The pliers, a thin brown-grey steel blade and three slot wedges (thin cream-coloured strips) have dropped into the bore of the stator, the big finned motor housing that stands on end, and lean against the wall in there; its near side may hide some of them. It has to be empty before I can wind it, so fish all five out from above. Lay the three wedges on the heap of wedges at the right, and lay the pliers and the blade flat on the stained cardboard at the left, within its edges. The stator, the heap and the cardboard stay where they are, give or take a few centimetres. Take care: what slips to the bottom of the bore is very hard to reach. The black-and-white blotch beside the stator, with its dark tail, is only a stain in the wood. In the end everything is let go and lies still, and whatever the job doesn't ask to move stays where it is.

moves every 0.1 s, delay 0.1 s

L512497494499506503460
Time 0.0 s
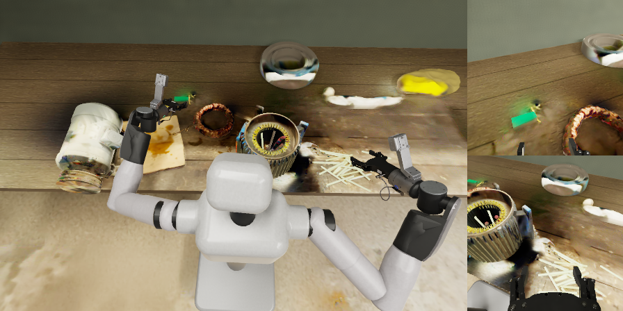C561 R618697361472557577594500534070e616709251 L437727449525555579595501469071e399724327

L525493488498512505460
L530489485498514507471
L531489485498514508490e486467507
L523491489498511506500e487469505
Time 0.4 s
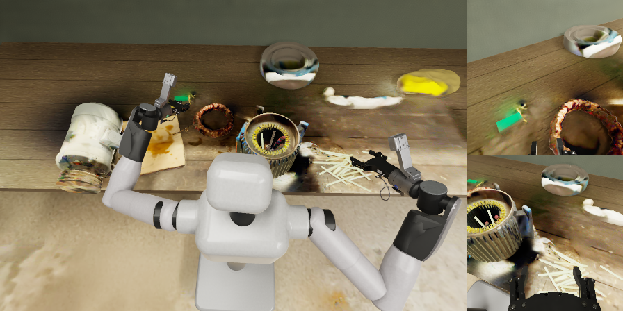C561 R618697361472557577594500534070e616709251 L449725443536561571587506452030e396718329

L520491489499511506500
L527491487498513506500
L523492489498510505500
L524490489499511505500e498478510
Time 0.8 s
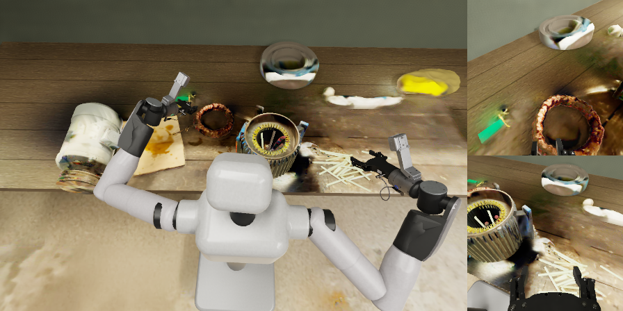C561 R618697361472557577594500534070e616709251 L458722438541566563578510439030e393708332

L529490485498513506500e498474512
L522491488499510506500
L523490489499511506500
L529491485498513506500
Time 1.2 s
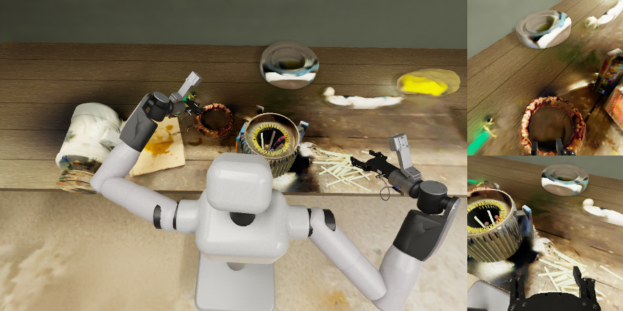C561 R618697361472557577594500534070e616709251 L468720433546571553566514426030e393701337

L525490488499511505500
L525491488499511505500e505477514
L528491486498512506500e507473516
L524491488499511506500
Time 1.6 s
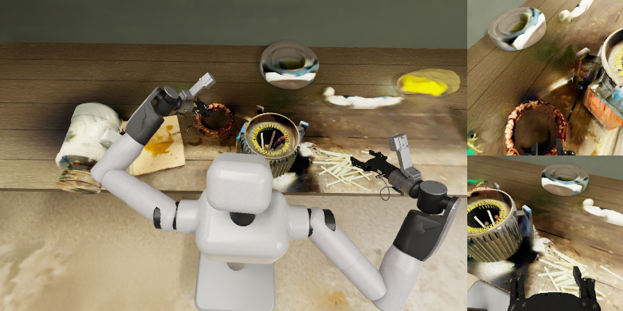C561 R618697361472557577594500534070e616709251 L478717428548576544553515417030e396695342

L524490488499511506500
L528491486498512507500
L525491488499511505500
L525492487499511505500
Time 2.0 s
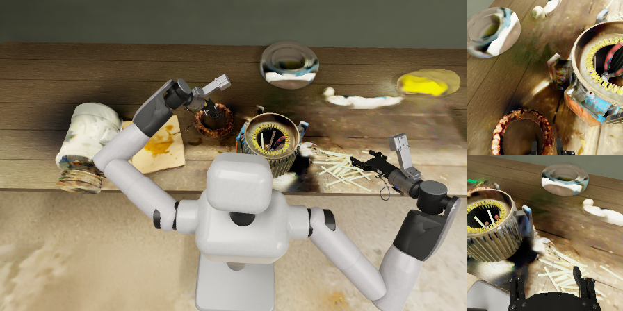C561 R618697361472557577594500534070e616709251 L490713421548581533535516408030e401685349

L528493485498512507500e516470514
L526493487499511506500e516470512
L524492488500511506500
L528494485498512507500
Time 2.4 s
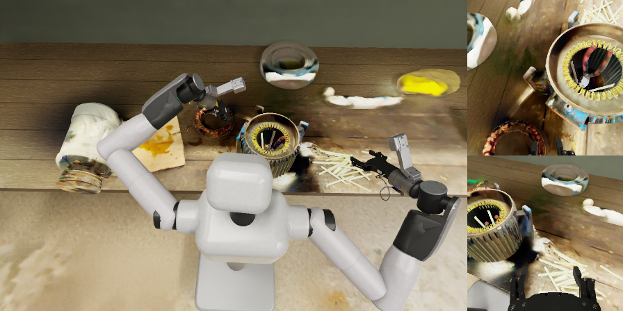C561 R618697361472557577594500534070e616709251 L500711416546586523518516403030e407676355

L526495487499511506500
L525496488499510505500
L524498487499510505500e521472506
L523499488499510505500e521470504
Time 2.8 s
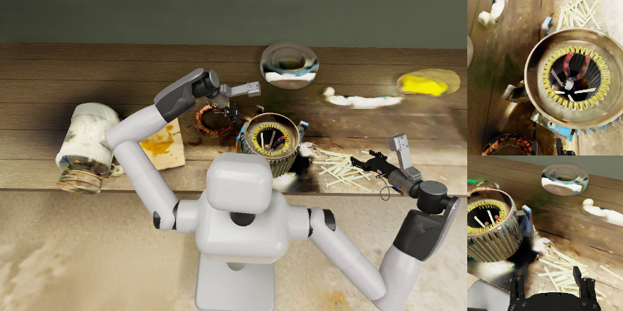C561 R618697361472557577594500534070e616709251 L512710409543590512501513401030e415668359

L513499495501506505500
L511499495500505504500
L511500494500505503500
L510500495500504502500e511482498
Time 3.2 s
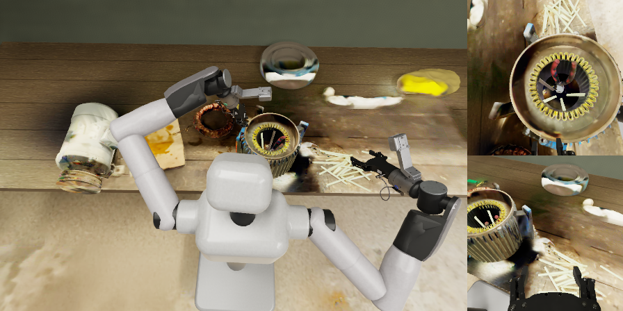C561 R618697361472557577594500534070e616709251 L517710407538592509492513401030e421661361

L508500496500503502500e510481497
L504499499501502503500
L506500497500503502500
L506500496499503501500
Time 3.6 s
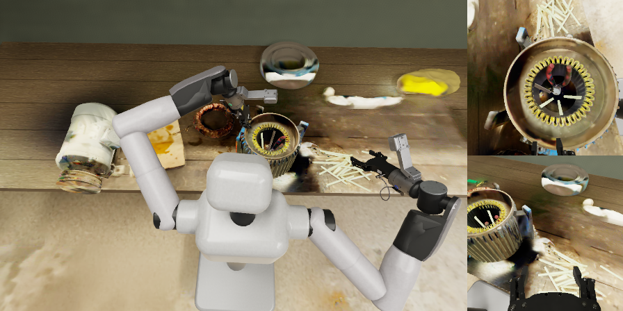C561 R618697361472557577594500534070e616709251 L520710405537593507487512402030e425656360

L506500497500503501500e509487497
L504500499e507486496
hold
hold
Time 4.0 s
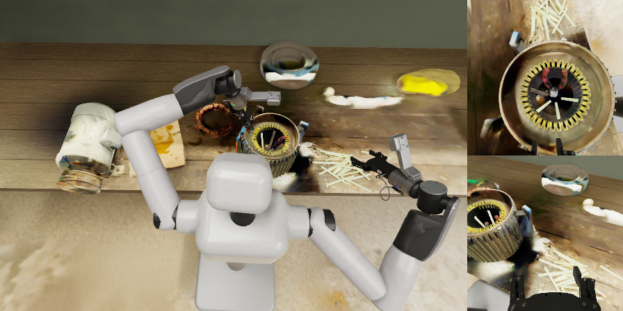C561 R618697361472557577594500534070e616709251 L522710404536593506484512402030e427653360

hold
hold
L503503499500501500500e503499501
L511511497499506499500e507501503
L521521493498511497500e511503506
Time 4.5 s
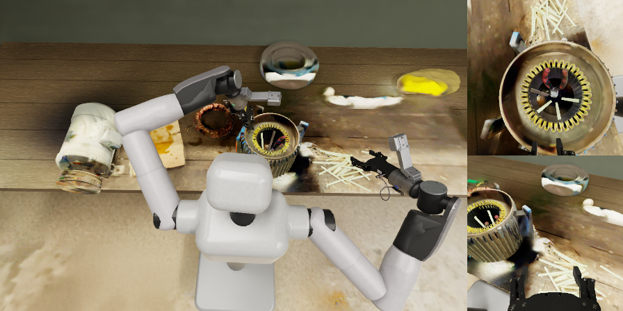C561 R618697361472557577594500534070e616709251 L524712404537593504481512403030e429653361

L528530488498514494500e513506509
L533535483497516492500e515509510
L535535479496517490500e517510511
L533532478495515489500e517510510
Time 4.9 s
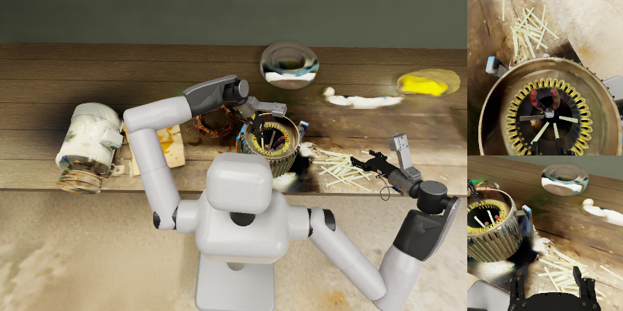C561 R618697361472557577594500534070e616709251 L538723398548587492460514409030e434655364

L529527479495511490500e515509508
L522520483496508492500e513507506
L513512488498505495500e508505504
L504506496e503502502
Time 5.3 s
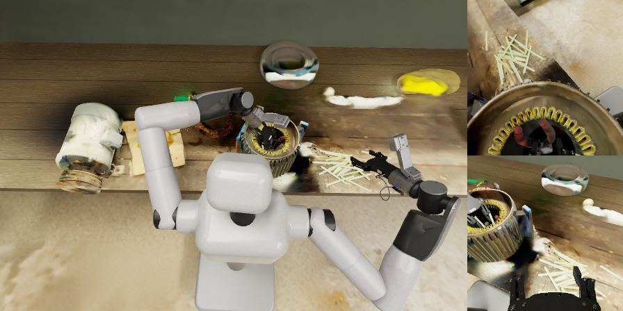C561 R618697361472557577594500534070e616709251 L548731391557580481451515414030e439658366

L501503498
L500502499
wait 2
L501502498
L503503497
L504503496
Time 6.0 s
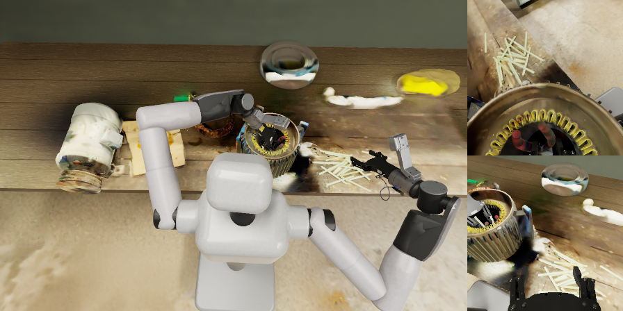C561 R618697361472557577594500534070e616709251 L548731391557580481451515414030e440658367

L505503496
L506502497
L506501497
L506500498
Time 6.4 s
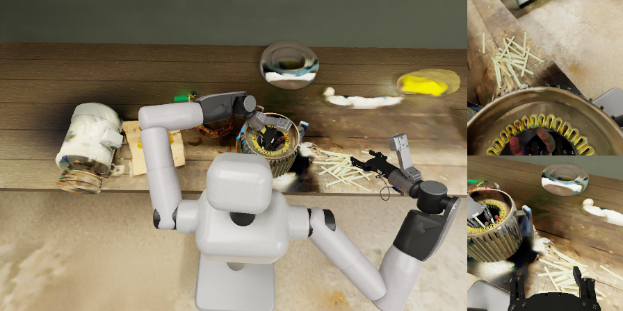C561 R618697361472557577594500534070e616709251 L550733389557580481451515414030e441659367

L506500498
L506500498
L505499498
L504499498
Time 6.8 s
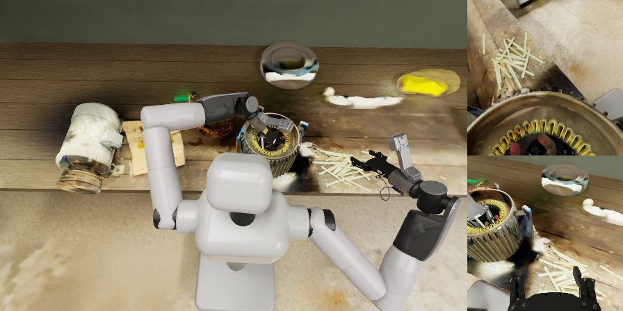C561 R618697361472557577594500534070e616709251 L552733389557580481451515414030e443659368

L503499498
L502499498
L502499498
L502499498
L502499498
L500500500
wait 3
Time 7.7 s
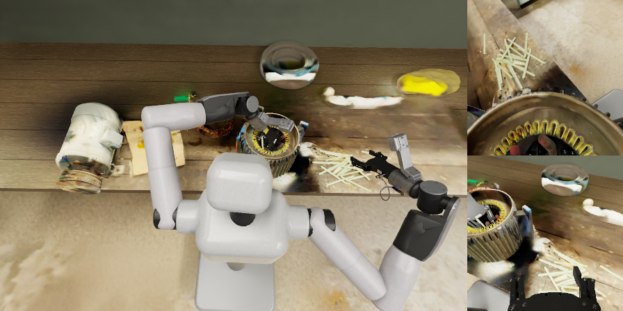C561 R618697361472557577594500534070e616709251 L552733389557580481451515414030e443659368

L500500500500500500471
L500500500500500500471
L500500501501499500476
L500500501500499500476
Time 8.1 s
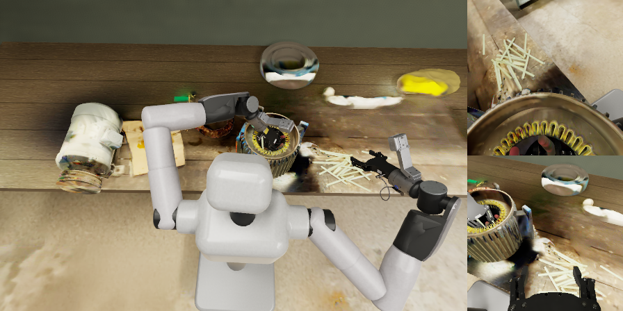C561 R618697361472557577594500534070e616709251 L553733389557580481451515414025e443659368

L500500501500500500476
hold
hold
hold
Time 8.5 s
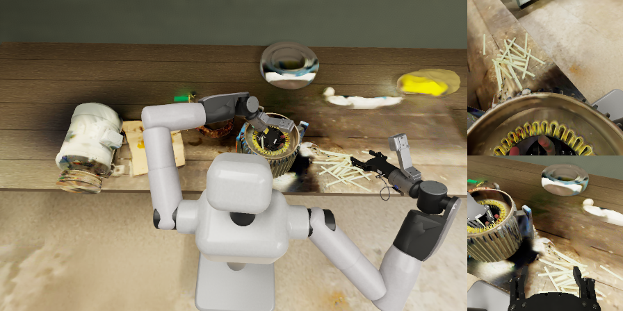C561 R618697361472557577594500534070e616709251 L553733389557580481451515414025e442658367

L495488500504501502490
L491476500507503503490
L491460497512506502490
L493454494514506502490
L493450489516507503490
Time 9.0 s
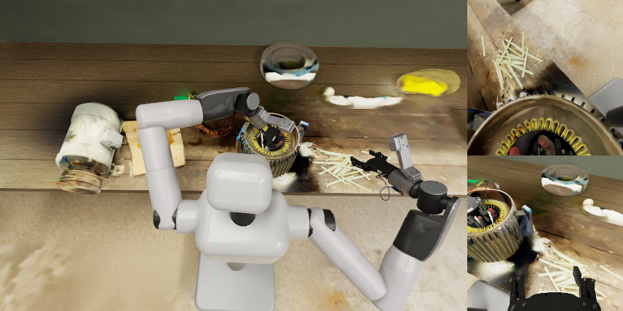C561 R618697361472557577594500534070e616709251 L549723388553584487446522419025e441651363

L492450488517507504490
L491451489517507504490
L489453490517507504490
L484456494517506504490
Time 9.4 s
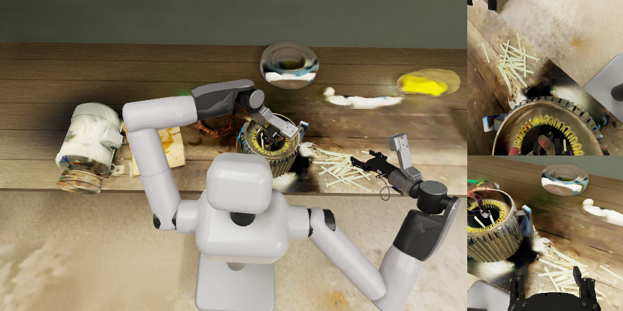C561 R618697361472557577594500534070e616709251 L545703383546589503435536433025e437638352

L479458498517505505490
L470463507514502507490
L463466515511499508490
L464471520501495507490
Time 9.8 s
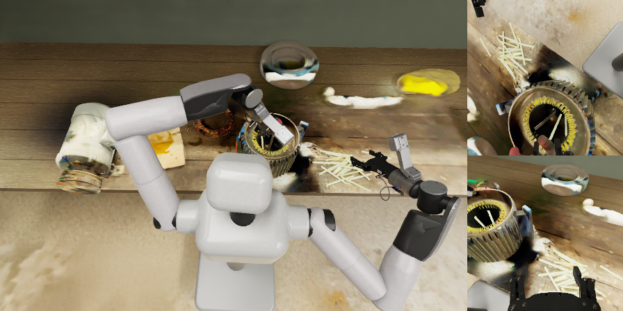C561 R618697361472557577594500534070e616709251 L533689384536591518428540444025e434631343

L469473520492492506490
L484484514494494503490
L497493507
hold
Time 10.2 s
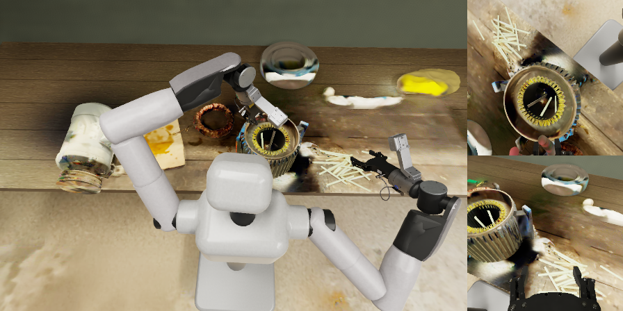C561 R618697361472557577594500534070e616709251 L525683389530594514430532436025e433629341

hold
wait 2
L497500503e499500500
L491504509502499501490e496502501
L483508517503498502490e491505502
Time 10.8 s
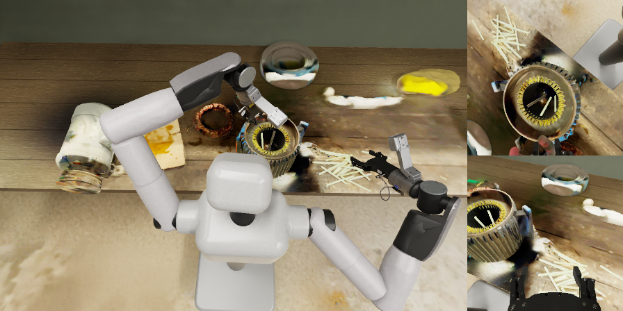C561 R618697361472557577594500534070e616709251 L524683390530594515430532437025e432630341

L475514523504498503490e487508504
L466519529505497505490e483511505
L459524532506497506490e480514505
L452528534506497507490e476516505
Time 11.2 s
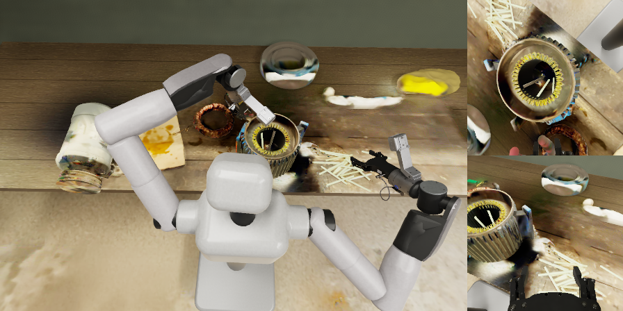C561 R618697361472557577594500534070e616709251 L511690402522595524430532437025e426634342

L446533534506498508490e474519504
L440537534506498509490e472522503
L436542530505498510490e471524501
L434545526505498511490e471526500
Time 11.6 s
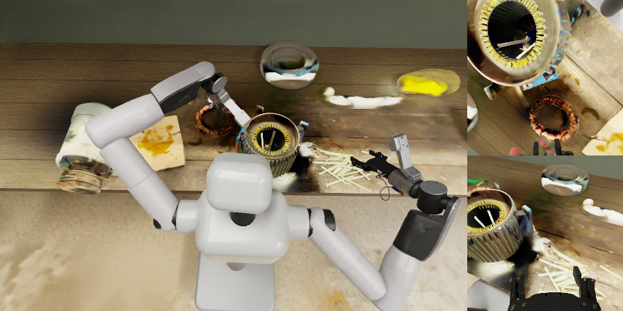C561 R618697361472557577594500534070e616709251 L486703416508594534427529438025e416642343

L432548520504499512490e471527497
L433550514503501513490e471528495
L433551508502502513490e471530493
L437551501501502512490e472530490
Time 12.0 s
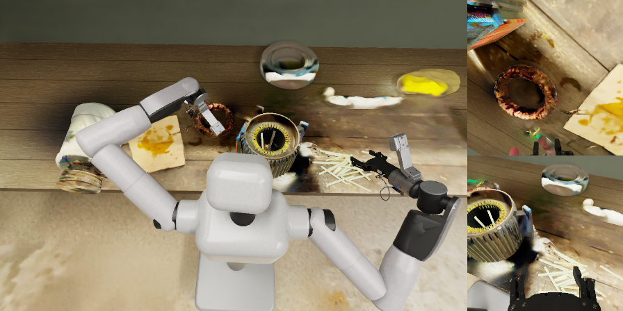C561 R618697361472557577594500534070e616709251 L458722424490591541422518441025e405652341

L440551495501503512490e474529487
L445549490500504513490e476528486
L450547485499504512490e479528485
L456544482499505511490e481526483
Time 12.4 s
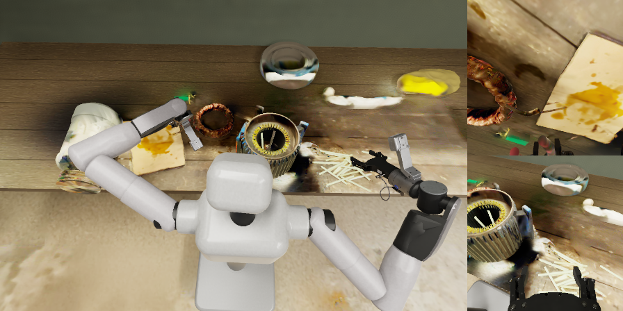C561 R618697361472557577594500534070e616709251 L434740422475587543416503445025e395664336

L462541480498505510490e483524482
L468537479498505509490e486522483
L473532479498505508490e488519483
L478528480498505506490e490516483
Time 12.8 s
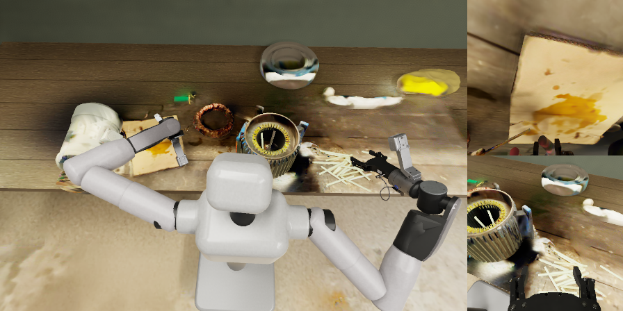C561 R618697361472557577594500534070e616709251 L421753415467583544413492451025e390672330

L483523482498504505490e492514485
L487518485499503504490e494511488
L492513488499502503490e496508491
L496507492e498505495
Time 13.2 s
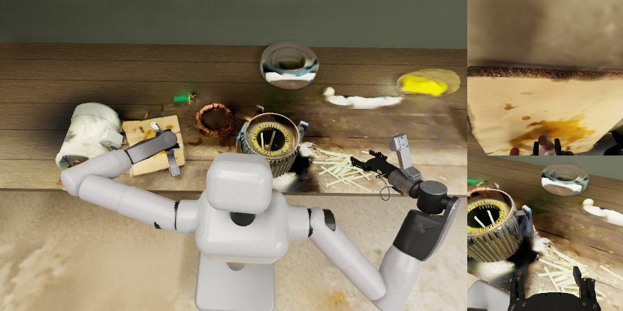C561 R618697361472557577594500534070e616709251 L413762409463582545412484456025e387677324

L499502497e499502498
hold
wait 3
L501499501501501501514
L501499501500501501511
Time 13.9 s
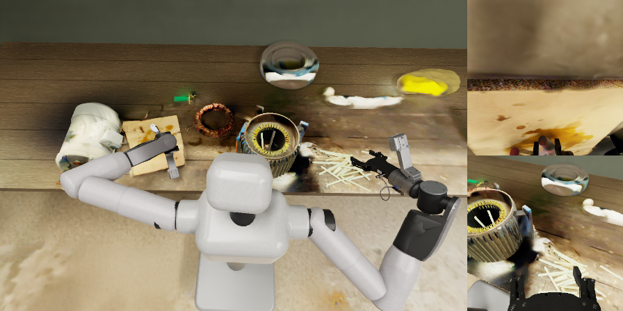C561 R618697361472557577594500534070e616709251 L413762408463581545411483457026e386678323

L501492499500500500509
L500483499e496508491
L500487501e497508493
L501498500
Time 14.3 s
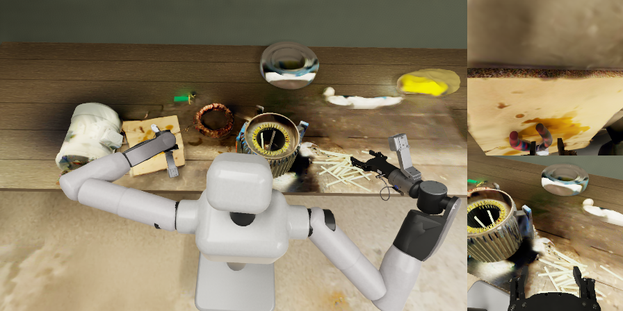C561 R618697361472557577594500534070e616709251 L413758408462581546411483457034e386679322

L501502498
hold
hold
hold
L509492498499496495489
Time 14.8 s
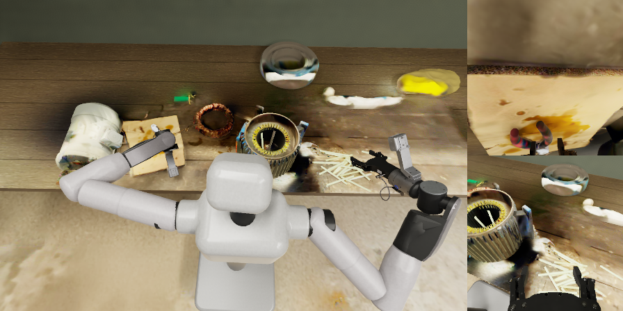C561 R618697361472557577594500534070e616709251 L413758408463581545411483457034e386679321

L519483497500492490489
L528473502502489487492
L532472501502488486500
L534471503503489486500
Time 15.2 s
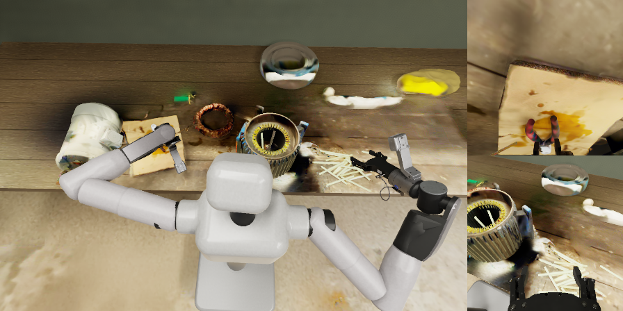C561 R618697361472557577594500534070e616709251 L423751406471587539418499443024e386677323

L536473501502489486500
L538473501501488486500e509479513
L539474501502488486500e510475513
L534475503502489488500
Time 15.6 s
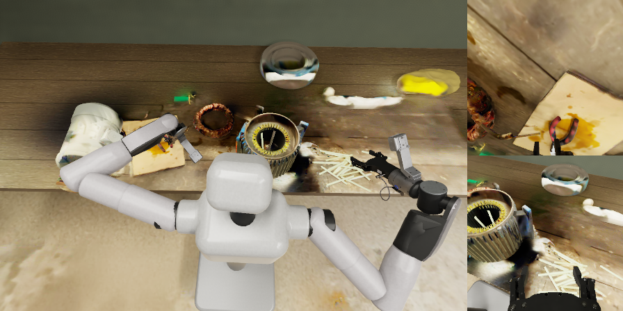C561 R618697361472557577594500534070e616709251 L439741406484592536432516429024e389671327

L532478501501490490500
L526482502502492492500
L526483501502493491500
L530483499501491489500e510478504
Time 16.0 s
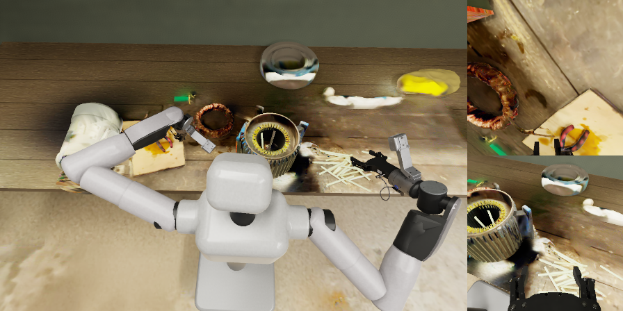C561 R618697361472557577594500534070e616709251 L451734405493593535445526421024e392665331

L527484500501492491500e511475504
L523482501502492493500
L528482500501491491500
L527483500501493492500
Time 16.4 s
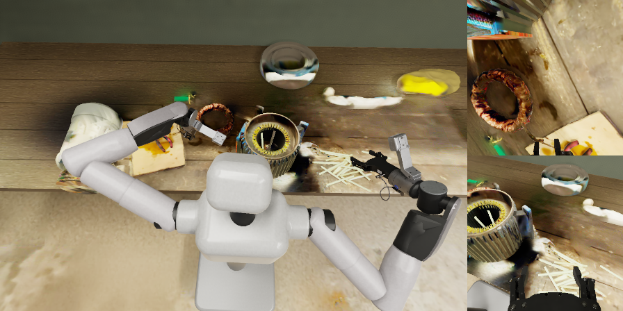C561 R618697361472557577594500534070e616709251 L461728405501594535458532415024e395659333

L527485500501492491500e509487505
L530484499501491490500e510487506
L525484500502492492500
L527484500501492491500
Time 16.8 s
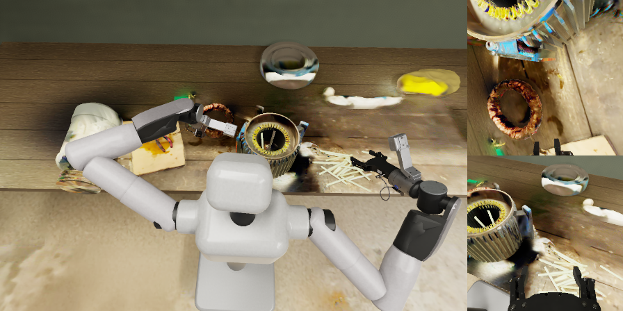C561 R618697361472557577594500534070e616709251 L474721404510592537476539411024e399656336

L531484498500491490500
L528485499501493491500
L528486499501493491500
L531486498500491490500e511498513
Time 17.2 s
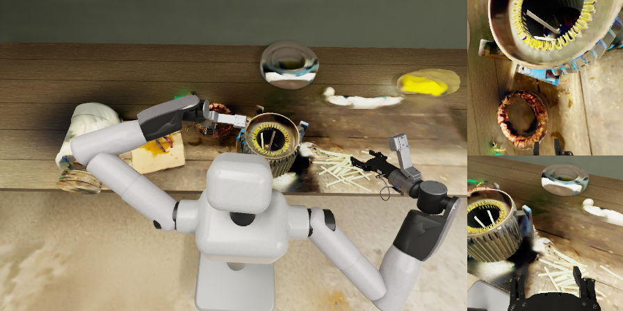C561 R618697361472557577594500534070e616709251 L486715403518590539493541409024e402656341

L529487498500492491500e512497512
L528488499500492491500
L532488498500491490500
L530491498500493491500
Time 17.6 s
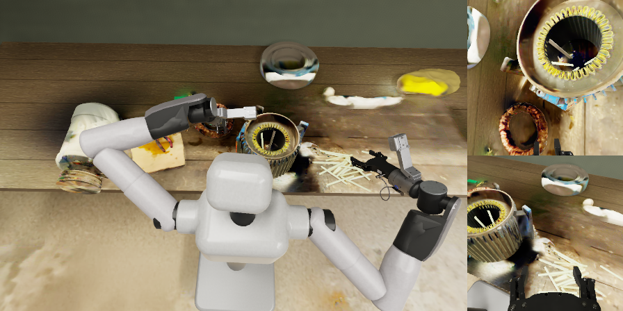C561 R618697361472557577594500534070e616709251 L499710402526587541512540409024e406656346

L529492499501493492500
L533493499500491490500e517490510
L529496499500493492500
L528499500500492492500
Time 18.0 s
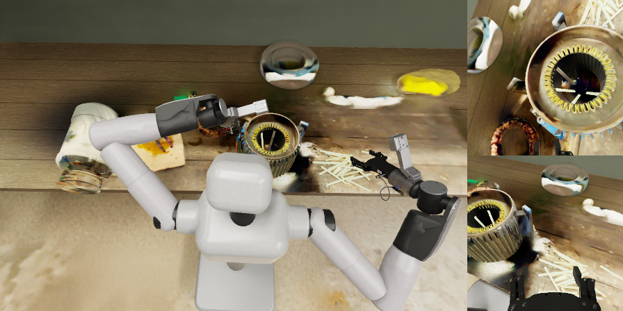C561 R618697361472557577594500534070e616709251 L511708401533583545527537411024e413652350

L532502498500490490500e523475500
L528504498500491492500e523474497
L524505499501491494500
L526507498500491493500
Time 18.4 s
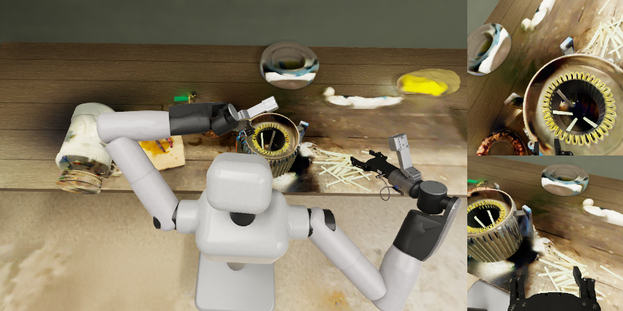C561 R618697361472557577594500534070e616709251 L524709401538579549545531416024e421646351

L525508496500493494500
L516507497500495497500
L513506498500496498500
L513505499500496497500
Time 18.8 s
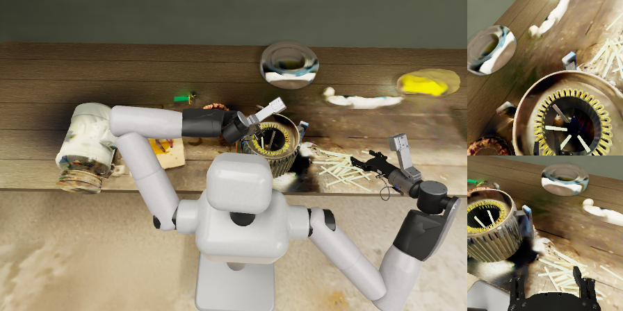C561 R618697361472557577594500534070e616709251 L532711399539576552554527420024e429643354

L511505499500496497500
L509504499500497498500
L508503499499497498500
L507503499499497498500e506508509
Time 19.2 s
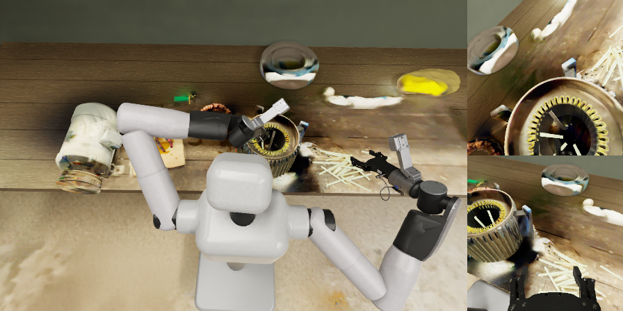C561 R618697361472557577594500534070e616709251 L536712399539575554559525423024e433643356

L507502500500498498500e505511510
L508503498500498498500
L507502499500498498500
L504501499
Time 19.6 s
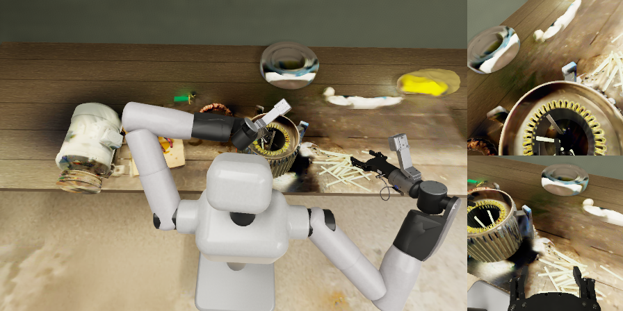C561 R618697361472557577594500534070e616709251 L538713398539574555562523425024e435646358

Le500506504
Le500505504
hold
hold
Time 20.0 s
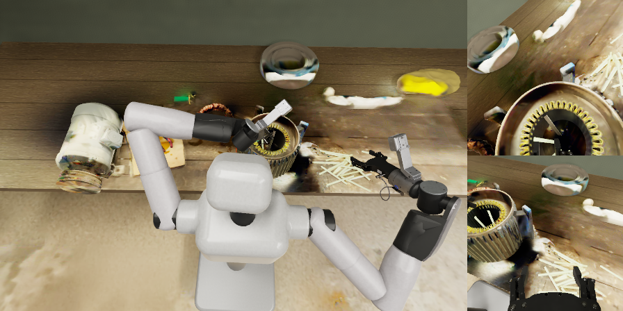C561 R618697361472557577594500534070e616709251 L539714398540574555562522425024e435647359

L500499502
hold
hold
hold
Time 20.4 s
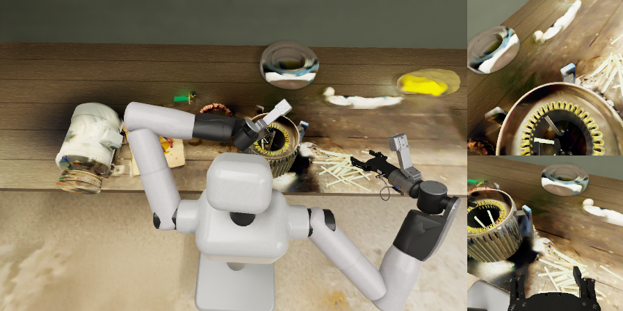C561 R618697361472557577594500534070e616709251 L539713398539574555562523425024e436648360

hold
L505513506499497499500
L510526512497493498500
L510529510496494498500
L510529508495492498500e516528519
L511532509494489498500e519536521
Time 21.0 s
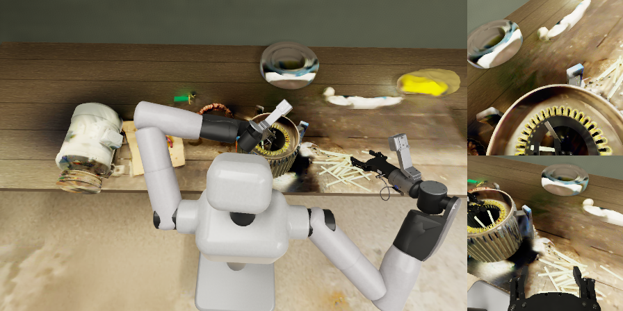C561 R618697361472557577594500534070e616709251 L542722404536574557570519431024e442653364

L512528503494492497500
L510527501493491497500
L508528503493488498500
L505522501495492499500e510530510
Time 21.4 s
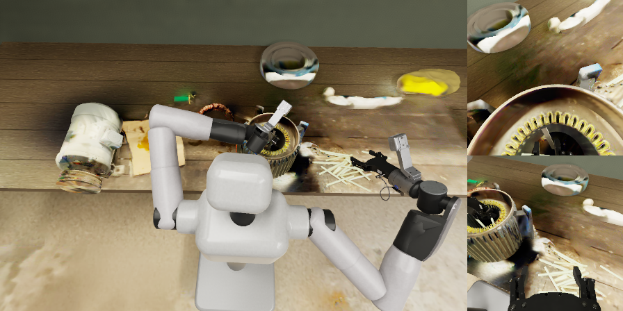C561 R618697361472557577594500534070e616709251 L546733406531578555581509442024e448663370

L502519500494493499500e506533510
L502520499492490498500
L502516500494492499500
L503513500495494499500e506520504
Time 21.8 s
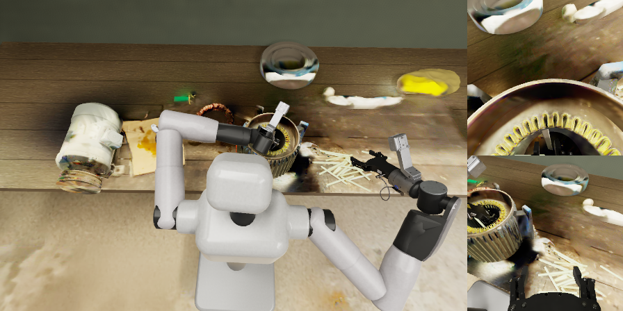C561 R618697361472557577594500534070e616709251 L546740406525581552587505451024e451673373

L501512501496494499500e505523504
L502512499496495499500
L502508499497496499500
L502507500498496500500
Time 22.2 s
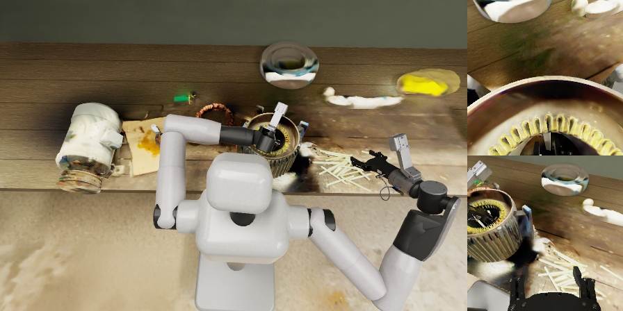C561 R618697361472557577594500534070e616709251 L546744407522583550590501457024e453679374

L501508499498497500500e505515501
L501509499497497500500e503517501
L501509498497496499500
L502505499
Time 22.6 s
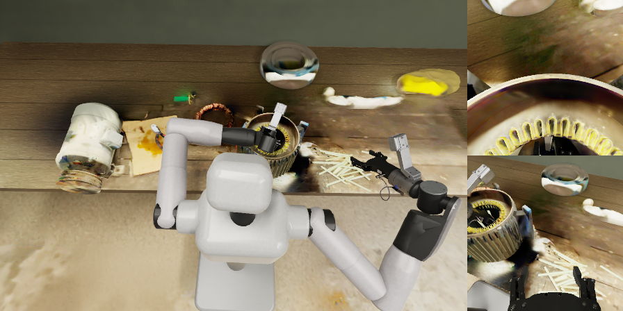C561 R618697361472557577594500534070e616709251 L546747407520585549593500462024e455683374

L502502498
hold
hold
hold
L500500499500500500477
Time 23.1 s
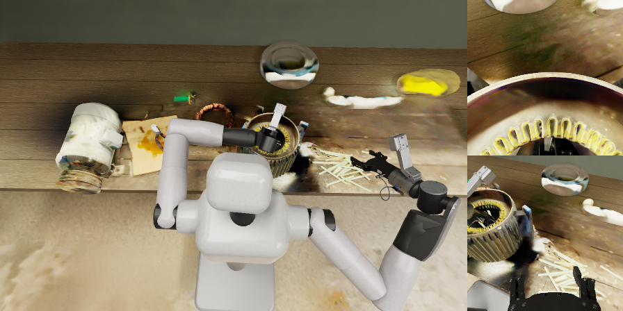C561 R618697361472557577594500534070e616709251 L547748407520585549593500463024e455683374

L500500499500500500477
L500500499500500500488
L500500500500500500493
L500500500500500500493
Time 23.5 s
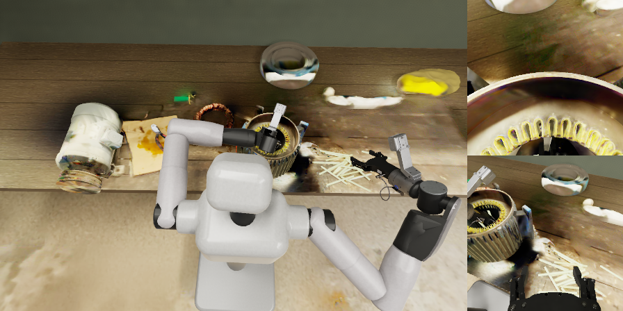C561 R618697361472557577594500534070e616709251 L547748407520585549593500463009e454683374

L500500500500500500493
L500490499501505500493
L501480498503509500493
L500467500505512499493
L499461500506515498493
L496455503506516498493
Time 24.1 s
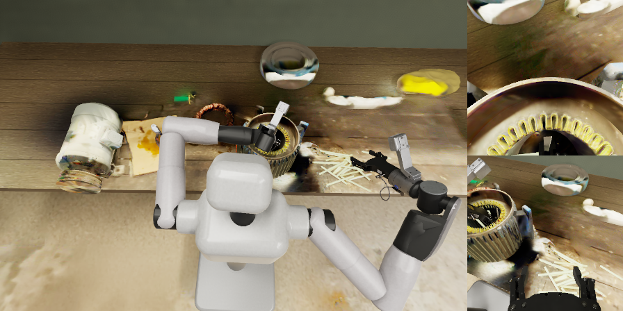C561 R618697361472557577594500534070e616709251 L547739406527583549586502450009e451679374

L495453503506517499493
L494448506506517500493
L493446506505517501493
L491443509503516502493
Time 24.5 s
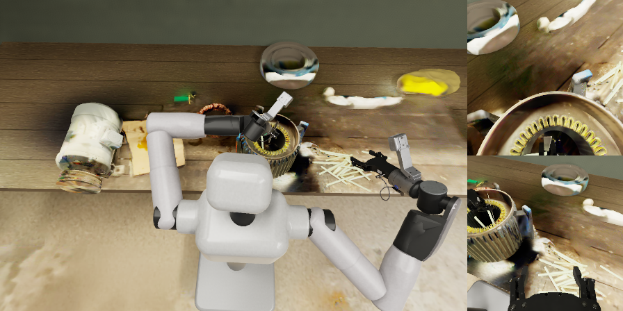C561 R618697361472557577594500534070e616709251 L545719406541580544568507427009e440670371

L490442510502514503493
L488443515502513506493
L486447517502512509493e502461486
L482458525504510511493e507434469
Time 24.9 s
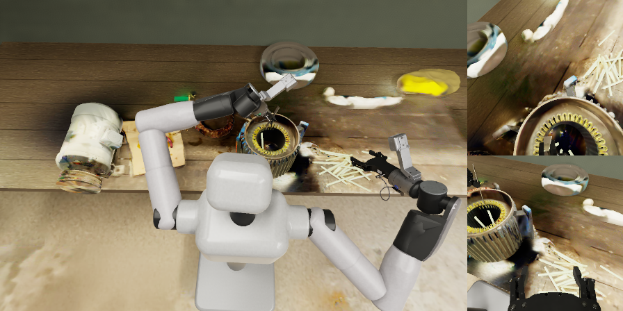C561 R618697361472557577594500534070e616709251 L541698409542584535549512413009e438659366

L476466533506508514493
L472473536507508518493e524434459
L469470539507509521493e533445463
L467469540508509523493e541452463
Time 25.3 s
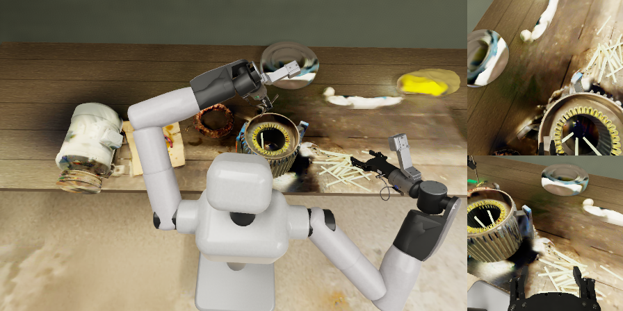C561 R618697361472557577594500534070e616709251 L536691418534587536536523410008e444641357

L466469539508509525493e549460465
L466468538508509527493e554469469
L467469537507509526493e554481477
L477477524505504517493e536491487
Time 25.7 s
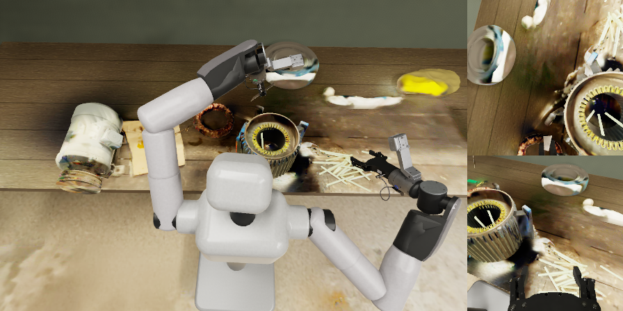C561 R618697361472557577594500534070e616709251 L529684428518591538518534408008e455632350

L490488511503499506493
L498497502
L499498502
L499499501
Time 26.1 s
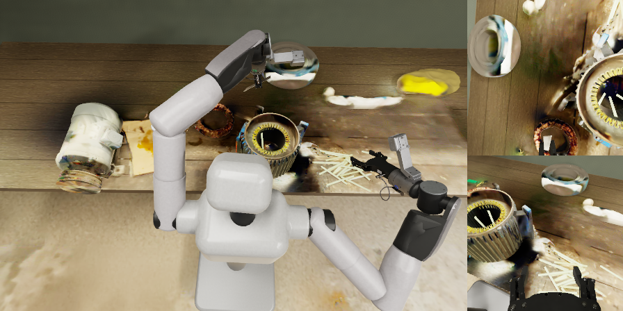C561 R618697361472557577594500534070e616709251 L525680432510591540513539409008e463630347

hold
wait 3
L497499502e499500500
L490501506501500502493e495500501
L480503511502501503493e490501503
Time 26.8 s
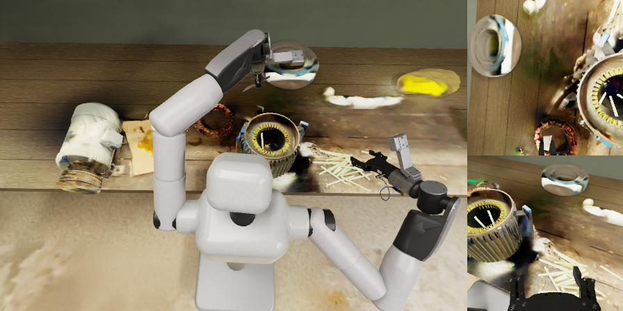C561 R618697361472557577594500534070e616709251 L523679433508591541513540409008e461630347

L471508514502501504493e484502505
L461511519502501506493e479504507
L454514521502502507493e475506508
L446518521501502508493e471507508
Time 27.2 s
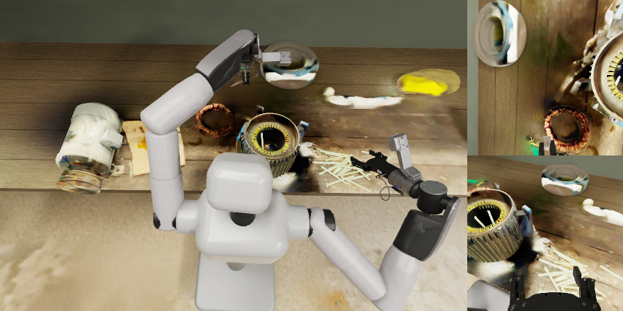C561 R618697361472557577594500534070e616709251 L508683441502589545507545411008e454631349

L438522521501503510493e467509508
L433527519500503511493e464512507
L430532516499504512493e461514506
L427536512499505513493e459517504
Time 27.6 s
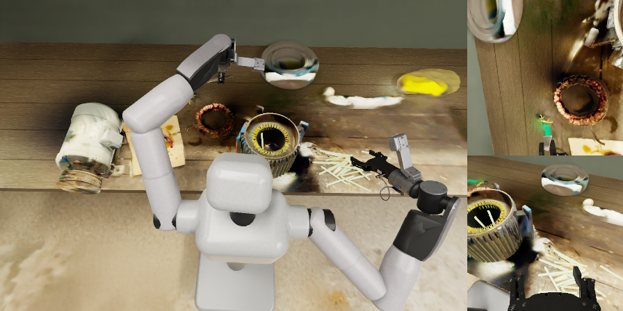C561 R618697361472557577594500534070e616709251 L481691449489587547494547412008e440636351

L425541507498506513493e456519501
L425544502496507514493e456522499
L425547497495508514493e457524497
L428550490494509514493e456526493
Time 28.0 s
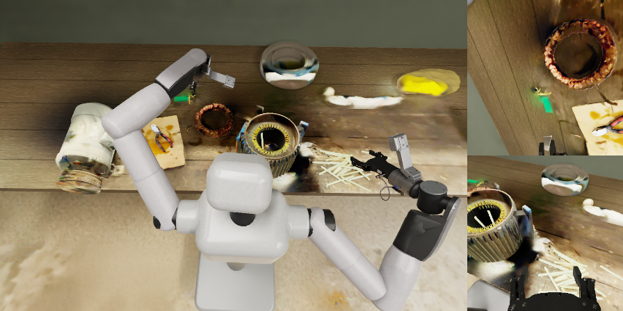C561 R618697361472557577594500534070e616709251 L450707451475585547475541412008e423644350

L430552484493509514493e457528490
L435553479492510514493e460529487
L440553474491511513493e462529484
L445552470491511512493e464530481
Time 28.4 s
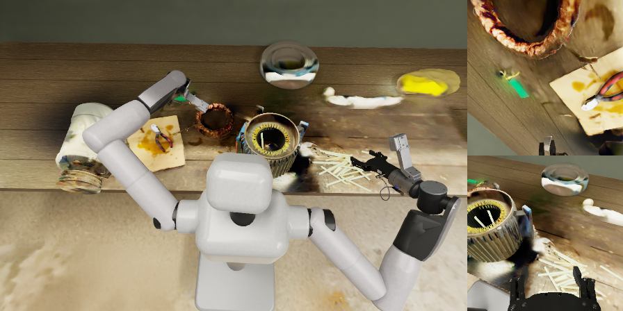C561 R618697361472557577594500534070e616709251 L422726444464582544454525415008e407655345

L450550467491510512493e467530479
L457547465491510511493e471529477
L463544464491511510493e474527476
L468540463492510510493e477525475
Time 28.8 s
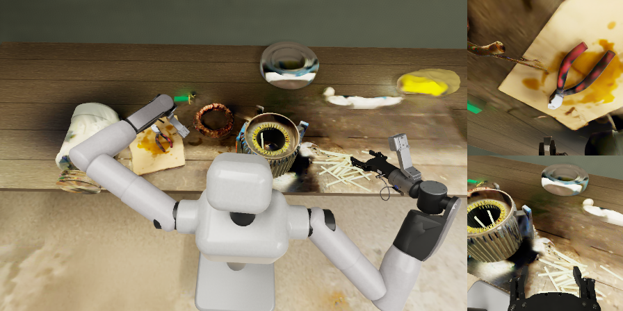C561 R618697361472557577594500534070e616709251 L404744432456580541438506422008e395666336

L473536464492509509493e481524475
L478532466492509507493e484522476
L482527469494508506493e487519477
L486523472495506506493e490516479
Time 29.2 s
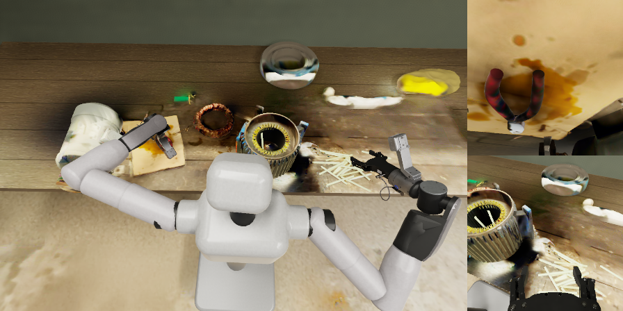C561 R618697361472557577594500534070e616709251 L394756419452578540428491431008e388675327

L490520476495505505493e492514483
L493515481496505503493e494511485
L495510487498504502493e496507488
L497505492e498504494
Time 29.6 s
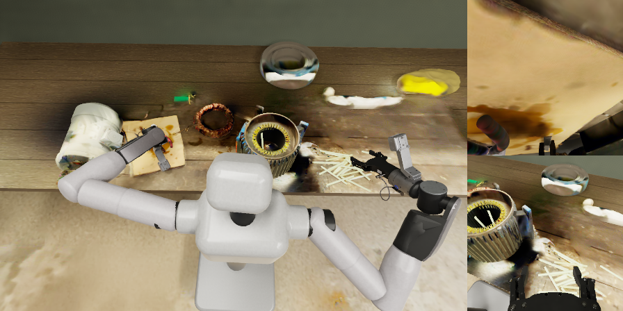C561 R618697361472557577594500534070e616709251 L390762411450577540424483437008e385679320

L500502497e499502498
hold
hold
hold
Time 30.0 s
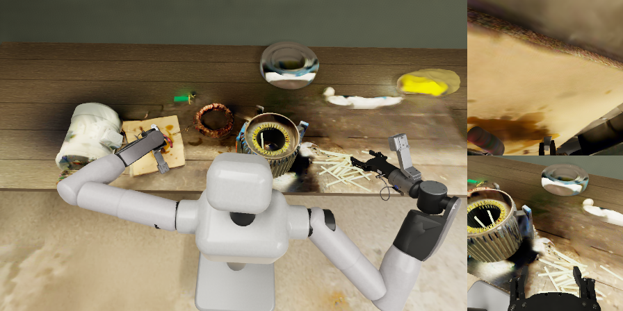C561 R618697361472557577594500534070e616709251 L390763410450577540424483437008e385680319

hold
R500500500500500500460 L500499500499500500516
R500500500500500500460 L500499500499500500516
R500500500500500500464 L499493502501500500513
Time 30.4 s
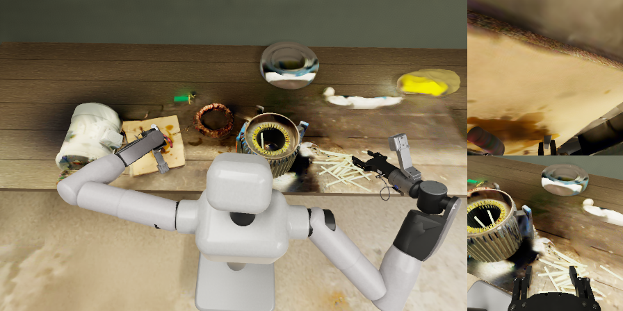C561 R618697361472557577594500534039e616708250 L390762410450577539424483437020e385680319

R500500500500500500484e496485489 L499487503
R500500500500500500494e495481487 L500484503501501500500e497508491
R503504498 L501484504501502499500e497509491
L500488502
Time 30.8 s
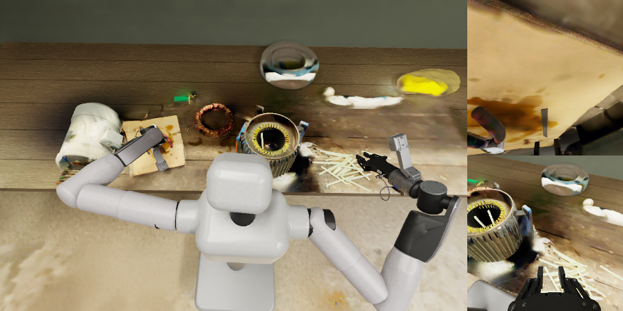C561 R618697361472557577594500534023e615705248 L390757412450576541423484438023e384681317

L499488502501501499500
Re495484490 L499488502
Re495484490 L500492502
R501502499 L501493502
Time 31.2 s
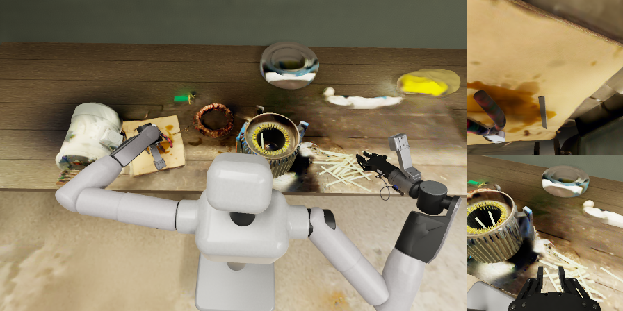C561 R618697361472557577594500534023e614703247 L389753412452576543422485439023e384683315

L500492502501500500500
R499498501 L500490502
L500491502501501499500
L500492502
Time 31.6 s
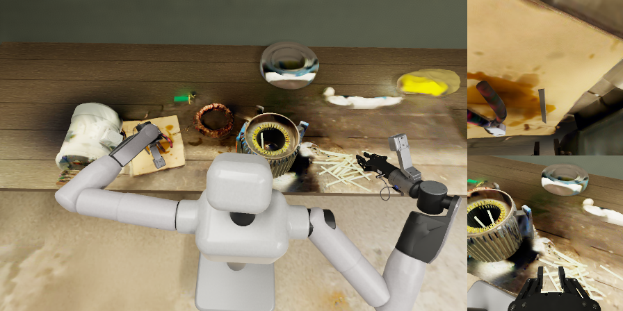C561 R618697361472557577594500534023e614701246 L389750413452576544422486439023e384683314

L500493501
L500493501
L500494501
L500495502
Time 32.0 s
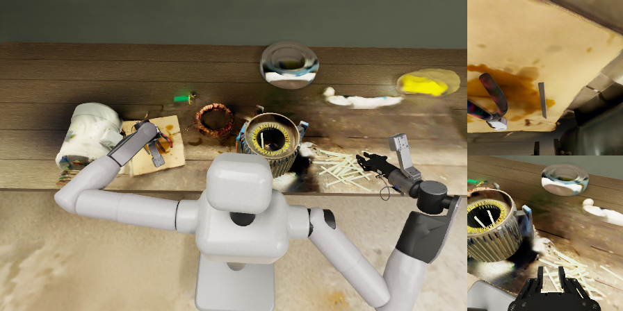C561 R618697361472557577594500534023e614701246 L389748413453576544422486439023e383683313

L500495501501501500500
Re498496497 L500495501
Re498496497 L500496501
L500496502
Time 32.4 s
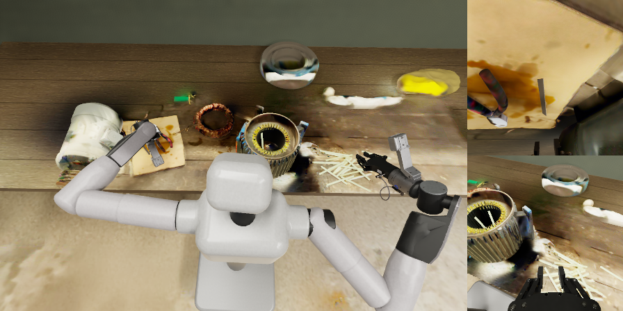C561 R618697361472557577594500534023e613700245 L389746414453576545421487440023e383683313

L500496501
L500496501
L500496501
L500496501
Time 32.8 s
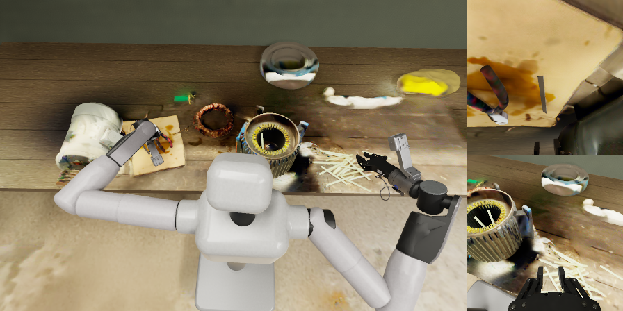C561 R618697361472557577594500534023e613700245 L389745414453576545421487440023e383683313

L500496501
L500496501
L500496501501501499500
L500495501
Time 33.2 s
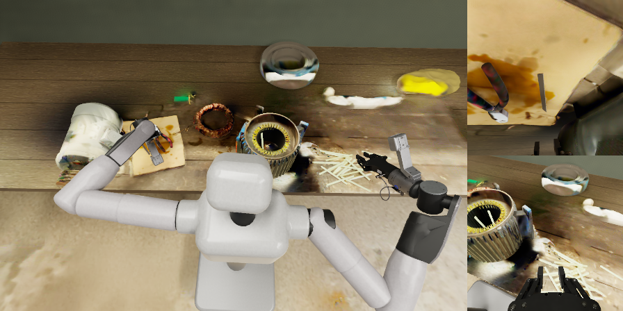C561 R618697361472557577594500534023e613700245 L389744414453576546421487440023e383683313

L500497501
L501498501
hold
hold
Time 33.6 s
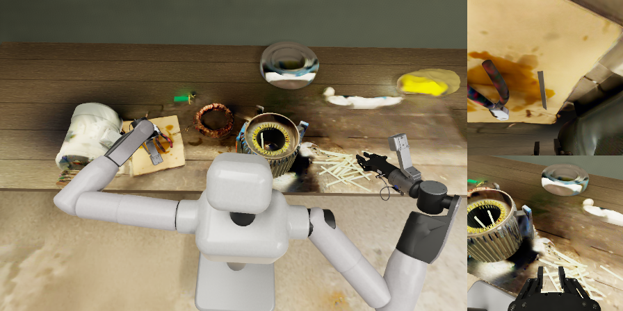C561 R618697361472557577594500534023e613700245 L389743414454576546421488440023e383683312

hold
Re500501500
R499501501501500501500e500503501
R497501504502500503500e501506502
R495502506502499504500e502509504
R493502507503498505500e503511506
R491501510504498506500e503514507
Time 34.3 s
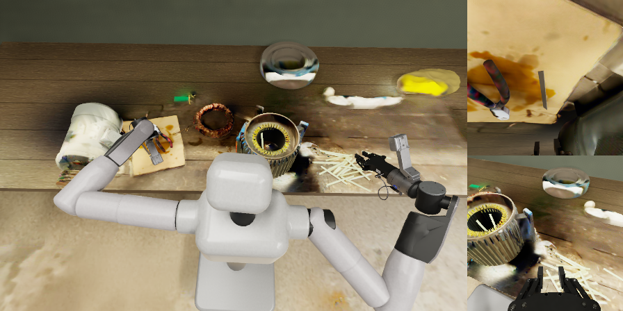C561 R617698363468553579594504535023e613703247 L389743414454576546420488441023e383683312

R490501512504498508500e503516509
R487501514505497509500e504518511
R485500515505496509500e504521513
R482499517506496510500e504522516
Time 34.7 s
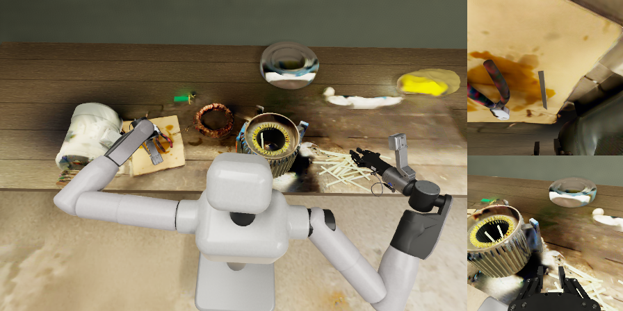C561 R612698368460544580591513539023e615710251 L389743414454576546420488441023e383683312

R479497519506495511500e504523518
R476497520506494511500e505523521
R473494521506493511500e505523524
R470492522506493511500e505523526
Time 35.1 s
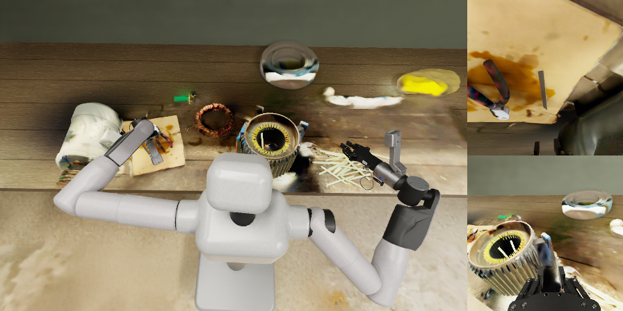C561 R603697376448530580586524546023e616718258 L389743414454576546420488441023e383683312

R466490522506492510500e506522529
R462488521506490510500e506521532
R459485521505489510500e506519535
R457483520504489509500e507516537
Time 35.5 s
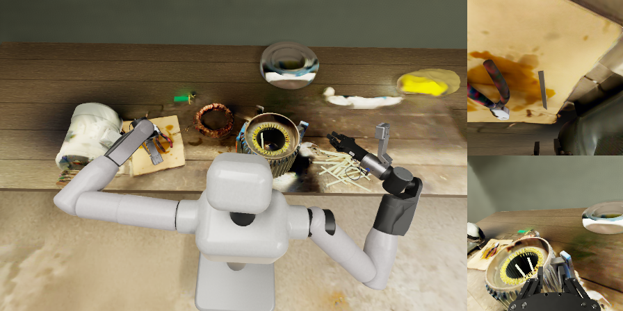C561 R589694384436516575575533557023e618726270 L389743414454576546420488441023e383683312

R454482518504488508500e506513538
R450481515504487507500e506511540
R448480512503486505500e506507541
R447479508503486504500e506503542
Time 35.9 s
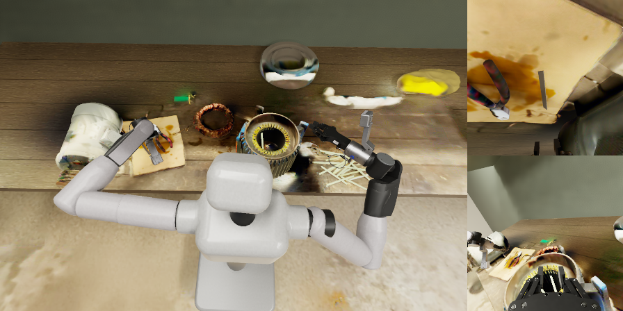C561 R570687391423506563560539570023e620731285 L389743414454576546420488441023e383683312

R446480505503486502500e506500542
R445482502502486500500e506496542
R444483498501486498500e506492542
R446486495501487496500e506488541
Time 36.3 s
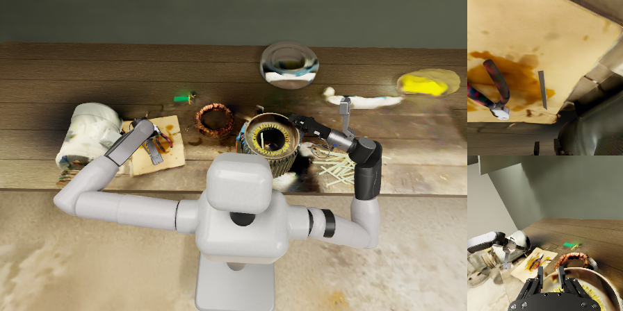C561 R549681392412504547545539580023e622730301 L389743414454576546420488441023e383683312

R447489492500488495500e505484539
R450493489500488493500e505481537
R453498487500489491500e505477535
R457502487499490490500e505474532
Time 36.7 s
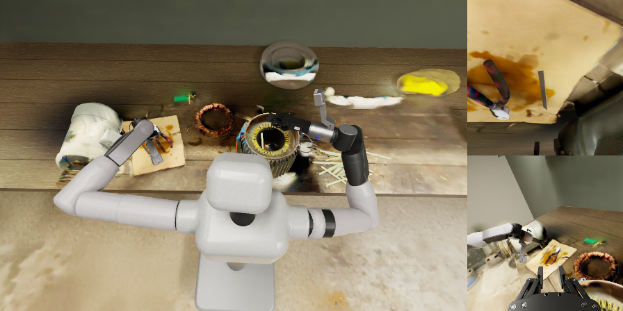C561 R529679388406512533535538586023e623723316 L389743414454576546420488441023e383683312

R462507487499491488500e505472529
R468511488499493487500e505470525
R473514490499495486500e505469521
R478517491499497485500e505467518
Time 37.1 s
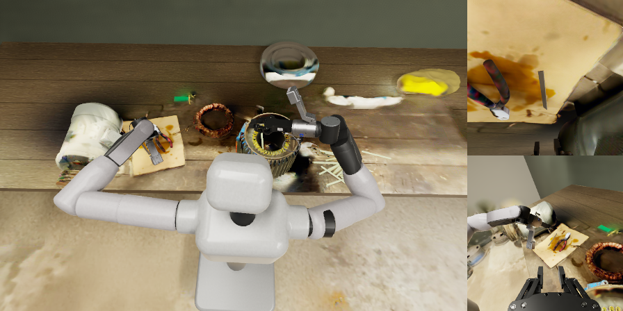C561 R515684383407529522532535588023e625712326 L389743414454576546420488441023e383683312

R484519492500498485500e505467514
R490521494500499485500e504467510
R496522496499500485500e504467507
R501522498499502485500e504468505
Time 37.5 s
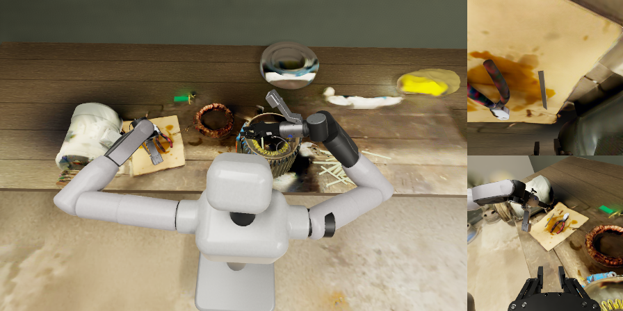C561 R510693381414548520537530588023e627700331 L389743414454576546420488441023e383683312

R506522501499503485500e504469502
R510521502500504486500e503470499
R515519505500505486500e503471496
R518518505499505487500e503473495
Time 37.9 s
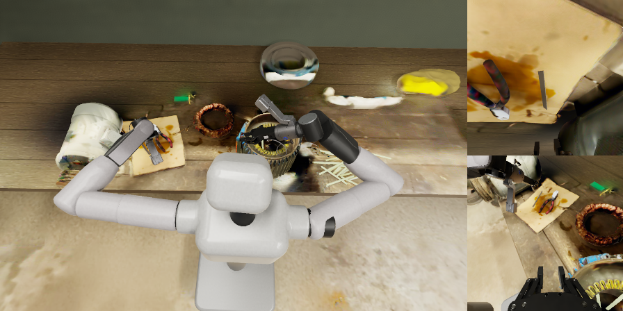C561 R513703381427564523547524585023e628688331 L389743414454576546420488441023e383683312

R520516506499506488500e503475493
R522515507500507489500e503477491
R523513507500507489500e503479490
R524511506500507490500e502481490
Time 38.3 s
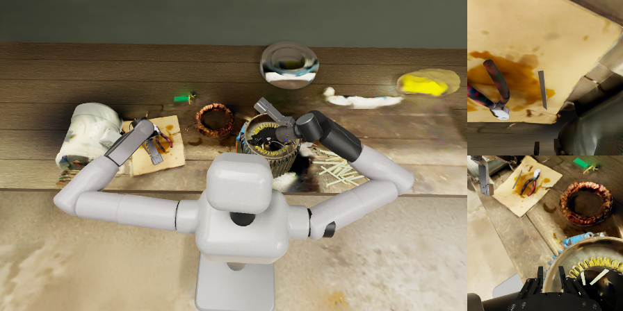C561 R521710384440575528558517580023e629679328 L389743414454576546420488441023e383683312

R524508506500506492500e502483489
R524507505499506493500e502485489
R523506505499507493500e502487490
R521505505500507494500e501489491
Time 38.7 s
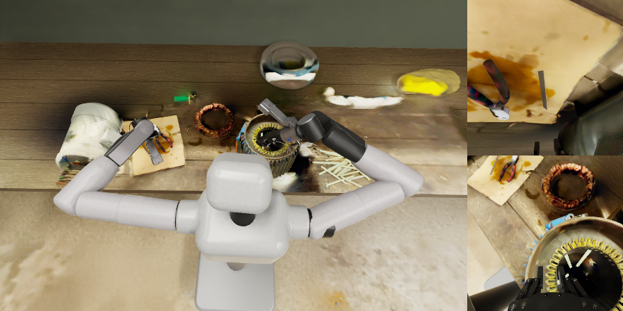C561 R531713386452582531567511574023e630673324 L389743414454576546420488441023e383683312

R519504504500505495500e501490491
R518503502500504495500e501492491
R516502502500504496500e501493492
R513501502500504497500e501495493
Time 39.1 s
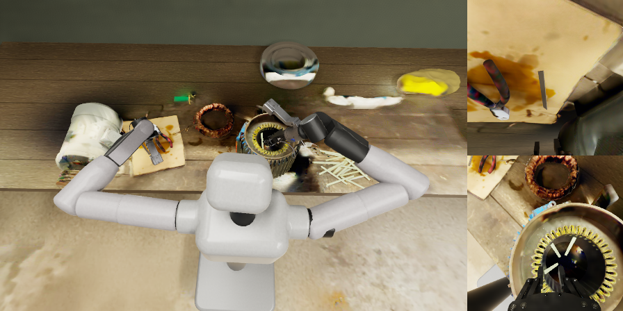C561 R538715387459585534572507569023e630670321 L389743414454576546420488441023e383683312

R510501501500503498500e501496495
R507501501500502499500e501497496
R505501500e500498497
R502500500e500499499
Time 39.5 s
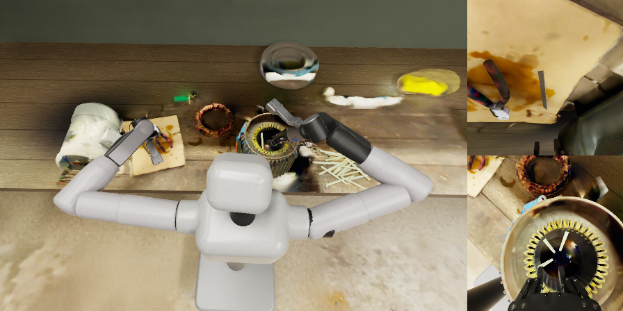C561 R540716388462586535574506567023e630669320 L389743414454576546420488441023e383683312

hold
hold
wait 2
R501502502500501499500e499499502
R501508508e498501508
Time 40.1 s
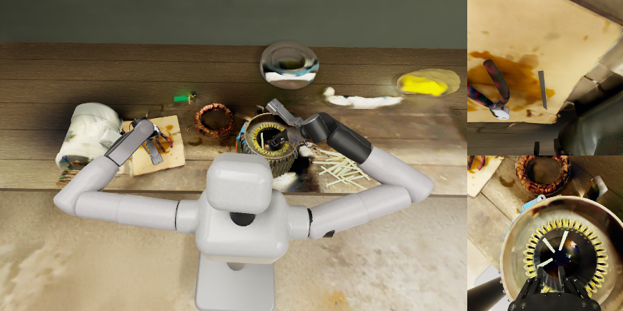C561 R541716388463586536575505566023e630669321 L389743414454576546420488441023e383683312

R499518514499502498500e496505515
R499527519499504497500e494510522
R497535521499504497500e493516526
R495542520498504498500e492521527
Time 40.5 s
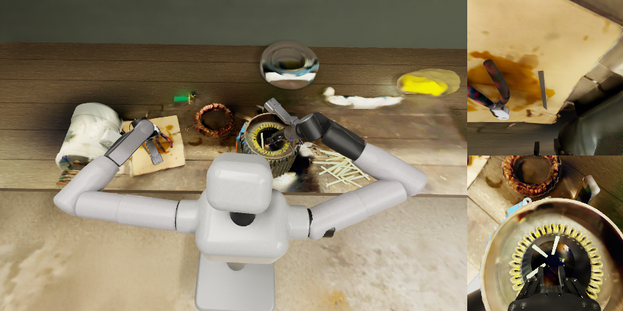C561 R541724396468586539578501562023e628673327 L389743414454576546420488441023e383683312

R493546518497504499500e491526527
R492547515496504499500e490529525
R491545511496504499500e490530522
R491541507497504500500e491528517
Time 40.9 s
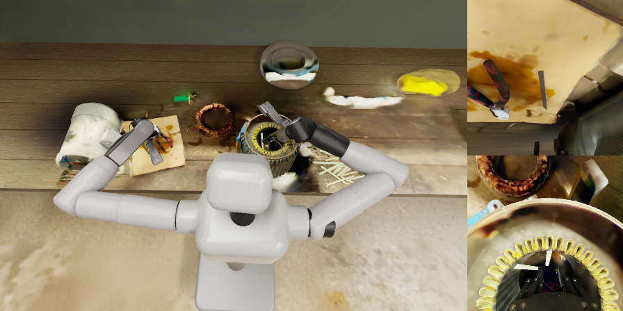C561 R538741404472588539582501557023e625682335 L389743414454576546420488441023e383683312

R493533503497503501500e493524511
R496522500497502500500e496516506
R498510500e498507503
R498503499
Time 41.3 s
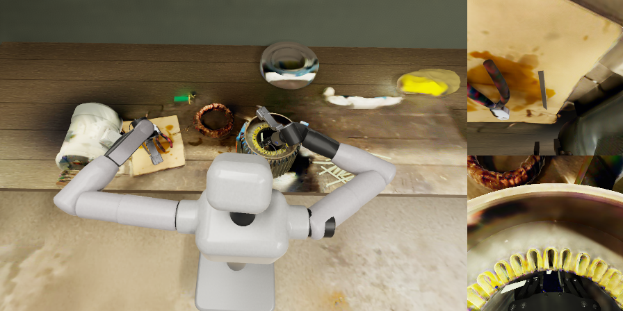C561 R537750405474589537584502554023e623689339 L389743414454576546420488441023e383683312

hold
hold
hold
R499500500500500501477
R499500500500500500477
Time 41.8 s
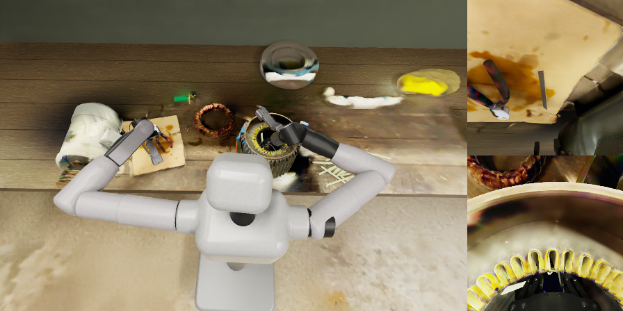C561 R536750405473589537584503554012e623689339 L389743414454576546420488441023e383683312

R501500500500500500489
R500500500500500500494
R501500500500500500494
R500500500500500500494
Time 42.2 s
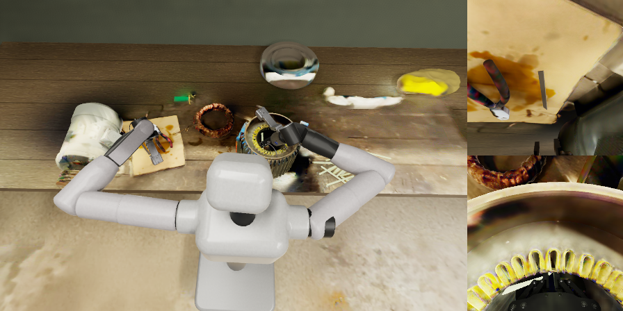C561 R536750405473589537584503554007e623689338 L389743414454576546420488441023e383683312

hold
R502486500503498500494
R503473499506496500494
R505456500510494500494
R506449500512492499494
R508443502513492499494
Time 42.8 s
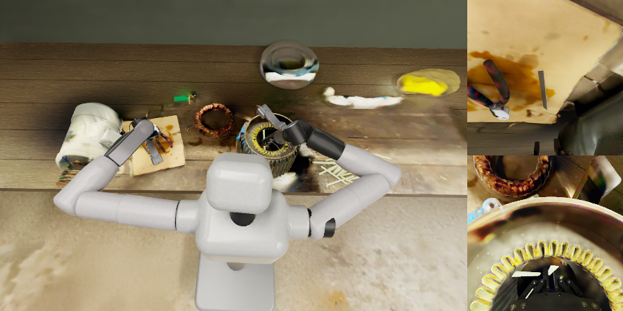C561 R538736404470585544579496561007e626685334 L389743414454576546420488441023e383683312

R509442502512492499494e509481480
R510441503513493499494e509480480
R513441504514493498494
R515443503514492496494
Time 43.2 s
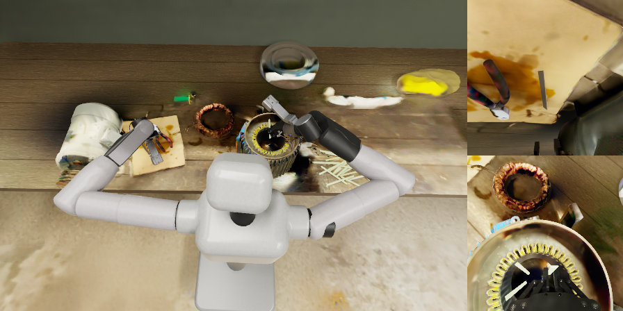C561 R542714405466577554571483569007e630679326 L389743414454576546420488441023e383683312

R517443503514492495494
R523454503512492493494
R531464505512493489494
R527479504508496491494
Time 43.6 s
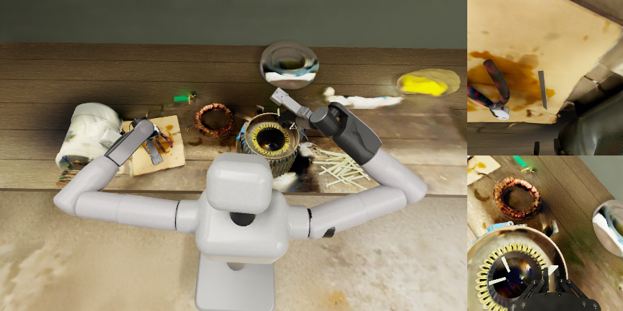C561 R549697406466571562560466572007e632676320 L389743414454576546420488441023e383683312

R518490502504498494494
R515497501502498494494
R515497501502498494494
R515497502502498494494e501493490
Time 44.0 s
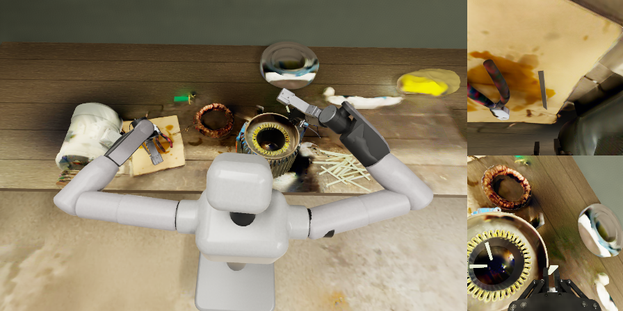C561 R558693407471570565551454572007e633674315 L389743414454576546420488441023e383683312

R510497502501498496494e500492492
R512497501501499496494
R514499501501499494494
R515501501500498494494
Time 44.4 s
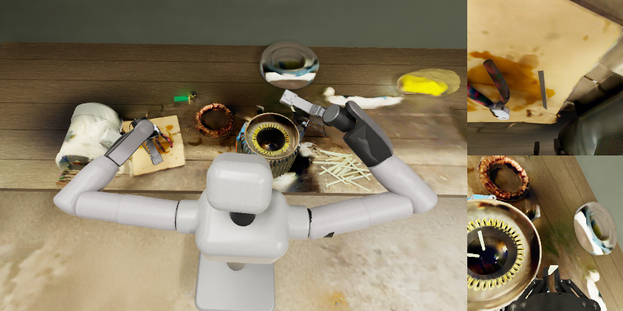C561 R563693408475572565546449573007e633672312 L389743414454576546420488441023e383683312

R514500501500498494494
R516500501500499494494
R511500501500499495494
R511502501500499496494
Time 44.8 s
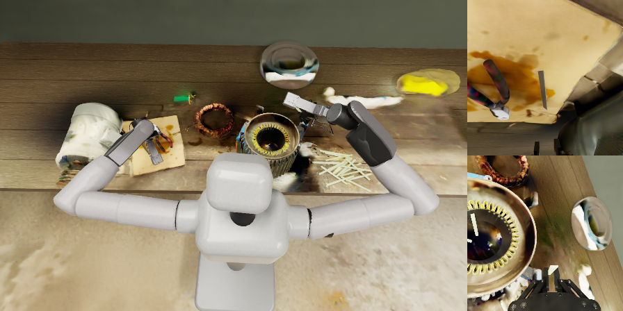C561 R568694408480574565539446574007e634672311 L389743414454576546420488441023e383683312

R512503500499498495494
R514504500499498494494
R514503500499498494494
R515504500499499494494
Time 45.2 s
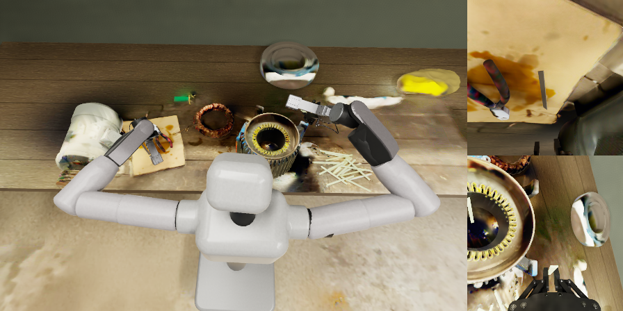C561 R574696408484576563532443576007e634672310 L389743414454576546420488441023e383683312

R513503500499499495494e500495494
R511505500499499496494e500495494
R512505500499499495494
R512506499499498495494
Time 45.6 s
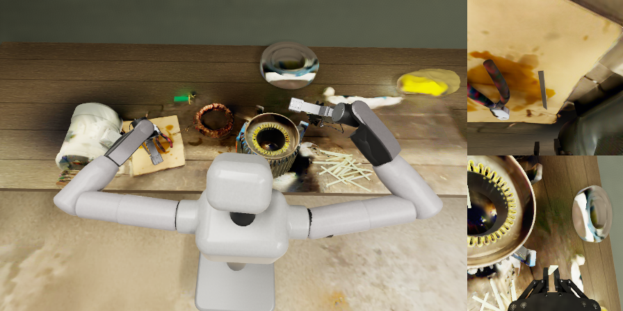C561 R578698409488578562527442577007e634671308 L389743414454576546420488441023e383683312

R512508499498498495494
R513508500498499495494
R513508500498498495494
R510506499499498496494
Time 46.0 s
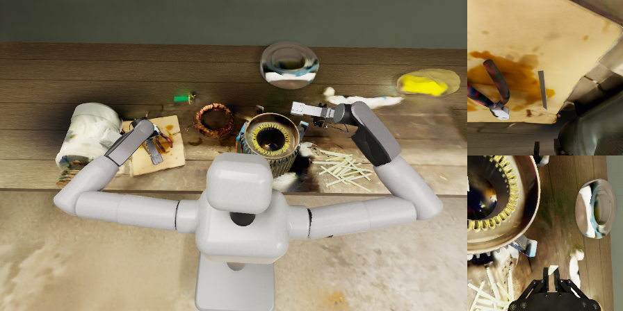C561 R584701409493580560519442579007e634671307 L389743414454576546420488441023e383683312

R510507499499499497494
R510509499498499496494
R511510498497499496494
R512510499498498496494
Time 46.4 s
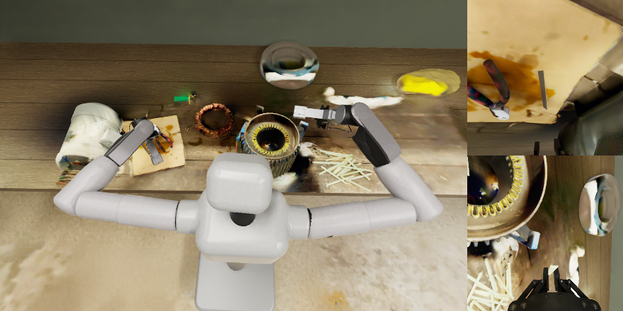C561 R587704408496581558515443581007e634672307 L389743414454576546420488441023e383683312

R512509499498498496494
R512510498498499496494
R511510499498499496494
R507508499498499497494
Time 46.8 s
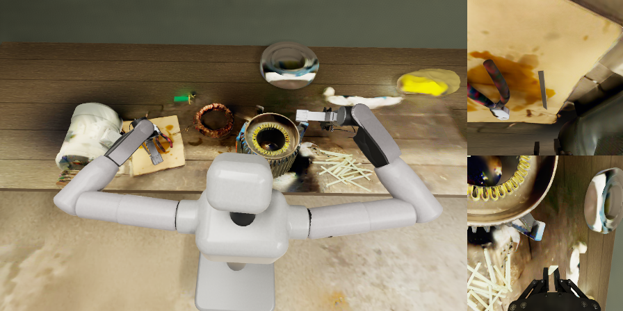C561 R593708408500583556509444583007e635673306 L389743414454576546420488441023e383683312

R508508499498499497494
R510510498498498497494
R511511497497498497494
R512512498497499496494
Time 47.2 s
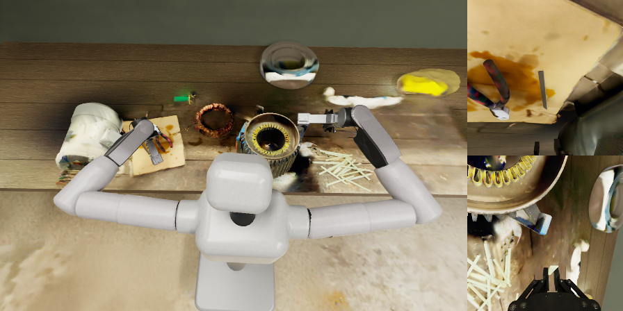C561 R596711407503584554504446584007e635674305 L389743414454576546420488441023e383683312

R511512498497499496494
R511512497497498496494
R511511498497498496494
R509510498498499497494
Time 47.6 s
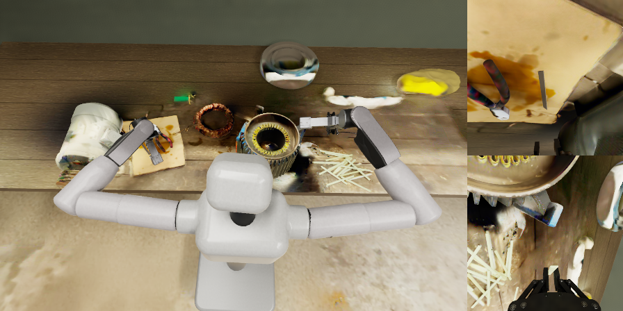C561 R601715407507586551498449586007e635675305 L389743414454576546420488441023e383683312

R509510498498499497494
R510511497497498497494
R511512497497498496494
R511512497497499496494
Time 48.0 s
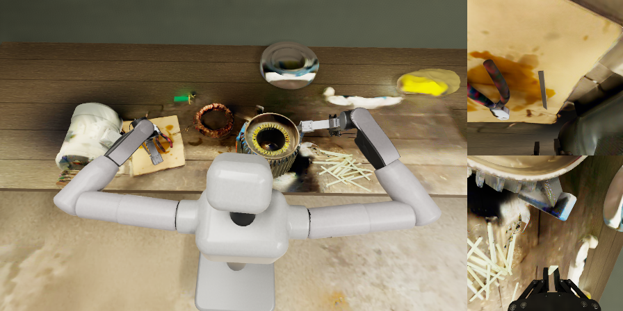C561 R605719407510586549494451587007e635676305 L389743414454576546420488441023e383683312

R510512496497499497494
R511512497497499496494
R511512497497498496494
R509510497498498497494
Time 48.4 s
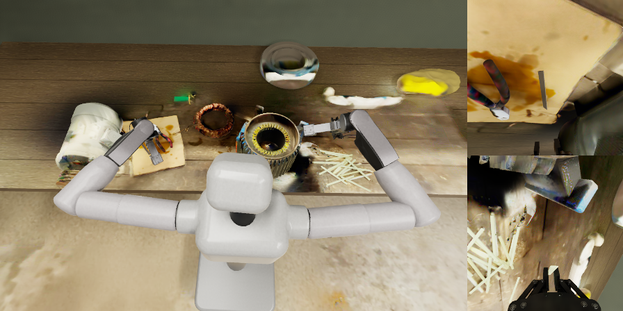C561 R609722406514587547489454588007e635677304 L389743414454576546420488441023e383683312

R509510496498499497494
R509511496497499497494
R509513496497498496494
R511512496497498496494
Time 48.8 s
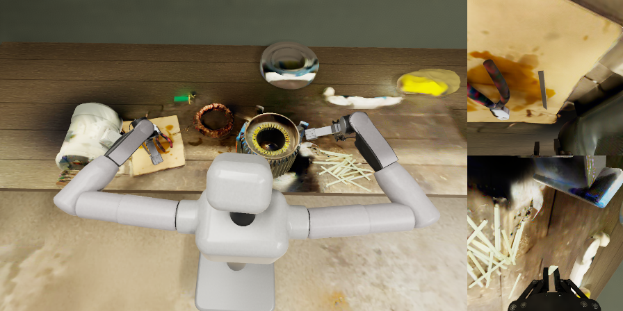C561 R613726405518587545484457589007e636679303 L389743414454576546420488441023e383683312

R510513495496498496494
R511512496497499496494
R510512496497499496494
R507509496498499498494
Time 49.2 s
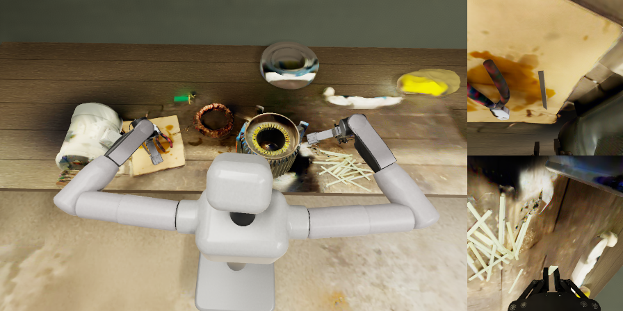C561 R617731404522588542480462590007e636680303 L389743414454576546420488441023e383683312

R507510496498499497494
R509512495497498496494
R508513494496498496494
R509513495497498496494
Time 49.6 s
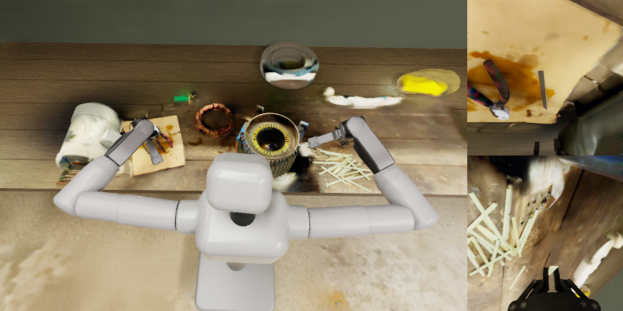C561 R620735402526588540476466591007e636681302 L389743414454576546420488441023e383683312

R510513495497498495494
R509513494497498496494
R507512495497498496494
R507512495497499496494
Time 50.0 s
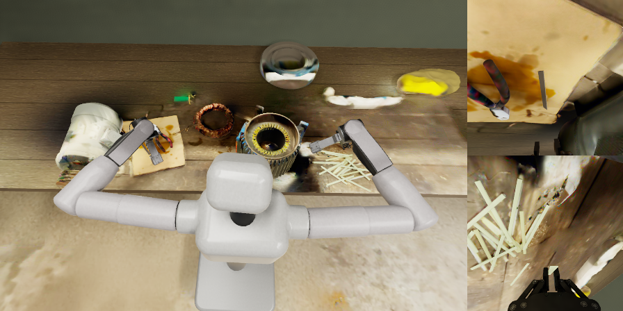C561 R624739401531587538471471591007e636681302 L389743414454576546420488441023e383683312

R506513495497498495494
R506513494497498495494
R506514494497498495494
R507514494497498495494
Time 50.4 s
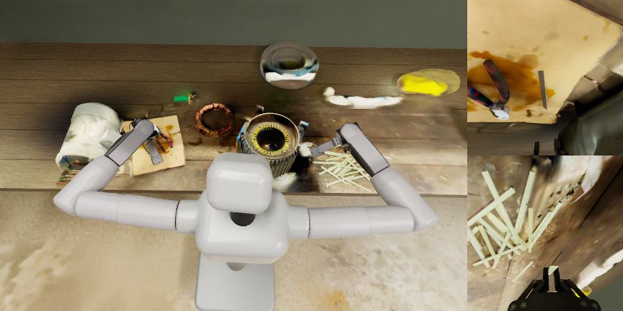C561 R627743399536586536467475591007e636682302 L389743414454576546420488441023e383683312

R506514494496498495494
R503510495497498497494
R503510496498498497494e500508499
R505512495498498496494e500508499
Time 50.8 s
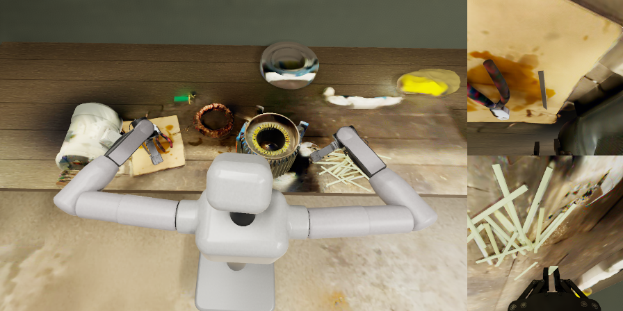C561 R630746398541584535463480591007e636682302 L389743414454576546420488441023e383683312

R505518491496498495494
R505516492496498495494
R504514493497498495494
R504512494498498495494
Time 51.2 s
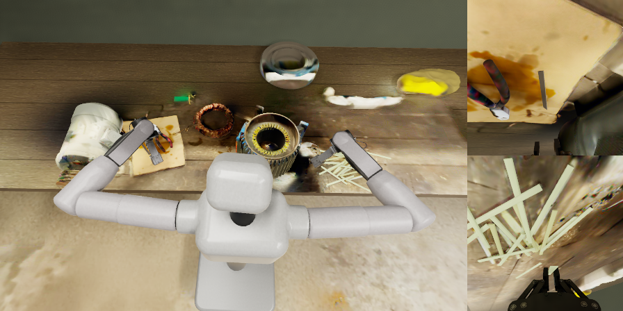C561 R632752396545583533460486591007e636684302 L389743414454576546420488441023e383683312

R502509496498498497494
R502508496498498497494
R502508497498498496494
R501510496498498497494
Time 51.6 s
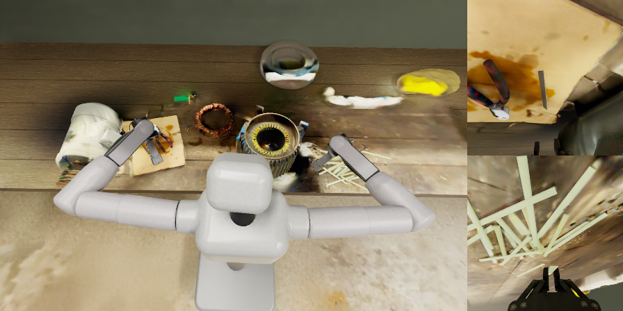C561 R634755394550581532457491590007e636684303 L389743414454576546420488441023e383683312

R501509497498498497494
R501508497498499497494
R501507497
R501507497499499498494e500505500
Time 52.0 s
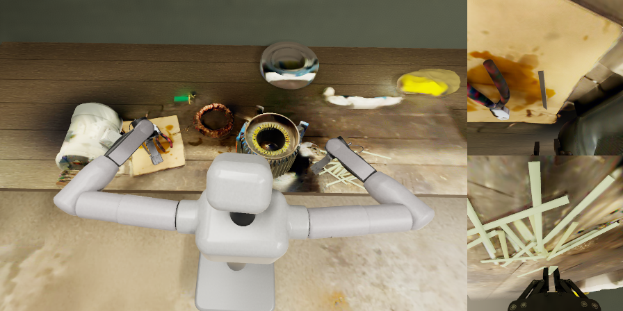C561 R635758393552579532455494589007e636684304 L389743414454576546420488441023e383683312

R501506497499499498494
R500508495498499498494
R501506497
R500504498499499499494
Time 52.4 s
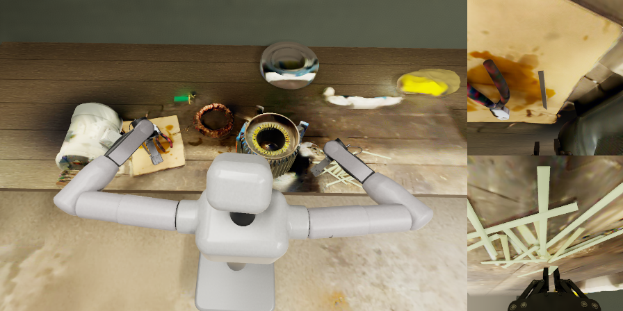C561 R635760392554578531454496589007e636685304 L389743414454576546420488441023e383683312

R500504499499499498494
R500504499
R500504499499499499494
R500504499499499498494
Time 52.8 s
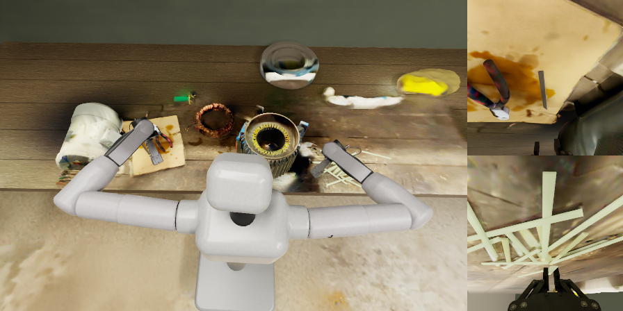C561 R636761392555577531453498588007e636685305 L389743414454576546420488441023e383683312

R500504499
R500504498
R500504499499499499494
R500504499499499498494
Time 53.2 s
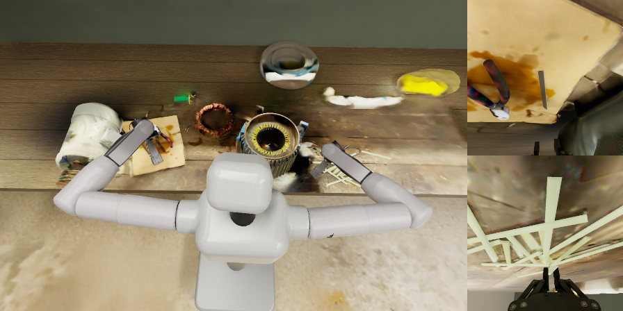C561 R636762392556577531452499588007e636685306 L389743414454576546420488441023e383683312

R501504499
R501504498499499498494
R500504499
R499503499
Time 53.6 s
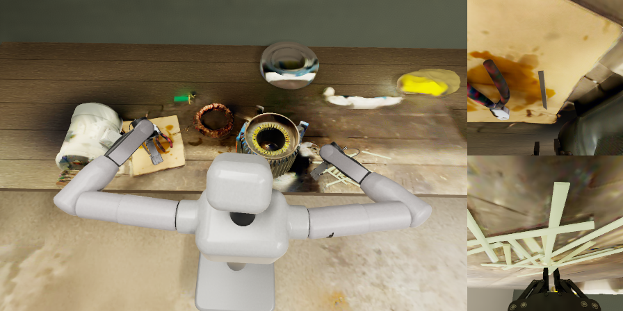C561 R636763392558575531451501587007e636685306 L389743414454576546420488441023e383683312

hold
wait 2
R500500500500500500516
R500500500500500500516
R500500500500500500513
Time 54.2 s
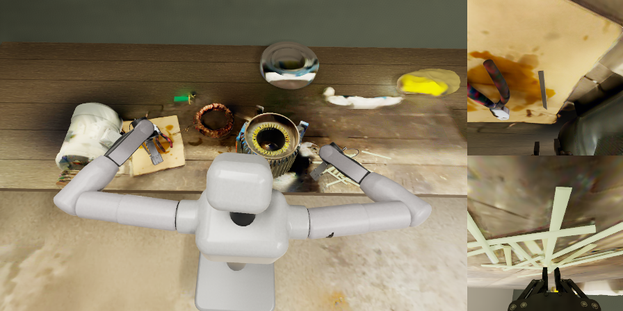C561 R636764391558575531451501587019e636684307 L389743414454576546420488441023e383683312

hold
hold
hold
hold
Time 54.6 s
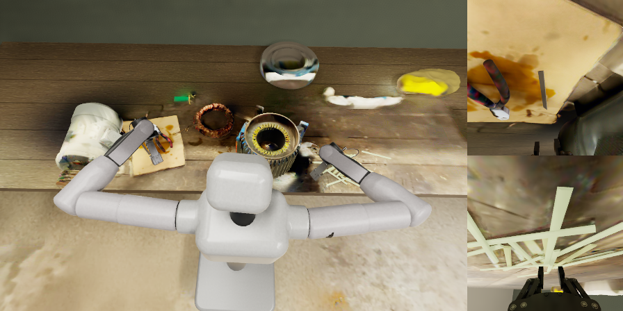C561 R636764391558575531451501587022e636684306 L389743414454576546420488441023e383683312

R493492505500500506500
R487484510500500512500
R485474517503500516500
R484471518503501518500
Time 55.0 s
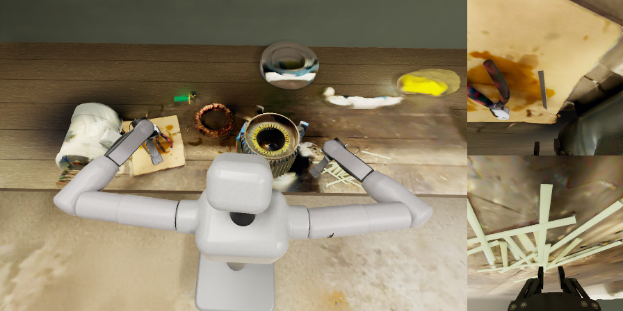C561 R630760394545584531450495587022e636684305 L389743414454576546420488441023e383683312

R483469516503501518500
R482468515503501517500
R479467511503501518500
R477465510503502518500
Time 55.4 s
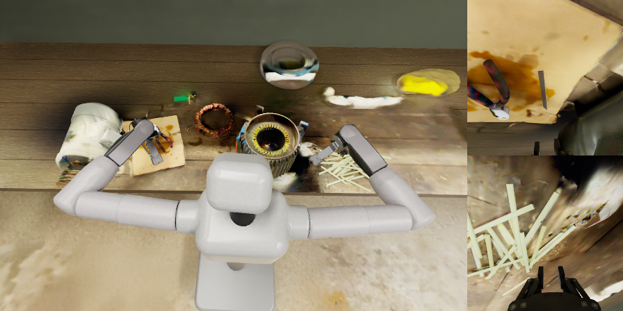C561 R621749398522592531454481587022e636684303 L389743414454576546420488441023e383683312

R471463506504503517500
R464462504504503516500
R460462500504503514500
R458463497504503512500
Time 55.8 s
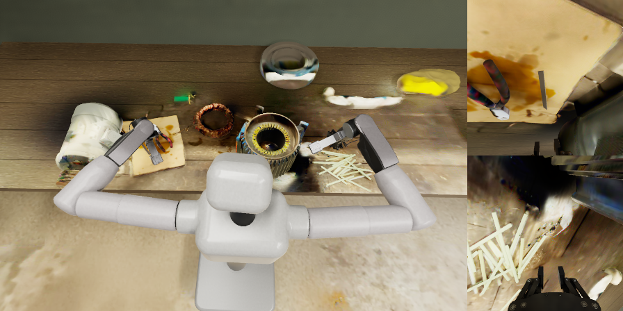C561 R609737399503594534463470588022e636682303 L389743414454576546420488441023e383683312

R457463493503503511500
R459462490503504509500
R460461488503504508500
R459462486502503508500
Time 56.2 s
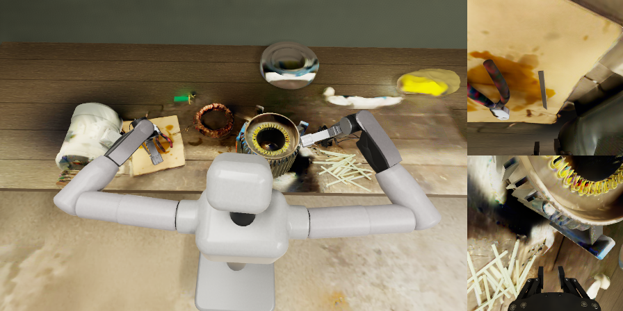C561 R591724395489593535475463589022e636677302 L389743414454576546420488441023e383683312

R459464486500503507500
R457467486498503507500
R457469489495505508500
R458471492492506509500
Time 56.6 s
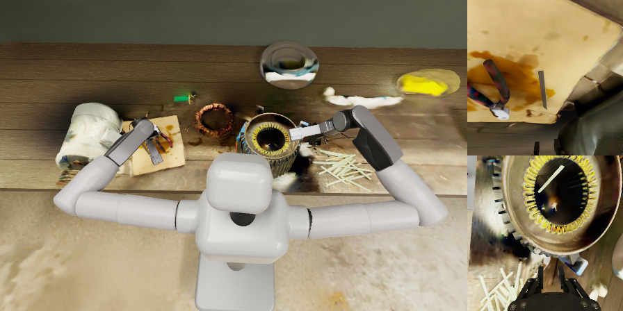C561 R571709387478592532487465593022e633667305 L389743414454576546420488441023e383683312

R467478496490507508500e489478522
R475484497488508508500e490484521
R479489497486508509500
R483490498486508507500
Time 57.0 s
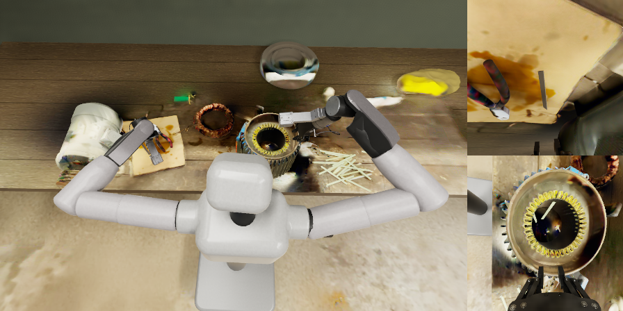C561 R559702385469593519501480598022e628657312 L389743414454576546420488441023e383683312

R485491499486510506500
R487490499486511505500
R487491499488509504500
R489491499489509503500
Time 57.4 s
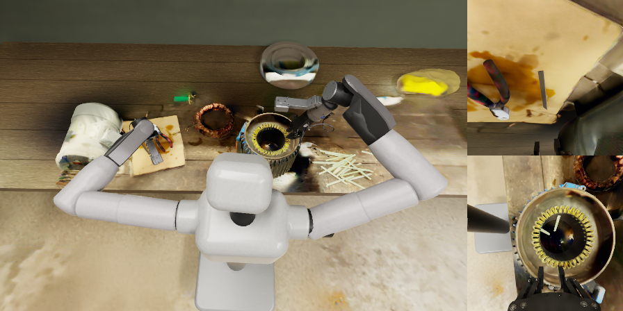C561 R553698384464593505516501599022e623649316 L389743414454576546420488441023e383683312

R493494499494505502500
R499497501
hold
hold
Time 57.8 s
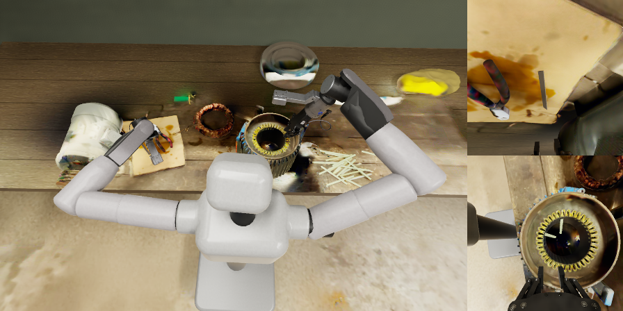C561 R552697384462593501520507598022e620646318 L389743414454576546420488441023e383683312

R499501501e500501501
R498509504500499500500e500504507
R495520508500497499500e501508514
R493531512500496498500e501513521
R489539513499495498500e501518526
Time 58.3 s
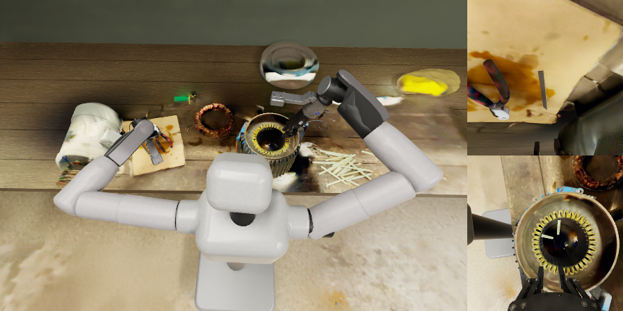C561 R550704388464593502517505598022e620649322 L389743414454576546420488441023e383683312

R486545512499494499500e501524529
R483550511500494500500e501529529
R481553509500494502500e501533528
R480553507499495503500e501537526
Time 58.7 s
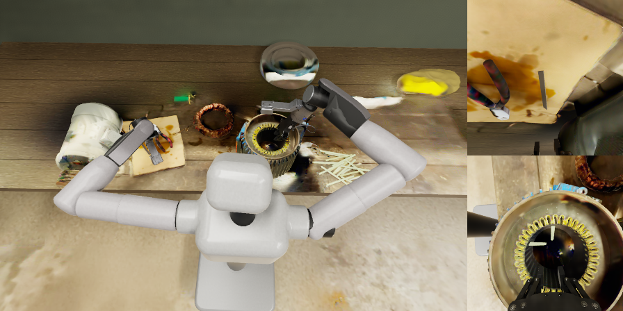C561 R544722394464593501509502600022e620659333 L389743414454576546420488441023e383683312

R479552505499496503500e501539523
R479549502500496504500e500539519
R480545499500497505500e500537514
R482539498500498505500e500534510
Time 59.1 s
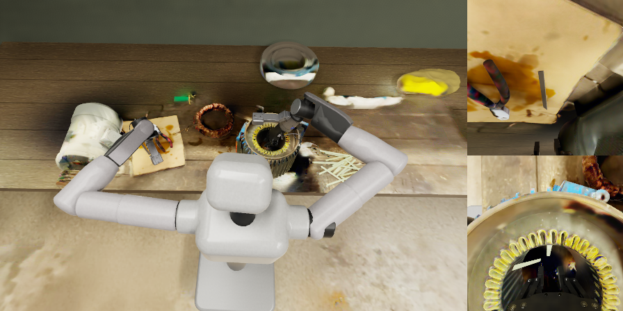C561 R536741396460592501505501600022e620673340 L389743414454576546420488441023e383683312

R486532498499499504500e500529507
R489524498499500503500e500523504
R493514498e500514502
R497506498e500506500
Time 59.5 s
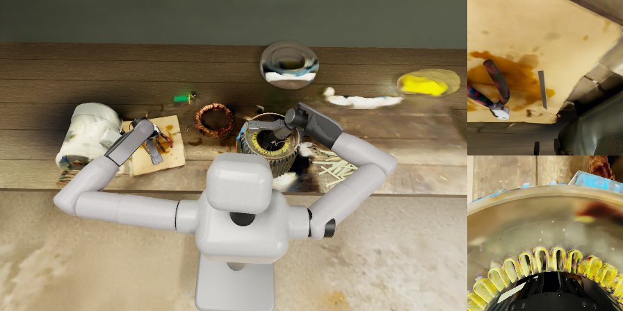C561 R532750396456590500504502600022e620682342 L389743414454576546420488441023e383683312

hold
hold
hold
hold
R500500500501499500478
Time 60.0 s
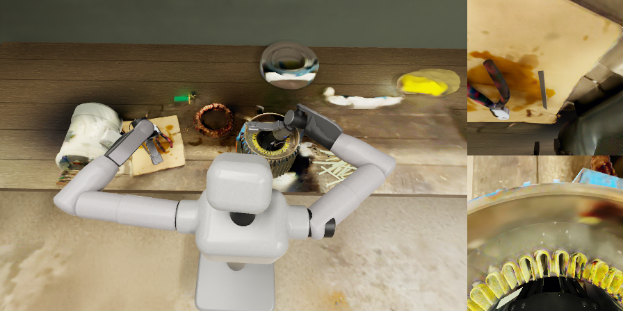C561 R531751396456590500504502600022e620683343 L389743414454576546420488441023e383683312

R500500500501499500478
R500500500500500500489
R501500500500500500494
R501500500500500500494
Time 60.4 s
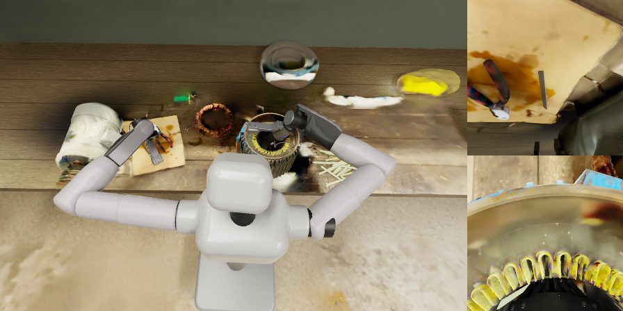C561 R531751396456590501503501600007e620682342 L389743414454576546420488441023e383683312

R500500500500500500494
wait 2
R504487500503497500494
R508474500507494499494
R513460501512492499494
R515452500514490499494
R517447499516489498494
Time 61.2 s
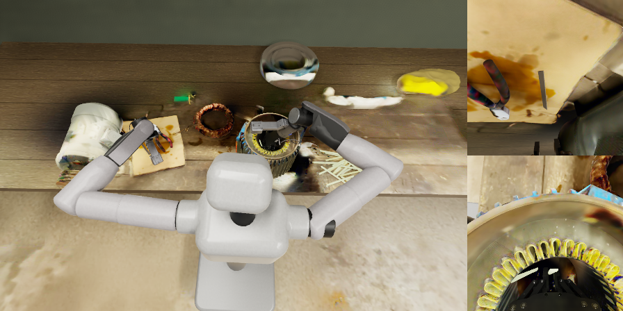C561 R536738395457590507491488599007e624678336 L389743414454576546420488441023e383683312

R518446499516489498494
R520447498516489498494
R521447499517489498494
R523450500517490498494e510489471
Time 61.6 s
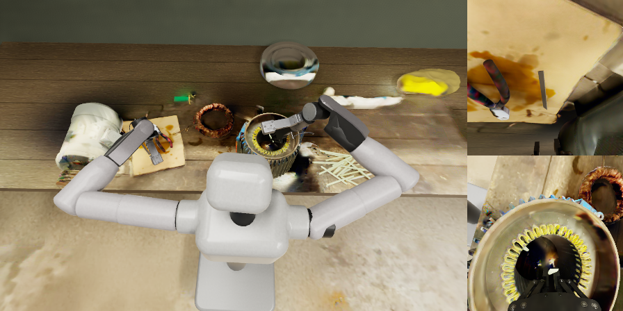C561 R544717394457588519474467591007e629674326 L389743414454576546420488441023e383683312

R526452502517490497494e509490472
R531456503517490496494
R533460506517491497494
R534467507516491497494
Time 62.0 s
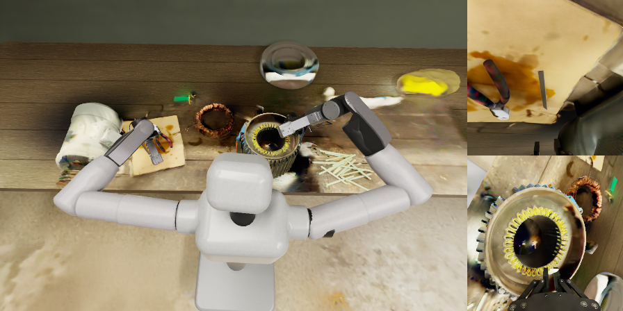C561 R555700395457584533459449576007e632673316 L389743414454576546420488441023e383683312

R534473507515490497494
R534477506514489497494
R534479506514490497494
R534478505515490496494
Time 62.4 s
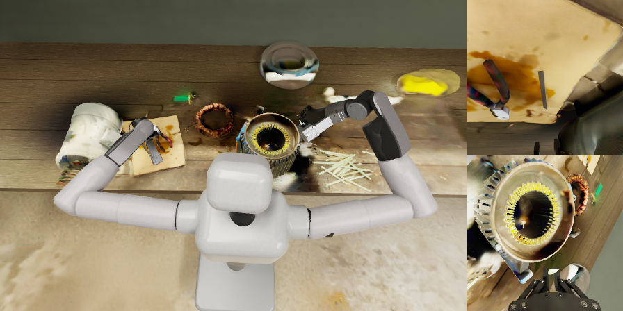C561 R568691397454578542445438555007e635675309 L389743414454576546420488441023e383683312

R534478504514489496494
R521486502508495498494
R507493501
hold
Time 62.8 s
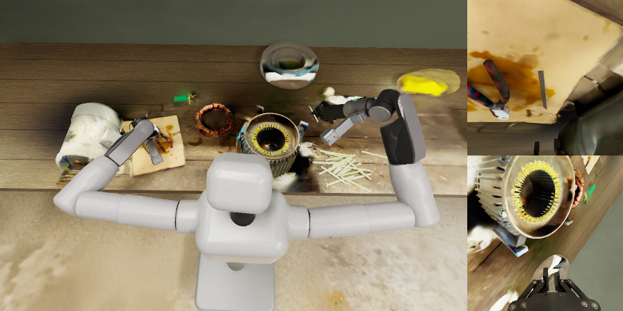C561 R577686398453574548438434542007e635676304 L389743414454576546420488441023e383683312

hold
R502504501499501499494e500500500
R508515505497504497494e500501500
R516531508494508494494e500502501
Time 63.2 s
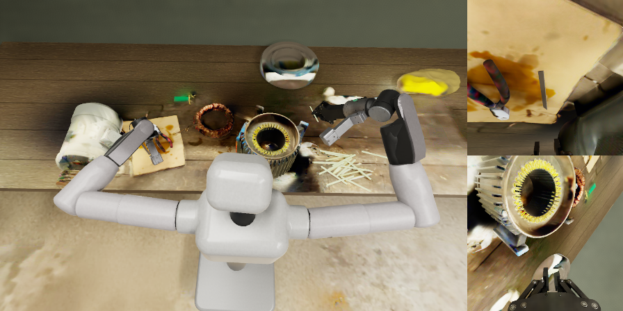C561 R579688400456575548438435545007e635677304 L389743414454576546420488441023e383683312

R524548510491511491494e500502501
R532560509489514489494e500503501
R538568505489516486494e500504501
R543573500489517484494e500504501
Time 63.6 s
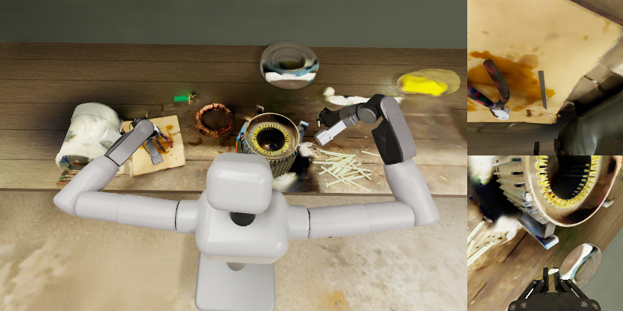C561 R592710404479587545440452564007e635678305 L389743414454576546420488441023e383683312

R547574495489517482494e500504502
R550572489490516480494e500505503
R549568484491514479494e500505503
R547562480493513479494e500505502
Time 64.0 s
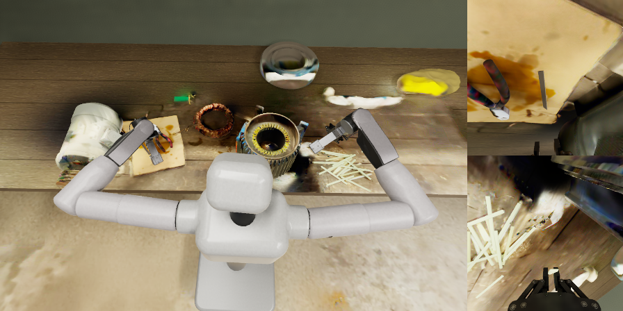C561 R614738402517592535448477583007e636679306 L389743414454576546420488441023e383683312

R543554478494510480494e500505502
R537546477496507481494e500505502
R532539478498505482494e500504501
R525532479498503484494e500504501
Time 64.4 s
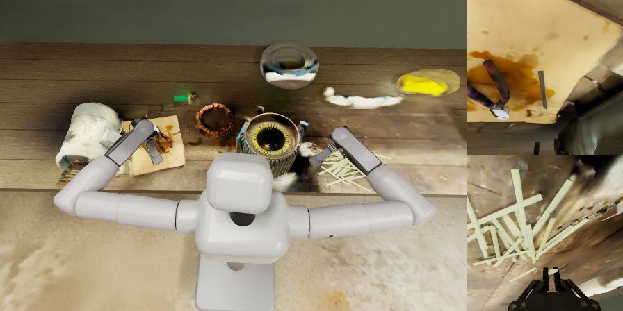C561 R630754396544585529455493589007e636681306 L389743414454576546420488441023e383683312

R519525482499501487494e500504501
R513520485500500490494e500503500
R509514489500499493494e500502500
R504508493499499496494e500501500
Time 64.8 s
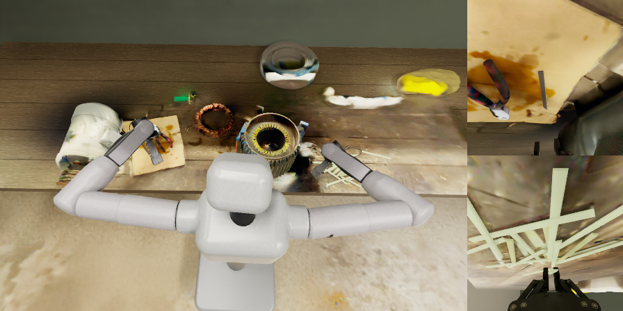C561 R638763390560575529455501590007e636682306 L389743414454576546420488441023e383683312

R501503497e500501501
hold
hold
hold
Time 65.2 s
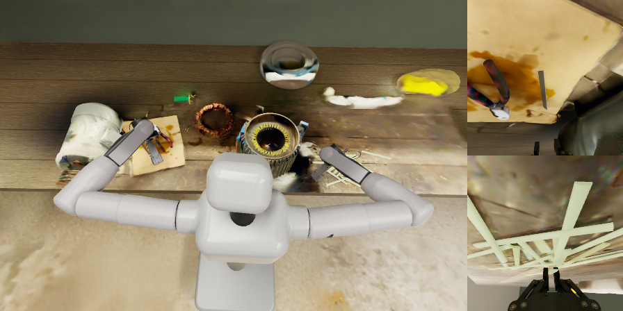C561 R639764389561574529455502589007e636682306 L389743414454576546420488441023e383683312

hold
R500500500500500500516
R500499500500500500516
R500499500500500500513
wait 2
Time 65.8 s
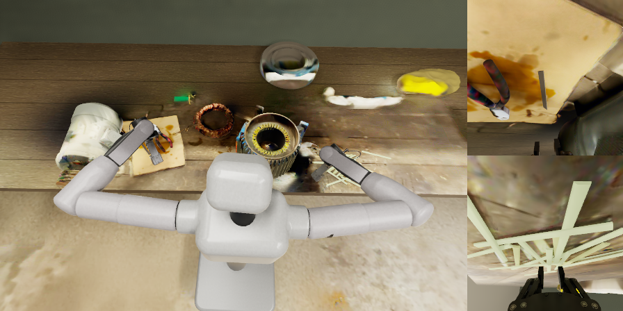C561 R639763389561574529455502589022e636682306 L389743414454576546420488441023e383683312

hold
hold
R493492509500499506500
R486484517499497512500
R484474523500496515500
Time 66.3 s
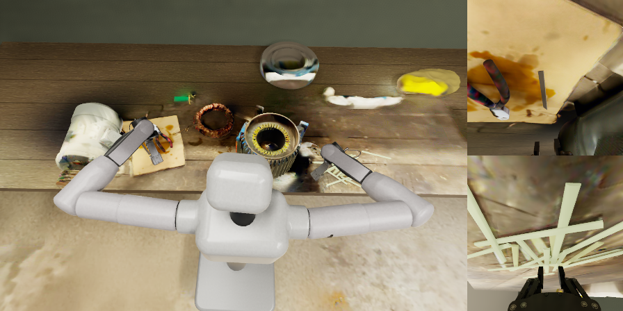C561 R636762390556578528454501589022e636682306 L389743414454576546420488441023e383683312

R483471522500496516500
R482467519502496517500
R481466516502496517500e501504494
R476464512502497518500
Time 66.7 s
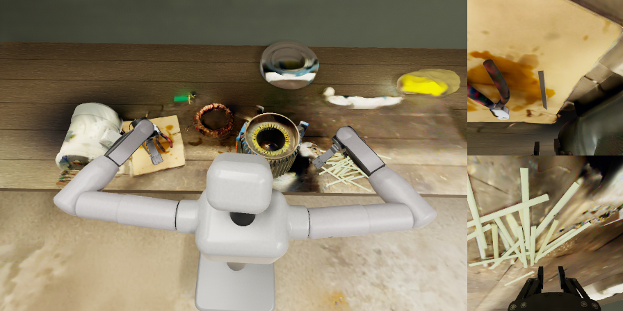C561 R626749398530590531448488585022e636682304 L389743414454576546420488441023e383683312

R472465508502497518500
R467463504502498516500
R464460503503499515500
R461461501503499514500
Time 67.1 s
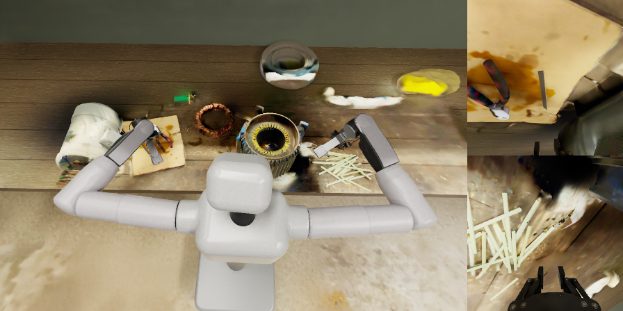C561 R612736399505595532450474583022e636680303 L389743414454576546420488441023e383683312

R460460499503499512500
R459460497502499509500
R459463496501500508500
R457466499501500506500
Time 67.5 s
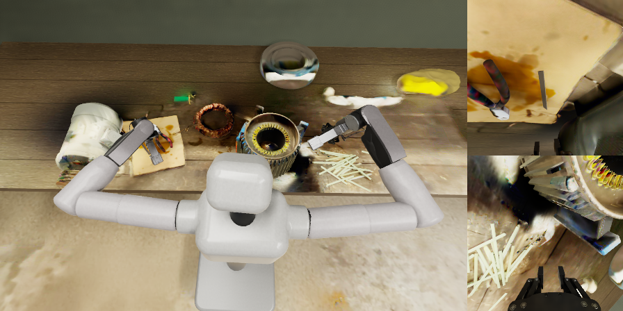C561 R595721397489594533455465582022e634672304 L389743414454576546420488441023e383683312

R455469503500500505500
R454471507498500504500
R455473509497501504500e485472527
R456473511495503504500e482472531
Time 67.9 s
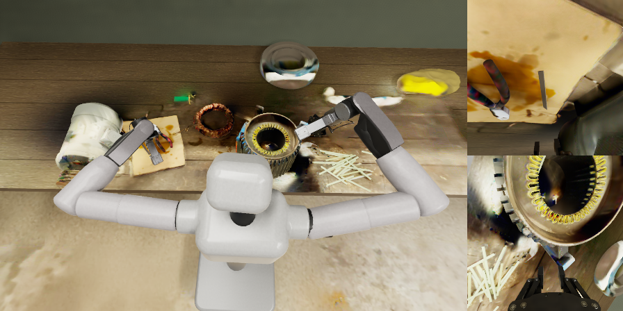C561 R576708399483593532459463584022e629659311 L389743414454576546420488441023e383683312

R454475511493505506500
R459477512489506505500
R462478512485507504500
R475485510488505502500
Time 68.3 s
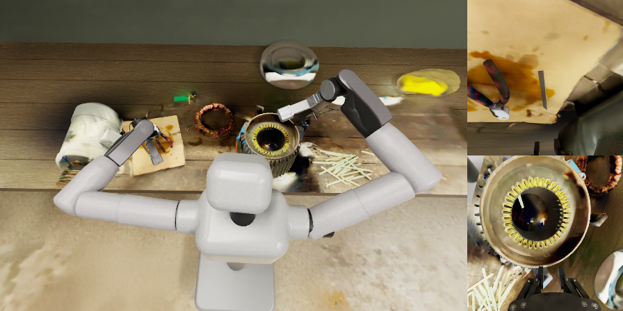C561 R558698402475595517470475592022e619647321 L389743414454576546420488441023e383683312

R488490509493503499500
R496495504497502499500
R501498503
hold
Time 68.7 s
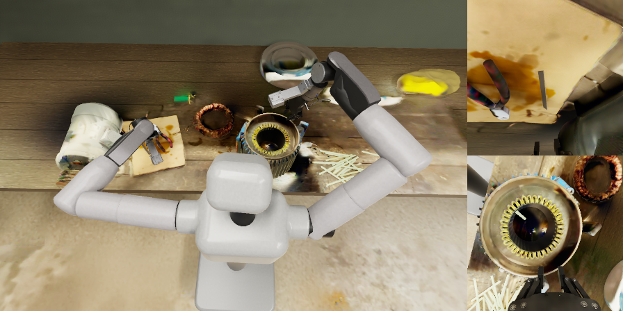C561 R554696404476596512471481594022e608637325 L389743414454576546420488441023e383683312

hold
hold
R499505501499499500500e498500503
R496517502498494499500e496502510
R492535502496487497500e492506520
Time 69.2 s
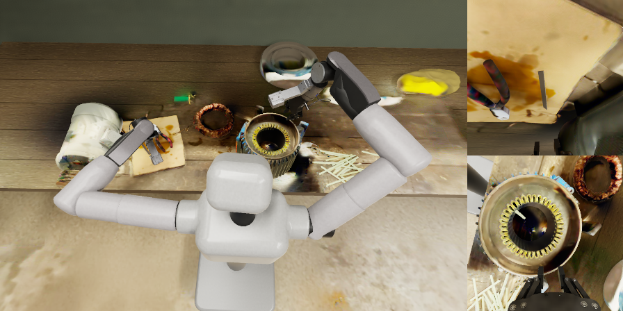C561 R554698404477597511468481593022e607637328 L389743414454576546420488441023e383683312

R488552500493481496500e489510529
R484564494490477498500e486514535
R481571487489475499500e484518538
R480574479488473500500e484522538
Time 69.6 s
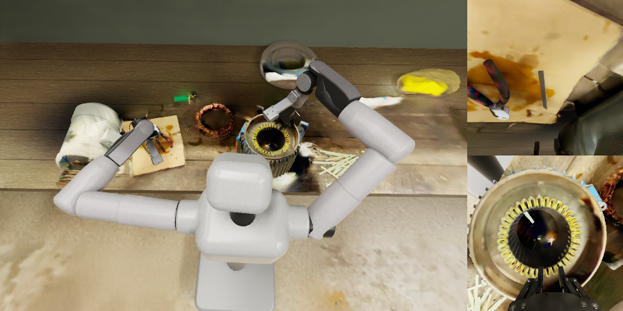C561 R548720403479598495439491579022e602642339 L389743414454576546420488441023e383683312

R478571471486473503500e483526537
R479565467486475504500e484527533
R483555467487479505500e486526527
R486541470489484505500e489521520
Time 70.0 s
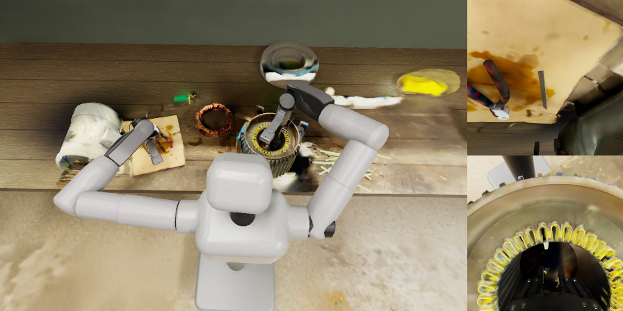C561 R540743392480594473417498555022e597650350 L389743414454576546420488441023e383683312

R493525480493491503500e493513512
R497511492497497501500e497506505
R500504498
hold
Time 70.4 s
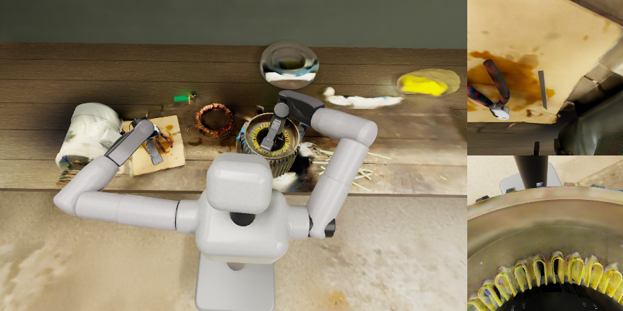C561 R538751386480591463411499545022e594655355 L389743414454576546420488441023e383683312

hold
hold
R500500500500500500478
R500500500500500500478
R500500500500500500489
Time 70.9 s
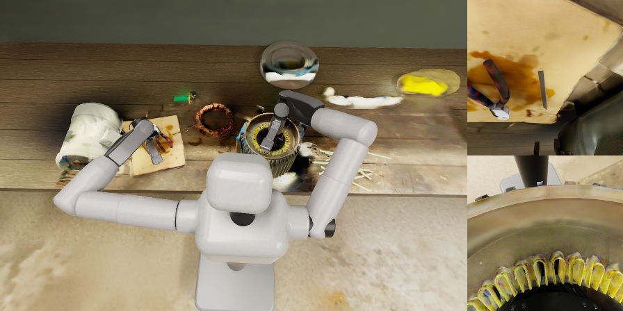C561 R538751385480591463411499545007e594655355 L389743414454576546420488441023e383683312

R500500500500500500494e504504500
R500500500500500500494e504504500
R499500499500500500494
hold
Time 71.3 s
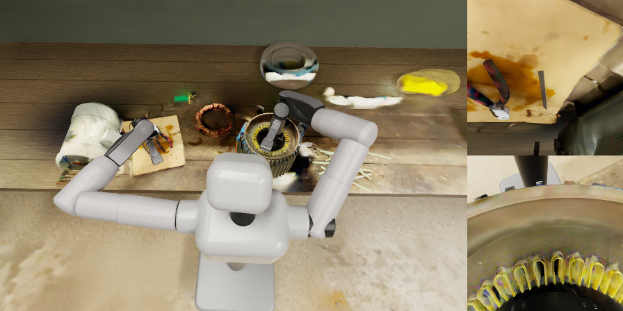C561 R538752386480591463411499545007e595655355 L389743414454576546420488441023e383683312

hold
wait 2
R502487505505498500494
R504474510509497500494
R506459512514496501494
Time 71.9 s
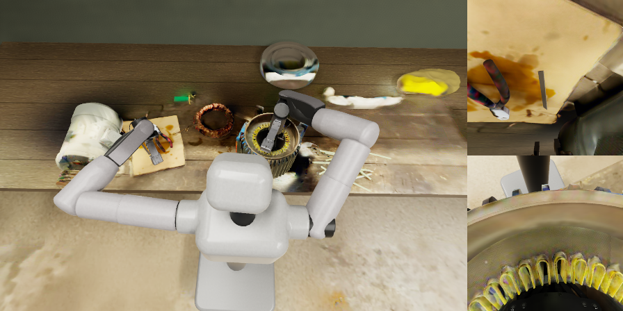C561 R539747387482593468410497543007e597652351 L389743414454576546420488441023e383683312

R509453511517495501494
R511448506519495501494
R513448502520495501494
R516449499520495500494
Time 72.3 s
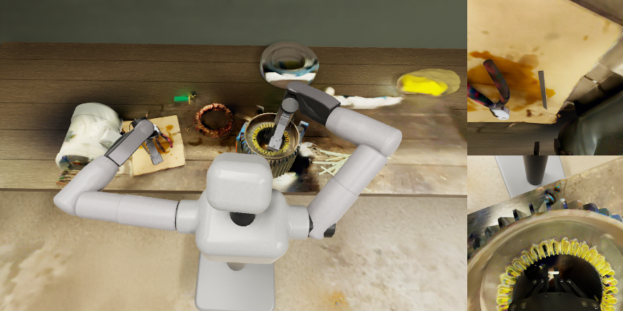C561 R544729390483598490407487534007e605644338 L389743414454576546420488441023e383683312

R517450498520496500494
R523452501520496499494
R529453504520497499494e532514459
R536457510518500498494e529519468
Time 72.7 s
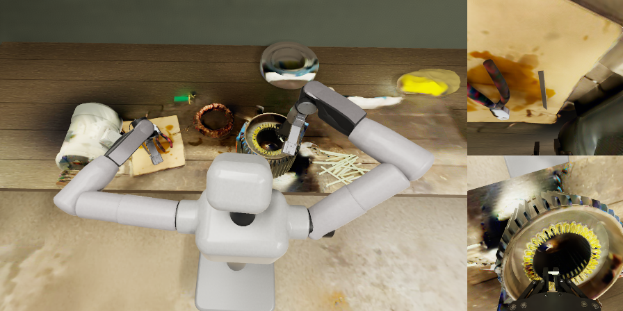C561 R554711390486598517405482524007e616643322 L389743414454576546420488441023e383683312

R540462514515502497494
R543466516511504494494
R544467518509507492494
R526481512505505495494
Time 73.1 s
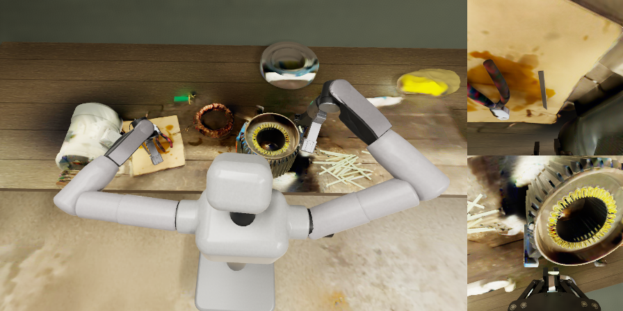C561 R571697397495594534405486526007e622647313 L389743414454576546420488441023e383683312

R508492504502502498494
hold
hold
R503502501e501502500
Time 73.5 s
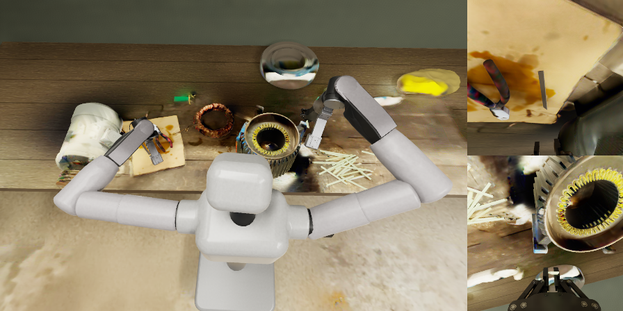C561 R573695398497593535405487527007e622646312 L389743414454576546420488441023e383683312

R512510505500504499494e504506501
R523521508500508498494e507512503
R532533509499512498494e511518504
R541543509499515497494e513523504
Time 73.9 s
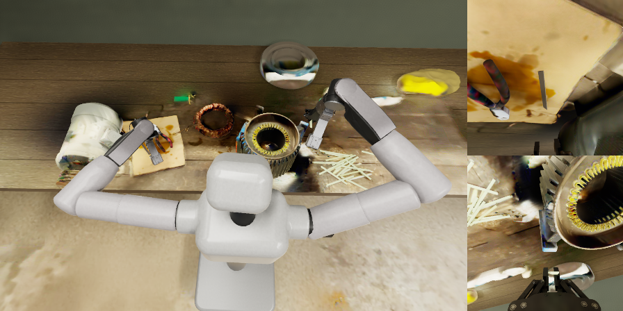C561 R582702401504593537408490537007e624650313 L389743414454576546420488441023e383683312

R548551508499516496494e514527503
R552558503499517495494e515531502
R555562498499519494494e515533499
R555564492499519493494e514534497
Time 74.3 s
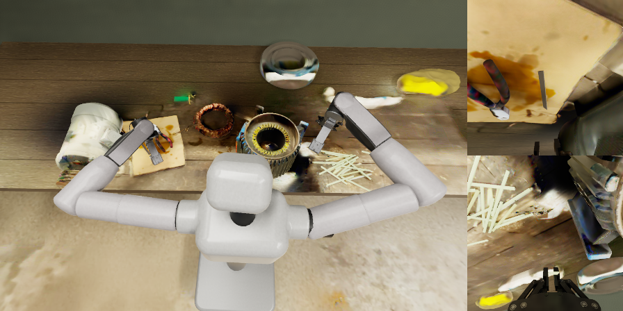C561 R604722405523591535420497560007e629661313 L389743414454576546420488441023e383683312

R554564485500517492494e513535493
R551562479500516492494e511534489
R547558475500515492494e509532487
R542552473501513492494e507529485
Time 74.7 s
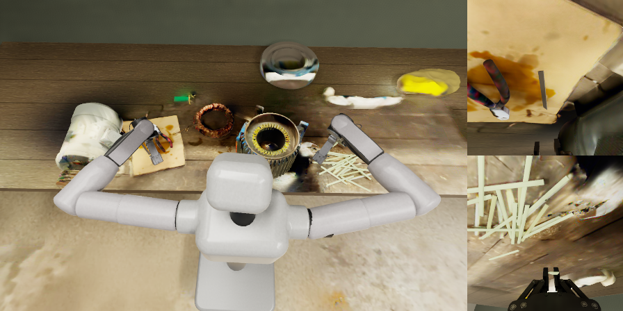C561 R627744400543585530437504577007e634673309 L389743414454576546420488441023e383683312

R536547471501511493494e506525484
R529539472501509494494e504521484
R523530475501507495494e503516486
R515522480500505496494e502512490
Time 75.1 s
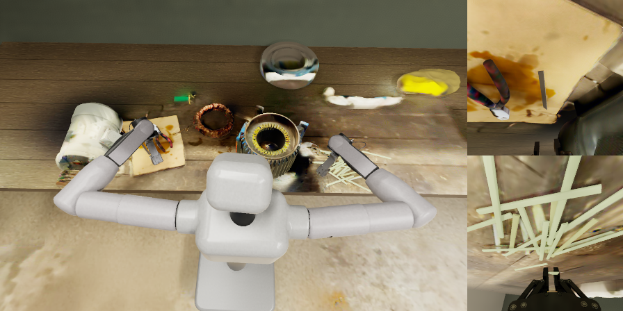C561 R641759390555579527448508585007e636682304 L389743414454576546420488441023e383683312

R508513488500503498494e501507494
R503507494e500503497
R501503498
hold
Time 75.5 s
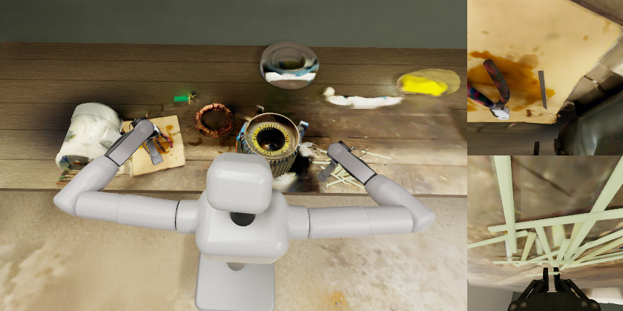C561 R643763387558578525450509586007e636684302 L389743414454576546420488441023e383683312

hold
hold
R500499500500500500516
R500499500500500500516
R494480512497496505512
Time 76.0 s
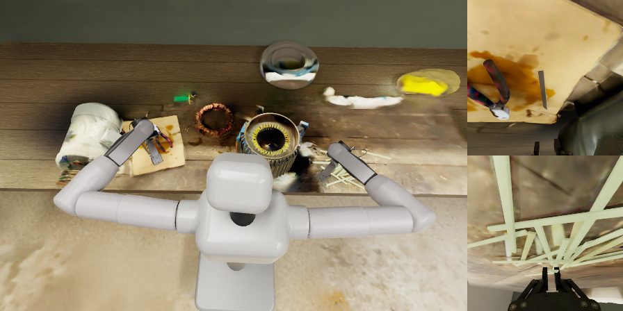C561 R643762387558578525450508586020e636683303 L389743414454576546420488441023e383683312

R487462524494491510500
R488446536496490511500
R488446536496490511500e495475521
R495465523499495506500
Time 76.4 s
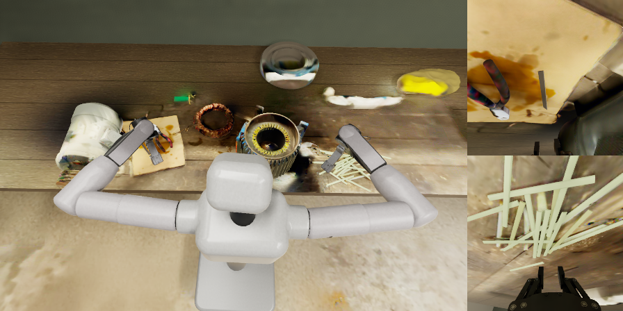C561 R636747397539589523437508577021e635679306 L389743414454576546420488441023e383683312

R501486510
hold
hold
hold
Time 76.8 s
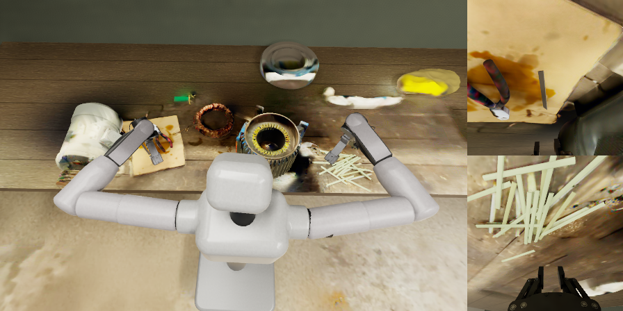C561 R636743400539589524437507577021e635676308 L389743414454576546420488441023e383683312

hold
hold
hold
hold
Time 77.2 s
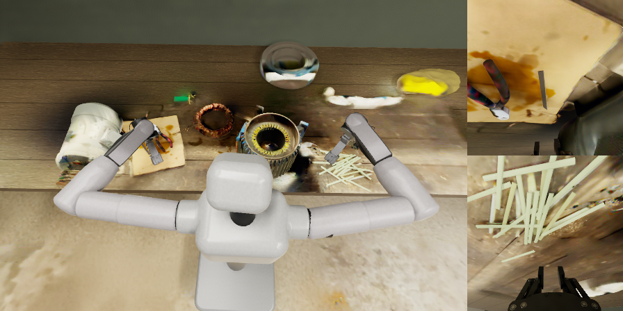C561 R636743399539589524437507577021e635676308 L389743414454576546420488441023e383683312

hold
hold
hold
hold
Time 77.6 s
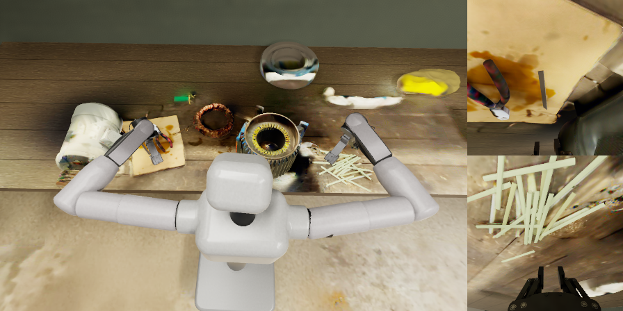C561 R636743399539589524437507577021e635676308 L389743414454576546420488441023e383683312

hold
hold
hold
hold
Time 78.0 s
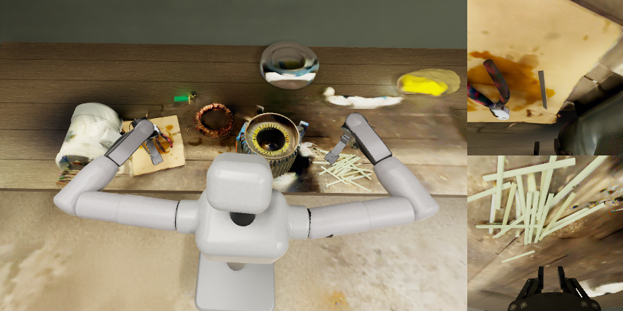C561 R636743399539589524437507577021e635676308 L389743414454576546420488441023e383683312

done
